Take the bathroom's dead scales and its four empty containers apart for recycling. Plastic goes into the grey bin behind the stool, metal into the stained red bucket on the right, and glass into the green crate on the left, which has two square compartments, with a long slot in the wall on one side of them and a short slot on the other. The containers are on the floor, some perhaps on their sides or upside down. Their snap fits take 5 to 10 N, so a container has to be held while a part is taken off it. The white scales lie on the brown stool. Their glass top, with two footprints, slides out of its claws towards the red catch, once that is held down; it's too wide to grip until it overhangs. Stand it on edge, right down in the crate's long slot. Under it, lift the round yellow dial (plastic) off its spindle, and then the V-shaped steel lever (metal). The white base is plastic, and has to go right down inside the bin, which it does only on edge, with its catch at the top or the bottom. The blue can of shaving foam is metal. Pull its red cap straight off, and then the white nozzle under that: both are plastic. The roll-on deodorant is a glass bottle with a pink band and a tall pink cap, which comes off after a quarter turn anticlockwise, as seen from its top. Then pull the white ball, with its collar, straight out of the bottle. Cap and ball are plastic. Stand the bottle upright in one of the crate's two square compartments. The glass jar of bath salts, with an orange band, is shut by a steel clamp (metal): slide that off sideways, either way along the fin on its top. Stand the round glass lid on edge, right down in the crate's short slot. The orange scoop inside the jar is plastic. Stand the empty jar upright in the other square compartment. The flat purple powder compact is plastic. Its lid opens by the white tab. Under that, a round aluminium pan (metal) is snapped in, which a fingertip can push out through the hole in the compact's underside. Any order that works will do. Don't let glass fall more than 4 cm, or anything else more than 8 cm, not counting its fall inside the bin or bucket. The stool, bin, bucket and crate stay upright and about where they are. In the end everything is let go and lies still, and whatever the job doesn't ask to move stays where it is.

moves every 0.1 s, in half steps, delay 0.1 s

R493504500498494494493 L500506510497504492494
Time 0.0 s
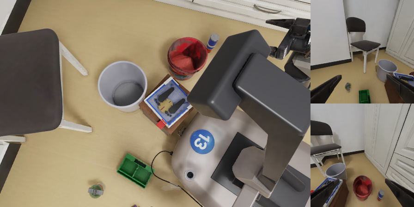C579 R580645336427547551558501582096 L488645199429546554559495581096

R484506499498488487493 L496510519497508485494
R474514494494478477483 L492520530492512474486
R468516495492474471486 L491524543492518467489
R461522493491470470480 L492534549490518461483
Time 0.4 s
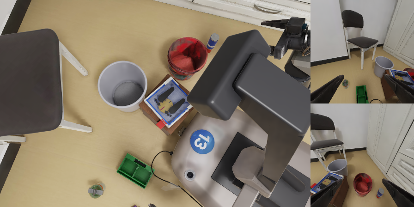C579 R576647336429556542549496587077 L487647204440556557564490576081

R459528489493468468487 L496542554489520459488
R459536489493470468484 L496548554487518460482
R460540491495472467489 L500552556488520462488
R459546487495472467485 L504556558490520464483
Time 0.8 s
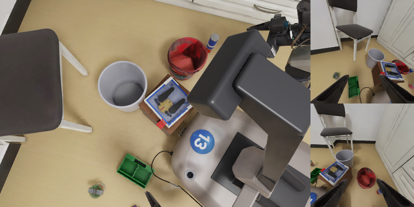C579 R570652335435570529532490594056 L487654214464571560569477569059

R452548472493464468490 L504558555488516465488
R451552468494462470485 L510558556489516466484
R453556474496466469489 L512558557491516470489
R455560473497468468484 L514560556491514472485
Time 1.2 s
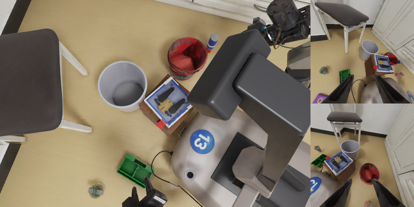C579 R561660331444582515509488599037 L488663224484579560570466563038

R456562472497470468489 L515560553491514472490
R457564469499468470485 L517560554492514474485
R457564469500470471490 L516560552492512474490
R458564471501472473486 L519560552493512476486
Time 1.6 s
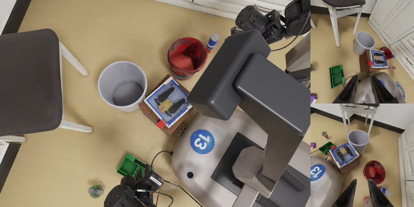C579 R553671327458590506488488599018 L490672234503582557569457558020

R459564468501470473491 L516560552494512477491
R460564469502472474493 L519560552494512477492
R461564468502472474500 L518560551493510478500
R463564467500472476500 L521562549493510478500
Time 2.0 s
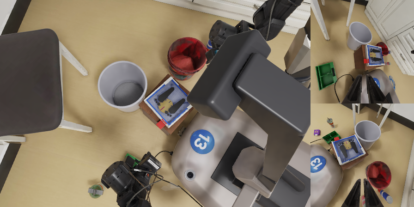C579 R546680323469595502472489595005 L492680243516582555567450555008

R461564468501472477500 L523562547494510477500
R462566470503474479496 L523562547495510479493
R466566468503474479500 L523562547495510479493
R467566467503474479500 L526564545495510479500
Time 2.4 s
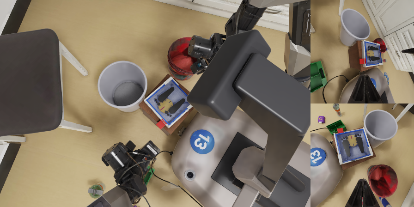C579 R538692318484599499453493588000 L495691254531579552562441551000

R467566467503474479500 L526564545495510482500
R470566467502474482500 L527564542495508482500
R475560471501478484500 L526558538498506482500
R485544479501484487500 L521544524497506488500
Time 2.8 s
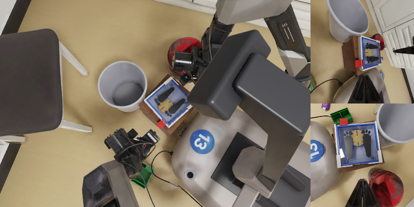C579 R533702314494600500441497580000 L498699262542576550558435549000

R491528484502490492500 L520538518496506491500
R495518489499492496500 L516530520499504491500
R493512490499494498500 L515528519499504491500
R494508492501496497500 L515526514497504492500
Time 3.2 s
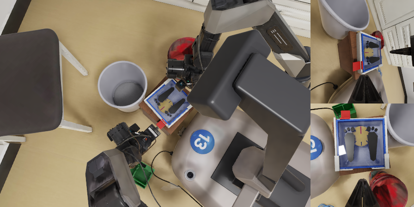C579 R531707312499600500436499577000 L501705266548573548555432548000

R495506493 L512522511498502494500
R495504493 L510516508
R497502495 L510514508501502497500
R498500497 L508512512
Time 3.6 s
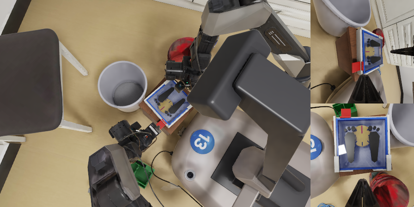C579 R531708311500600500435500576000 L503708268551572547553431548000

R498498497 L508514512501502497500
R496498498 L510512510499502496500
R496498498 L507510507
L507506503
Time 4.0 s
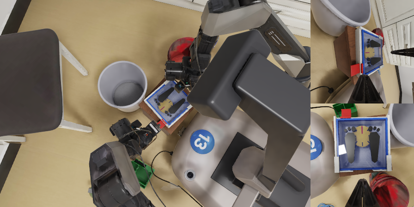C579 R531708311500600500435500576000 L503710270552571547553430547000

L506502501
L504500502
L504502502
L504502502
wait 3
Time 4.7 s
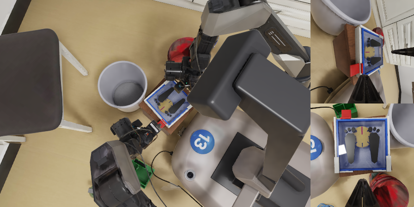C579 R531708311500600500435500576000 L504710270553571547552429548000

hold
R501506502500498500500 L500506500
R501512502 L503512501
R504514502 L503514501
R505516504 L504514502
R505518504 L502514503
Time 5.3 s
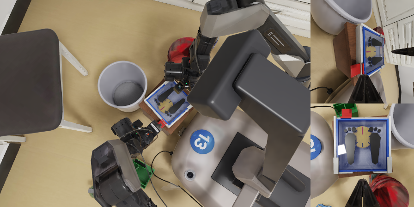C579 R530710310499600500434499575000 L504713270553571547552429548000

R507518507 L502514503
R509518506 L502516503500498500500
R507516507 L502516503
R507516507 L503514501
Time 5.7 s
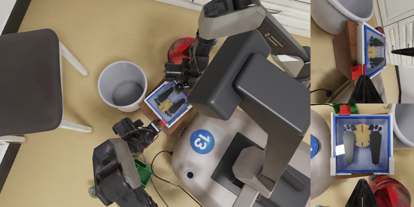C579 R530712311499600500433499575000 L505715271553571547552429548000

R507516507 L503514501
R508518504 L501516502
R508518504 L501516502
R508518504 L501516502
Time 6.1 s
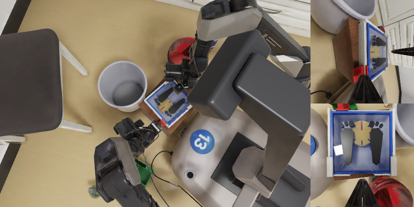C579 R530714311499600500434499575000 L505717271553571547552429548000

R508518504 L500516500500498500500
R508516504 L500514500
R507518503 L499516498
R507518503 L499516498
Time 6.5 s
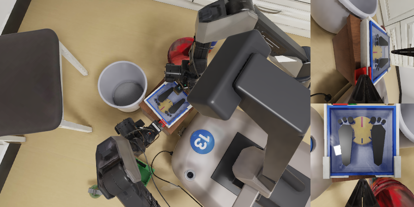C579 R531717312499600500434499575000 L506720271553570548552429548000

R505516504 L499516498
R505510504 L499518498
R503506505 L499518498
R502504503 L498520497
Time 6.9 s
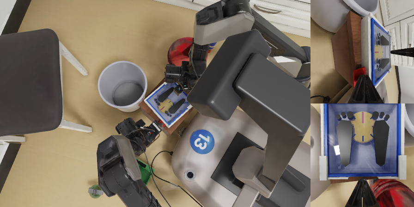C579 R531719311500600500433500575000 L506721272554569548551428547000

R500500500 L500500500500500500500
L500500500
hold
L496502498
R494502499 L496506498
R489502495 L496508498
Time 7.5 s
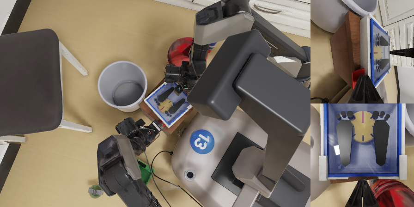C579 R531719312500600500433500575000 L506721272554569549550427547000

R482502488 L496508498
R480502482 L499506498
R476502475 L485500481
R474502472 L469494465
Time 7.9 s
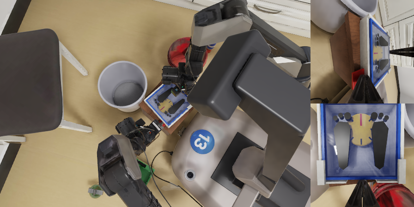C579 R528719310501600501434500575000 L506721273554568549551427546000

R472502470 L453490457500496500514
R474500472 L446484460503492498506
R472500473 L456488482515490490506
R472500473 L468492500525488483500
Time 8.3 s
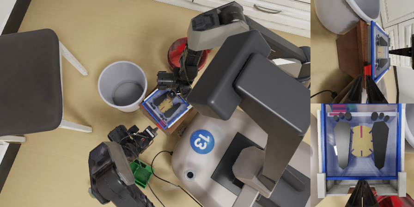C579 R524719306501600501434500575000 L499719266555564553546423545005

R476502475 L474500508527488479508
R480502478 L479508502523486477506
R493480490 L479510502523486477509
R506456501 L481508504526486477506
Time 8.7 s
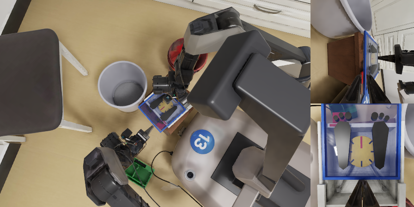C579 R521719303501600501434500575000 L495717269558543569530410532015

R513448513 L484510501521490481510
R518454519 L489512498515492487507
R519466521 L492508498510494490500
R518474519 L493506497510496493500
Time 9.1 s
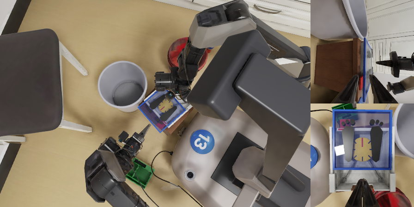C579 R524711305501600500433500575000 L492718270557528577518404522024

R514478517 L492504498508496494500
R510484515 L493504497505496497500
R510488510 L494504499507496493505
R510488510 L493502500510496490505
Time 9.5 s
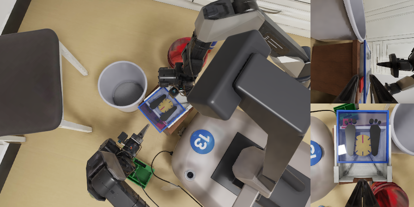C579 R526709306500600500434500575000 L491718270557523579514403518025

R511488512 L492506498512494492500
R509488513 L492506498510494493500
R507492510 L495506496508496494500
R503496505 L495506496505496494500
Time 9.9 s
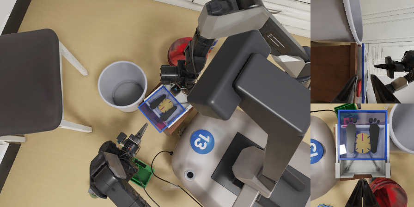C579 R527707308500600500434500575000 L490717271555514582508401511028

L495506496
L498506497
L498502497
hold
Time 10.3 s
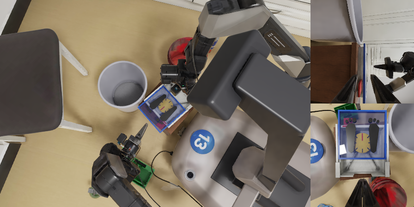C579 R527706308500600500434500575000 L490718271554511583505401510028

hold
hold
hold
hold
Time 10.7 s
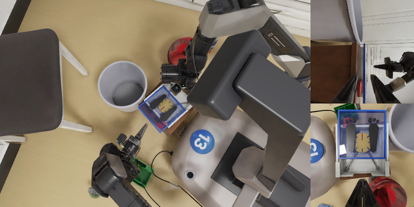C579 R527706308500600500434500575000 L490718271554511583505401510028

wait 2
L509500513503502498500
L518502526505504497500
L529506536508506497500
L540506538507508495500
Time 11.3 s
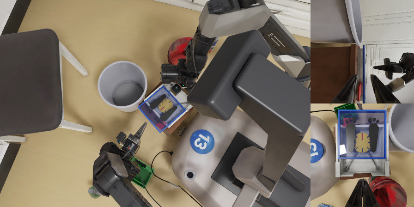C579 R527706308500600500434500575000 L490718274555508583504400507028

L536508531507508495500
L528506527505506497500
L517506515502504499471
L512504507501502497471
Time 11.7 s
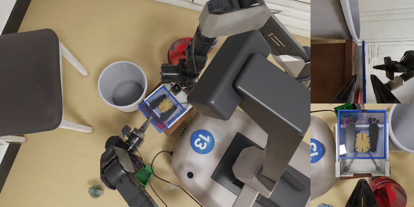C579 R527706308500600500434500575000 L495719279558504581502400503016

L506502501499500498484
L504506502497500499495
L504506502498500501496
L504506502
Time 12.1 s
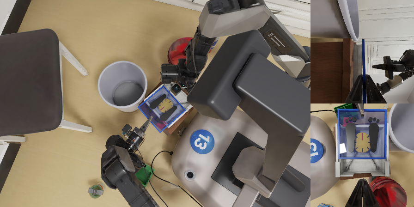C579 R527706308500600500434500575000 L495718279559503580502400502005

L501494497
L497480495
L495460496
L496446498
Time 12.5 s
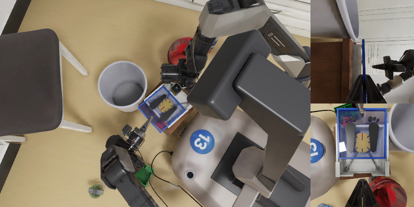C579 R527706308500600500434500575000 L495717279558504581503400504005

L496446501
L493450505507502500496
L495464506508502502496
L496474505507504503496
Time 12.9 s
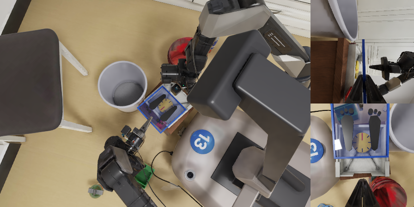C579 R527706308500600500434500575000 L495712278557506582501400506005

L498480504507504503496
L497478507507504503496
L499478506507502503496
L499480506507502503496
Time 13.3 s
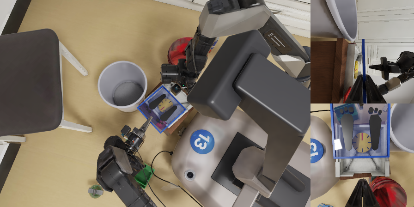C579 R527706308500600500434500575000 L495712278557506582501400506005

L499484506506502501496
L501490502
L501496502
L500496500
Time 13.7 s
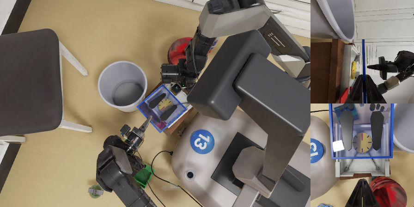C579 R527706308500600500434500575000 L495710279558504581502400504005

hold
hold
hold
hold
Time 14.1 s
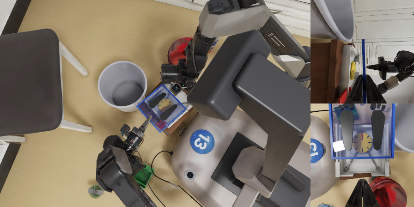C579 R527706308500600500434500575000 L495709279558504581502400504005

R506506505495498506516 L487482485495498503496
R512510511491498511516 L476464468490494510496
R520512518489502512532 L461450457485488513496
R519512521487502513521 L448442453484486516496
R515508519492502510512 L460452462489490512496
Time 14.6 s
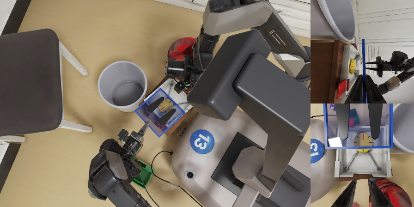C579 R529708309492599493433500574028 L492705272555514582507401512005

R518510519492502510521 L466460458487490513496
R516512516487502513520 L469470448481488515496
R522518521487502513531 L469476434476488514496
R523522523487502513521 L464482433475488520496
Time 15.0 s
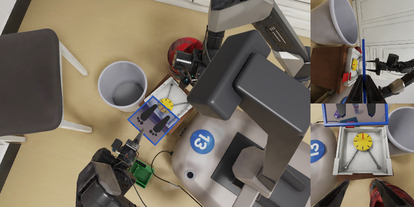C579 R532711312481597483433500574062 L487698261547530583515405526005

R517542515491502508514 L463494431471488522496
R513562508 L467504431470488520496
R500560490 L468514435469490521496
R493548478 L469522437467492523496
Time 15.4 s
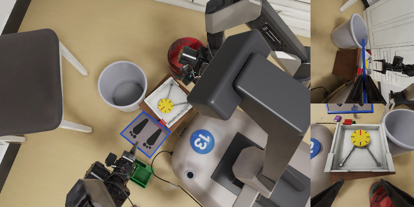C579 R533717314476595480433499574076 L481699250537550579525413543005

R475526471 L472524442466494521496
R466512465 L473526443466494521496
R464504462 L477526448466496521496
R463502460 L479526449466496521496
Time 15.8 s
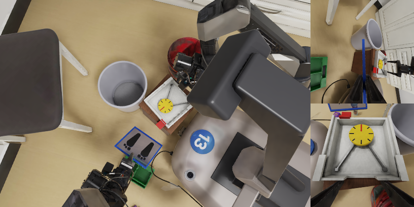C579 R529722310479596481434500575076 L475705238522574563537434565005

R459500458 L482526452465498519496
R459498458 L484528452465498519496
R463498464 L487530453465500519496
R469498468 L490532454466500518496
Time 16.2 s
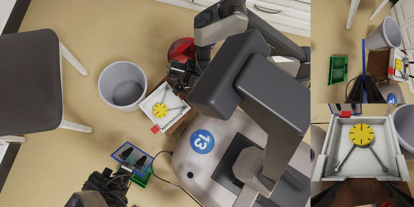C579 R523722305479596481433500575076 L471711229509590543544457579005

R482478481 L492538452465500517496
R493456490 L492544450464500518496
R479438480 L495548447461502514496
R461432468 L499552442462502512496
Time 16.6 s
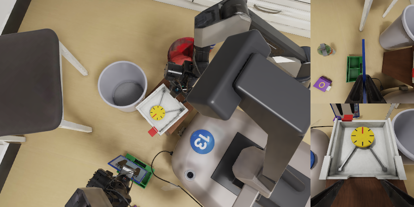C579 R522718303480596480433501574076 L468716222497597525547480586005

R464452472499500506500 L504536461475500505496
R460468467501500504500 L503544469482500502496
R458478461503500498500 L497558471482502502496
R448484449504498495506 L497560471483500500496
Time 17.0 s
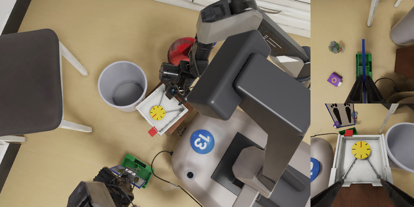C579 R514710298479596482434500575076 L467724216491599510548496587005

R449492447505498494506 L505548475488500496496
R465500459504498495500 L504530481491500497496
R475502464504498495505 L501516484494500499496
R480502470504498495505 L503510486
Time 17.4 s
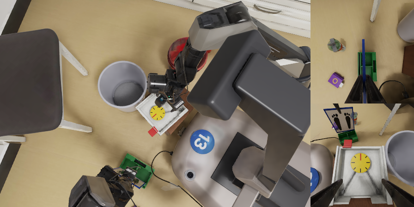C579 R507708292482597485434499575083 L467730215492600506548498587005

R478502471502498496500 L503506486
R480502475 L501506484494500499496
R485502479502500496500 L501506484494500499496
R490502482 L501506484494500499496
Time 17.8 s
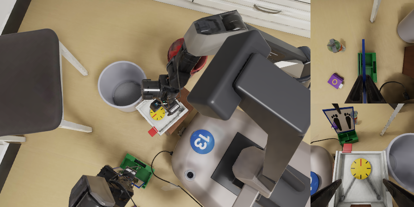C579 R504708289485598486433500575086 L467730215492599507549498587005

R490502482 L502504489
R491502484503500498500 L503502493
R489502483 L501500497
R490500482 L501500497
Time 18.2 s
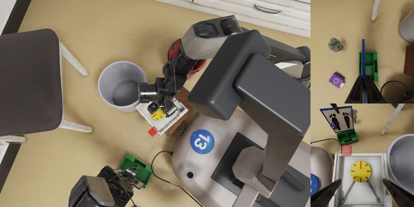C579 R502708287486598488434499575086 L467731213492600505549499587005

R495502486
R500502493
R501500494
R501500494
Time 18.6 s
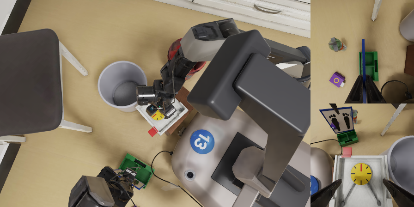C579 R501708286486598488433499575086 L467731213492600505549499587005

R499500496
R499500496
hold
hold
hold
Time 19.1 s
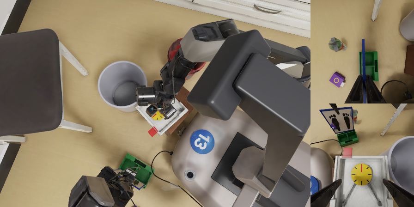C579 R501708285486598488433499575086 L467731213492600505549499587005

hold
L498502494
L495504489
L494504487
L495506489
L497506488
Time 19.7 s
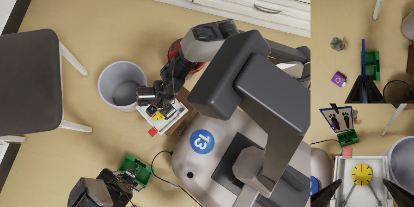C579 R501708285486598488433499575086 L466731211492600504549500587005

L497506488
L498508489
L497512492
L498510494
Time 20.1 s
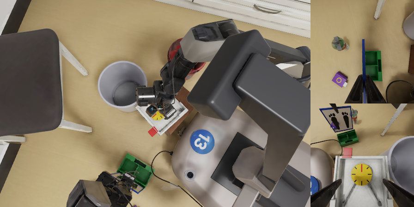C579 R501708285486598488433499575086 L466733209492600504549500587005

L498512497
L498516501
L499516503
L499516503
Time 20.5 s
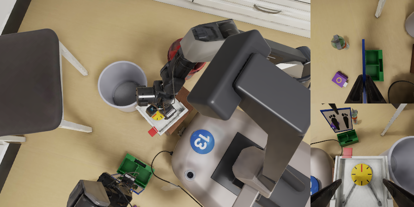C579 R501708285486598488433499575086 L466735208493600504548500587005

L499516503
L499516503
L498518504
L500500500
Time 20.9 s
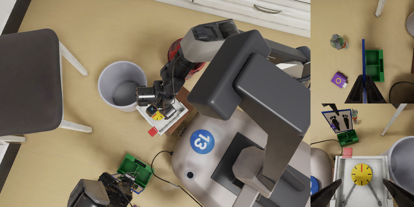C579 R501708285486598488433499575086 L466736208493600504549500587005

hold
hold
hold
hold
hold
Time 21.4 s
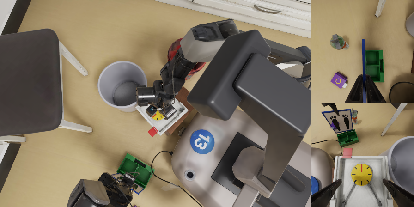C579 R501708285486598488433499575086 L466736208492600504549500587005

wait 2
L499496503
L498492504
L500492507
L501494512
L500494510
L500496507
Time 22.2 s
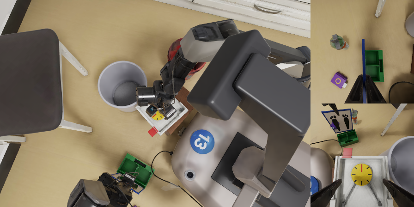C579 R501708285486598488433499575086 L466736208493600504549500587005

L499496503
L499496503
L499496503
L499496503
L499496503
hold
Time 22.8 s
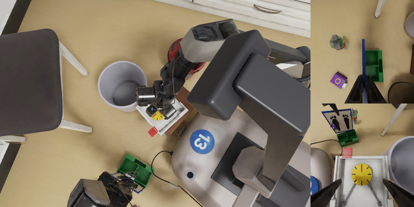C579 R501708285486598488433499575086 L466735209493600504549500587005

hold
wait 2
L499506503
L498512504
L499514503
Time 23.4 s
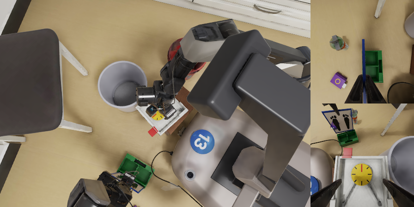C579 R501708285486598488433499575086 L465735210492600505548500587005

L503518501
L503520498
L503518498
L502518499
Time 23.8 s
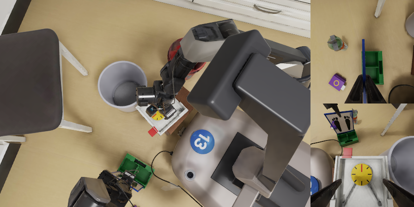C579 R501708285486598488433499575086 L465738210493600505549500587005

L496518501
L496516501501502502496
L505514497502502503496
L508514494503500505496
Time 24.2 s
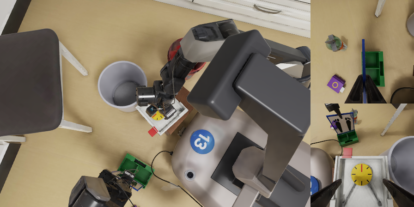C579 R501708285486598488433499575086 L465740210492600505549500587005

L508514494505500507496
L510514493505500507496
L511514495505502507496
L508514494
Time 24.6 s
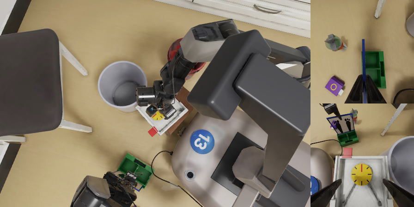C579 R501708285486598488433499575086 L466742209487599508549499587005

L508516494501500504496
L511516495502500506496
L511514495503500505496
L508516494
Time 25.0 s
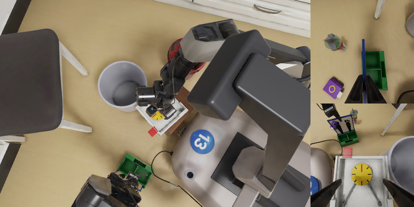C579 R501708285486598488433499575086 L467744209483598510549500587005

L505518494
L505518494500500500496
L503518498
L502518499
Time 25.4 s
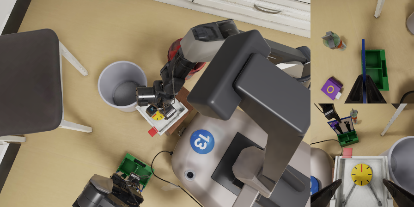C579 R501708285486598488433499575086 L468746208483598510549500587005

L501518497
L503518498
L503518498
L502518499
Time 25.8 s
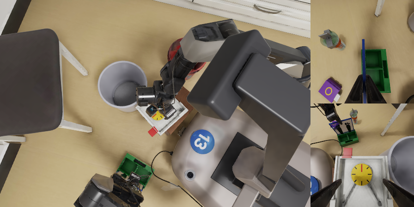C579 R501708285486598488433499575086 L468749208483598510549500587005

L500500500
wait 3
R500524500 L502502499500500500520
R501548502 L500502500500500500520
R503562501 L502502499500500500515
R506564501 L503502498
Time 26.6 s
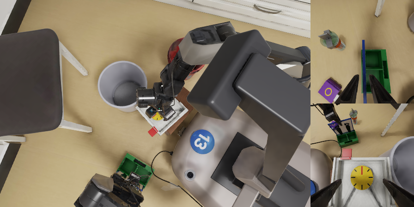C579 R500714284485598488434499575086 L468749208483598510549500587023

R504554502 L502478499
R498542501 L502454499
R499524503501500497460 L501436512505500497500
R499512503502500499460 L500432524511500495500
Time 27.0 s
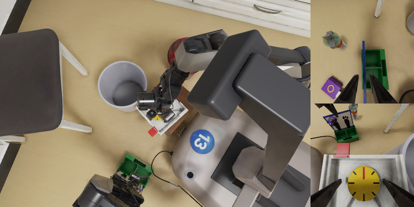C579 R501721284487598488433500575074 L469743208484598510549499587023

R498504504500500500460 L506448544524500489506
R501504504500500500460 L513464559533502485506
R501504504500500500460 L517476561534502482508
R502504503500500500460 L520482557531502481505
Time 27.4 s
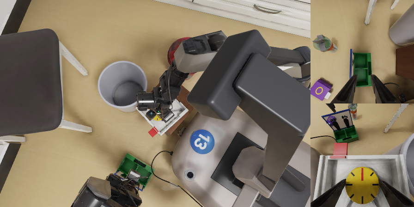C579 R500721284486598489434500575065 L472735218495595530548476585031

R502488503 L518486558532502480508
R501470504 L516488559534502482505
R499456503 L518490558532502480507
R498444501 L521494556531502479505
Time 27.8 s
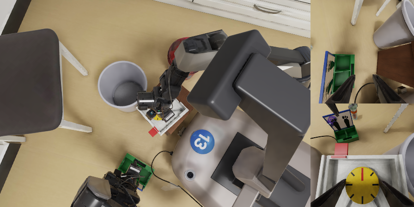C579 R501719285487599488433500574065 L475732230508585552544451575039

R496452501 L522496553531502479507
R495464496 L523496552531504479505
R498480497 L523496552531504479507
R498488497 L522494553530504477505
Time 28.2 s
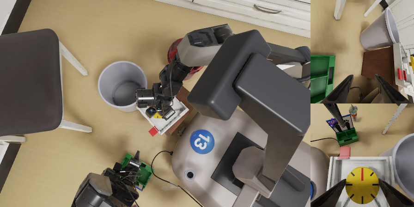C579 R500713285487598489433500575065 L479729242521569570535429560048

R498492497 L522492553530506477506
R499494496 L519492552530506480500
R499494496 L517490554530506480500
R498492497 L519490552530506477500
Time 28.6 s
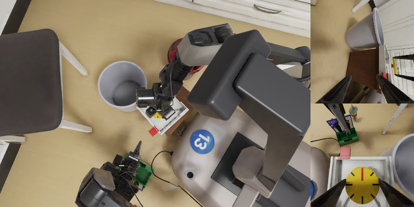C579 R501713285487598489433500575065 L482726251531551580526414544053

R499494498 L513498530517504486500
R499496498 L511502524515506490500
L510494529517506486500
L508494533518506488500
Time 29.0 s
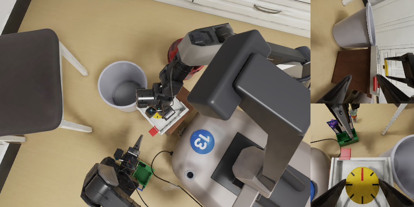C579 R500712285486598489434499575065 L484724259538535586517406530053

L508500519512504492500
L507502514509504492500
L509500513509506492500
L507498514510506493500
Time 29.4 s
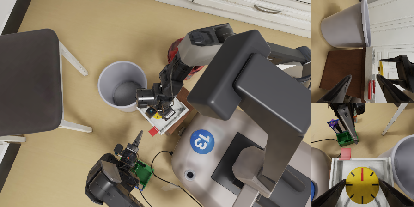C579 R500712284486598489433499575065 L484723263544523587511403520053

L507498514508504494500
L506500513508504494500
L508500512507504493500
L507500510505504494500
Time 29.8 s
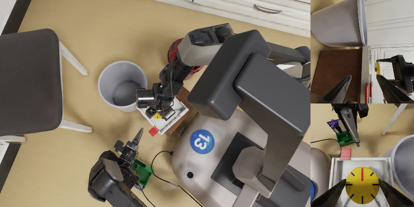C579 R500712284486598489434499575065 L485722266547516587507401515053

L506502505505504497500
L504502502
L503504501
hold
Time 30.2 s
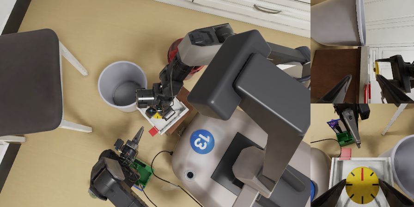C579 R500712284486598489434499575065 L486721267548514587506401512053

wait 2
R487484513499502503490
R476466526498504508490
R459456540497508514490
R449452549497512517490
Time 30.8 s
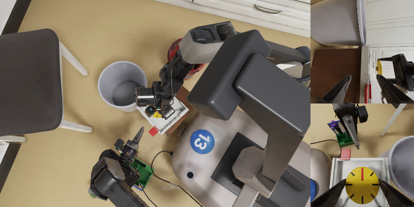C579 R498708287483598488435498576065 L486722267548514586506401512053

R446466556497512517490
R445478557498510518490
R444494560498510518490
R447504561497512517490
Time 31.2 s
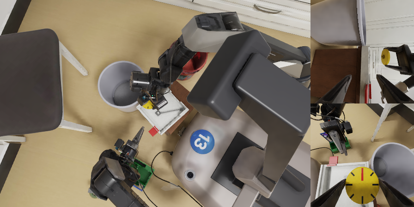C579 R490703294473595487440494580065 L486722267548514586506401512053

R449516559497512517490
R452526557499510516490
R460538554497510514490
R461546553497510514490
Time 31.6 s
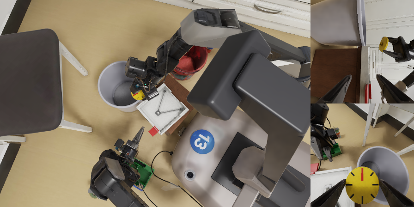C579 R479705304460590486448489584065 L486722267548514586506401512053

R463552552497512514490
R466554550497512514490
R468556546497510514490
R473552542496510512490
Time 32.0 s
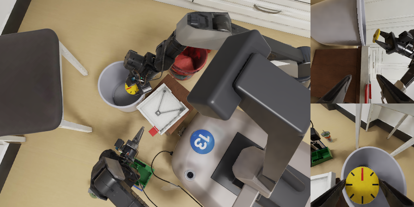C579 R472712312450586487454486588065 L486722267548514586506401512053

R481540532498508508490
R488532525499506506490
R486524519499504506490
R491516516499504503525
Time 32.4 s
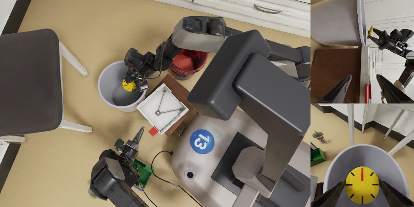C579 R468718316444582488459485590065 L486722267548514586506401512053

R498510511500502500525
R499506506500500500521
R499504506
R499504506
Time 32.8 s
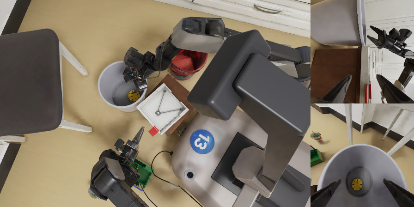C579 R467719317444582488459485590089 L486722267548514586506401512053

R500506507
R499504506
R501486504
R500468500
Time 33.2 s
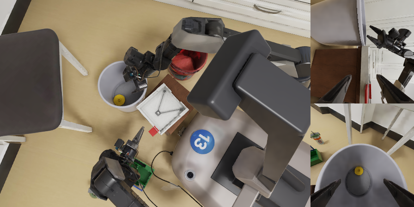C579 R467719318444582489460485590089 L486722267548514586506401512053

R500462500
R496462501
R499476498
R499488496
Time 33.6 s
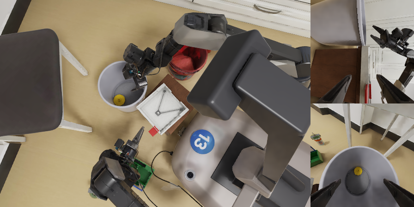C579 R467714319443582489460484590089 L486722267548514586506401512053

R501496494
R501498494
R501498494
R501496494
R501496494
R499498496
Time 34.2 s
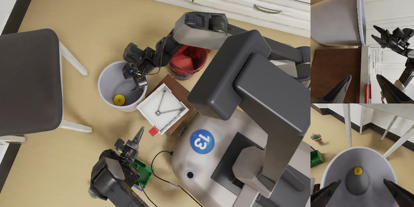C579 R467714319444582489460485590089 L486722267548514586506401512053

hold
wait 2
R517492486498504497491
R535484473498506494491
R548476460497506492484
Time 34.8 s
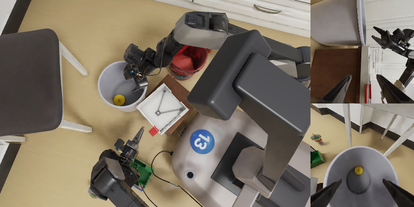C579 R471714317446584490462487591081 L486722267548514586506401512053

R549470454496506491488
R553474454496506491482
R553480454497508492488
R559484455497508492483
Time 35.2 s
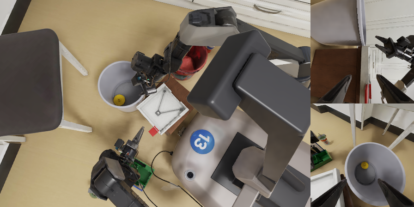C579 R481710309451587491467491594059 L486722267548514586506401512053

R560486454496506491488
R559482455496506491483
R557480456497506492488
R557484456498506494487
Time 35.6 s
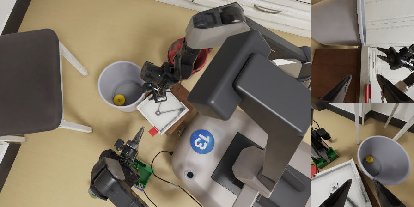C579 R492709302457590492472495596041 L486722267548514586506401512053

R560488457498504494492
R561496458497504492491
R556502462497504492495
R538502471498504494500
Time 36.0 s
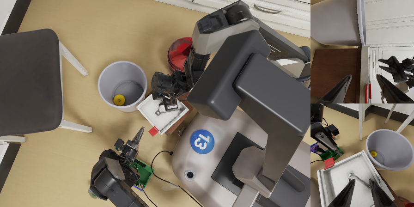C579 R503708294461592493477497597028 L486722267548514586506401512053

R530508477
R525512480498502497500
R526514482
R523514487499502496500
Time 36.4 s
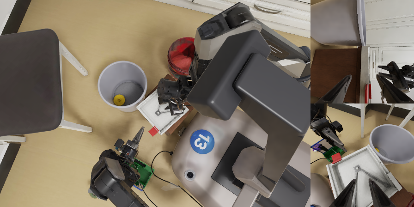C579 R508709290463593493479499598026 L486722267548514586506401512053

R519514489
R513510491
R513510491501500497500
R513510491
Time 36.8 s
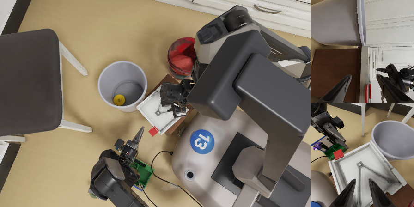C579 R511710289465593493480499598026 L486722267548514586506401512053

R515512490499500496500
R515512490
R510508493
R505506497
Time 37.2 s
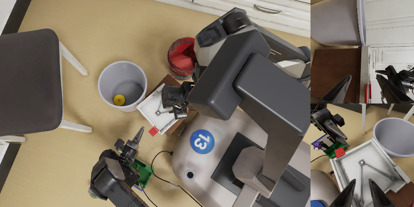C579 R513712287466594493481500598026 L486722267548514586506401512053

R504504499
R503502501
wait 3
R496524501500502500500
R488544501500504500500
R490556500
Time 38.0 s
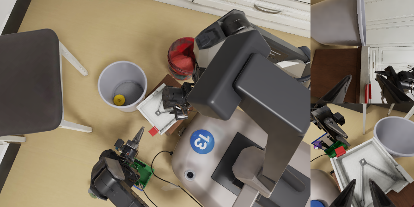C579 R513714286466594493481500598026 L486722267548514586506401512053

R488554503
R488544503
R488536503
R492522503502502499473
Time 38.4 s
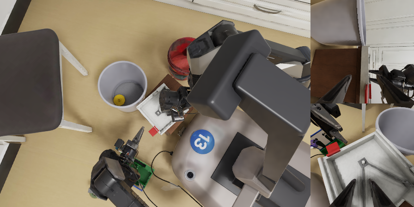C579 R511722286466594493482500598026 L486722267548514586506401512053

R497510502500502500473
R497502502500500500486
R498500504
R497500502
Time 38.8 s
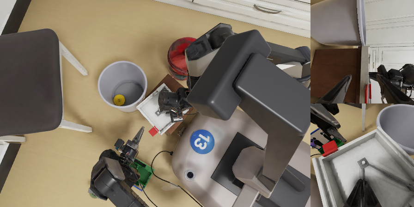C579 R511724286467594494482500598003 L486722267548514586506401512053

R495500503
R495484503
R497466502
R498448501
R494436502
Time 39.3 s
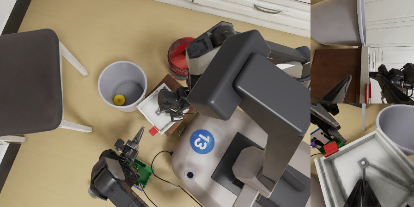C579 R511721287468594494482500598003 L486722267548514586506401512053

R494446499
R493460497
R498480497
R501490497
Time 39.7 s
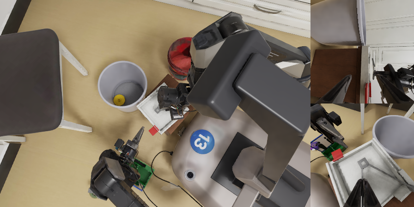C579 R510714287467594494483500599003 L486722267548514586506401512053

R501494497
R502494496
R502496496
R502496496
R501496497
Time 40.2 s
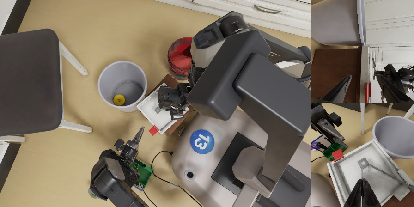C579 R510713287467594494483500598003 L486722267548514586506401512053

hold
hold
hold
hold
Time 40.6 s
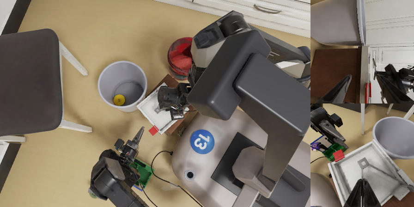C579 R510713287466594494483500598003 L486722267548514586506401512053

R507488517 L507500510503504498500
R515474536503500498498 L514502520508510494500
R520464554505502497498 L523504530512516492500
R518462565505502497498 L528508534510516490500
R523472572504502495498 L528508534507510493500
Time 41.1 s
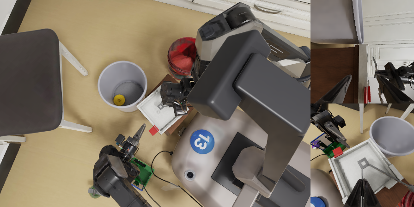C579 R514708294469595496482499598003 L488721272556505583503400505053

R524480573504502492498 L529508531503506498500
R528492576506502491498 L524506525
R528500576504502492498 L517502522
R529512575503504491498 L508502512499500498460
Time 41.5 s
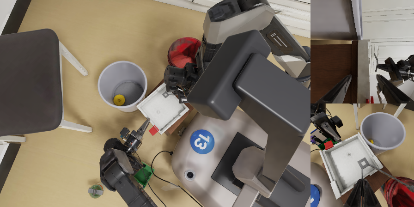C579 R519706306474597498481497598003 L493722278558503581502400502053

R529522575505504489498 L505502504499500498460
R530530572505504489498 L502504499500500500460
R530534569505504489498 L500502500500500500477
R532538568504504488498 L500502500500500500477
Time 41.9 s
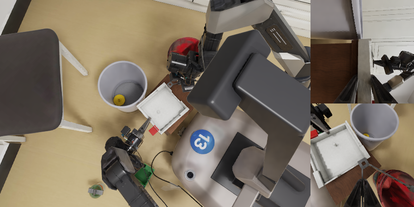C579 R525709318480598500483496598003 L493722278559503581501400503024

R532540568504502488498 L500502500500498500477
R532540568504502488498 L500484500
R532538568504504488498 L500466500
R530540569505504489498 L498448501
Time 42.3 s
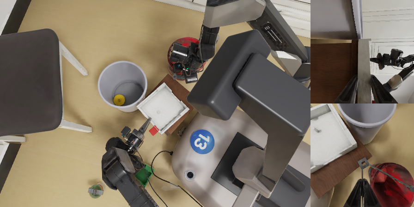C579 R530716329487599502482495598003 L494722278557504582501400505024

R529540567505502489498 L496434505
R530544565505502487498 L492438510505502504490
R527546564505502489498 L493450512505502504490
R529550563505502489498 L496468508
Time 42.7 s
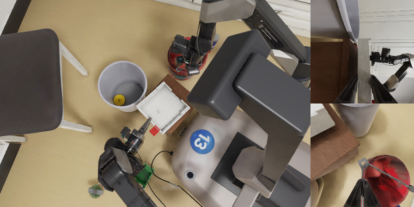C579 R535723340494600506482493598003 L494714278557505582501400506023

R532552561504504488498 L497480507
R530554555502502489498 L498486504
R529550546502502492498 L499486503
R525540534503502493498 L501486504
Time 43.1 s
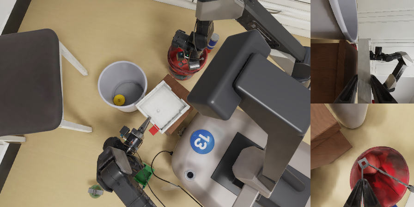C579 R540731349500600508482493598003 L494713278557505582501400506023

R520530525 L499486506
R513526523499500496498 L498488504
R507518517501500497526 L499492503
R505510511502502499526
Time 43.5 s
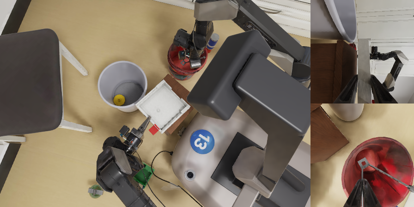C579 R542735352502600508482492598006 L493712278558504582501400505023

R503506505500500500519
R503504505
R503504505
R503504505
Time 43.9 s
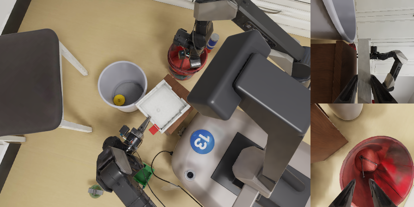C579 R542735353502600508482492598027 L493712278558504582501400504023

R502504503
hold
hold
R498490501
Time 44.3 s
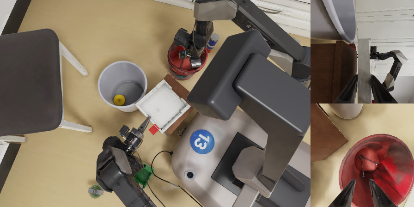C579 R543736353503600508482492598027 L493712278558504582501400504023

R498482501
R498478501
R498476501
R502480499
R501482497
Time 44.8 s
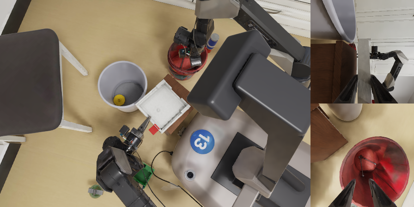C579 R542733354502600509483492598027 L493712278558504582501400504023

R501482497
R499482498
R499488498
R499492498
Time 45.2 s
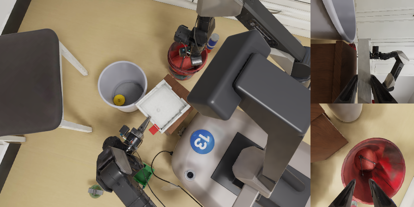C579 R542730354502600509483492598027 L493712278558504582501400504023

R501496497
R502498496
R502498496
R502498496
hold
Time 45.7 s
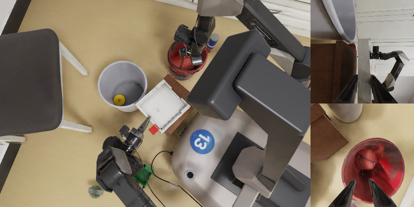C579 R542730354502600508483492598027 L493712278558504582501400504023

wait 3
R521502503499502498506 L486494507495492503490
R543504502497502499506 L470486516490486507490
R564508505497502499511 L452474526483476511490
R574508510497504499508 L442466532480472514490
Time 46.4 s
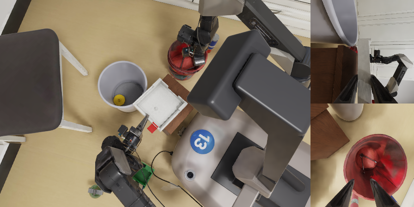C579 R548731353502600507483494598036 L489711281550512586504401512023

R577510510497504499512 L441458531479470515490
R577510510499504498508 L444454528479472515490
R578512507498504497512 L446450527479474515490
R580516503496504498509 L446448525477474516490
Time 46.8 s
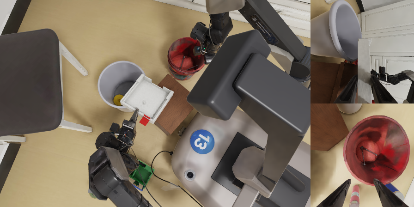C579 R561732355501600506484495599051 L478706285530532590508405531023

R580520503496506498512 L444442524478474517490
R582522502495506496508 L441436523479474519490
R580526501495506496511 L444438521479474519490
R580528501498506497508 L447440522479474519490
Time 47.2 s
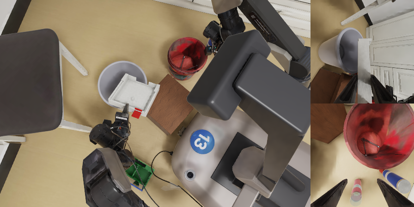C579 R573735356500600504486496599065 L468699288509551585511414550023

R581530498496504498508 L456450518478476517490
R583532494495504496500 L464460515476476519490
R581532495495506496505 L475474510477480516490
R575530492495506496500 L487482509479486512490
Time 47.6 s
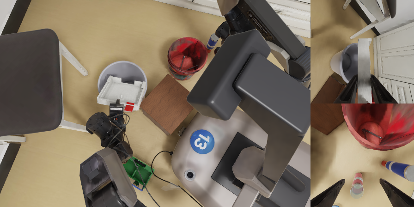C579 R586740356499600502486498599074 L462694290489566574511427567023

R558522492496506498500 L492490506486490507490
R548516492498504497500 L493492505493494505490
R540514495 L492494503496496505490
R535514495497504499500 L492496503498496504490
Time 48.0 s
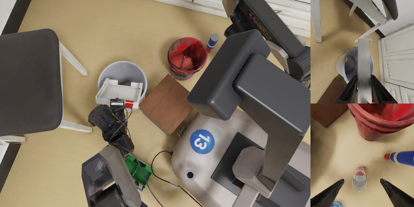C579 R594743356500600502488498599075 L461693290484571568511432573023

R531512496 L494494502
R528510495 L494496502497496502490
R521508495 L493496500
R518506495 L495496503
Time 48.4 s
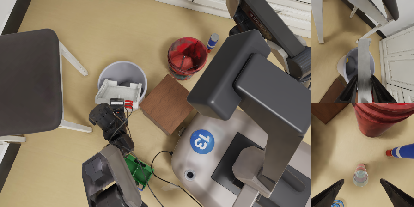C579 R598744355500600501489499599075 L461693290482572567511434574023

R518506498 L497496502
R519506496
R519506496
R512504497
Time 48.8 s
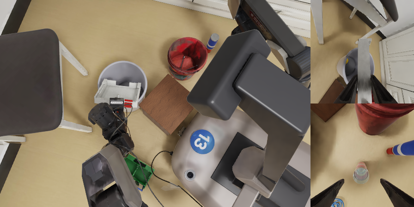C579 R600745355500600501489499599075 L460692291482572567511434574023

R508504497
R503502498
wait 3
R502520499 L500502510499496506490
R500536500 L500504522499492513490
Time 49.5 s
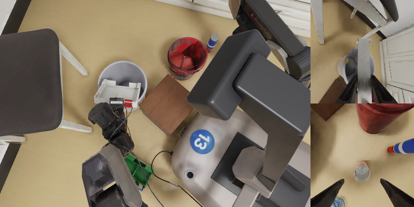C579 R602746355500600500490500599075 L460692291481572566511434575023

R498550501 L504528534492494506490
R497552499 L509556535483496497490
R498548497 L508576529478498493490
R498544494 L509584528475498493490
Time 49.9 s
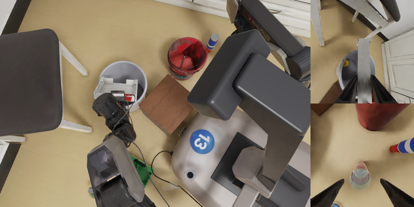C579 R602753356500600501490499599075 L459696297475575561509439579023

R499536496 L509586528474498491490
R499528496 L509584528476498490490
R499516498500500500460 L510584525477498491490
R499508498500500500460 L511586524475498493490
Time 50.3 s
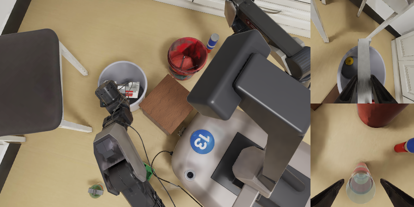C579 R602759355500600501489499599063 L459709303478585547504452588023

R497504499500500500460 L511572517481498494490
R496504501500500500460 L514560510487500495490
R496504501500500500460 L512542499489500495530
R496504501500500500460 L508524497493500497530
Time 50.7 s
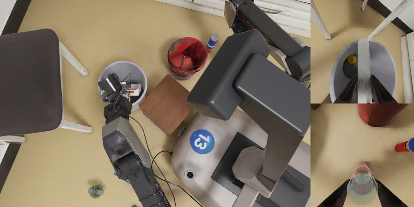C579 R602759355500600500490500599046 L460717307480589540501459591027

R496504501 L505514494497500499525
R496504501 L508520487494502499506
R497504502 L507522485493502497500
R496504501 L505520487494502499500
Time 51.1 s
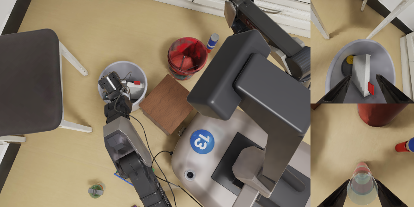C579 R602759355500600500490500599046 L460717308480589541501459591052

R496502501 L505518489
R496482501 L504514492
R496462501 L502508496
R497442502 L505488489
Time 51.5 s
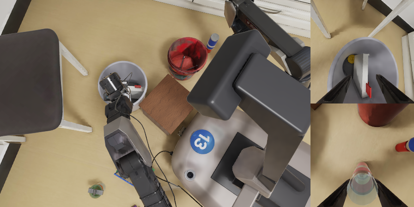C579 R602757354501600499490501600046 L460718307480590540501460591052

R495430506 L508468483
R495444511 L506442484
R495462511 L499422496
R497478509 L497426502506498501500
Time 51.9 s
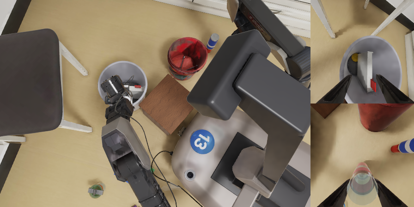C579 R602748354501600499490501599046 L462715302481591537502463593052

R499488506 L498438504
R499494503 L500452500
R499496503 L502462499
R499496503 L503468501
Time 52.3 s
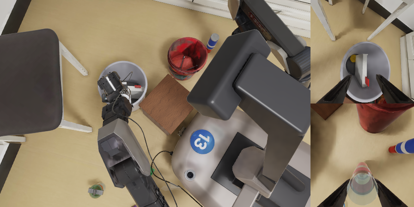C579 R601747354500600500490500599046 L462706302480590539501461592052

R499496503 L502472499
L502474499
L503476501
L501476502
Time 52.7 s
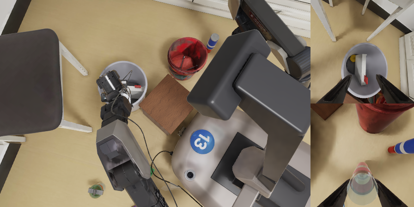C579 R601746355500600500490500599046 L462702302480590539501461592052

L503478501
L501484502
L501488502
L501492502
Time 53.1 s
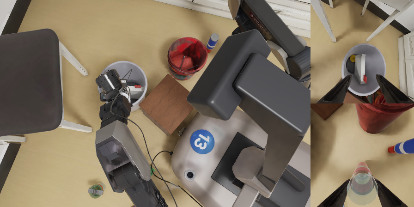C579 R601746355500600500490500599046 L462700302480590539501461592052

L501494502
L501494502
L501494502
L501494502
L500496500
hold
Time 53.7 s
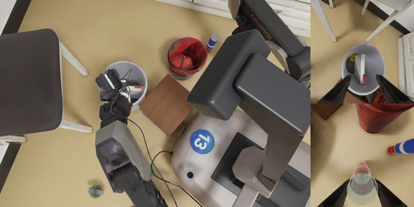C579 R601746355500600500490500599046 L462699302480590539501460592052

hold
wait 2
R482482488495502506490 L500500500501508504500
R465462478489502512490 L497500499501518509500
R455448473489502515490 L496500501502524511500
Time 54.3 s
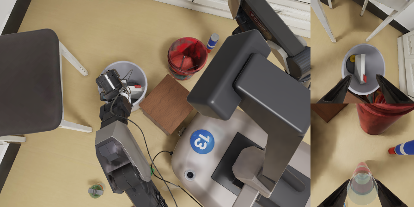C579 R600744353497600497490502599046 L463699302480590540505461592052

R447444476490504517490 L493498500502522511500
R445442472489504520490 L492496498503522512500
R463462484493500512490 L491498497503514508500
R464462486493500512490 L491498497502514506506
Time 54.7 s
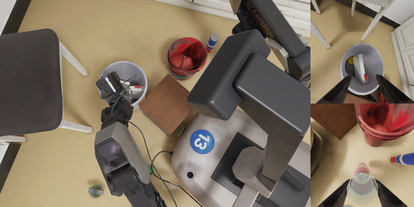C579 R591734348486598489492510599046 L463699302481588544523460589052

R453454481491504516490 L491498497502520511506
R444444475489504520490 L489500495502522513500
R461462486493500512490 L492500496501512509500
R458464488493502512490 L492498498503512508500
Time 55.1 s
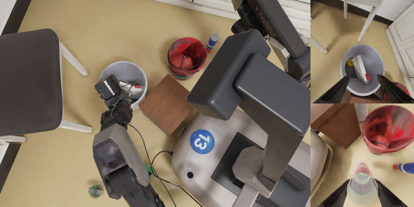C579 R584726344477596484493515599046 L462699302481586548537461585057

R448456485490506517490 L492498498502520511500
R436446481490504521490 L491500497501522512500
R456464489495502513490 L491500497500512507500
R453466488493500515490 L491500497501516509500
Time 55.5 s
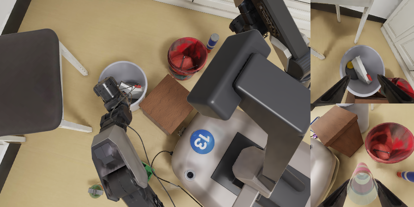C579 R575718342467592479495520598046 L462699302482584550549463579057

R445462487489504515490 L492500498503526515500
R446464491491502516490 L491502497503520512500
R439464496494500516490 L491502497503522512506
R433464495490502517490 L489502498504530517506
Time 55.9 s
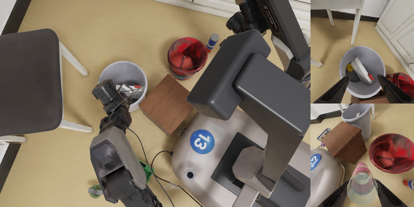C579 R568713339460588474497527596046 L462699302484582555563466570058

R423462494488500521490 L488504496504534519506
R420464497489498520490 L488504496504534519500
R420466497488498518490 L489504498504532519500
R419468495485498517490 L487506499505532518500
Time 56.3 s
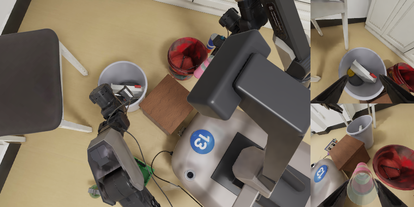C579 R556707338451581467496536593046 L461699302487579560582474551065

R417472496486496515490 L489508498505534518500
R417474496486496515490 L488512493504534519500
R416476494485494513490 L493516493504532519506
R416480494486494512490 L494516495505532518506
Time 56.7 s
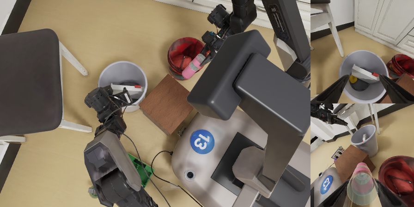C579 R543702337446573459493545589046 L459699302493575566595484528066

R415484493485494510490 L494518492505532518506
R414486491485494510490 L493518490505532521500
R417492489484494509490 L493518490505532521500
R418494486484492509490 L497516492506532520500
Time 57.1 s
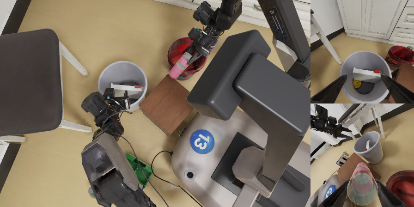C579 R527699336443565450488554583046 L459701302500570571600500501073

R418498483485492506490 L496518491506532520500
R418502483486494505490 L496518491506532520500
R419504480486494505490 L496520491506530520500
R419506478486494505490 L498520489506530520500
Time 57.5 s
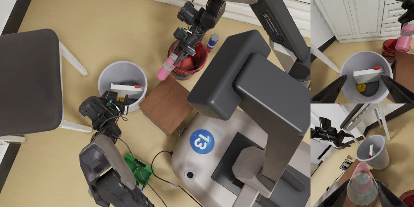C579 R515699335443560443485560579046 L459702301506567574597512481073

R420508475486494505490 L498518489507532522500
R420510472489494505490 L496516491507532522500
R424512470489496505490 L495518489508528519500
R424514467488498503490 L497518488507524517500
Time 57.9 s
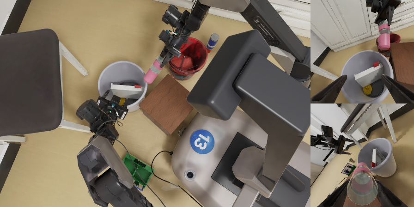C579 R499701332443554438482566573046 L460704300514563576586531459073

R425514464489498502490 L498516489503516512500
R424514463491498504490 L498512494502510506500
R427512460491498504490 L498508497501506502500
R434510460491498504490 L497508495
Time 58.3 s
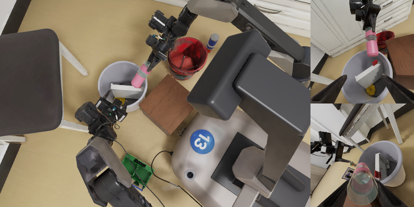C579 R486703327442550435482570569046 L460705299517562577580536453073

R454508468493498505490 L497508495
R461504471495500503490 L498508497
R463502474 L498508497
R461498476496500505490 L498506497
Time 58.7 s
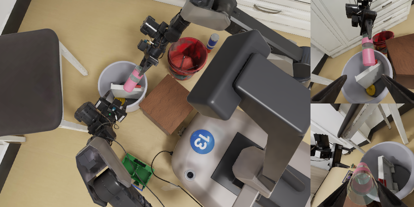C579 R480705324442548434483572568046 L460705299517562576580536452073

R467496477493498505490 L498504497
R474498479495500503490
R481498484
R481496484
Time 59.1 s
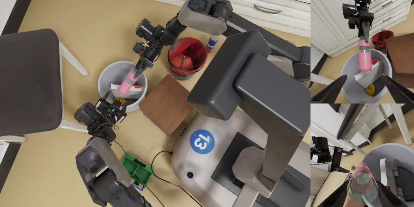C579 R475706322441546434483573566046 L459706298517562576580536452073

R480492485
R477492484496498505490
R479492483496500505490
R484494484
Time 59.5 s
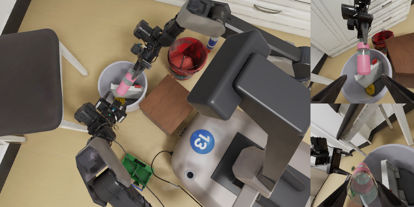C579 R473706321440545434483573566046 L459706298517562576580536452073

R489494488
R492492488
R492492491
R492492491
R492492491
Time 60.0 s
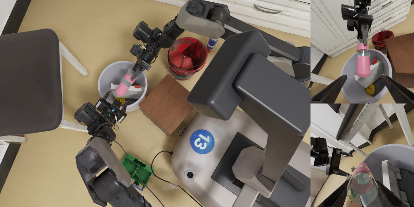C579 R472706320440545434483574565046 L459706298517562576580536452073

R494492495
R495494496
R497496499
hold
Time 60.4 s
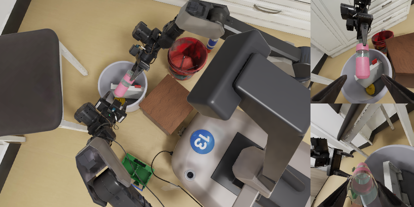C579 R471706319440544433482574565046 L459706298517562576580536452073

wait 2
L500516517
L499532534498498501500
L508544543
L519550542
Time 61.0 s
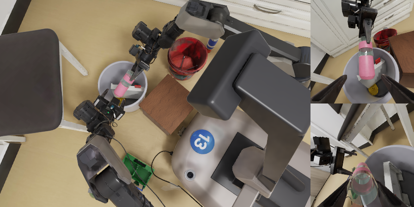C579 R471706319440544433481574565046 L457708302515562577580538453073

L520542537
L516534528
L512520514499500498460
L509510506499500498460
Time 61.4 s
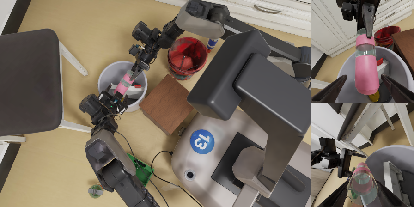C579 R471706319440544433481574565046 L459715308516563576580537453060

L507502503499500498460
L505498504500500500460
L503498505500500500460
L505498504500500500460
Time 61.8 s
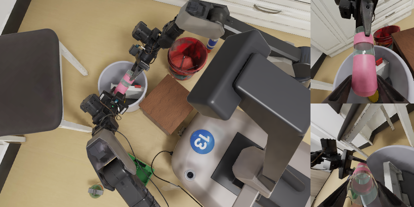C579 R471706319440544433481574565046 L459716308516563576580537453044

L505498504
L505498504
L503496505
L504498502
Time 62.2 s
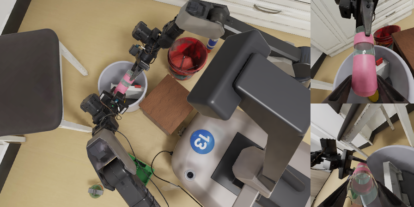C579 R471706319440544433482574565046 L459716308516564576580537453044

R501500497523482526490 L504498502
R501500497548464552490 L503496501
R501500497555460562490 L503496501
R501500497555460562490 L502496499
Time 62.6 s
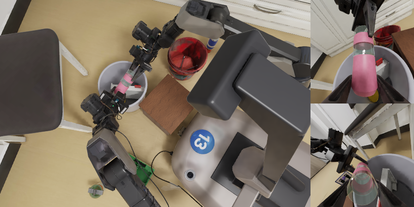C579 R471706320440544433450544575046 L459716308516564576580537453044

R499500496555458562490 L503496498
R499500496555458562490 L503496498
R501500497555460562490 L502496499
R499500498555460562490 L502496499
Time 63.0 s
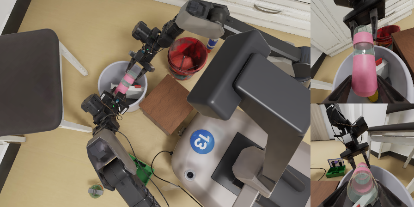C579 R471705319440544433423492564046 L460716308515564576580537453044

R501502497556460561490 L504498499
R501502497556460561490 L504498499
R506496505532478536490
R513490513508494509490
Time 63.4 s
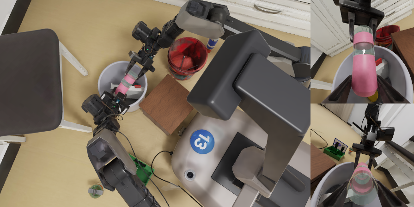C579 R471705319440544433424441529046 L460716308515564576580537453044

R522480529
R528476537 L496498498
R524478535 L491502494
R520482532 L494504495
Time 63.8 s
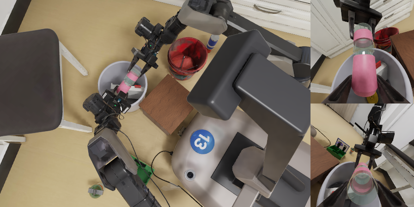C579 R475703322441543432425440527046 L462715309517562576580537452044

R519486528 L494504495
R517488525 L495502496
R515488521 L496502498
R512492521
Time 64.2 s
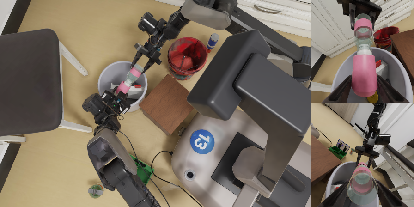C579 R478699326441543432425439527046 L461715308516563576580537452044

R511496519
R512498518
R512498518
R514498520
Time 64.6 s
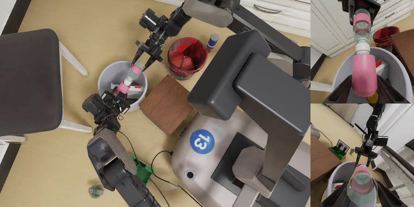C579 R479698327441543432425439527046 L461715308516563576580537452044

R510500515
R508504512
R506506508
R506506508
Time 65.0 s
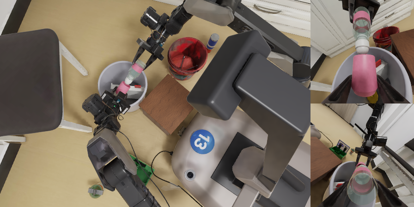C579 R480697329440543432426439527046 L461715308516563576580537452044

R506506508
R505506507
R503504505
R502504503
hold
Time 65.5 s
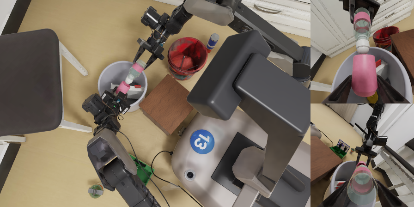C579 R481698329440543432425439527046 L461715308516563576580537452044

hold
hold
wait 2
L500500500500500500522
L500500500500500500522
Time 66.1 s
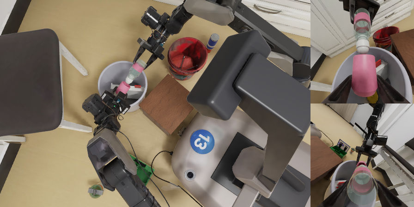C579 R481698329440544433425439527046 L461715308516563576580537452044

L500500500500500500519
hold
hold
hold
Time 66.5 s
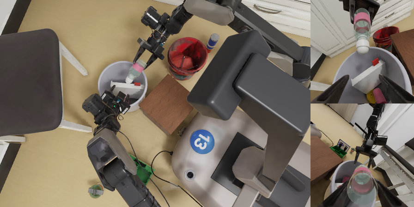C579 R481698329440544433425439527046 L461715308516563576580537452064

hold
hold
hold
hold
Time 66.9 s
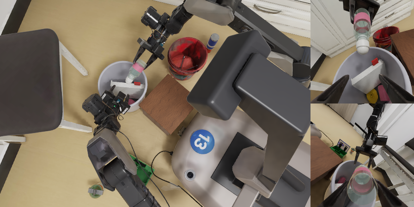C579 R481698329440544433425439527046 L461715308516563576580537452064

hold
R489508488
R479518476
R472524466 L500500500500500500494
R472522459 L500500500500500500494
R475518464
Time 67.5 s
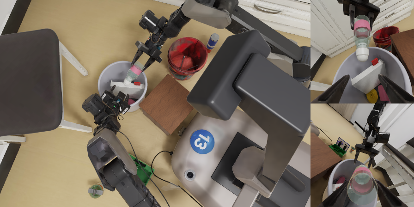C579 R477702326440545433425439527046 L461715308516563576580537452059

R478514471 L500500500500500500495
R481510476
R484508480
R485506481
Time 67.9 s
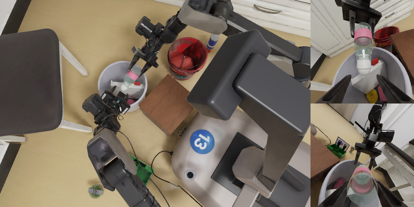C579 R474704323440544433425439526046 L461715308516563576580537452055

R487506485
R489504483
R488504482
R487502485
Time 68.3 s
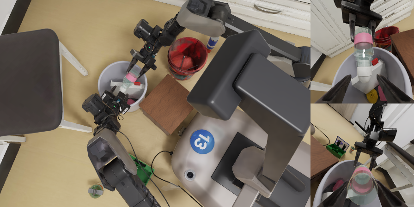C579 R473706321440545433425439526046 L461715308516563576580537452055

R491500487
R494500492
R495498493
R497498495
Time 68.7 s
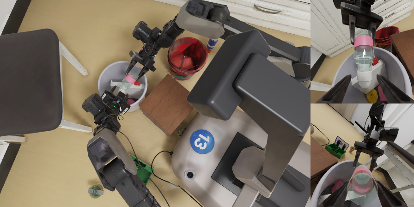C579 R472706320440544433425439526046 L461715308516563576580537452055

R497496495
R495496493
R497496495
R498498497
hold
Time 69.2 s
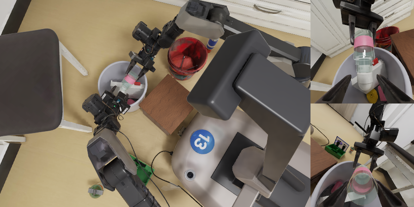C579 R472706319440544433425439526046 L461715308516563576580537452055

hold
hold
R497498499 L500500500500500500460
R497496499 L500500500500500500460
L500500500500500500460
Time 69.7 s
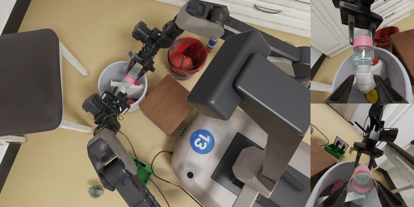C579 R471706319440544433425439526046 L461715308516563576580537452036

L500500500500500500471
L500500500500500500471
L502500499499500498471
hold
hold
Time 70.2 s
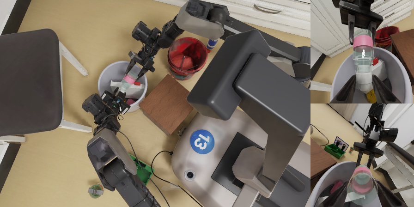C579 R471706319440544433425439526046 L461715308516563576580536452030

R499496506
R501496512501502502490
R509492520503504501490 L497502499
R516488528504508499490 L496502498500498500490
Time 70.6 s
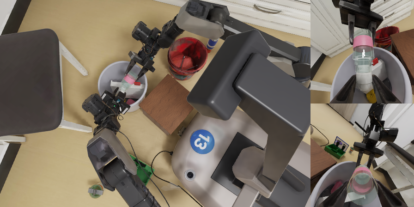C579 R471705319440544433425439526046 L461715308517563576580536452030

R518484529504508499490 L491504494498496501490
R518486534504506499490 L482508491497494502490
R515484536504506499490 L475512485495494503490
R516486538504508499490 L470516482493492505490
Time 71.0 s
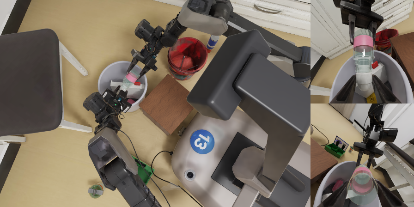C579 R474703321439546436426439527046 L463713310519561577579537452030

R516488538504508499490 L466518479493492505490
R511492526504504499490 L482510488
R511494517504504499490 L498504497
R512494514 L504502499
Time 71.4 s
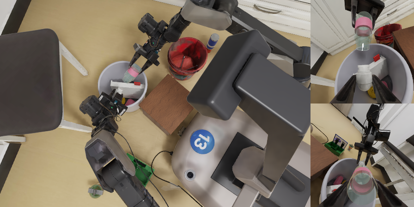C579 R476701326436547439427438528046 L458716306513564575581537454030

R513494515503504498490
R509496513
R507498510
R506502508
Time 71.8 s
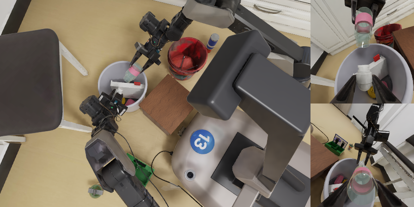C579 R477700326436548440427438528046 L458716306513564575581537454030

R506504508
R506506508
R506506508
R503504505
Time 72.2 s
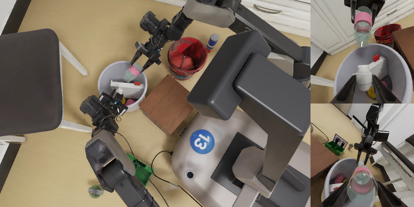C579 R477700327436548440427438529046 L458716306514565575581537454030

R502502503
hold
hold
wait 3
L500500500500500500527
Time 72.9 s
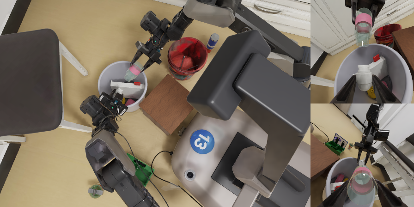C579 R477700327436549441427438529046 L458716306514564575581537454030

L500500500500500500527
L500500500500500500522
hold
hold
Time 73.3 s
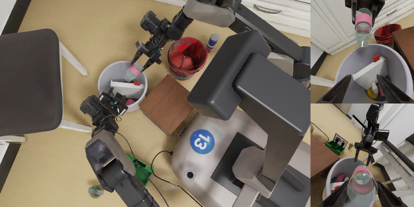C579 R477700327436549441427438529046 L458716306514564575581537454054

hold
hold
hold
hold
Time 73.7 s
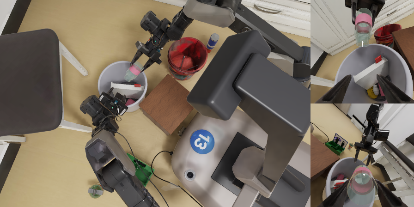C579 R477700327436549441427438529046 L458716306514564575581537454054

R507492485492500498490 L507488488506502498485
R513484469482500498490 L514476478511506498485
R523474453473500496490 L517464469512508497473
R526470443469500494490 L512452468516508499480
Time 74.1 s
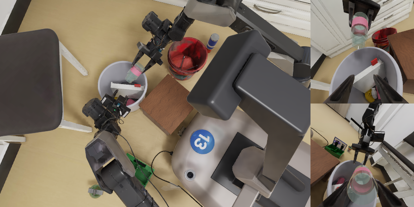C579 R479698325435544438427442534046 L463715304519561577580536452037

R528466435469498494490 L512444460519508499494
R528464435469498494490 L516440453521510498500
R519476453479498497490 L508456466514506500500
R516480460483496500490 L506456467514506500515
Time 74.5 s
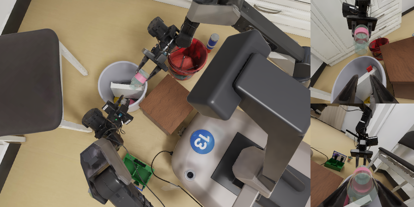C579 R484693315437534430425453546046 L468706297526550583578540451025

R518478459481498496490 L517450462519508499515
R521478456479498495490 L522450454518508498509
R522476454478496496490 L520448452519508499513
R522474454478496496490 L520444452521510498512
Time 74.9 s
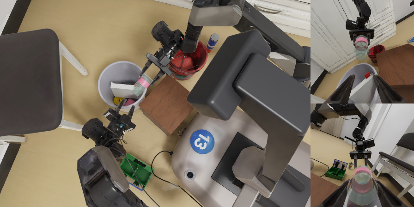C579 R488689309438525426424461551046 L473697290533539586576544451043

R522476454479496495490 L519448453519508499507
R522474454479494495490 L519448453519508499508
R522474454478494496490 L523450453519508499507
R519476458481496496490 L519456458516506499500
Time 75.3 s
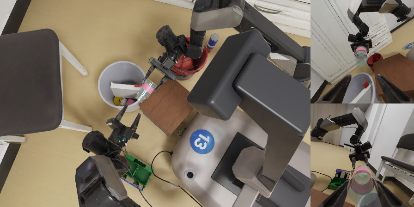C579 R492683301440515422421473555046 L479687280541524588572550453058

R515486468488496496490 L510470472509504499500
R514490471488496496490 L507474475507504500500
R514488474488496496490 L507474478508502502500
R514490471488496496490 L507476478507502500500
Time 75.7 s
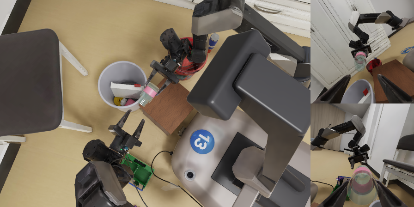C579 R494679297441509420420479556046 L483681275544518588571552453058

R514494474489496495490 L505482482506502498500
R511496478493496497490 L501486484504502499500
R509498482493496497490 L501488487
R506498484495498496490 L499490491503500501500
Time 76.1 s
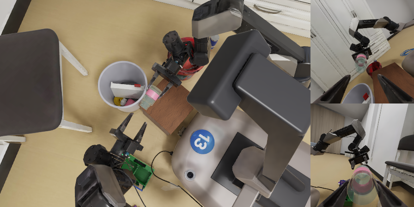C579 R496678294442506419419483556046 L484679272547515587571553453058

R506500484495498496490 L500488493
R508498483493498497490 L500490490503500501500
R508496483494498499490 L502490489504502499500
R507500485496496498490 L499492491
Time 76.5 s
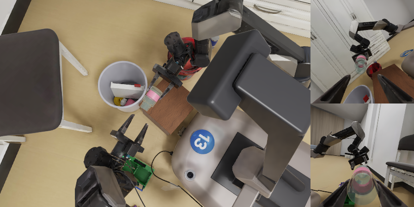C579 R496677293442504418419485557046 L485677271548512587570554454058

R504502488 L497498495
R502502492 L495500496
R503502493 L496500498
R503502493 L494500499
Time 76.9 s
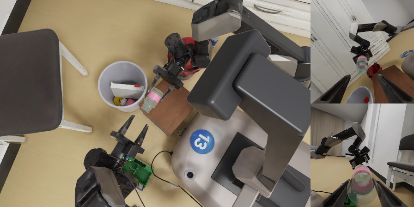C579 R497677292443504418418487556046 L485676270548511587570555454058

R500502493
R501500494
R502502496
hold
hold
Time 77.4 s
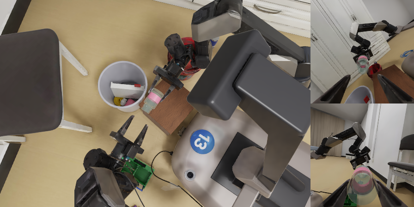C579 R497677291444504417418487555046 L485676270548511587570555454058

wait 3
L508504519
L517506535
L520506532
L522508529
L517508525
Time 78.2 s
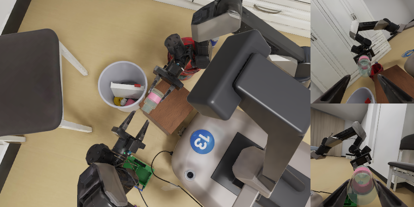C579 R497677291444504417418487555046 L486676275547512588570555455058

L519506524
L516506520
L513506515
L515506514
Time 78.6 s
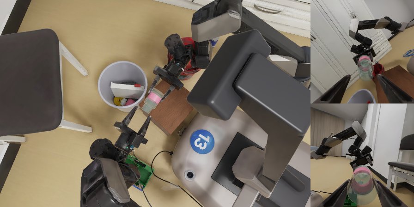C579 R497677291444504417418487555046 L488677279547512587570555455058

L515508514
L515508514
L513506513
L510506508500500500460
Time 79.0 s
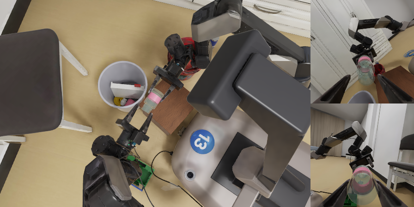C579 R497677291444504417418487555046 L490677281547512588570555455058

L508504504500500500460
L507504503500500500460
L504502502500500500469
L504502502500502500469
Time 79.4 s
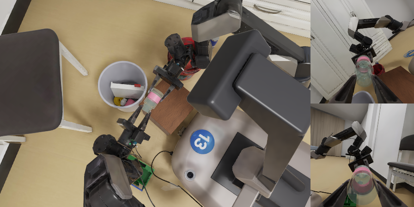C579 R497677291443504418418486556046 L490678281547512588570555455032

L504502502500502500469
L504502502
L504502502
hold
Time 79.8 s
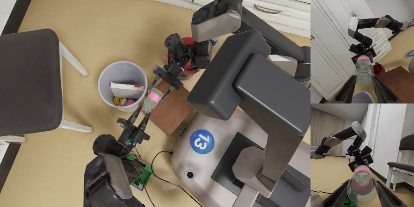C579 R497677291443504418418487556046 L490678281547512587570555455032

hold
hold
hold
hold
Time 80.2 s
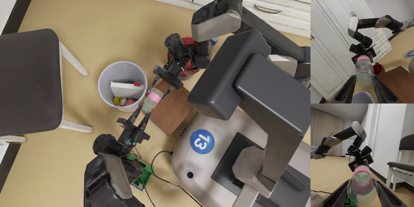C579 R497677291443504418418487556046 L490678282547512587570555455032

hold
hold
hold
hold
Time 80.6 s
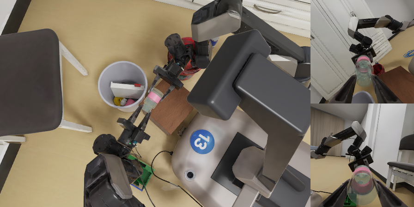C579 R497677291443504418418487556046 L490678282547512587570555455032

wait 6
R499498498500500500524
R499498498500500500524
R499498498500500500520
R496504508 L493496497
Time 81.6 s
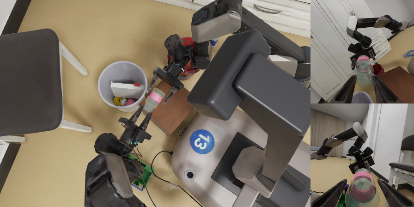C579 R498676290445503417417487554068 L492679282548512587570554454032

R497504509 L492494498
R497504507 L492494498
R499502506 L494494499
R498502504 L494496499
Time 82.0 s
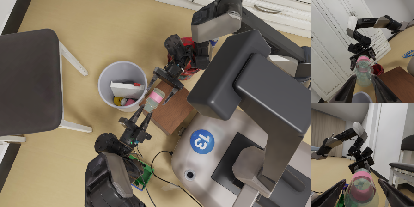C579 R497676290445503417417487555068 L491679282548512587570554454032

L497498499
R513500523
R527498542
R538510559505504497500 L498512489491494501490
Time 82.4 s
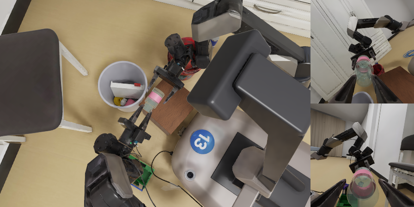C579 R500676293445503416417488554068 L491678282548512587570555454032

R541518564509508496500 L496524476483490504490
R541532559515508490500 L495540460473488506490
R540542555520510486500 L493548451467486508490
R541544552521510485500 L493548447464484508490
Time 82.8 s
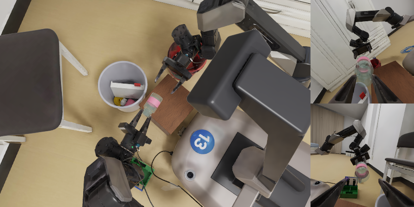C579 R507682304442514420419487557068 L490685276539528588572550452032

R542544551521508485500 L495546443464486508490
R542542551521508485500 L496548442464488508490
R542540551520508486500 L496548445462488509490
R544540550520506486500 L496550445461488507490
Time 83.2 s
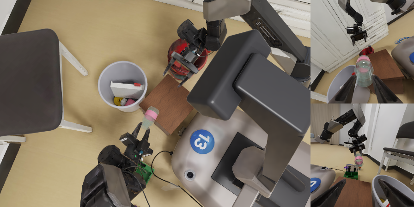C579 R514690312440529425420485558068 L488694266530549582574543448032

R545542552521506485500 L496548442463490506490
R543542553523506484500 L494548441462490509490
R543540553523506484500 L493548440462490509490
R543538553521504485505 L493544440462490509490
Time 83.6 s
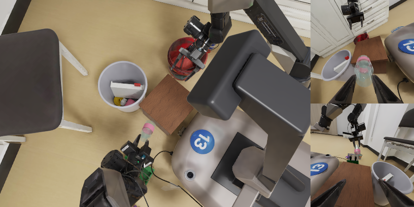C579 R524700322442548434421484559068 L486705254519572566576532444032

R543538555521502485505 L491544438462490509490
R541538557521502485500 L493542440462490509490
R540538558521504485500 L491542438461490510490
R540538558521502485500 L495544436460490508490
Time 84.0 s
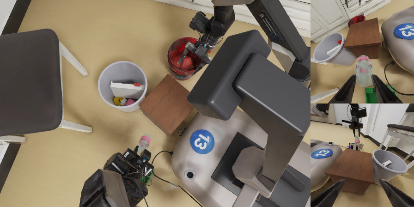C579 R531706331446561442419483557072 L484712244509586550578525443032

R542538558521502485500 L499544435460490505490
R542538558519502485500 L502548433460490505490
R544536557519500485500 L504550432460490505490
R545536559519500485500 L506552435460490505490
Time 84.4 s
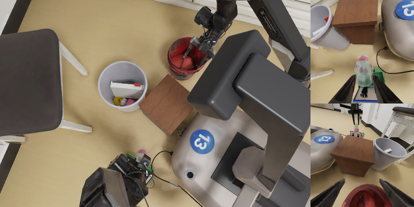C579 R540714343454575453418483554072 L481720230498597523582515445032

R545536559519500485500 L511554434459490504490
R547536558518500483500 L516556435461492503490
R546536556518498483500 L521558435460492501490
R546534556519498485505 L522564444464494500490
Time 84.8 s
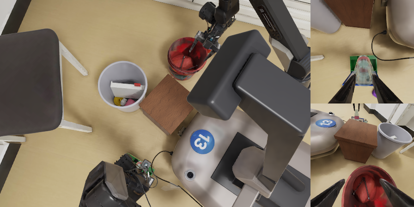C579 R547719352462584462416485551072 L481728220492600501586507449032

R547534558519498485505 L522570451470496501490
R548534557518498483500 L521576464478498500490
R547534558516498484500 L521580471485500496490
R546534556516498484500 L515566483491502497490
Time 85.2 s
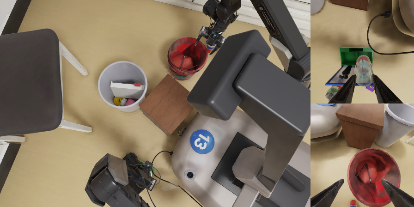C579 R557726365473593474413488547077 L482741214490598485587501452032

R547534558516498484500 L513550484493502497490
R546534556516496484500 L510528486493502497490
R547534558516498484500 L508514487
R546534556516498484500 L507506488
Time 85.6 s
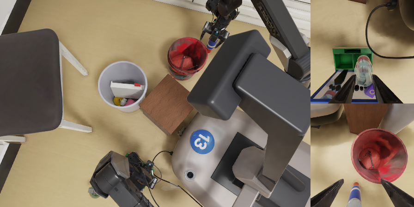C579 R565732376484598485411492545077 L483747213491598484588500452032

R544530550514498485500 L507502488
R530522533509498489500 L505502489
R525518526507498493500 L505502489
R521516524507496493500 L504502492
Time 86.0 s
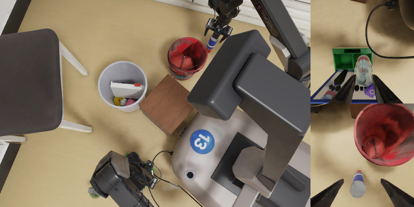C579 R571735384492599493410496543077 L484747213491598483587500451032

R524516525507498493500 L503502493
R519514521505498494500 L502502496
R516512516504498495500
R510510510
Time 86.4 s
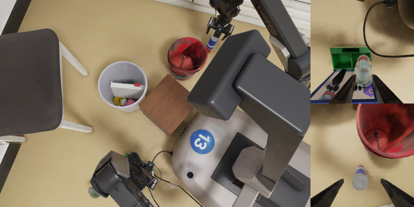C579 R575738388497600497409498542077 L484747212492598482587499451032

R508508509501500497500
R510508510502498496500
R512508511
R512508511503498498500
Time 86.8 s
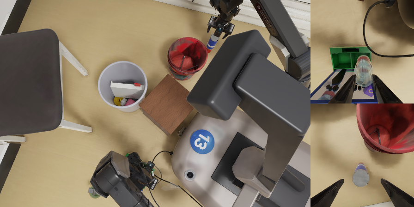C579 R576738390498600499409499541077 L484747212492598482587499451032

R510508508
R504506502
R500504500
hold
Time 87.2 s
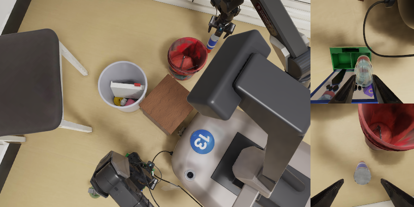C579 R577739391499600500409500541077 L484747212492598482587499451032

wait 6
R500518500 L494508499
R498538501 L489518498
R502548499 L492532498
R503550493 L498542497
R502548492 L505548497
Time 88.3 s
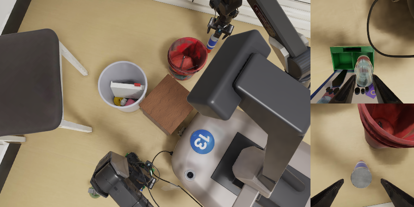C579 R578746392499600501409499541077 L482752212490598482587500451032

R500546493 L505550494
R500538493 L504544495
R500530493 L504536495
R499518496 L503528498
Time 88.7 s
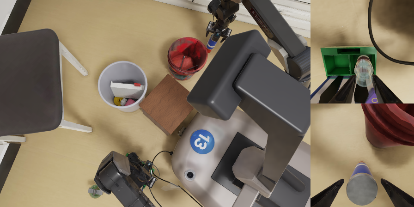C579 R578753392499600500409499541077 L482760212491598482587499451032

R499508496 L502522499
R498502497499502498460 L502512499
R498500497500502500460 L502506499
R496500498500500500460
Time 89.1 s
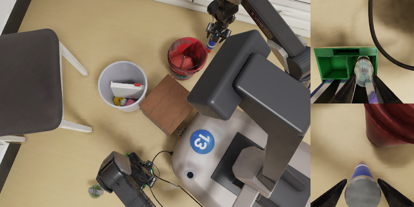C579 R578754392500600501409500541046 L483763211491598482587499451032

R497500495500500500460
R496500498500500500460
R498500497500500500460
L500500500502500499515
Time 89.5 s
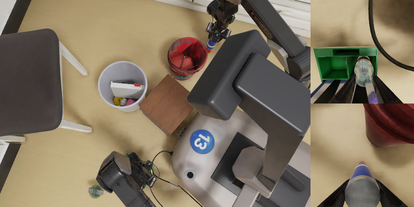C579 R578754392500600501409500541046 L483763212491598482587499451032

L500500500502500499515
L500500500501500502513
hold
hold
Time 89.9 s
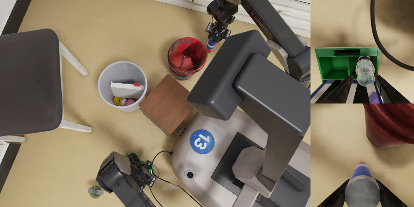C579 R578754392500600501409500541046 L482763212491598483587500451045

hold
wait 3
R500480500 L502480503
R500458500 L505460507
R499438503 L501434512
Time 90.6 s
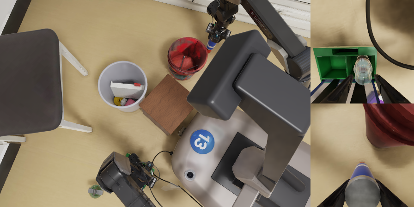C579 R578752390500600499409501541046 L484760210492598482587498451045

R496424515 L495418521
R496440519 L492428517
R501462519 L491444516
R506478515 L493460512
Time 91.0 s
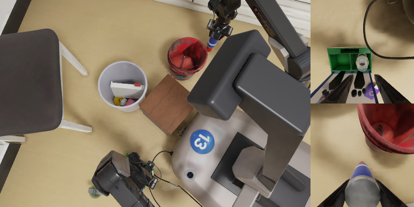C579 R576743390499600500409499541046 L484749212491598482587499451045

R510484510 L496468508
R510486510 L496474508
R508486512 L496478505
R508488512 L499484506
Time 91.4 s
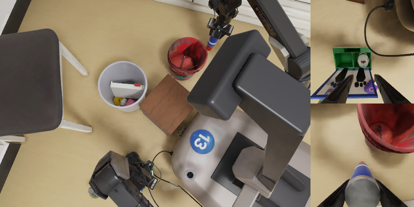C579 R576742390499600499409500541046 L484744213491598483587499451045

R508492512 L499486506
R508492512 L499484506
R508494512 L498480504
R508494512 L498484504
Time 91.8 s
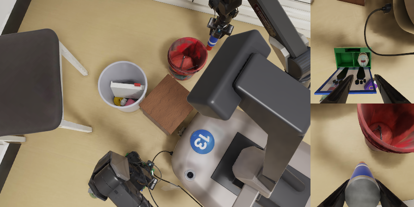C579 R576741390499600500409500541046 L484742213491598483587499451045

R506494508 L498490504
R502496506 L498496504
R501498504 L498496504
L499496503
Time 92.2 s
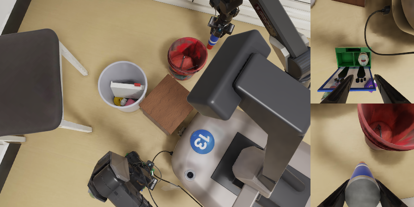C579 R577740391500600500409500541046 L484741213491598483587499451045

L499498503
hold
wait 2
R487478509499502506490 L493494522508502497500
R476456519498504508490 L486488543514504495500
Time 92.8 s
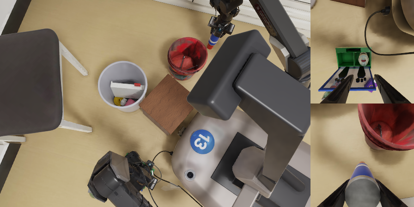C579 R577740391500600499409500541046 L484740214492598483587499451045

R463436530500504514490 L481482554519504496500
R455426541504504517490 L480482552519504496500
R456424538503506515490 L484484547517504496500
R469450526502504511490 L489490530509502499500
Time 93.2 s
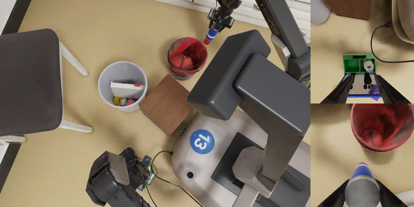C579 R572730394492600497410494543046 L481738222495600494586502449045

R468450520502504511490 L489488530512504499505
R464442515499504513490 L490486536514504495505
R455428516499504516490 L484484545515504497500
R466448521503502512490 L485488532510504500500
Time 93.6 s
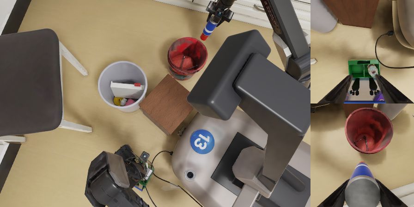C579 R565719397485599495412488546046 L479735230497600503585504448050

R462450512501502512490 L488488532512504499500
R453448496495504513490 L490486538515504497500
R445442494494504516490 L484484545517504496500
R436446491495502518490 L481480554519506496500
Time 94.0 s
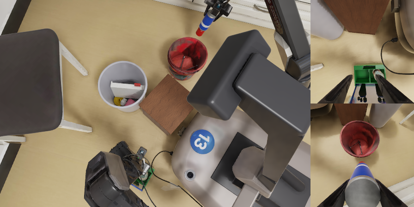C579 R559710397477597494415483549046 L477733237499599512584508447050

R432454479492500517490 L480478562524506496500
R429464467488500518490 L476474567525506495506
R428466462487500516490 L475474566524506496506
R428472459487498516490 L475472566524506496505
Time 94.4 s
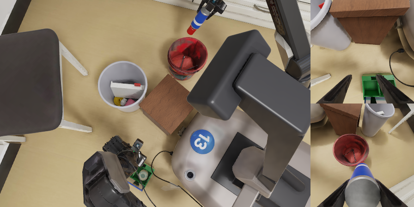C579 R550704393469594488417479552046 L475729248503596526583512445053

R428476455487498516490 L476474565525506495500
R432484450486498515490 L476474565525506495500
R433488444484496516490 L475474563524506496500
R434490443483496514490 L474474561525506497500
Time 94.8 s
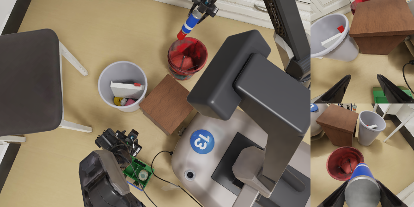C579 R537700384460589479420477555046 L471723263510589544581519444056

R436490442483496514490 L474472561525506497500
R437492439483496514490 L476474560524506496505
R437492439485496513490 L477476559524506496505
R440492437483496511490 L479480558524506496500
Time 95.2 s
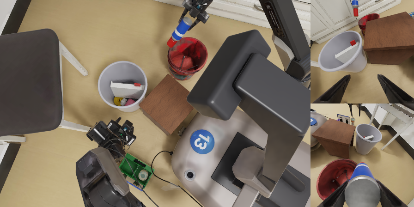C579 R526699375453583470421476557046 L466716276514579559579527445061

R440490434482494512490 L480482555523506494500
R439490435483494514490 L478482556523506494500
R441492436482496512490 L478482556523506494500
R440494434482496512490 L480482555523506494500
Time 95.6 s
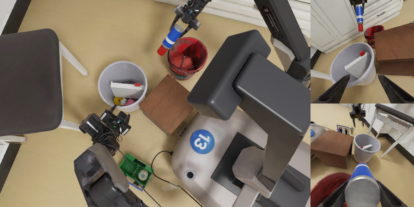C579 R516697364448576461422476558046 L463710289520567572578534447061

R442496433482494512490 L481482554523506494500
R440496434482494512490 L486490539517504496500
R440498434482494512490 L493498525511502498500
R439500435483494514490 L498506508
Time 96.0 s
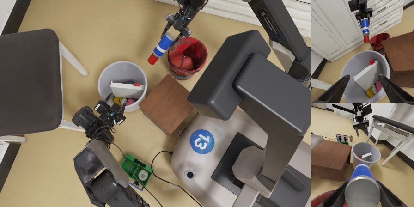C579 R506697354444568452423478559046 L459706297523557579577539449061

R437500436483494514490 L501508502
R439504435483494511490 L499508498
R440506437483494511490 L499506498
R440508434483494511490 L501506497
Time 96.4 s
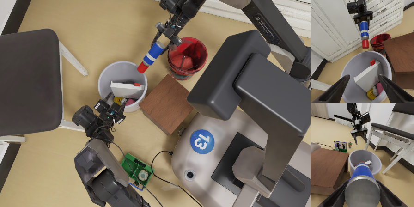C579 R496698345440559446423478560046 L459706298523557579577539450061

R442510433485496510490 L501506497
R445512431485496510490 L501506497
R452512433488494511490 L499504498
R467508448491494508490
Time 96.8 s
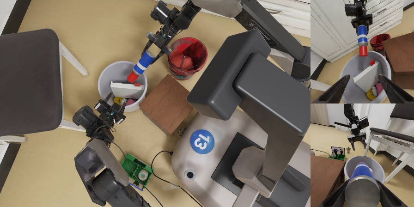C579 R487700336438552442424479562046 L460707298524557579577538449061

R472506456492496506490
R472502463492496506490
R472500466493496507490
R476500468492496506490
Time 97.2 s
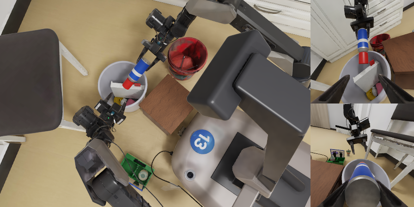C579 R482702330437548439424479562046 L460707297524557579577538449061

R481500472493498505490
R486498476496498505490
R487496477496498505490
R487496477495496503490
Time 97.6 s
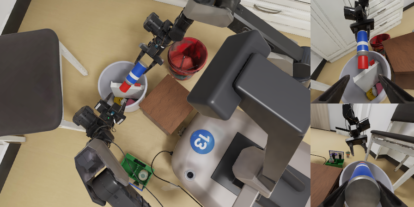C579 R480703327437546438424479562046 L460707297524557579577538449061

R486498476495496503490
R484498477493498505490
R486494480495498503490
R491494484498496504490
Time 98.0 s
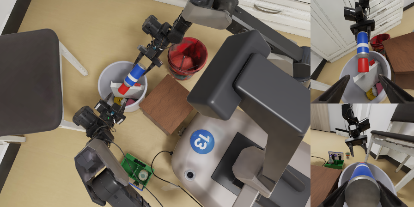C579 R479704325437545437424481562046 L460707297524557579577538449061

R494492487
R493492490
R493492490
R493492490
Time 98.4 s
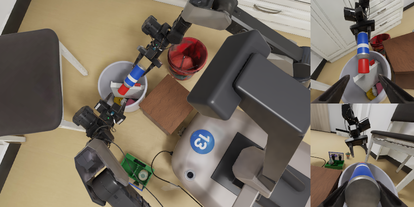C579 R479704325437545437424481562046 L460707297524557579577538449061

R496494491
R498496494
hold
hold
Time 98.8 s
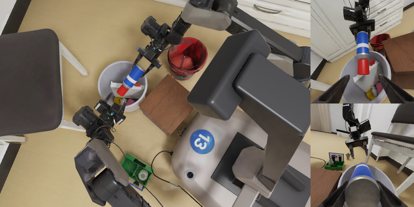C579 R478703324437543436424480561046 L460707297524557579577538449061

hold
L505512518
L510526536501498497500
L518538544
L532544543
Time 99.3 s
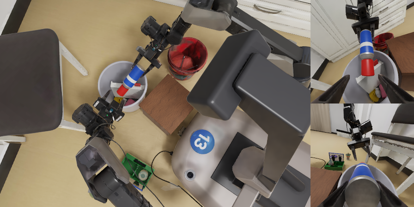C579 R478703324437543436424480561046 L458708302522555580578540451061

L528538534
L521530527
L513520513497500499460
L511512505499500498460
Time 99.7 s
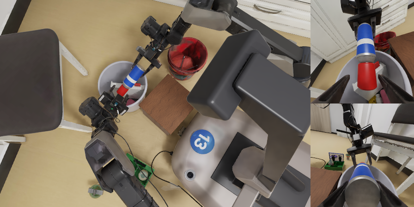C579 R478703324437543436424480561046 L461714308523556580578539451055

L508504502499500498460
L506502501499500498464
L506500501499500498464
L507500503499500498464
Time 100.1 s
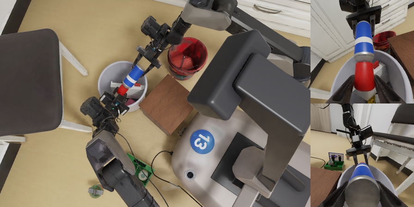C579 R478703324437543436424480561046 L462715308523556580578538451037

L506500501
L504500502
L504500502
L504500502
R501498504
R501496509500502500490
R510492518502506499490 L500500500
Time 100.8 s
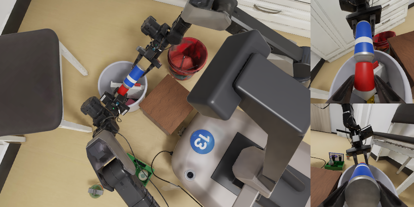C579 R478703324437544436424480561046 L462715308523556579578537451037

R516488523504508499490 L496500498
R516486528504508499490 L488504493499498503490
R513484530504508499490 L482506491498496504490
R513486530504508499490 L474510486495494503490
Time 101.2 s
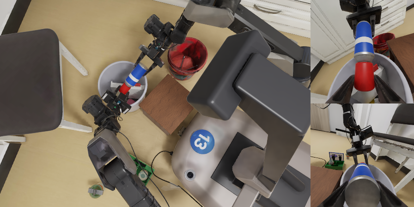C579 R481701325436544438425479562046 L464714309525555580578538450037

R513486530504508499490 L470512484495492503490
R511486531504508499490 L466516479493492505490
R506490523504506499490 L477508484
R505494518504506499490 L490502492
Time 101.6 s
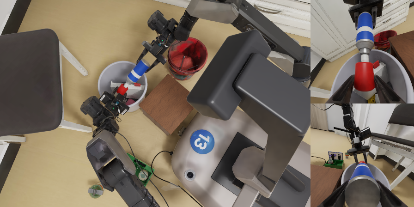C579 R483699328434546440427478564046 L461715308521557579579538452037

R507494517504506499490 L492502496
R510492518503506498490 L492502496
R507494517503506498490 L495500496
R501498516503504498490 L498502497
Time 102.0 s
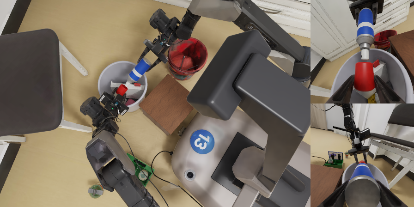C579 R485697329433546442427478565046 L461715308521557579579538452037

R499502513 L496500498
R501504512 L496500498
R497502514
R497502514
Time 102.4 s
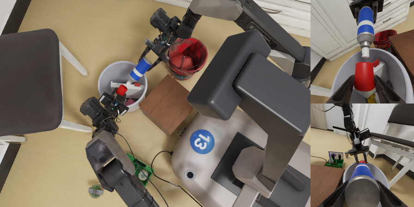C579 R485698329434547442427479565046 L460715307521557579579538452037

R497500509
R499500506
R499500503
hold
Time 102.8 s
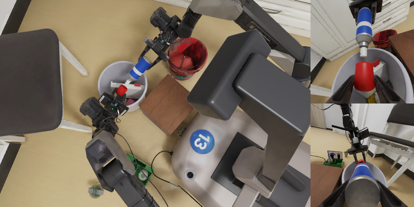C579 R485698331433548443428478566046 L460715307521557579579538452037

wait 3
L500500500500500500522
L500500500500500500522
L500500500500500500519
hold
hold
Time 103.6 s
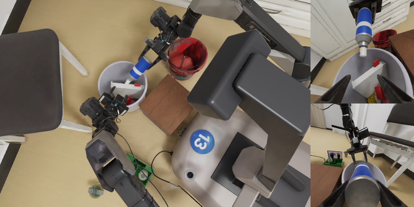C579 R485698331433548443428478566046 L460715307521557579579538452057

hold
hold
hold
hold
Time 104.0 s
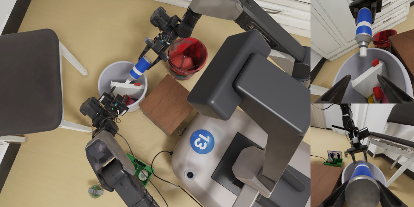C579 R485698331433548443428478566046 L460715307521557579579538452057

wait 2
R490506492497496502490 L500500500500500500495
R481514486493490505490 L500500500500500500495
R471524476489486505490 L500500500500500500492
R468534471488484503490 L500500500500500500494
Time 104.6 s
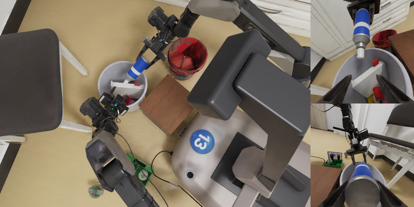C579 R482698330434544439426478564046 L460715307521557579579538452051

R469534465491488501490 L500500500500500500492
R472532459494494499490 L500500500500500500494
R481524462 L500500500500500500492
R486516469 L500500500500500500494
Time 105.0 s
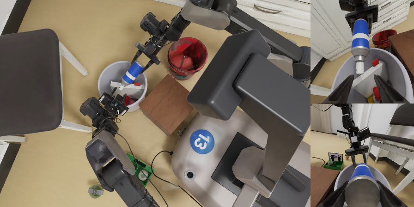C579 R476703326437542434423480561046 L460715307521557579579538452041

R492508481 L500500500500500500460
R497504488 L500500500500500500462
R499502491 L500500500500500500476
R498500494 L503500501500500500484
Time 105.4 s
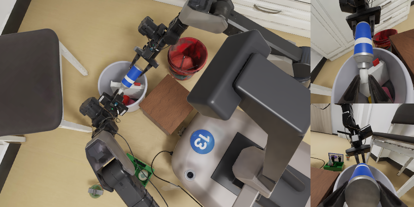C579 R476704324437541434423480560046 L460715307520557579579539452016

R498500494 L503500501500500500485
R498500494 L503500501500500500485
R497498495
R499498496
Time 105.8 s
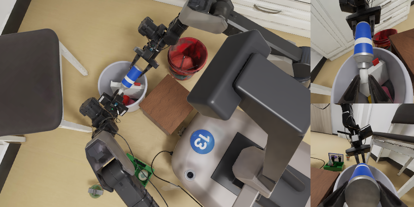C579 R475705324438541434423480561046 L460716307520558579579538452016

hold
hold
R502498503
R501498509502502499490
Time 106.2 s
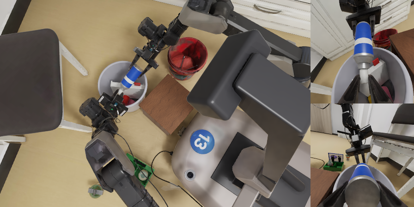C579 R475704323437541434423480560046 L460716307520558579579538452016

R511494517504504499490 L500502500
R520488525504506499490 L497502499
R520486530504508499490 L491502497
R519486531504506499490 L484506491497496502490
R518488534505506497490 L478512486495494503490
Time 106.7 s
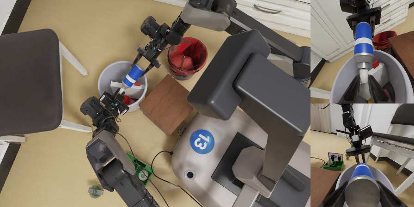C579 R478702324436542436424479562046 L462714308522556580578539451016

R518488534505508497490 L474514484495494503490
R518490529504506499490 L478510486496494501490
R512496518 L489506495
R513498515502504496490 L496502498
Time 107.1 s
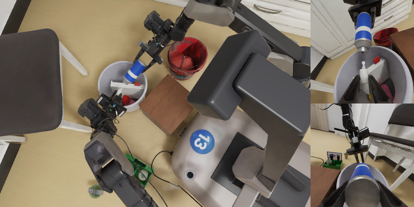C579 R480700328434544439426478563046 L458716306519558579579539453016

R516496516502506496490
R517494518503506498490
R511494517
R507500514
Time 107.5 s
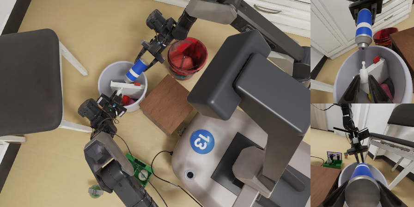C579 R481699329433545440427477564046 L458716306519559579579538453016

R507504510
R506506508
R506504508
R506504508
R505504507
R503502505
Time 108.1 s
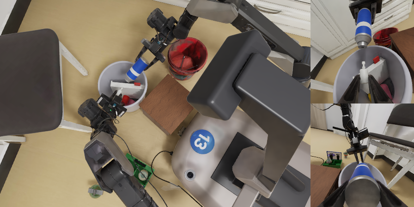C579 R482699330433545441427477565046 L458716306519559579579538453016

hold
hold
hold
hold
L500500500500500500528
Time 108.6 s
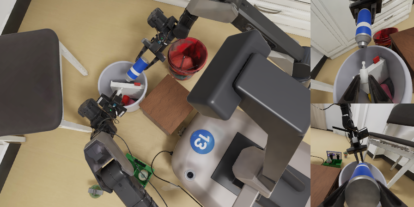C579 R482699331433546441428478565046 L458716306519559579579538453016

L500502500500500500528
L500500500500500500522
hold
hold
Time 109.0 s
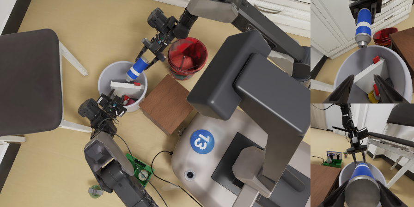C579 R482699331433546441428478565046 L458716306519559579579538453042

hold
hold
hold
hold
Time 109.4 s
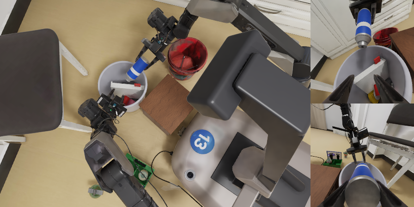C579 R482699331433546441428478565046 L458716306519559579579538453042

R515506511501500497490 L495476486
R533512523499500496490 L492454471
R549516537497500495490 L482436456500496500500
R554520543497500495490 L469426451503492501500
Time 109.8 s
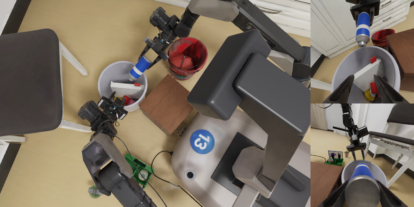C579 R486700333434546441427480565046 L459714302520560577580535452042

R536514531 L473444465503492501500
R538516530498502494490 L474480462498482494505
R548518530497502495490 L477508453493474486505
R560522534495502493490 L480530436488470482506
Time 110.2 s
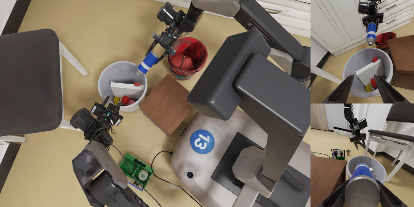C579 R495703339436547439426483565046 L455708293515561578587529461046

R563524542497504492490 L478530433488466482500
R563526539497504492490 L478526435490466482505
R564528536497504492490 L479524434490468482500
R565530535496506491490 L477524431490466482505
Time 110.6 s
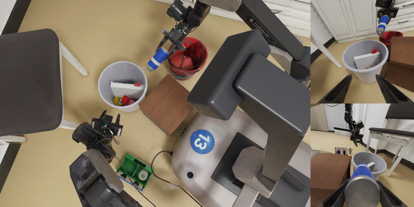C579 R506707346436549440427486567046 L452715280507566575597512481052

R565530535496506491490 L477522431490466482500
R564528534497506492490 L477522431490466482506
R564528534497506492490 L477522431490466482500
R566530532496506491490 L479522430491466484506
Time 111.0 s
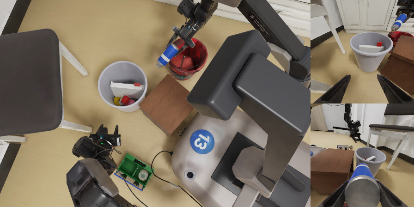C579 R516711352437551442428489568046 L449719268500570571600499501058

R568530531496508491490 L479522430491466484500
R566530532497510492490 L480524429492468481505
R566530532497508492490 L480526429492468481500
R567536527494508492490 L479528427490466482505
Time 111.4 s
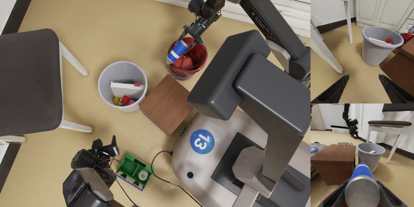C579 R529716359437553444430492571046 L445724254492575566595486528065

R564540526494510492490 L484528426490466482500
R562548523497508492490 L484528426490466482505
R560552517497508492490 L485528425490466485500
R556556515496508491490 L487528424490468485505
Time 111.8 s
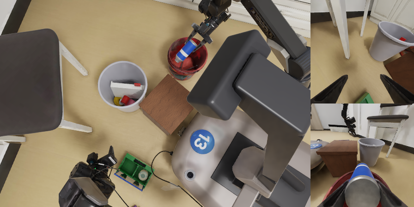C579 R540723363437556446433496574046 L442729240487580558583477550070

R554558512496506491490 L492528425490468482500
R543548507495504493490 L492530425490466482506
R533536502497504495490 L496530423489466483500
R519520499498502497524 L500530422488466482505
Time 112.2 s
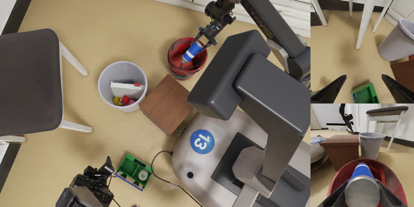C579 R547731365437557447435500576046 L440734227485585550566471569077

R509510499499502498524 L503530423489466481500
R504506499499500498521 L507530425490468482505
R503506498 L511530424489468483500
R503488498 L518532424488466482505
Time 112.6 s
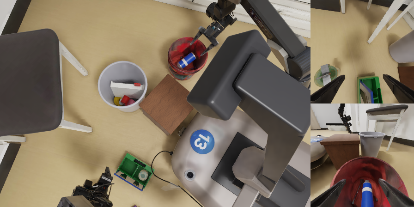C579 R548731365437557447435499576069 L441738215485589542548470582082

R503472498 L520532426489466481500
R503468501 L525534427489468481500
R504472502 L528536428488468482500
R503486501 L533538431488470482500
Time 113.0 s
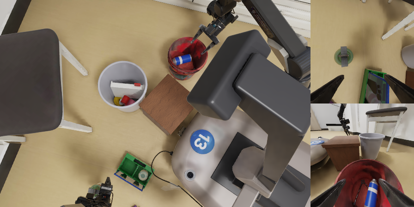C579 R548727365437557447435500576069 L444744202487594532524471593085

R503496498 L537538434488470482500
R503500498 L541538436489470481500
R505502497 L543538439489470481500
R503502498 L546540440488472482500
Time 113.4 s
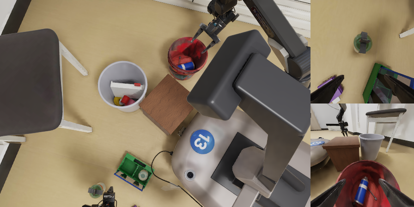C579 R548726366437558447435499576069 L451751189494597522498478597085

R503502498 L548540443488472482500
R503502498 L552540445490472482500
R503502498 L553540447490474482500
L553538449489476483500
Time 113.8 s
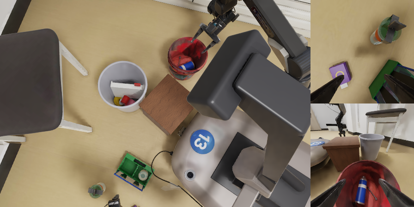C579 R548726366437558447435500576069 L460758179502599515478486596085

L548534457490478485500
L537526470493484490500
L532522473494488492500
L527518476495490493500
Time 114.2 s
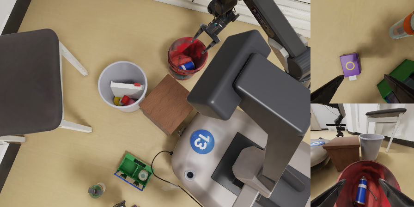C579 R548726365437558447435500576069 L468763173508599510466493594085

L522516480495490493500
L519512482497492495500
L514510485498494497500
L511508488496494498500
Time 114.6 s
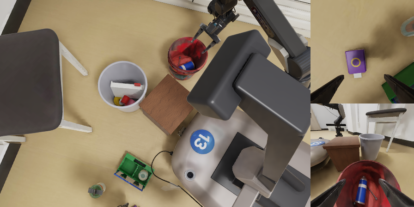C579 R548726365437558447435500576069 L471765170511599508460497592085

L509508489496494498500
L510508490498494497500
L512508489498494497500
L510506490
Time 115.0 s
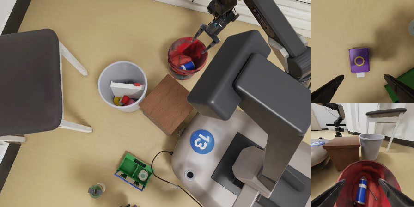C579 R548726365437558447435500576069 L473766168513599507457499590085

L505504494
L502502496
hold
hold
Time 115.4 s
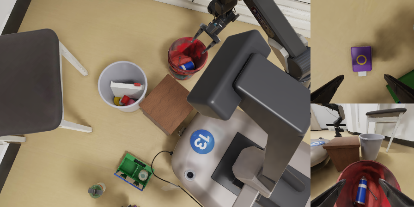C579 R548726365437558447435500576069 L474767168513599506456500590085

hold
L499518496
L502536496500496500500
L508550494
L517554496501496497500
L518550498
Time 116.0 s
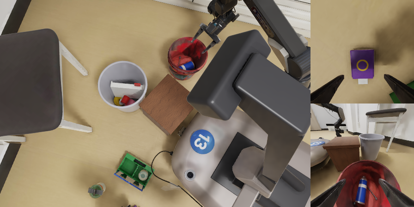C579 R548726365437558447435500576069 L473774166511599507453499588085

L517544503
L515534504
L511526505
L509516503499502498460
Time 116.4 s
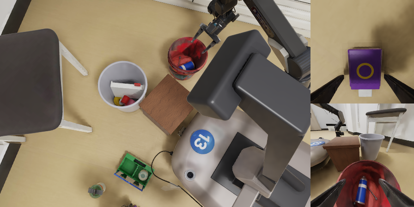C579 R548726365437558447435500576069 L475781166512599507453500588085

L505508504499502498460
L503502505502500499460
L503500505502500499460
L502500503500500500460
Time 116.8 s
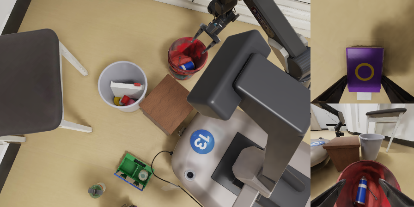C579 R548726365437558447435500576069 L475782166512599506453500588062

L502500503500502500460
L502482503
L501464504
L495444503
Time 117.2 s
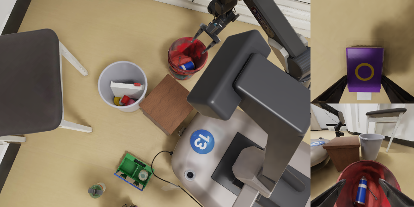C579 R548726365437558447435500576069 L478779166515599506453502588062

L482436502
L479448502
L480464499
L486480500
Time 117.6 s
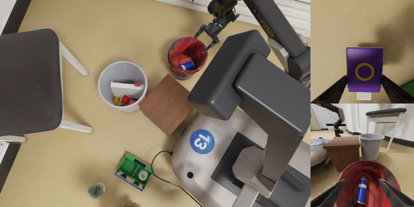C579 R548726365437558447435500576069 L477771167514599506453501588062

L490490500
L490494500
L492496498
L492496498
L492496498
L492496498
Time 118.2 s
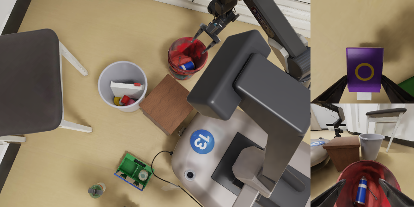C579 R548726365437558447435500576069 L476770167513599506454501589062

L494498499
hold
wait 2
R493486483492500496500 L503474515507506500490
R487472467486498490500 L505450528516512499490
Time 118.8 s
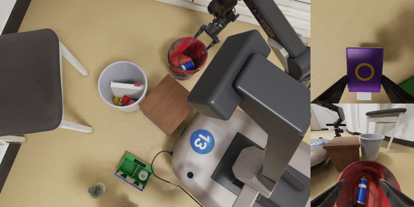C579 R548726365438558447436501576069 L476769167513599507455500589062

R477454448478494481500 L503420547524518500490
R466438436475492478500 L496404558528522505490
R460430431473492478507 L501398569529524504490
R460428431474490479507 L503400575531524506490
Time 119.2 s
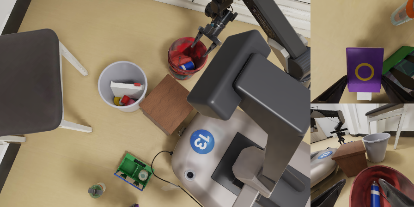C579 R546716354448556435436525573072 L479752178516596524468482593062

R464428430473490478507 L509408581531524506490
R463428431474490479500 L517416585531526506490
R466434436476490480505 L518436575527524504490
R468440439479492483500 L516452562521518503490
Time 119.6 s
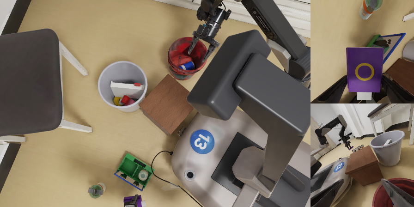C579 R542705342459551424439547564079 L482738190518590539481464592062

R474452452484494487500 L510468546514512503490
R477452453484492487500 L514472546514514503490
R477448448480492485500 L517472549516514501490
R478452454484492487500 L516474545514512500490
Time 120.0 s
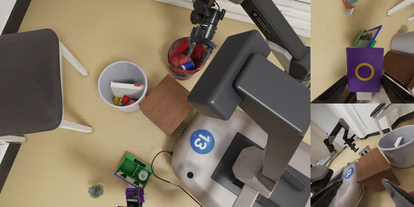C579 R538695331469543415445565553081 L485731201521585547491453588062

R477452453484492487500 L518474544514514500490
R477446448480494485500 L518474548516514501490
R479452451482494488500 L519478545514512500490
R481452450482492488505 L520478547514514500490
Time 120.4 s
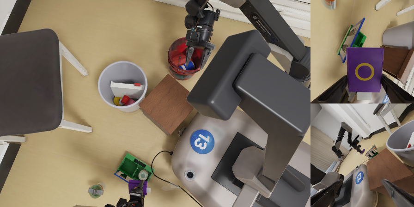C579 R535686322477535409451576542081 L488726209525581553499445584062

R479446449481492484505 L521476549514514500490
R480452453483494485500 L519476545514512500490
R481450450482494488500 L522474550517514500490
R481448448480494485500 L526472560519516499490
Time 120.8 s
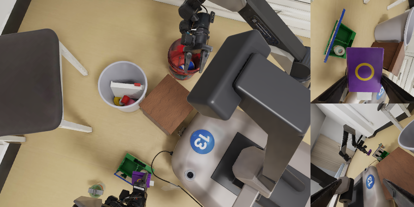C579 R533678315483527405459585532086 L491723216529576558505438579062

R485456457485492489500 L532466568522518500490
R487470470491494494500 L532466568522518500490
R491486487 L534466567522518500490
R494492492 L534466567522518500490
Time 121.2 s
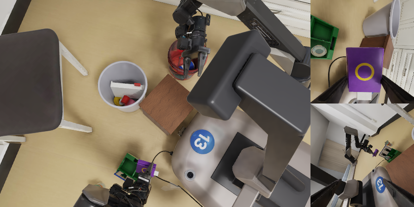C579 R530672308488520403465591523086 L497717229536567564514428568062

R495496496 L534464567523518501490
R496496498 L534462567523518501490
R496496498 L534462567523518501490
R496498498 L534462567523516501490
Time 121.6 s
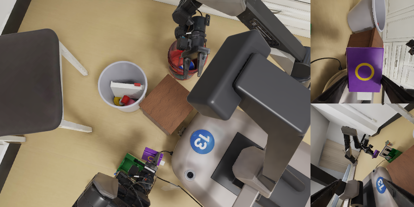C579 R530672308488519403465591523086 L502711239543559568520420557062

R498498497 L534462567523516501490
L535462566524516500490
L534460564526516502490
L534460564524516503490
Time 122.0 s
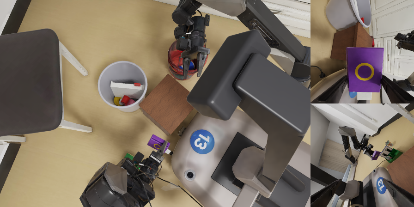C579 R530671308488519403465591522086 L509704252550548572527413540062

L534460564524516503490
L535458566526516502490
L537458564524514500490
L537458564524514500490
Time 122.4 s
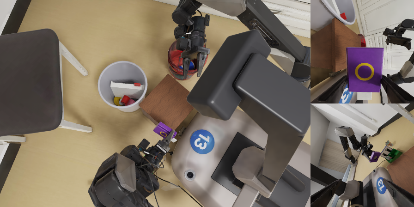C579 R530671308488519403465591522086 L515697263556539573532408524062

L539460563526514502490
L539460561526514502490
L542460561526514502490
L543460560524514500490
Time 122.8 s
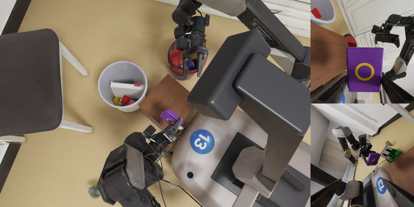C579 R530671308488519403465591522086 L521690275562528574535406506062

L544462557523512501490
L543466548520512501490
L533478533514510500490
L528482527512508499490
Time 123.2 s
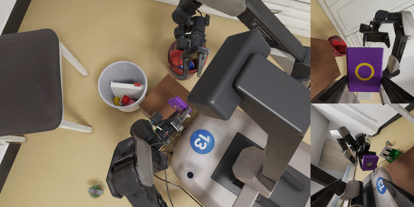C579 R530671308488519403465591522086 L527683284566518573536407491062

L527484525509506499490
L527484522509506499490
L524486520507506500490
L519490516507504500490
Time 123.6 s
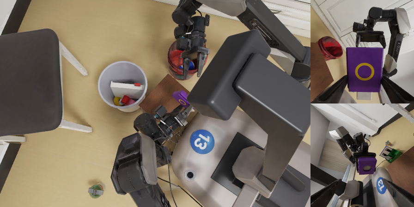C579 R530671308488519403465591522086 L530680288568515572536408485062

L515492511504504499490
L514494510504504499490
L515492511504504499490
L518492512507504500490
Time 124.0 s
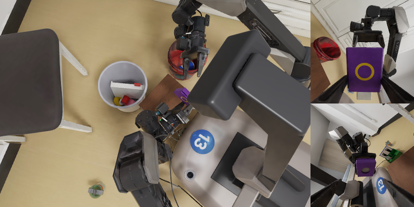C579 R530671308488519403465591522086 L531679290569513571536408482062

L520492511504504499490
L515496507
L509496503
L506498501
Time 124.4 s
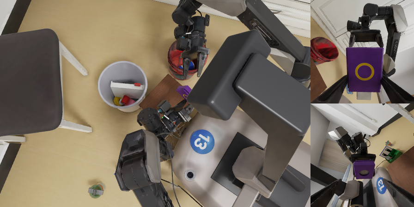C579 R530671308488519403465591522086 L533678291570512571535409480062

L506500501
L506498501
L506498501
L506498501
L504500502
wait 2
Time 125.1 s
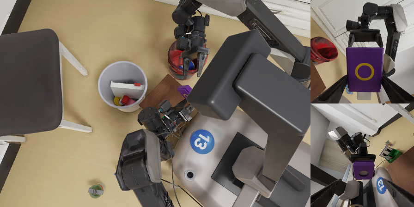C579 R530671308488519403465591522086 L533678291570511570535409479062

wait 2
R496504483
R492510467
R491508455
R492506457498496504500
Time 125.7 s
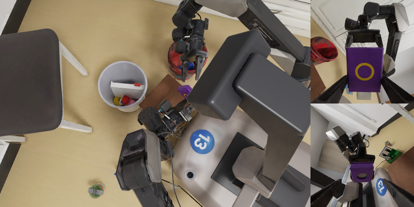C579 R528673303487520403466591523086 L534678291570511570535409479062

R494504463
R497504471
R499502474
R500500478
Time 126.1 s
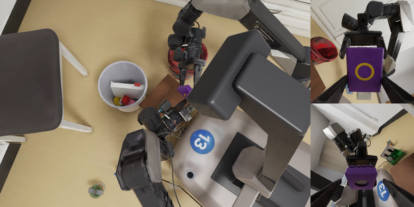C579 R527674298488519403464591522086 L534678291570511570535409479062

R500500483
R502500489
R501502487
R500502486
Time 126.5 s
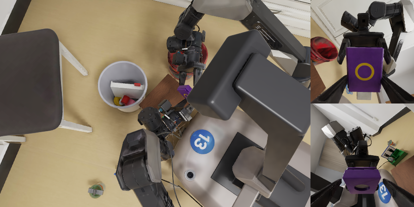C579 R527675295488519403464591522086 L534678291570511570535409479062

R500500486
R502500492500500500460
R502500496500500500460
R502500499500500500460
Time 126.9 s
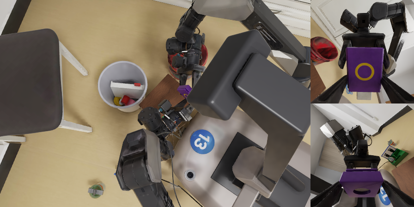C579 R527675293488519403464591522068 L534678291570511570535409480062

R500500500500500500460
R502500499500500500460
R502500499500500500460
hold
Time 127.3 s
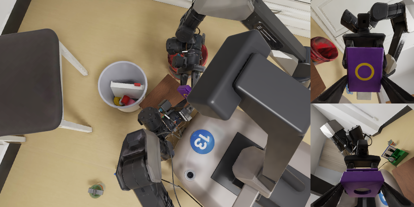C579 R527675293488519403464591522062 L534678291570511570535409480062

hold
hold
hold
L502500499502500499520
L500500500502500499520
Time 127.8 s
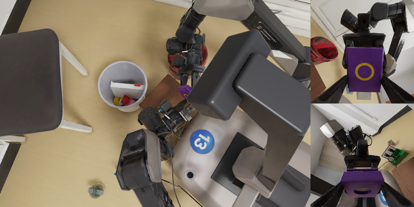C579 R527675293488519403464591522062 L534678291570511570535409479064

L500500500501500502517
L499504498
hold
hold
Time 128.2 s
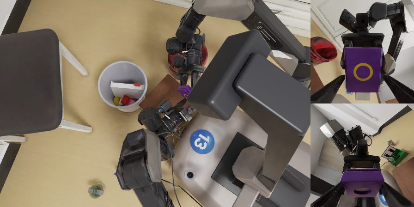C579 R527675293488519403464591522062 L534678291571510570535409478081

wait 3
L484498484
L469494468
R496500505500504493490 L452492462495496496500
R491502508499508484490 L443490466492492491500
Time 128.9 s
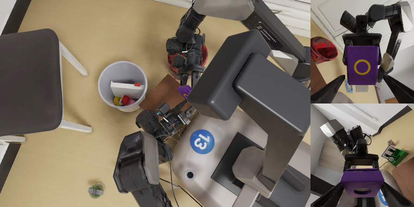C579 R527675293488519403465591522062 L531677288571511570535409478081

R487504516497514475490 L454488486484486484489
R483506521497518471490 L467488505479482480489
R483508524496520469490 L477488513478482479486
R484508526496520469490 L480490514477482477491
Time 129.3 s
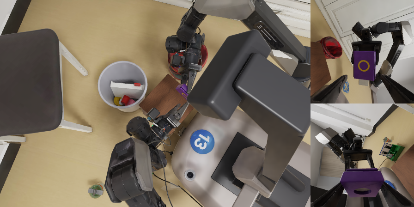C579 R524676295482519403488597521062 L523676286565512575523403496067

R484508526497520468490 L480490514479482476487
R485508527497520468490 L483488514479482476491
R485506527496518469490 L485488513479480476487
R483506529496518469490 L486488512481480476491
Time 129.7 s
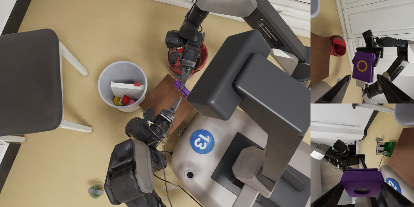C579 R521677299475521405514597518062 L519675289556515581504401516051

R482508530496520469490 L486488512481482476488
R482508530497520471490 L486490512480482475492
R485506527497520468490 L486490512480480475488
R485506527497518468490 L487490509481480476491
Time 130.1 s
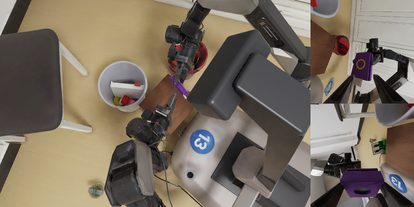C579 R518679303469525408540591511062 L516674291547519586484406530036

R485506527497518471490 L488490508483480475487
R483508529497520471490 L487490509483480475491
R483508529499520470490 L487492509483480475487
R484508526499520470490 L487492509482480474491
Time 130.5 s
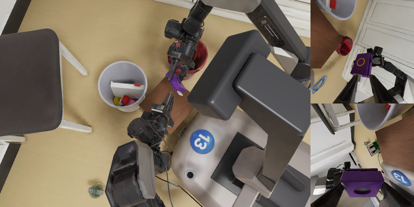C579 R515680307465529411559581503062 L513673293539523589466414537022

R484506526497520471490 L490492507482480474487
R484506526497520471490 L490492507483480475491
R485508525496522469490 L490492507485478474494
R484508523497522471490 L489494505484478472500
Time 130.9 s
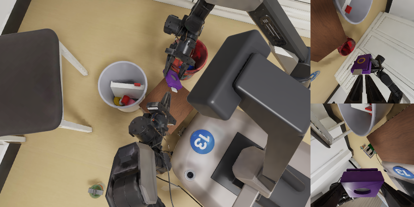C579 R512682311460535415576564491062 L510673294529529591445427541005

R486506522498520472490 L491494504485480474496
R486504519499518477490 L492494503485484479500
R487502516499514484490 L495492503490488485500
R489504515499514484490 L493492505490484482500
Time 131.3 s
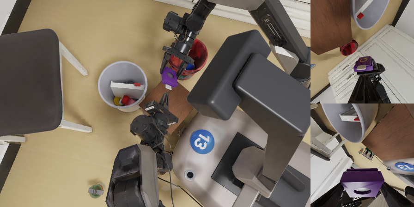C579 R510683314457541420585547478062 L508673294522536591428444540000

R489506515498516479490 L492494506489480476500
R490502514499510488490 L495496503491488484500
R492500510501506494490 L495494503493488486500
R492500510501506494490 L492494503490484482500
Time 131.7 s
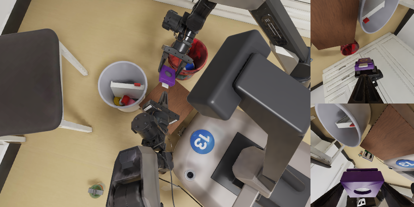C579 R509684315456544422588537471062 L507673295516541590417457535000

R494498509 L498494504493488486500
R495498506 L498492504496492491500
R495498506 L499494503499496496500
R495498506 L499496503
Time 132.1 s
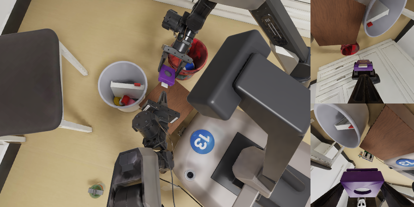C579 R508684315456545422589535470062 L506673295514544589412464531000

R496498508
R496498505
R498500504
hold
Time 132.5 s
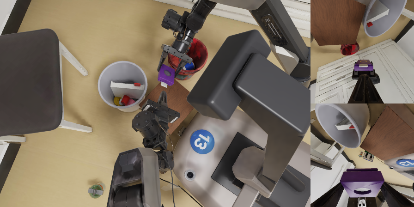C579 R508684316455545423588536470062 L506673295514543589412464531000

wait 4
L504508519
L508516540
L512526545
L514534539
L504538517
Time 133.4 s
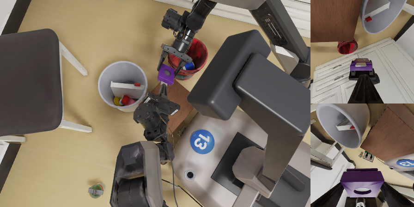C579 R508684316455545423588536470062 L507674304513542590412463530000

L496540498
L488542486
L481544486
L477558491
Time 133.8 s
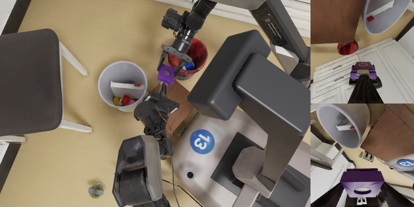C579 R508684316455545423588536470062 L506678304514541590412464530000

L474572498
L478584510
L483584524
L492578537
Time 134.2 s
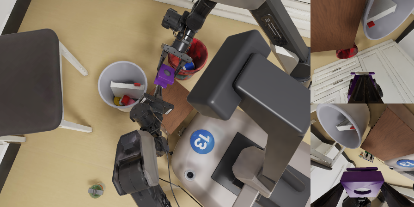C579 R508684316455546423588536470062 L502688306513541590412464530000

L497574546
L505566550
L509556549
L508542533
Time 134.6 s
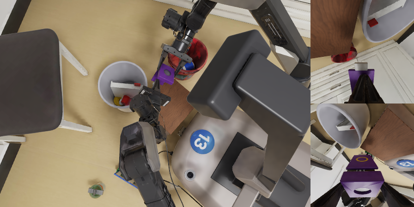C579 R508684316455546423588536470062 L500699317513541590412464529000

L515528529
L515520529
L515516529
L515514521
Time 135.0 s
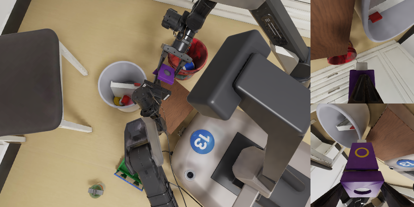C579 R508684316455545423588536470062 L502702323513542590412463530000

L512512518
L510512510
L510508508
L510508508
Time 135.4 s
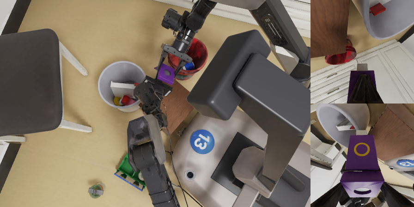C579 R508684316455545423588536470062 L503703326513542590412463530000

L511506512
L512504514
L510504508
L508506502
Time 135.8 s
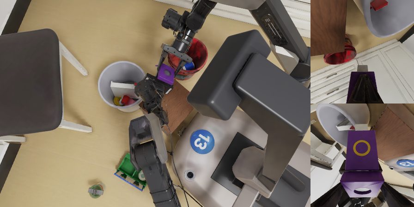C579 R508684316455545423588536470062 L504702328513542590412463530000

L506506498
L506506498
L504506499
L504506499
L503504498
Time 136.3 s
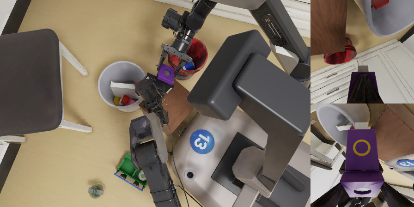C579 R508684316455545423588536470062 L504703329513542590412463530000

L503504498
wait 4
R502500499 L489510481
R501500497 L480522463
R499504488504500495490 L478526443496500501500
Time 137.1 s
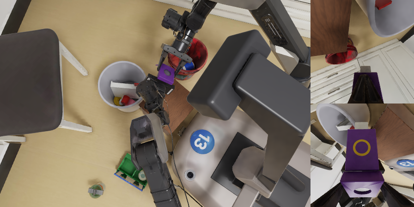C579 R508684316455545423588536470062 L505704327514542589412464531000

R501506480509500489490 L474522430494498502500
R501508473511498488490 L485504428494500502500
R500506468512498489490 L489492427492500503500
R499514474513498487490 L490478429488502503500
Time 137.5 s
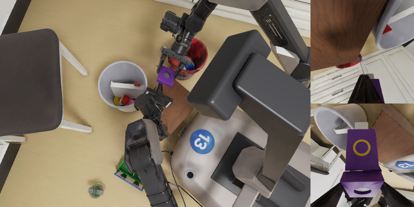C579 R508687314458555428591531471062 L505709311516548586412467534000

R500520478514498485490 L487468431485502503500
R501528487515500483490 L488454436481500504500
R499536491515502483490 L487446439475500505500
R500524493508500487490 L489454466485500503500
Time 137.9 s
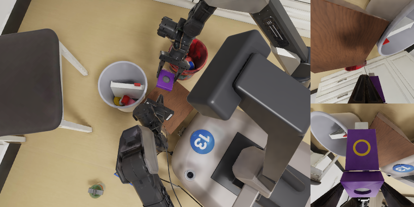C579 R508692312464567435593524473062 L504706297516562576413473541000

R503526486510500486490 L494442477483502504500
R501534484515502483490 L503442466471504503500
R502528464516504481490 L514426471465504502500
R504520446518504480490 L513416487467502505500
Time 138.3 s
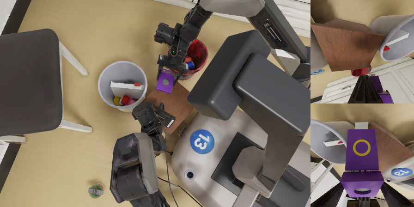C579 R508698311471577443595515472062 L506699289517578560414482548000

R512508426514504485490 L517430500470502506500
R514502415511504488490 L522450507470500506500
R525516423500500486490 L521486503468498507500
R525530434493498486490 L523516494467498508500
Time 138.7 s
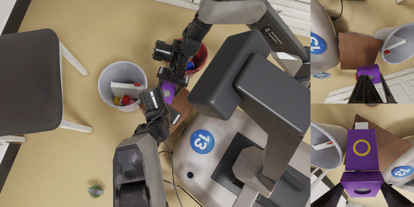C579 R510700298477584450595508469062 L509690288513590542414489550000

R522556461494498487490 L518548490476500507500
R520566479495498489490 L513560491487502502500
R512550489497498492490 L504548492493502500500
R508542497 L499542496
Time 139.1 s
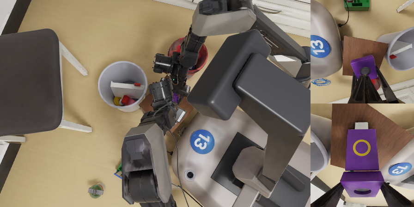C579 R513708292483583447595500470062 L513696287510594531414492551000

R499536503 L494536499
R501536504 L494536499
R504534502 L495532496
R504528502 L496526498
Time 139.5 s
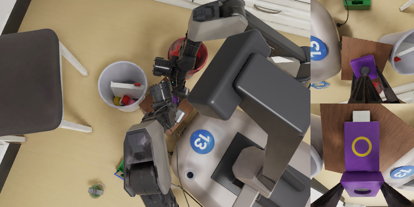C579 R513714292483583447595500469062 L513703287510595531414493551000

R502520503 L496516498
R502518503 L496514498
R502518503 L494514499
R501520502 L494518499
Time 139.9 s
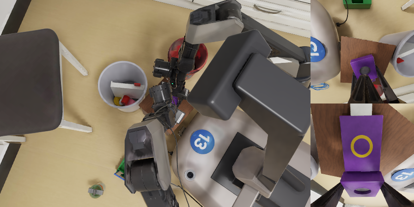C579 R513717292483583447595500469062 L513705287510595531414493551000

R501520502 L494520499
R502514503 L494516499
R501508504 L494508499
R501504504 L494504499
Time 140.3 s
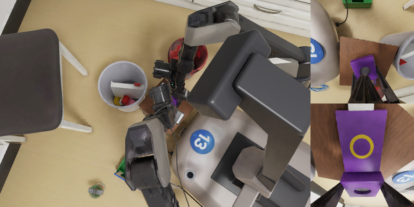C579 R513719292483583447595499469062 L513708287510595530414493551000

R499504503 L494502499
L494500502
R501504502 L494502499
L496500501
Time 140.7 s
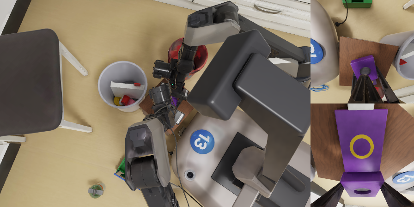C579 R513719292483583447595499469062 L513708287510595530414493551000

hold
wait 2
L501514509
L504528517
L507538517
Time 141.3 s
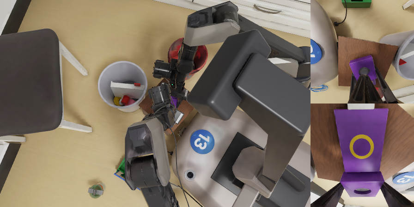C579 R513719292484583447595499470062 L512709288510595531414492551000

L508538512
L507530510
L506524508
L505520507
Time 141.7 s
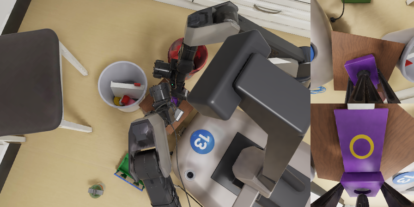C579 R513719292483583447595499470062 L513715291510595530414493551000

L503520505
L502516503
L502514503
L502518503
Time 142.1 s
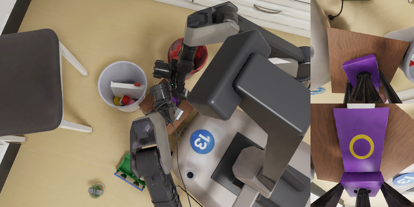C579 R514720293484583447595499469062 L514717292510595531415493551000

R499496498 L501516502
R499496496 L501514497
R498496497 L501510497
hold
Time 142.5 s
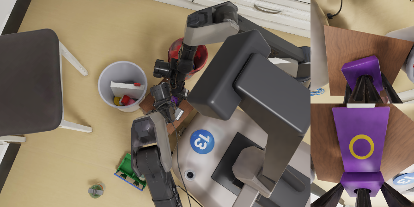C579 R514720293484583447595499469062 L514719292511595530415493551000

hold
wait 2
L497474492
L495446482
L484424477503502501514
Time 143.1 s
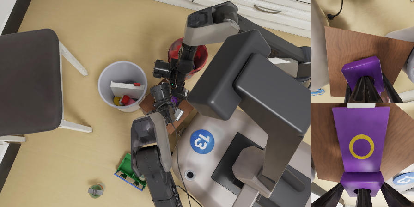C579 R513720293483583447595499469062 L514718291511595530415493552000

L477414477504506502506
L483432485504506502500
L465474485504516502500
L451510478503530505506
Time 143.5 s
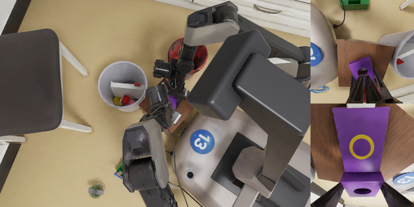C579 R513720293483583447595499469062 L510706287512594531419491558002

L433532466500532507512
L430534465500532507510
R498478504504498502490 L436534466503532508510
R495454506507496503490 L439536464503532508507
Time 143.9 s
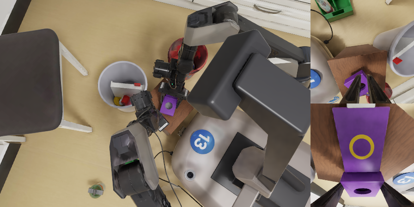C579 R513719293483583447595500469062 L499711282514594530435486575015

R481454515516490509490 L441536460502532506511
R469468526526482514490 L440534459502532506507
R463478530532480515490 L439534457503532508511
R462480529532480515490 L441534456505532507507
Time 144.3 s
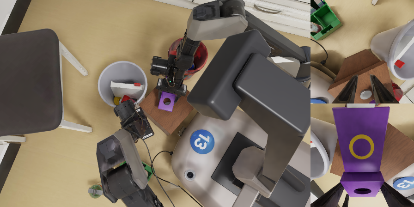C579 R510714298483589459597508478062 L488717275517594529457480588027

R460480527532480515490 L442534455505532507511
R460480527533480513490 L442534455503532508507
R460482527533480513490 L442532455504532509511
R459482525532480515490 L446530452506532508507
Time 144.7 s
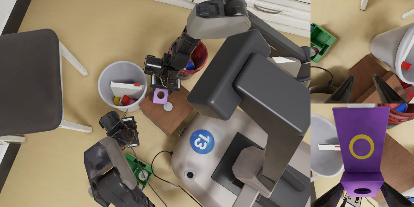C579 R502710305478596481598522498062 L476724267518594529486473595042

R459486525532480512490 L446532450506532508511
R459486525532480512490 L445532448506530508507
R458490524532480512490 L448530446506530508511
R461494524534480511490 L450530445504530509508
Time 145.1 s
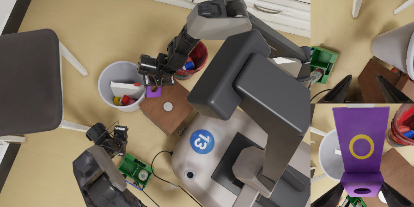C579 R494706312471596501594528517062 L465729258519593530512467594055

R461496524534480508490 L450530445505530511511
R461498524534482508490 L453530445507532510507
R458498524533482509490 L453528442507530510511
R460502523534482508490 L452528441507530510508
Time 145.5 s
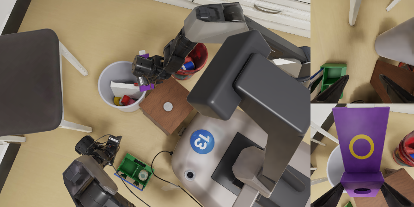C579 R487705318465592518590527535062 L457733249519593531535464587066

R459504525535482505490 L455528438510530510511
R458506524535482505490 L455528438510530510507
R456510525535482505490 L458526435509530513511
R458512524535482505490 L459526436509530513508
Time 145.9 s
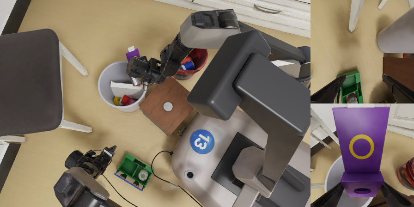C579 R477704325456582537582519554062 L446738237518592535561462570081

R459518525536482502490 L460524435511530512509
R460522527536484502490 L463524436512530514505
R463526530536484502490 L467524431510530515506
R468532531536486502490 L470524431510530515500
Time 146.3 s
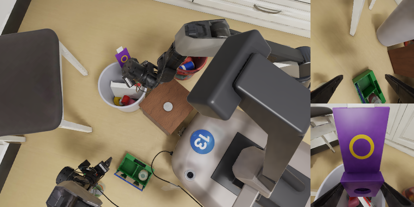C579 R468704329448569550573506569062 L439742226516591539580464549091

R479556526527492501490 L471522433512530514500
R488578518519496499490 L474522433512528514500
R500578510509498496490 L477522431511528517500
R508568504 L481522430511528517500
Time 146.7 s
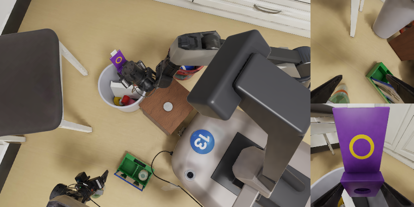C579 R464713332445561556569496572062 L432745214514588544593472525093

R507540503501500497525 L484520431511528517500
R502516503500500500525 L487520431511528517500
R501504504500500500521 L491520431511526517500
R503506505 L493518437511522517500
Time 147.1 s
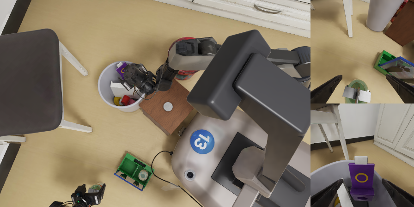C579 R464717332445561556569496572085 L429748202512586550599485501093

R503504505 L498514455508514509500
R504490502 L501510466506510505500
R507478500 L501508473505510507500
R505470497 L500508476505510507500
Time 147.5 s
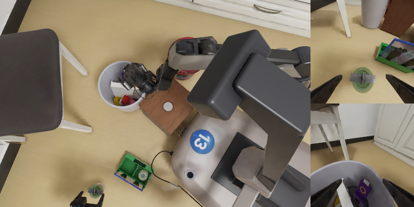C579 R465716333445562557569496572085 L428750195511584553599494490093

R504472495 L501506477503508505500
R503478493 L499504481502504503500
R503482491 L501502487501504502500
R504484492 L502502489501504502500
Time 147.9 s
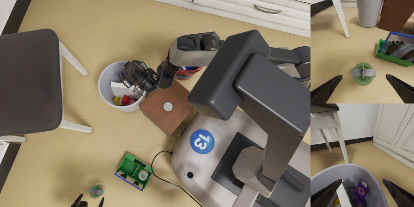C579 R465712334445561557570495572085 L427751192510583554599497485093

R504484492 L502502492
R503482493 L502502492503502501500
R502488492 L503502493
R502494492 L502502496
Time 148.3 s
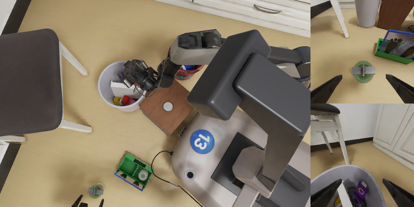C579 R466709333445561557570495572085 L427751190510583555598500482093

R503500493 L503500498
R503502493
R502502496
hold
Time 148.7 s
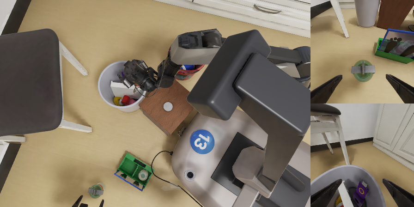C579 R466709333445561557569495572085 L427751190510583555598499482093

hold
hold
hold
R518498483495500496500 L499516506
R535496466489502491500 L499532513
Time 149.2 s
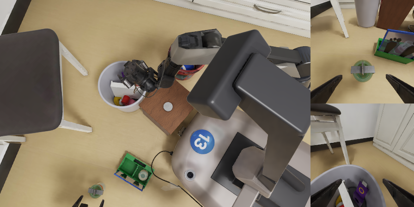C579 R466709332446562557570496572085 L427751190510583555598499483093

R545490452485502486500 L504544517500498500500
R547484448484502487500 L510550522
R550482449484500487494 L511546524
R553484449484500487494 L509542523
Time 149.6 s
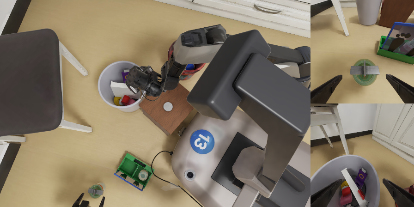C579 R476709324453572551571497570084 L427758192509583556599500484093

R553484449484502487494 L506532520
R551484448485500489500 L507526517
R551484448485500489500 L505516511499500498460
R554486448484500487500 L505508507500500500460
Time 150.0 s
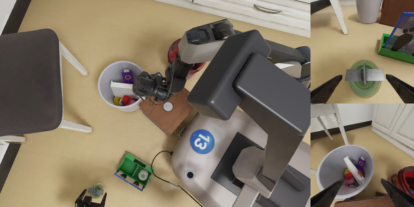C579 R488707313462582543573498569078 L427763195510583555599499484080

R554486448484500487500 L502504503500500500460
R553486449484500487500 L501502504500500500460
R553486449484500487494 L501502504500500500460
R555486450485502489494 L501502504500500500460
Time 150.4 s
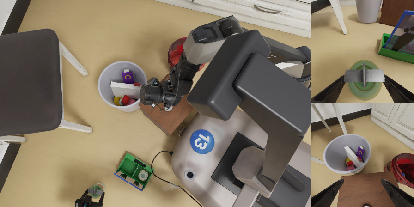C579 R497706305469589535574499567077 L427763195509583556599500484070

R555486450485502489500 L501484504
R550486453485500489500 L501470504
R533490467490498492500 L498466504
R526490475491500494500 L487458506
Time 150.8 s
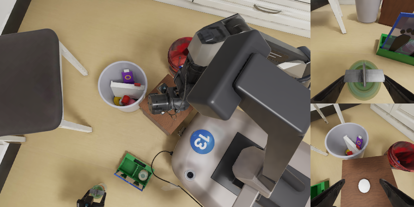C579 R508703295477594526575500566072 L430762195512583554599496485070

R526494477493500493500 L480456506
R524494479494500495500 L483458507
R520496479495500496500 L483462504
R518496483495500496500 L486468500
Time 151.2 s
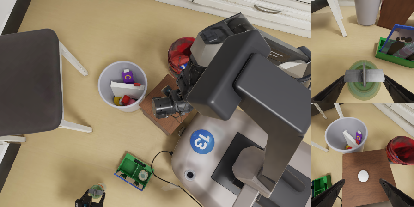C579 R512703292481596522576500565072 L430757196511583554599497484070

R512498489 L486474500
R510498490496500498500 L486476500
R510498490 L488476501
R512496489495500496500 L488476501
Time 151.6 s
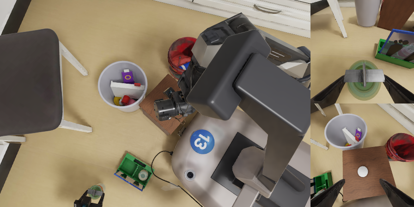C579 R515702290482596520576500565072 L429754196511583554599498484070

R512496489495500496500 L487476502
R507498493 L487480502
R502498496 L488484501
L490486500
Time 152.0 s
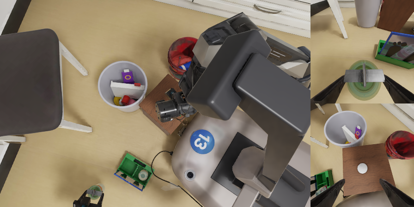C579 R516702288484597519576500565072 L429753196511583555599498484070

L490488500
L488488501
L488488501
L493490500
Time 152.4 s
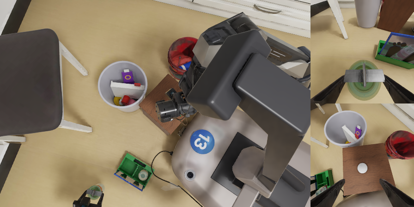C579 R516702288484597518576500565072 L429752196510583555599499484070

L496494501
hold
hold
hold
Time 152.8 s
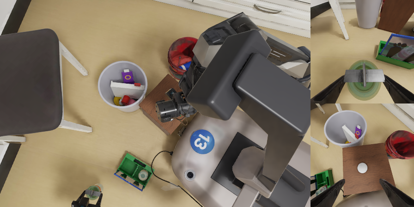C579 R516702288484597518576500565072 L428751196510583555599499484070

R496520505
R492540510
R491560516
R496574522
R497578521
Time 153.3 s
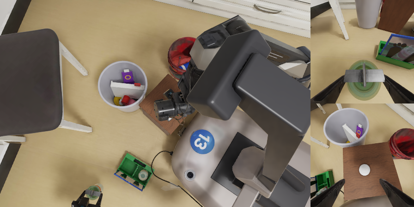C579 R514709289482597517576503565072 L428751196510583555599499484070

R497576521
R498566518
R494556516
R495544513
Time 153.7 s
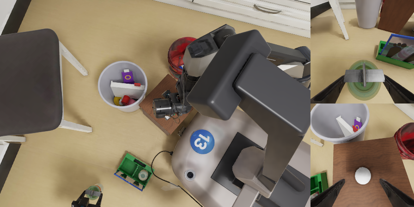C579 R513719291483597517576501565072 L428751196510583555599499484070

R496536512
R498522508502500499460
R499512506502500499460
R498506504502500499460
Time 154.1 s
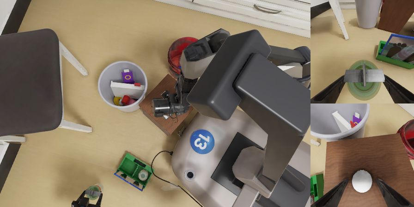C579 R513724292484597518576501565050 L428751196510583555599499484070

R498504504502500499460
R498504504500500500460
R498504504501500502460
R501488504
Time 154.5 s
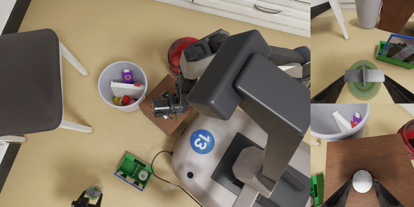C579 R512724292484597518576501565041 L428751196510583555599499484070

R501472504
R501456502
R496446501
R493454497
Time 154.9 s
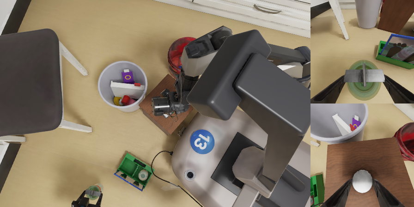C579 R513719294485597519576499565041 L428751196510583555599499484070

R495466496
R498482497
R499490496
R502494496
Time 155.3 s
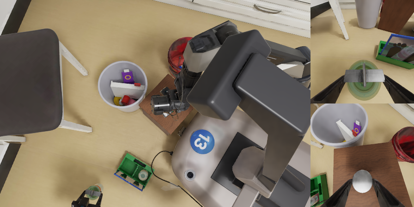C579 R512716294484597518576500565041 L428751196510583555599499484070

R501496497
R501496497
R501496497
R501496497
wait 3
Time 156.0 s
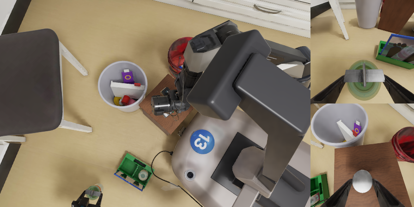C579 R512715293484597518576500565041 L428751196510583555599499484070

hold
R506496520499500498490 L504488519
R515492540498500497490 L505476540
R519488560497500495490 L502464559498502501490
R520486576 L499454576
R523488579499504496490 L500450578501504504490
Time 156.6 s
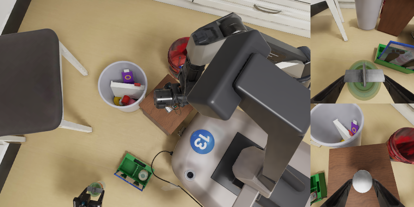C579 R516714299486598516575500566041 L430748201511583554599497485070

R524490578499504496490 L502448574
R524496578498504497490 L509450569
R526500577498504497490 L511450570502504503490
R529506577499504496490 L516450569502504503490
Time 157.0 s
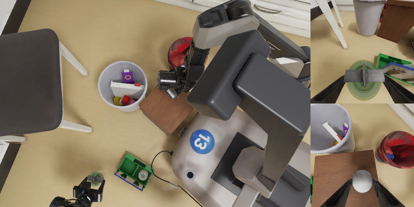C579 R521713313489598514575499566041 L433740215512583554599497484070

R529512577499504496490 L519450570
R528518576498504497490 L523450569
R529522575498504497490 L525450568
R530528572499504496490 L525450565
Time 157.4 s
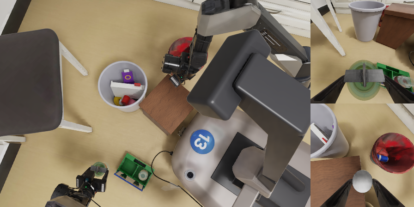C579 R525715324491599512575499566041 L438733225512584554599497483070

R530532572499504496490 L527450564
R529538567498504497490 L530450565503504505490
R534544567498504494490 L531448563503504505490
R536546563498502494490 L533446562
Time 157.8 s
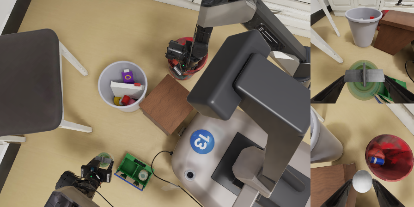C579 R530721337492599511576499565041 L445725236512584553598497482070

R533548562 L533446562
R528544556498502497490 L535444561503502505490
R528542548 L536442560503502505490
R522536543 L534444557503500505490
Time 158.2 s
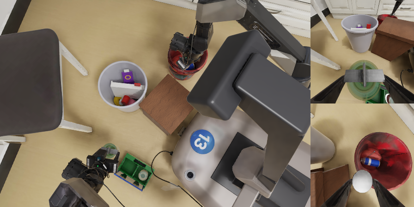C579 R535728346494599509576499565041 L453717245512584553598497482070

R521534541499502498490 L534444557505500507490
R521536541 L537442557506500505490
R522534543 L538442556506502505490
R525536544497502499490 L537442554506502505490
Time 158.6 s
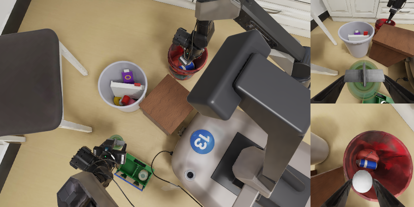C579 R538733353495600508576499565041 L461709253511584553598498483070

R526538545 L540442555507500507490
R524534542 L533450548507500507490
R521528531 L536450548506500505490
R517522525 L537452547506498505490
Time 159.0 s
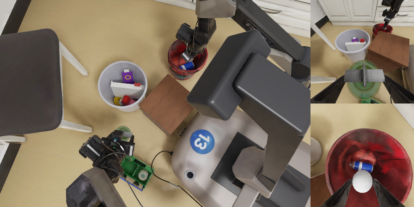C579 R542739359495600507576500564041 L468702261509584554599500484070

R510514518500500500525 L547452555508500504490
R506508513500502500525 L550456558508500504490
R502504506500500500521 L553464560508498504490
R501504504 L556468561509498503490
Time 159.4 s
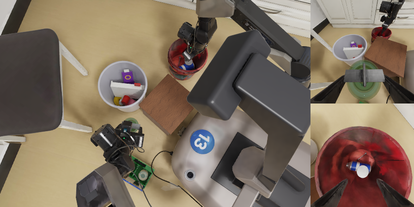C579 R543740360495600507577500564062 L476696268507583555599502485070

R501484504 L558478560509500503490
R501468504 L552486554507500503490
R499466506 L537494540
R497474507 L531498535
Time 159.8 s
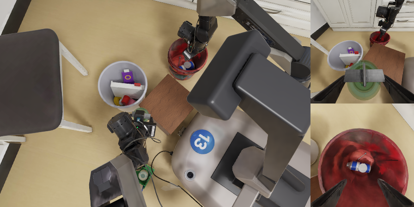C579 R543737361495600507577500564064 L487694278506582557599503485070

R501482504 L526500531506498501490
R502486503 L527500532507500503490
R502488503 L524500527
R502490503 L520500522
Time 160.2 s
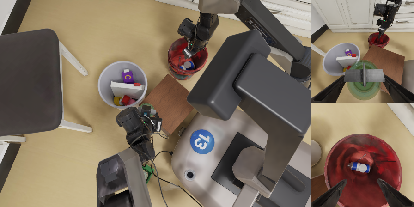C579 R542734361494600507577500564064 L490695281505581558599504486070

R503494501 L511496519
R503496501 L509496520
R503498501 L509496520
L512494521
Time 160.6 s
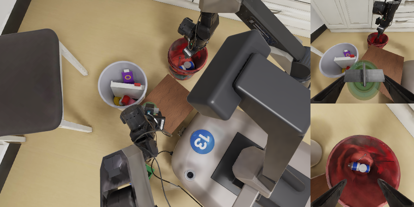C579 R542733361494600507577500564064 L493696283505582558599504485070

L514496520
L508494519506498501490
L505494514
L501492512
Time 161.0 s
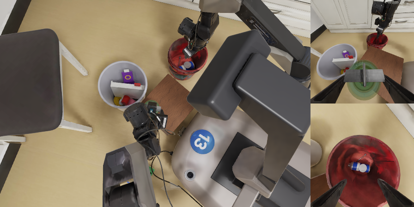C579 R542733361494600507577500564064 L495696284505581558599505485070

L500492510
L500492510
L501492509
L501494509
L500496507
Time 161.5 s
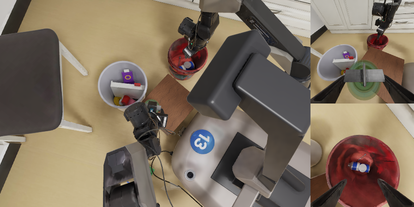C579 R543733361494600507577500564064 L495695285504581559599505486070

L499498503
hold
hold
hold
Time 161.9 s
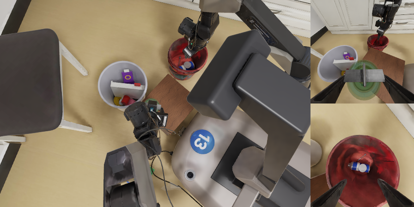C579 R543733361494600507577500564064 L495695286504580560599505486070

hold
R494480492496504501500
R489460481493506500500
R472452466488512501500
R458454453484514501500
R450458445479514502493
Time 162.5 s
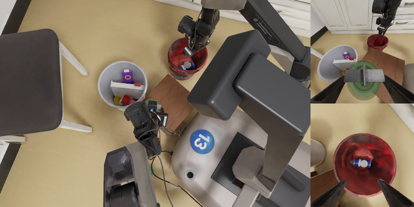C579 R542727355497600498582503558064 L495695285504580560599505486070

R448456446479514502493
R451456446481514501492
R451456446483514500500
R450458445481514501495
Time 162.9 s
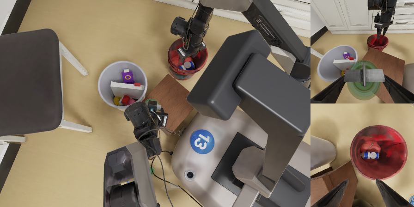C579 R535719345498599485588509547054 L495695285504580560599505486070

R450458445481514501500
R452458443481514501495
R452458443481514501500
R452458443481514501494
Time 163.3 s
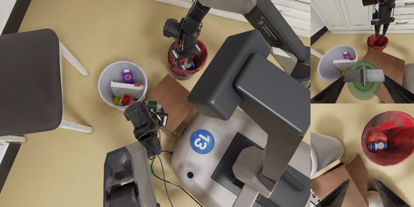C579 R527712335497596471593513534049 L495695285504580560599505486070

R454458444480514499500
R454458444480514499495
R454458444482514498500
R454456444482512498495
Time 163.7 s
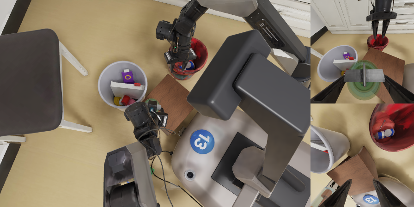C579 R521705326496592460596514523043 L495695285504580560599505486070

R456456443480512499500
R457456445480514499500
R457458445481514496500
R457458445481512496500
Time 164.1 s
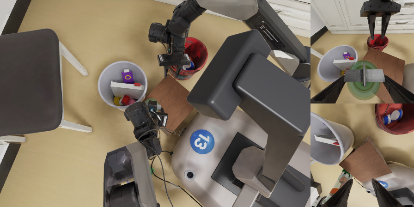C579 R512695315493585447599514509039 L495695285504580560599505486070

R454458444482512498500
R457458440481514496500
R454454437478514496500
R451448432475514495500
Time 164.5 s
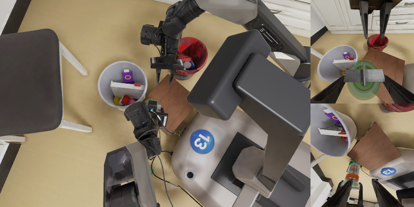C579 R504686305489577437599511496039 L495695285504580560599505486070

R448448431474514494500
R461462447481510496500
R474478462489506498500
R489492481
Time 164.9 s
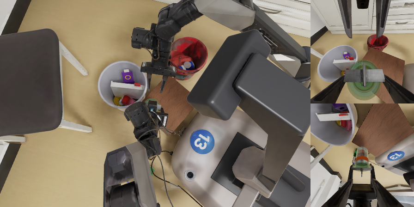C579 R497679296486569429599506486039 L495695285504580560599505486070

R495498489
R497500492
R498502494
R498502494
R498500494
R498500494
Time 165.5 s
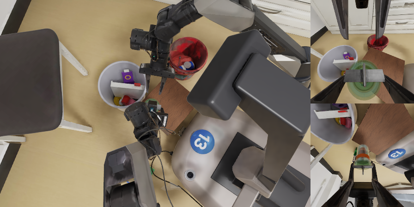C579 R497678295485568428599506486039 L495695285504580560599505486070

hold
hold
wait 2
R499514488
R496526476502500499500
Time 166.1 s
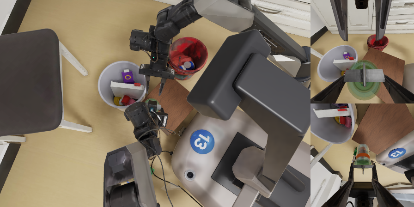C579 R496678295485568428599506486039 L495695285504580560599505486070

R499536467
R503536466502500496500
R504532473
R503524479
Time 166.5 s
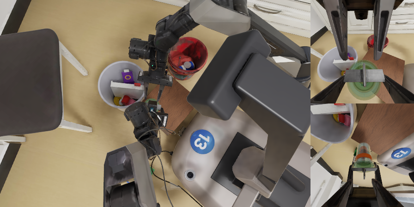C579 R495683290485569429599506485039 L495695285504580560599505486070

R502518482
R503516486
R503516486
R502512492
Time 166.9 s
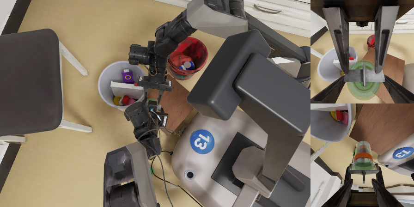C579 R494687286485569429599506485039 L495695285504580560599505486070

R503512491
R503512491
R502512492
R504508495502500499461
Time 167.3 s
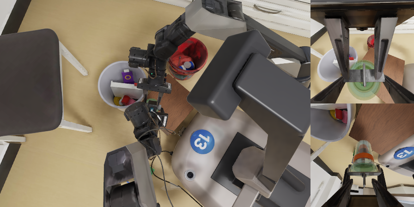C579 R494688285485569429599506485039 L495695285504580560599505486070

R503506498502500499461
R503502498500500500475
R500500500500500500492
R500500500500500500492
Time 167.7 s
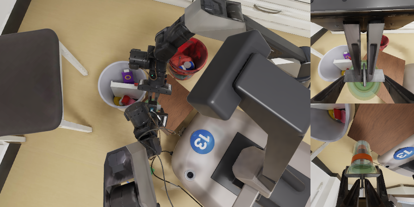C579 R495689284486569429599505485009 L495695285504580559599506486070

R500500500500500500492
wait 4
R500500500500500500514
R500500500500500500506
hold
hold
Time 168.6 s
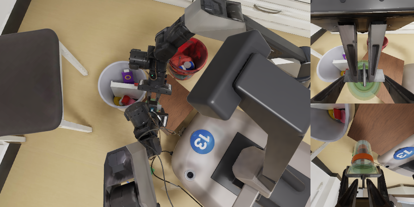C579 R495689284486569429599505485016 L495695286505580560599505486070

hold
hold
hold
R500496500
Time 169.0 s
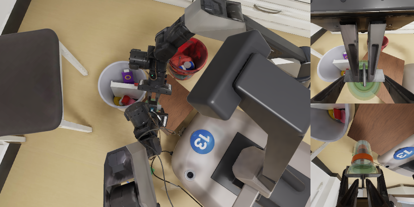C579 R495689284486569429599505485014 L495695285504580560599505486070

R500492500
R500492500
R500494500
R498496501501500502486
R498496501501500502486
R499496503500500500495
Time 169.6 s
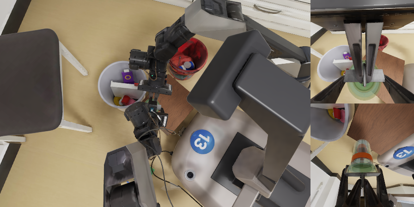C579 R495689284486569429599505485004 L495695285504580560599505486070

hold
hold
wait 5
L500500500500500500519
L500500500500500500519
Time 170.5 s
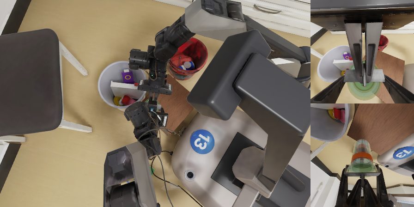C579 R495688284486569429599505485004 L495695286504580560599505486070

L500500500500500500516
L502506496
L502506496
L502506496
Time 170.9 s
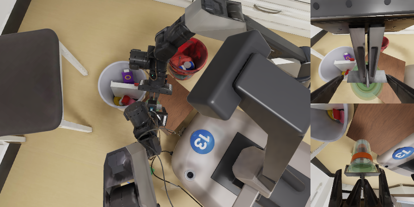C579 R495689284487570429599504485004 L494694286504579561599506487087

L502506496
L500518500508500497500
L499528503517500496500
L499532496511500498500
L500534493507502500500
L499526498512502499500
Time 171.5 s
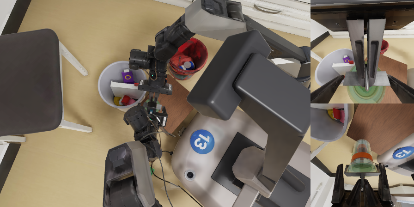C579 R495688284487569429599504485004 L495697288506572569599505486087

L498528497509500499500
L498530494506500498500
L501526497509500499500
L499520496
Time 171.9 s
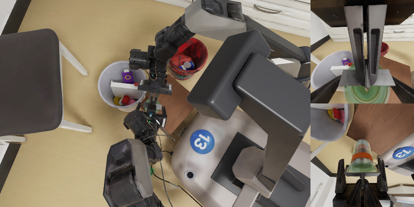C579 R495688284487569429599504485004 L495700289506566575599506487087

L501522494504502499500
L499518498507502500500
L495518496
L500514493
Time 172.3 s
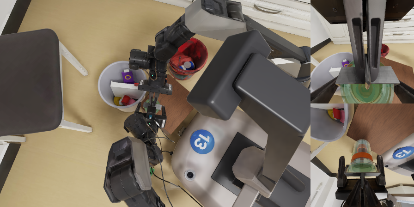C579 R495688284487569429599504485004 L495702289507563577599506486087

L499506496
L498504497
L498504497
L498502497
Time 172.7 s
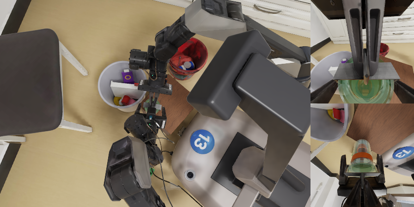C579 R495688284487569429599504485004 L495703288507563577599506486087

L499502498
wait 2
L503504498501500497500
L505504497499502496500
L505504497499502496460
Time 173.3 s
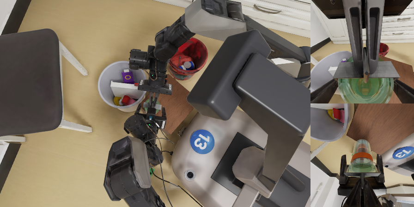C579 R495688284487569429599504485004 L495703288508563577599505485087

L502500499501500497460
L500500500500500500460
L500500500500500500460
L500500500499498498460
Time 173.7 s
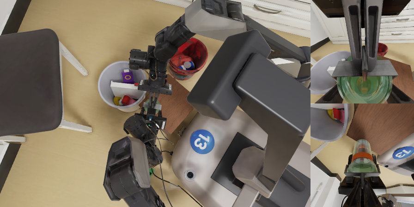C579 R495688284487569429599504485004 L495703288509563577599504485054

L500500500499498498460
L500500500500500500460
hold
hold
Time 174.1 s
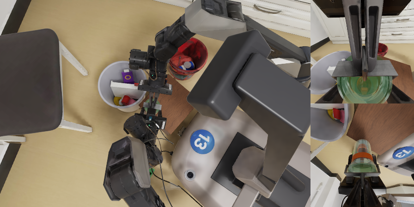C579 R495688284486569429599504485004 L495703288509563577599504485054

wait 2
R501504509
R502508518
R504506527
R505506535
R506506544
R506506547
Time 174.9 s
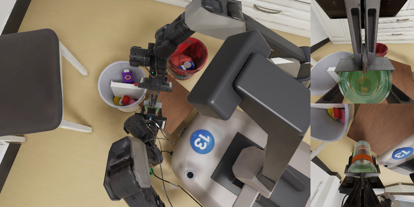C579 R496688287487568428599505486004 L495703288509563577599504485054

R505504540
R504504531
R505506525 L501494504
R507508514 L500492507
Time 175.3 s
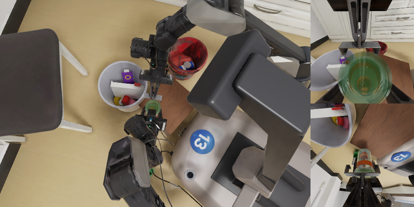C579 R496688294485569429599506485004 L496705286510565576599503485054

R506508513 L499494506
R507508514 L496494505
R508506519 L498496504
R509508516 L498496504
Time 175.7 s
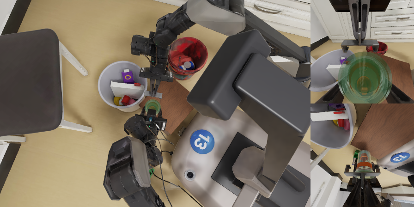C579 R496688296485569429599506485004 L495705287509564576599504485054

R507508510
R505508504
R506508501
R506508501
R506508501
R506506501
R503504501
hold
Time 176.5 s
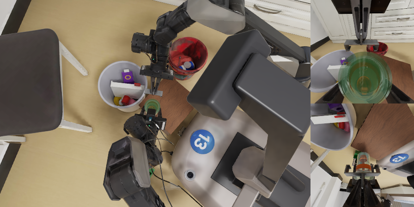C579 R497688298485569429599505485004 L495704287509564577599504485054

hold
hold
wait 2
R510514518503502501497
R519526535504504502497
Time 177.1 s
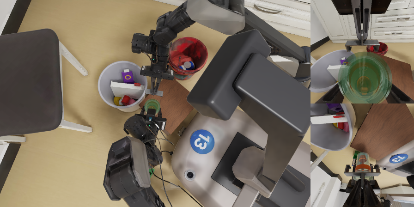C579 R497689298485569429599506485004 L495704287509564577599504485054

R532538553506506501497
R535538558507508503497
R535536561507510503497
R536534560506510501497
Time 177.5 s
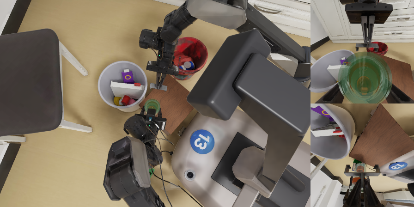C579 R503697308482572433598508482004 L495704287509564577599504485054

R537534562507510503497
R539536561507508503497
R540536558507508503497
R540536558507510503497
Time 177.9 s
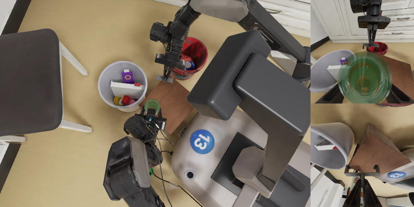C579 R509703317477574437597511478004 L495704287509564577599504485054

R541538557506510501497
R543538555507510500497
R543542555508510502497
R546544553507510503497
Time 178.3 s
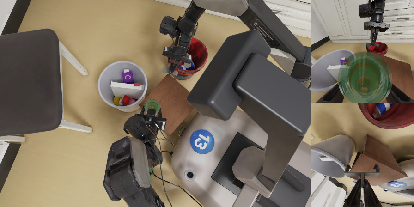C579 R516711329471577443595516473004 L495704287509564577599504485054

R549546551506510501497
R549546551506510501497
R550546548506510501497
R550546548506510501497
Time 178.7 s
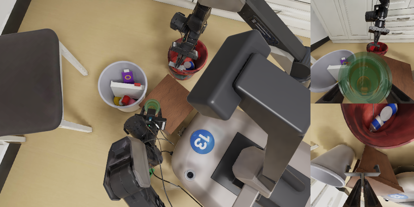C579 R523718338466578448593520470004 L495704287509564577599504485054

R550546545507510500497
R550548545508512502497
R552548544507512503497
R555548542506510501497
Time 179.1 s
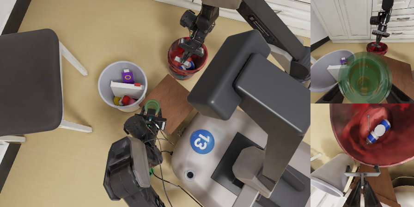C579 R532727348460580456590525465004 L495704287509564577599504485054

R555546542506510501497
R548542538506510501497
R537532526503508501497
R529524517
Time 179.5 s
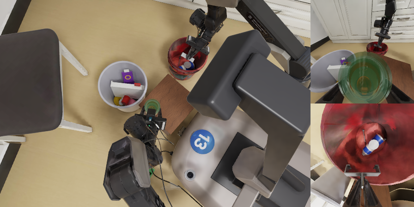C579 R540735356457582462588528461004 L495704287509564577599504485054

R525520515503504501497
R517512510503504501524
R508506504500502500524
R505502497499502498517
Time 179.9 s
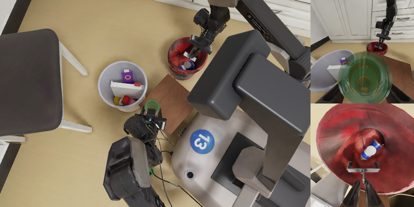C579 R542737358456582464587530461016 L495704287509564577599504485054

hold
hold
hold
hold
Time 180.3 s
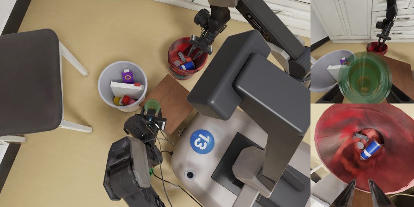C579 R542737358456582464587530460026 L495704287509564577599504485054

R500484500
R500466500
R497462502
R495466506
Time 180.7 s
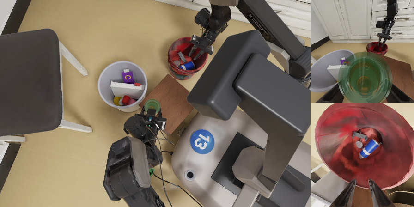C579 R543734357456582463587528460026 L495704287509564577599504485054

R498480504
R499490503
R499496503
hold
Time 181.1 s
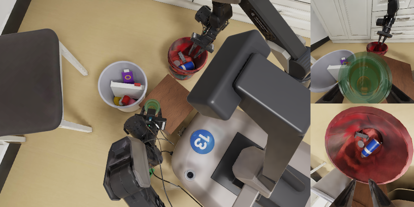C579 R543731357456582464587529460026 L495704287509564577599504485054

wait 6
R486484490498496497508 L509500516
R471466479498494494508 L517500535499502498490
R452450472498492494518 L525498544
R439442464499490496514 L525502541499504498490
R442442465499488496508 L525506536498504497490
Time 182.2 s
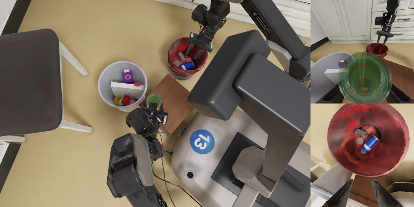C579 R539726354462584461589522461042 L497703293510564576599504485054

R444442461499488496514 L523508537
R444440461499490496513 L523508537499504498490
R446442460499490496508 L523508537
R446440460499490496514 L523508537497502499490
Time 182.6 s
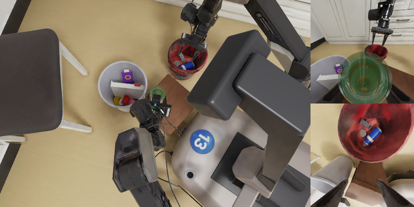C579 R530714346470585457593516467059 L501703302512564576598502482054

R447440459499490496513 L523508540496502498490
R448442460501490497508 L524506539
R448440460501492497512 L519504538
R451440456501492497511 L518504536
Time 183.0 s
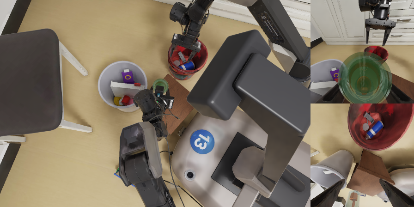C579 R523706341476586456595511470074 L504703308513565575598501482054

R451440456501490497507 L516502538497502499490
R454442454501490497500 L515502529
R454442451501492497500 L511502519
R460448452501492497500 L509504513
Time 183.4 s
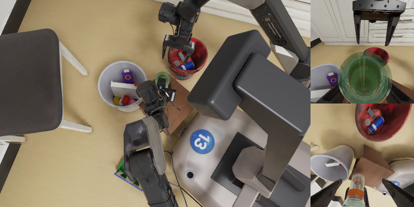C579 R515694333483588455597506475083 L506703315514565575598501481054

R471464464499492498500 L506506508
R479472469499494498500 L505504504
R482476471 L504504499
R483478468499496498500 L504504499
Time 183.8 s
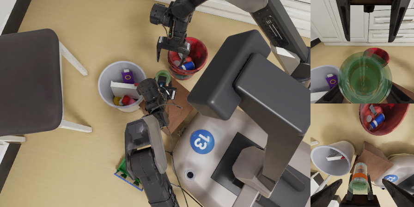C579 R511688327486588455597504477083 L506703316514565574598501481054

R486480473 L504504499
R488484479500496500500 L504504499
R490488482501496497500 L504504499
R491490487
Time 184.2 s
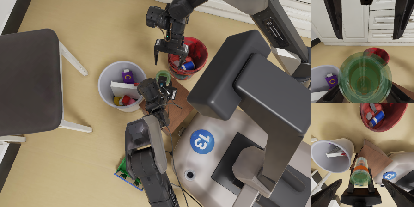C579 R510685324488588454598503479083 L506703316514566574598501481054

R490492485
R494496485
R493494483499496498500
R493494486
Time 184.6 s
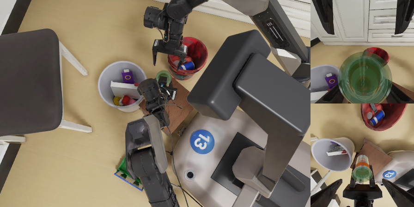C579 R508683322489588454598502480083 L507704316514566574598501481054

R493498490
R497502492
R498502494
R498502494
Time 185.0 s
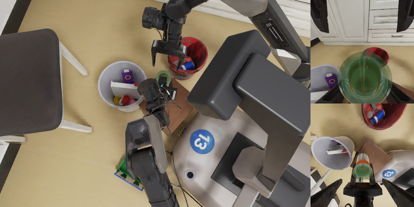C579 R508682321489588454598502481083 L507704316514566574598501481054

R499502496
R499502496
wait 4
R498516494497500499500
R498532487496500501500
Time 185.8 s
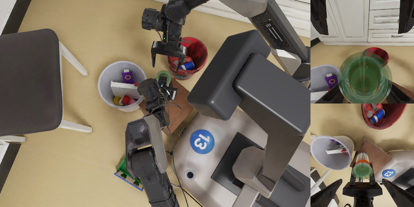C579 R508683321489588454598502481083 L507704316514566574598501481054

R499546481494500499500
R503550476493500497500
R503546476493498497500
R503540476
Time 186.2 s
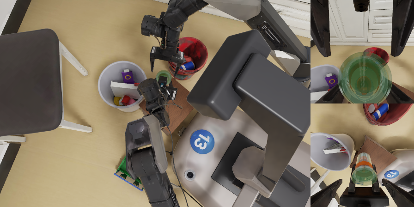C579 R506691317489586451598502481083 L507703316514566574598501481054

R503524486
R502518489
R500516490
R502512492500500500460
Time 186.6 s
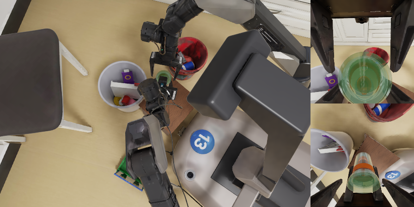C579 R506694315489586450598502481083 L507703316514566574598501481054

R505508494499500498460
R505502497499500498460
R502500499500500500460
R500500500500500500460
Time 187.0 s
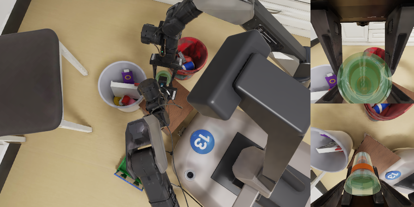C579 R506695315489586450598501481063 L506704316513566574598501481054

R502502499500500500460
R501488502
R501476502
R501470502
R497468502
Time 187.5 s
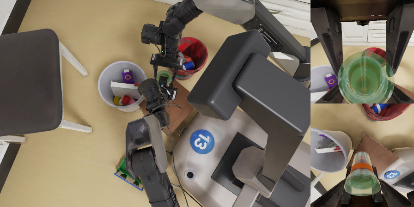C579 R507694314491586450598500481063 L507703316514566574598500481054

R494478502 L494500499
R494486502 L494500499
R496492501 L496500501
R497494499
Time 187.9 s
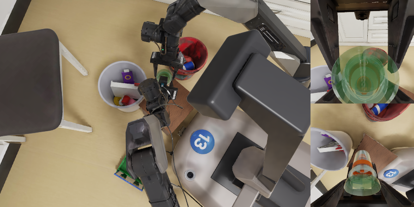C579 R507692315490586450598500481063 L507703316514565574598501481054

R497494499
R497494499
R498494501
hold
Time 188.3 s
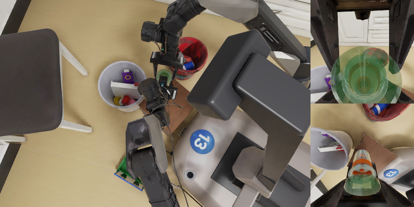C579 R507691315490586450598501481063 L507703316514565574598501481054

hold
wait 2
R504498519
R507498539
R510496556
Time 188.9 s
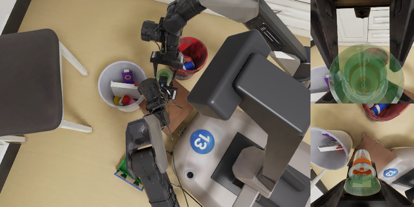C579 R507690316490586449598501483063 L507703316514565574598501481054

R511498570
R513498571 L483504490502498492490
R513500569 L468506481505496482490
R510502554 L443508476509492474490
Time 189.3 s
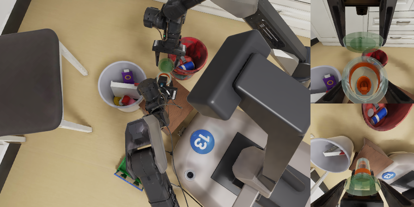C579 R509688328489586450598502482063 L506703315518563575598495481054

R509504538 L429506478510488469490
R506506520 L433502490512488468490
R504506509 L436498502513488467490
R502506503 L444500514515488465490
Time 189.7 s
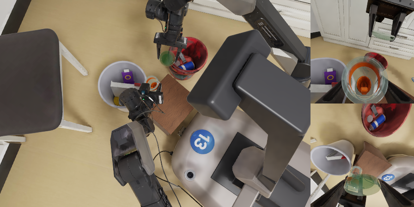C579 R510688332489586450598501481063 L495703313525554581596476486054

R502504503 L449506518515490465490
R502504503 L451512514513490467490
R502504503 L450518508512490465490
L451522502512492468490
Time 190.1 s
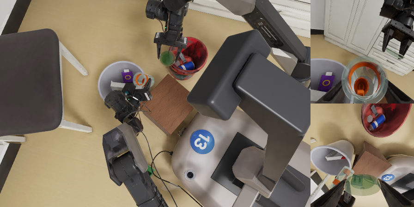C579 R510689333490586450598501481063 L484702317531535588586450490054

L455522502511494473490
L466522499507494478490
L476520500505496482490
L481516501504498485490
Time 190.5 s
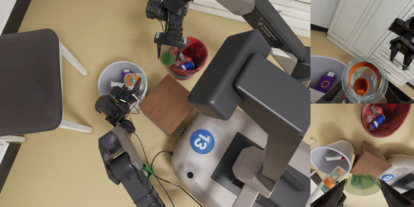C579 R510689333490586450598501481063 L476704317532525592578438490054

L484512501505498487490
L486510500505498489490
L487512499503498491490
L493510497503498493490
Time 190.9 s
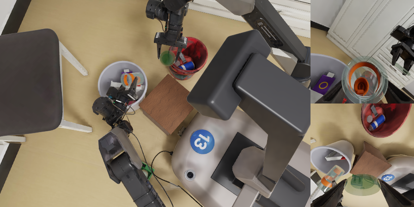C579 R510689333490586450598501481063 L473704318532520593573432489054

L493508497504498495490
L492506498504500492490
L492508498489494459490
L496508498477488428490
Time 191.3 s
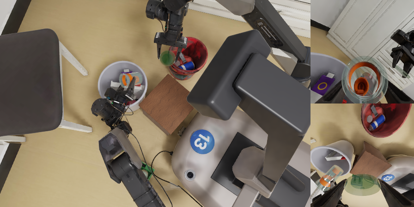C579 R510689333490586450598501481063 L472705319532516593566426490054

L502506499472486417490
L503504498472486417490
L502504499473486419490
L502502499473486419490
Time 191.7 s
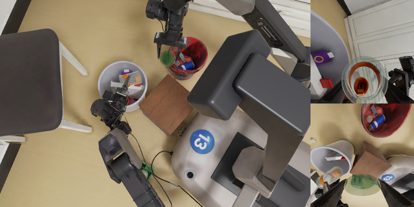C579 R510689333490586450598501481063 L471705318531516594505401515054

L502502499473486419490
L502502499473486419490
L502502499472486417490
L502502499472488417490
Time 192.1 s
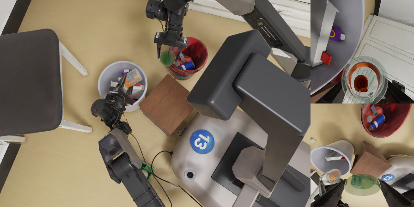C579 R510689333490586450598501481063 L471705318531516594453417530054

L502502499473488419490
L502502499473486419490
L502504499484492452490
L502504499495498489490
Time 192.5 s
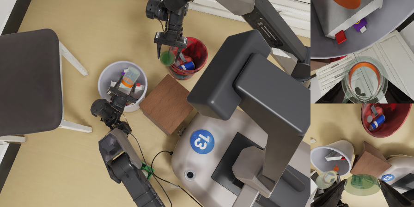C579 R510689333490586450598501481063 L471705318531516594415462535054

L503504498
hold
hold
hold
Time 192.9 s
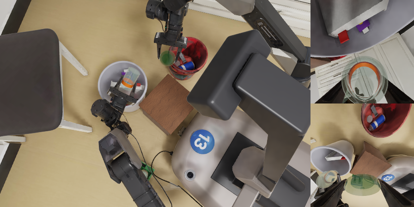C579 R510689333490586450598501481063 L471706318531517594413465535054

hold
hold
hold
hold
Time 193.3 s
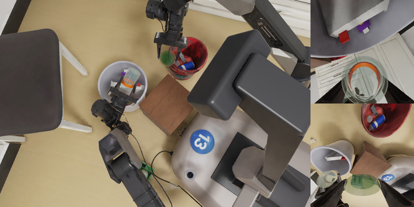C579 R510689333490586450598501481063 L471706318531517593413465535054

hold
L497498488492500503490
L496500476483498507490
L492496460474496511490
L488492447467494515490
L489486437464496515490
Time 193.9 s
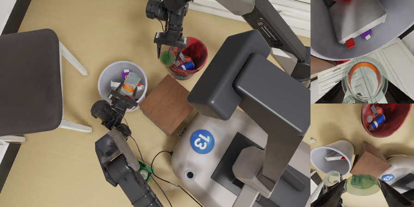C579 R510689333490586450598501481063 L471708311527535589416464540054

L494482434466498514490
L496486430466498514490
L497490429464498515490
L499494428464498515490
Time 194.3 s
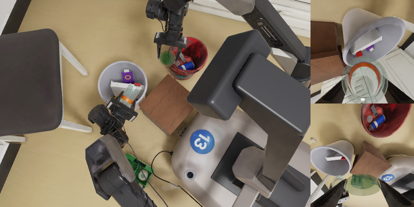C579 R510689333490586450598501481063 L471708297521560578419466548054

L502498428464498515490
L500502432465498517490
L499508435464500515490
L499512438464498515490
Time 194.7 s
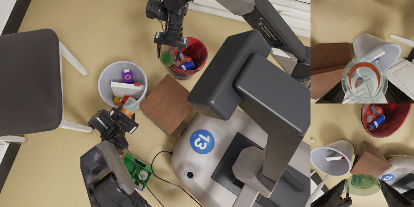C579 R510689333490586450598501481063 L470710283511579560422469555054

L500516440464498515490
L502520446465498517490
L501526448465498517490
L502532450465500517490
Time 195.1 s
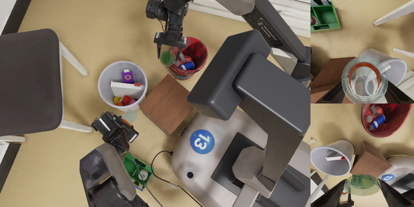C579 R510689333490586450598501481063 L468714272498592539424473559054

L504536449464500515490
L505542448461498514490
L509548446461498514490
L510550447464498515490
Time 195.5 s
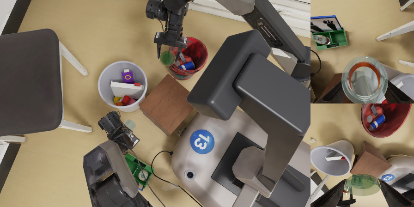C579 R510689333490586450598501481063 L466720262485598516427478564054

L512552446462498516490
L512554443461500514490
L512554443461500514490
L511554439461498514490
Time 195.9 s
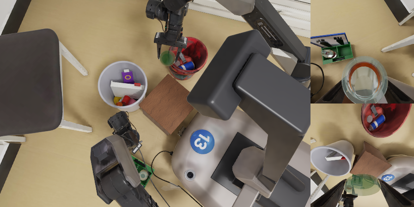C579 R510689333490586450598501481063 L465727252471596492428484567054

L512556436460498515490
L511556434460500515490
L511556432460500515490
L509556428461500517490
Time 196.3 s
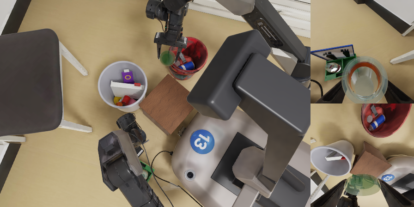C579 R510689333490586450598501481063 L464734242461588472428490569054

L510554426461500517490
L510554426462500516490
L509548431466500514490
L507536447476500507490
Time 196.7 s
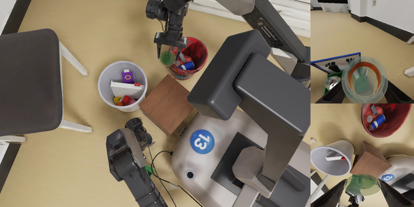C579 R510689333490586450598501481063 L464742232450573454429496570054

L506536459483500504490
L502534472488500503490
L502534474491500501490
L504532473491500501490
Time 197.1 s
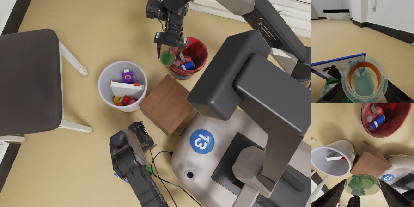C579 R510689333490586450598501481063 L464747226447567448429498571054

L503526476491500501490
L502518482494502502490
L503516483
L504518485
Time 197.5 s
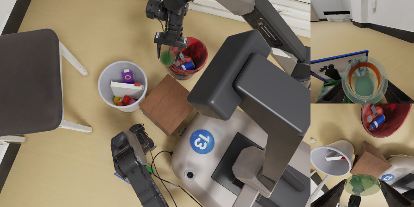C579 R510689333490586450598501481063 L463751224446565447430499571054

L503518486
L503520483
L501514487
L504508488
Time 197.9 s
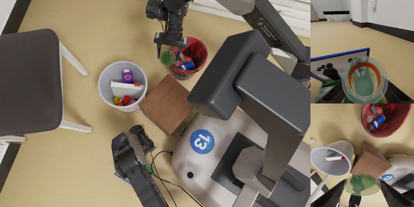C579 R510689333490586450598501481063 L463753224446565447430499571054

L503504491
L503504491
L503504491
L503504491
L503502493
L501502494
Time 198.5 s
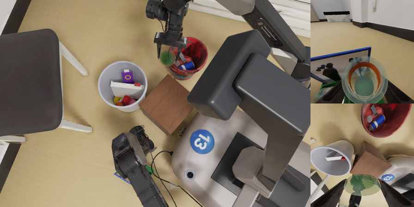C579 R510689333490586450598501481063 L463754223446565446430500571054

hold
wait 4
L503510498500496500490
L505522497
L505536497500496500490
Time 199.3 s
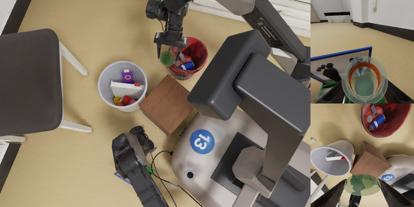C579 R510689333490586450598501481063 L463755222446564446429500571054

L505546494
L505552494
L507556493
L507548493
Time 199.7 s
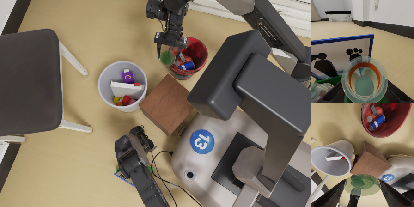C579 R510689333490586450598501481063 L463764223446564445428499569054

L507538493
L505528494
L505524497
L503514498
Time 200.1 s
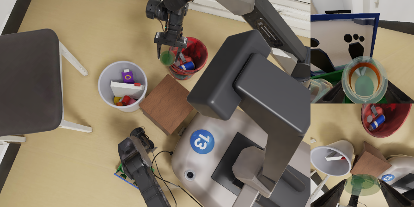C579 R510689333490586450598501481063 L464770222447564445428500569054

L502506499
L502502499499498498514
L501502502501498497511
L501502502502498499509
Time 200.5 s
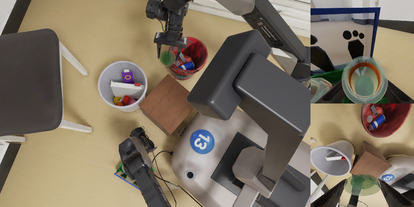C579 R510689333490586450598501481063 L464770222447564444428501569064

hold
hold
hold
L507490507500500500512
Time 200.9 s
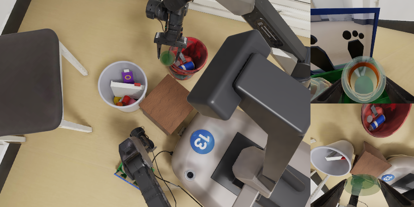C579 R510689333490586450598501481063 L464770222447564444428501569064

L513480513500500500512
L515458521500502500510
L513440533
L506428537
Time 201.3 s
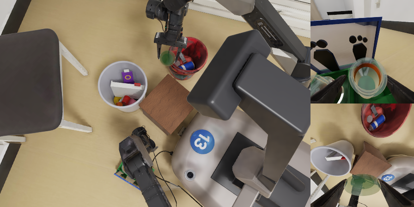C579 R510689333490586450598501481063 L467766222448564443427502568077

L502422538
L498438528
L497456524
L497478514
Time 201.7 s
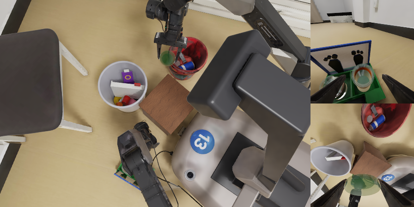C579 R510689333490586450598501481063 L467754227448564444427501569078

L500490507
L502494506
L503496505
L502496506
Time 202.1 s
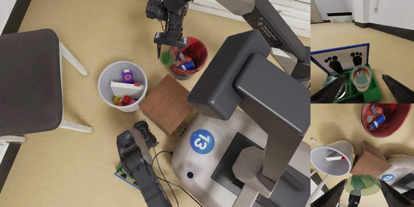C579 R510689333490586450598501481063 L467754227448564444427501569078

L501496504
hold
hold
hold
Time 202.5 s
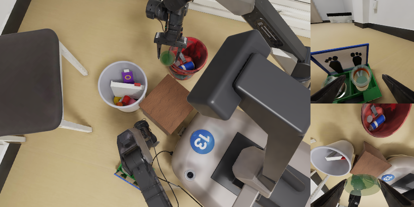C579 R510689333490586450598501481063 L467753228447564444428501569078

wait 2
R491504480493504500490 L506496491505506494500
R480506460487508502490 L513492484510512490500
R472512442481510504490 L516478477515518487493
R470512428478510503490 L515468475521524485493
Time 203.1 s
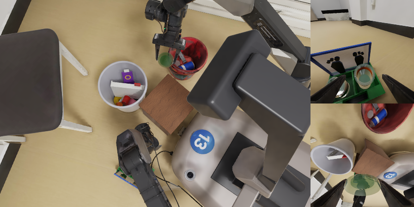C579 R506689328485582445597502475063 L470753225447570452434502575075

R472514424477508501490 L511452485524526486490
R471514425477508501490 L507442495524526486493
R471514425477508501490 L499434513524526489491
R471514425475508503490 L494430523525526490494
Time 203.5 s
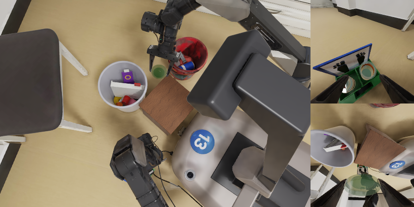C579 R500691316478572434595499468063 L474744224449582474451496587063

R471514425475508503490 L494428533526526489492
R471514425477508501490 L494426538525524487494
R485510450486504500490 L489448527515514494500
R486508451486502500490 L488446528517514496495
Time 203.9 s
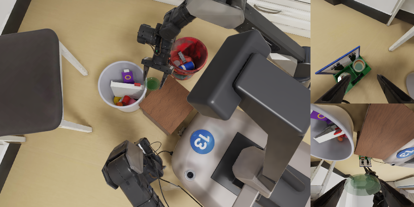C579 R494693306473563427593496462063 L474734229453588493464488593056

R478508447481506501490 L494442533520520494495
R479506451485504503490 L491446526517514496500
R485510447484504501490 L488442528518514498494
R480510443480506499490 L493434532520520494495
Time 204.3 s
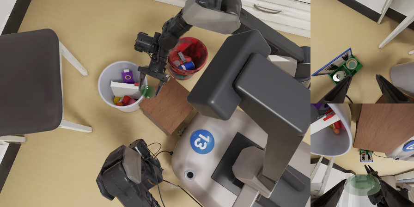C579 R490694298468554422591494459063 L474725235457590508474479594050

R483508451484504501490 L491442526517516496500
R483508446484502501490 L489436527519516499495
R479508441480504499490 L496432529522522497495
R482506449484504501490 L494442523518516498500
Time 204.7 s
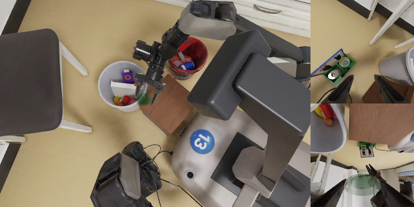C579 R485695289464543417588488455063 L476713241466590527489468594042

R482510445482504502490 L492438527519516499500
R478510440478506500490 L500432532522522497500
R485508450484502501490 L497448521518514498500
R488510443484500501490 L495448525519516499500
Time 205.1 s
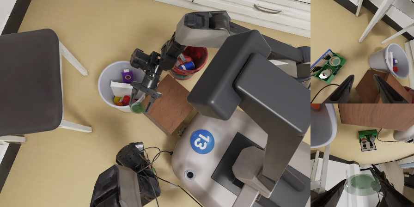C579 R481696282460534415587484453063 L476703246471587541498457590042

R478508440478504500490 L504446534522524497500
R483504454485502503490 L499458523516514499500
R495506465492500503490 L497460524516512501500
R496504476493500500490 L502464528516516499500
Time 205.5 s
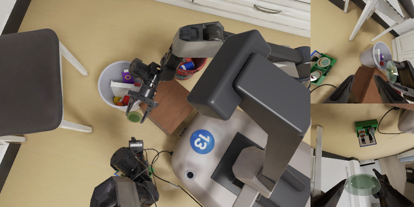C579 R478698273458525413585479452063 L478694252480581555509446584042

R493498478494502502490 L503464529516516499500
R496498481 L495476518510508500500
R501498487 L497482514508508502500
R502498492 L499484516507510500500
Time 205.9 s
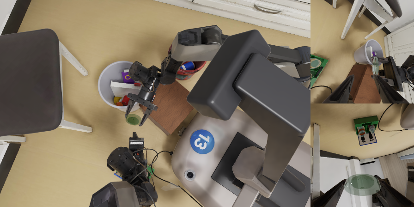C579 R476697271456523413585479452063 L479690256486577562514439578042

R501498494 L499482516507508500500
R501498494 L495484513508506502500
R501498494 L498486511507506500500
R501498494 L497490509506504501500
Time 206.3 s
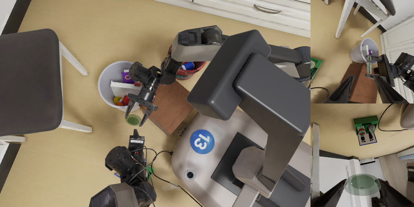C579 R476697271456522413585479452063 L480687259491574567518435574042

R501498494 L495490511506504501500
L498490511506506501500
L497490509506504501500
L495494503
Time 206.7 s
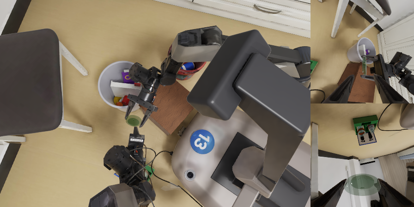C579 R477697270457522413585479452063 L480685261493571570521432571042

L496498501
L494500499
L496500501
hold
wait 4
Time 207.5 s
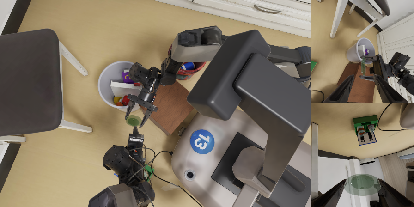C579 R477697270457522413585479452063 L479685261492571570521432571042

L497518514
L496530527
L501534523
L505534518
L506528520
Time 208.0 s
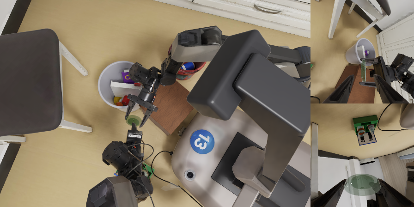C579 R477697270457522413585479452063 L478688264492570571521432570042

L505526521
L506524515
L505518511
L505516511
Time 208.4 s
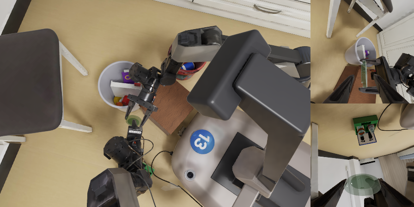C579 R477697270457522413585479452063 L477692268492570571521432570042

L503514512
L505516511
L505516511
L507512507499502498460
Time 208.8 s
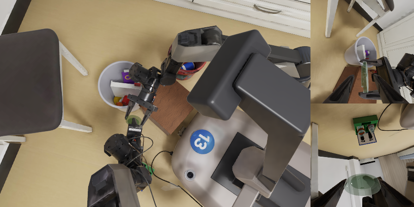C579 R477697270457522413585479452063 L477694270492570571522432570042

L507506503499502498460
L506504501499500498472
L506504501499500498488
L506504501499500498488
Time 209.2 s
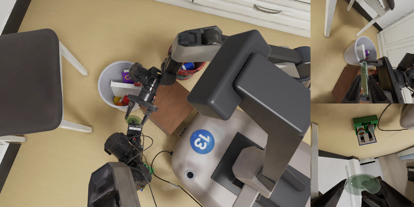C579 R477697270457523413585479452063 L477695270492570571522432570012

L504504499499500498488
L506502501
L506502501
L504502499
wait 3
R498500501500500500519
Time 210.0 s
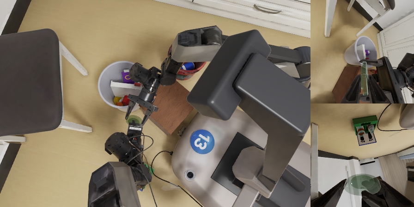C579 R477697270457523413585478452063 L477695270492570571521432570012

R500500500500500500519
R500500500500500500517
L496496501
R501504502 L494496502
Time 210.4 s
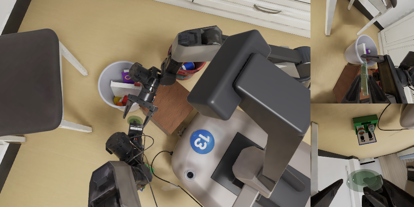C579 R477697270457522413585479452081 L478696270493571570521433571012

R501504502 L494496502
L496498501
L497498499
L498498501
R507498517
R514494531
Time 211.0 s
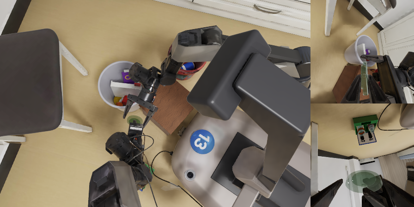C579 R477697270457522412585479453081 L478695270493571570521432571012

R521488549 L500518486492504503490
R525486561 L501536470485506503490
R524486563 L504554456477506501490
R522484560 L505566451472508502490
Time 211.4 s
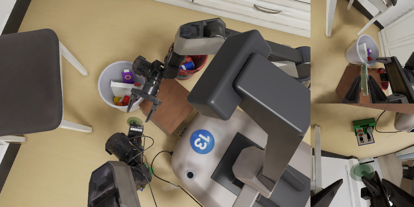C579 R482695279458522412586478453081 L478699267493575566525438574012

R514488546 L505568448472508502490
R511492534 L507568447472508502490
R507496517 L507568447472508502490
R504500509 L507568447472508502490
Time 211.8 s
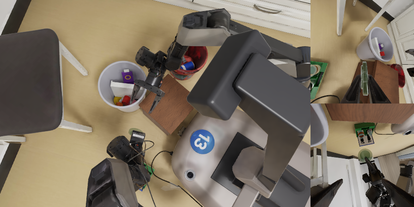C579 R484693285457522412585478453081 L479711258494585552532452582012

R502500503 L506568445472508502490
L506568445471508500490
L508566444471510500490
L506566445472510502490
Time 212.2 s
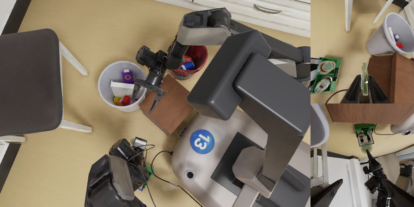C579 R484693285457522412585478453081 L479721249494592539537466586012

L508566444472508502490
L509566443471508500490
L509566443473510499490
L506566442473510499490
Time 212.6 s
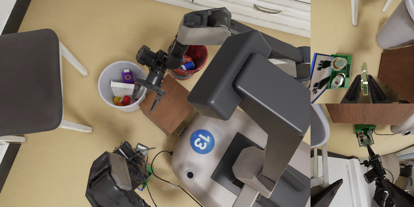C579 R484693285457522413585478453081 L479731240494597523543481588012

L508566441474508501490
L510560447476506500490
L510546462482504498490
L507540475489504498490
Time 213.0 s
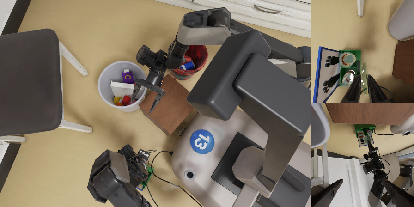C579 R484693285457522412585478453081 L480742231493599509548495588012

L506538484493502500490
L504538485494502499490
L505534487
L504528488
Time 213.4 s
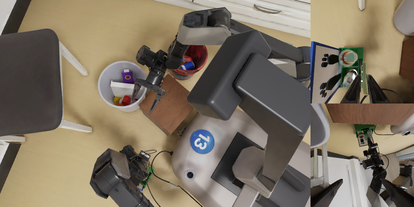C579 R484693285457522412585478453081 L480748229493600506549499587012

L505520489497500499490
L505518494
L504518495
L502520496
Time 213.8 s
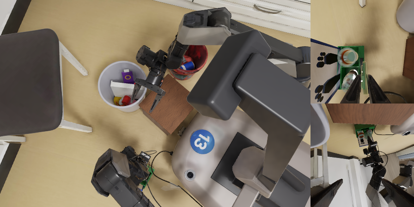C579 R484693285457522413585478453081 L480751229493600505549499587012

L504520495
L503514493
L503508493
L501504494
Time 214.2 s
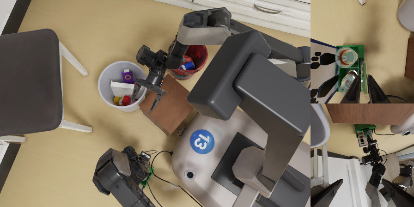C579 R484693285457522412585478453081 L480753228493600505549499587012

L501504497
L501504497
L502502496
L502500496
hold
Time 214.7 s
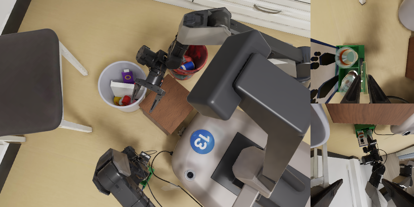C579 R484693285457522412585478453081 L480754228493600505549499587012

hold
L497508495
L493514490
L493514490
L497514495
L498514501
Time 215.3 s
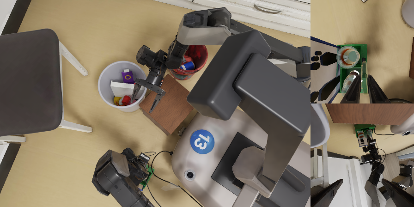C579 R484693285457522412585478453081 L479756227493600504549500587012

L500516500
L500514500
L500514500
L500514500
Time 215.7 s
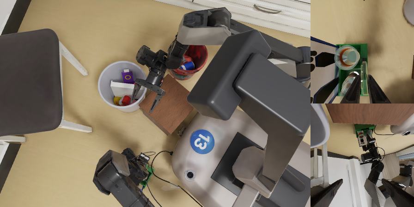C579 R484693285457522412585478453081 L479758227493600504549500587012

L500512500
L500506500
hold
hold
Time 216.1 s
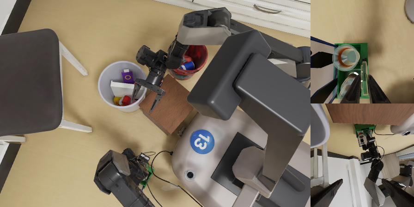C579 R484693285457522412585478453081 L479760226493600504549500587012

hold
L499506506
L497512507
L501510504
L504512499
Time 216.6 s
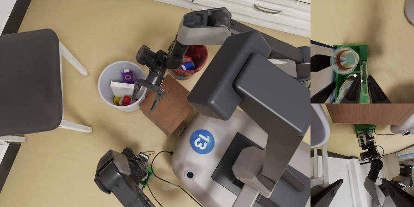C579 R484693285457522412585478453081 L478761228492600505549499587012

L505514497
L503512498
L503512498
L502514499
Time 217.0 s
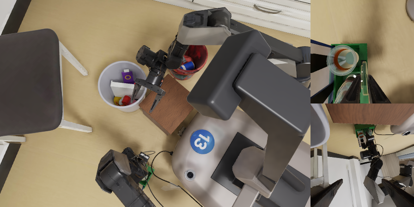C579 R484693285457522412585478453081 L478763227493600505549499587012

L503512498
L505514497
L503516498
L503512498
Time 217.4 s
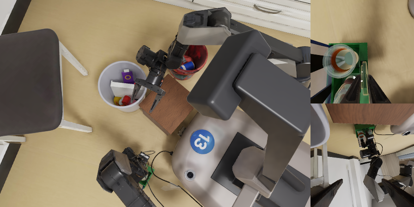C579 R484693285457522412585478453081 L478766228492600505549499587012

L505512497
L503514498
L502512499
L503514498
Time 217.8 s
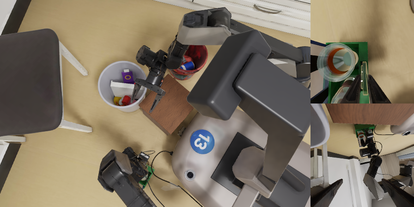C579 R484693285457522412585478453081 L478767228492600505549499587012

L503516498
L500500500
hold
hold
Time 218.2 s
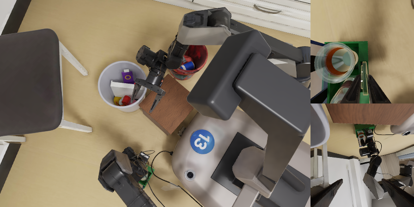C579 R484693285457522412585478453081 L478768228493600505549500587012

hold
L500500500500500500514
L500500500500500500513
L500500500500500500511
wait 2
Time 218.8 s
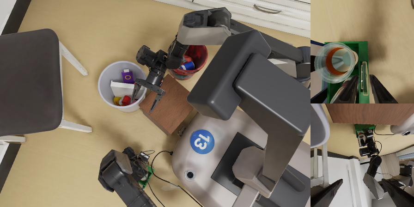C579 R484693285457522412585478453081 L478768228493600505549500587024

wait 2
L500478500
L500458500
L498436504
L492424513
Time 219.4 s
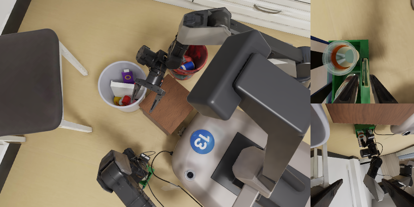C579 R484693285457522412585478453081 L479763226494600503550500587024

L490406524504500502512
L491394533504500502512
L490396536503500505516
L491406533503500505510
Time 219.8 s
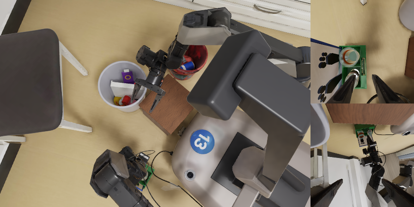C579 R484693285457522412585478453081 L479747229494600503549500587040

L495432525504500502508
L495454518
L497476509
L501488504
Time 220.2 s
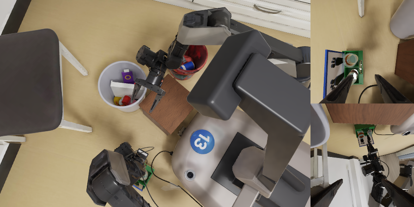C579 R484693285457522412585478453081 L478738232493600505550499587047

L502494503
L502496503
L504496502
L502496503
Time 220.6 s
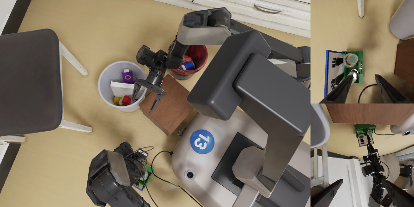C579 R484693285457522412585478453081 L478737232493600505550499587047

L501496502
hold
hold
hold
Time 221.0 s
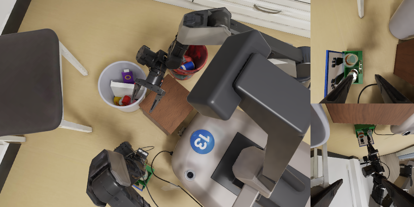C579 R484693285457522412585478453081 L478737232493600505549499587047

hold
hold
hold
hold
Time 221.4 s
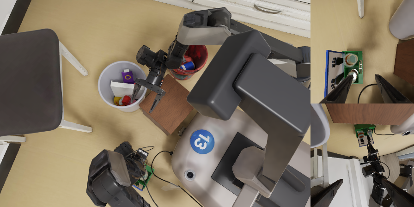C579 R484693285457522412585478453081 L478737232493600505549499587047

hold
hold
hold
hold
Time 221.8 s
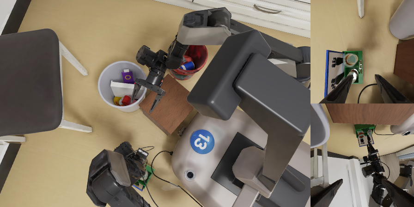C579 R484693285457522412585478453081 L478737232493600505549499587047

hold
hold
hold
hold
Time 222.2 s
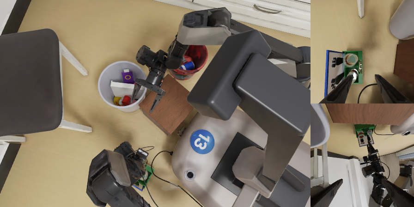C579 R484693285457522412585478453081 L478737232493600505549499587047

done
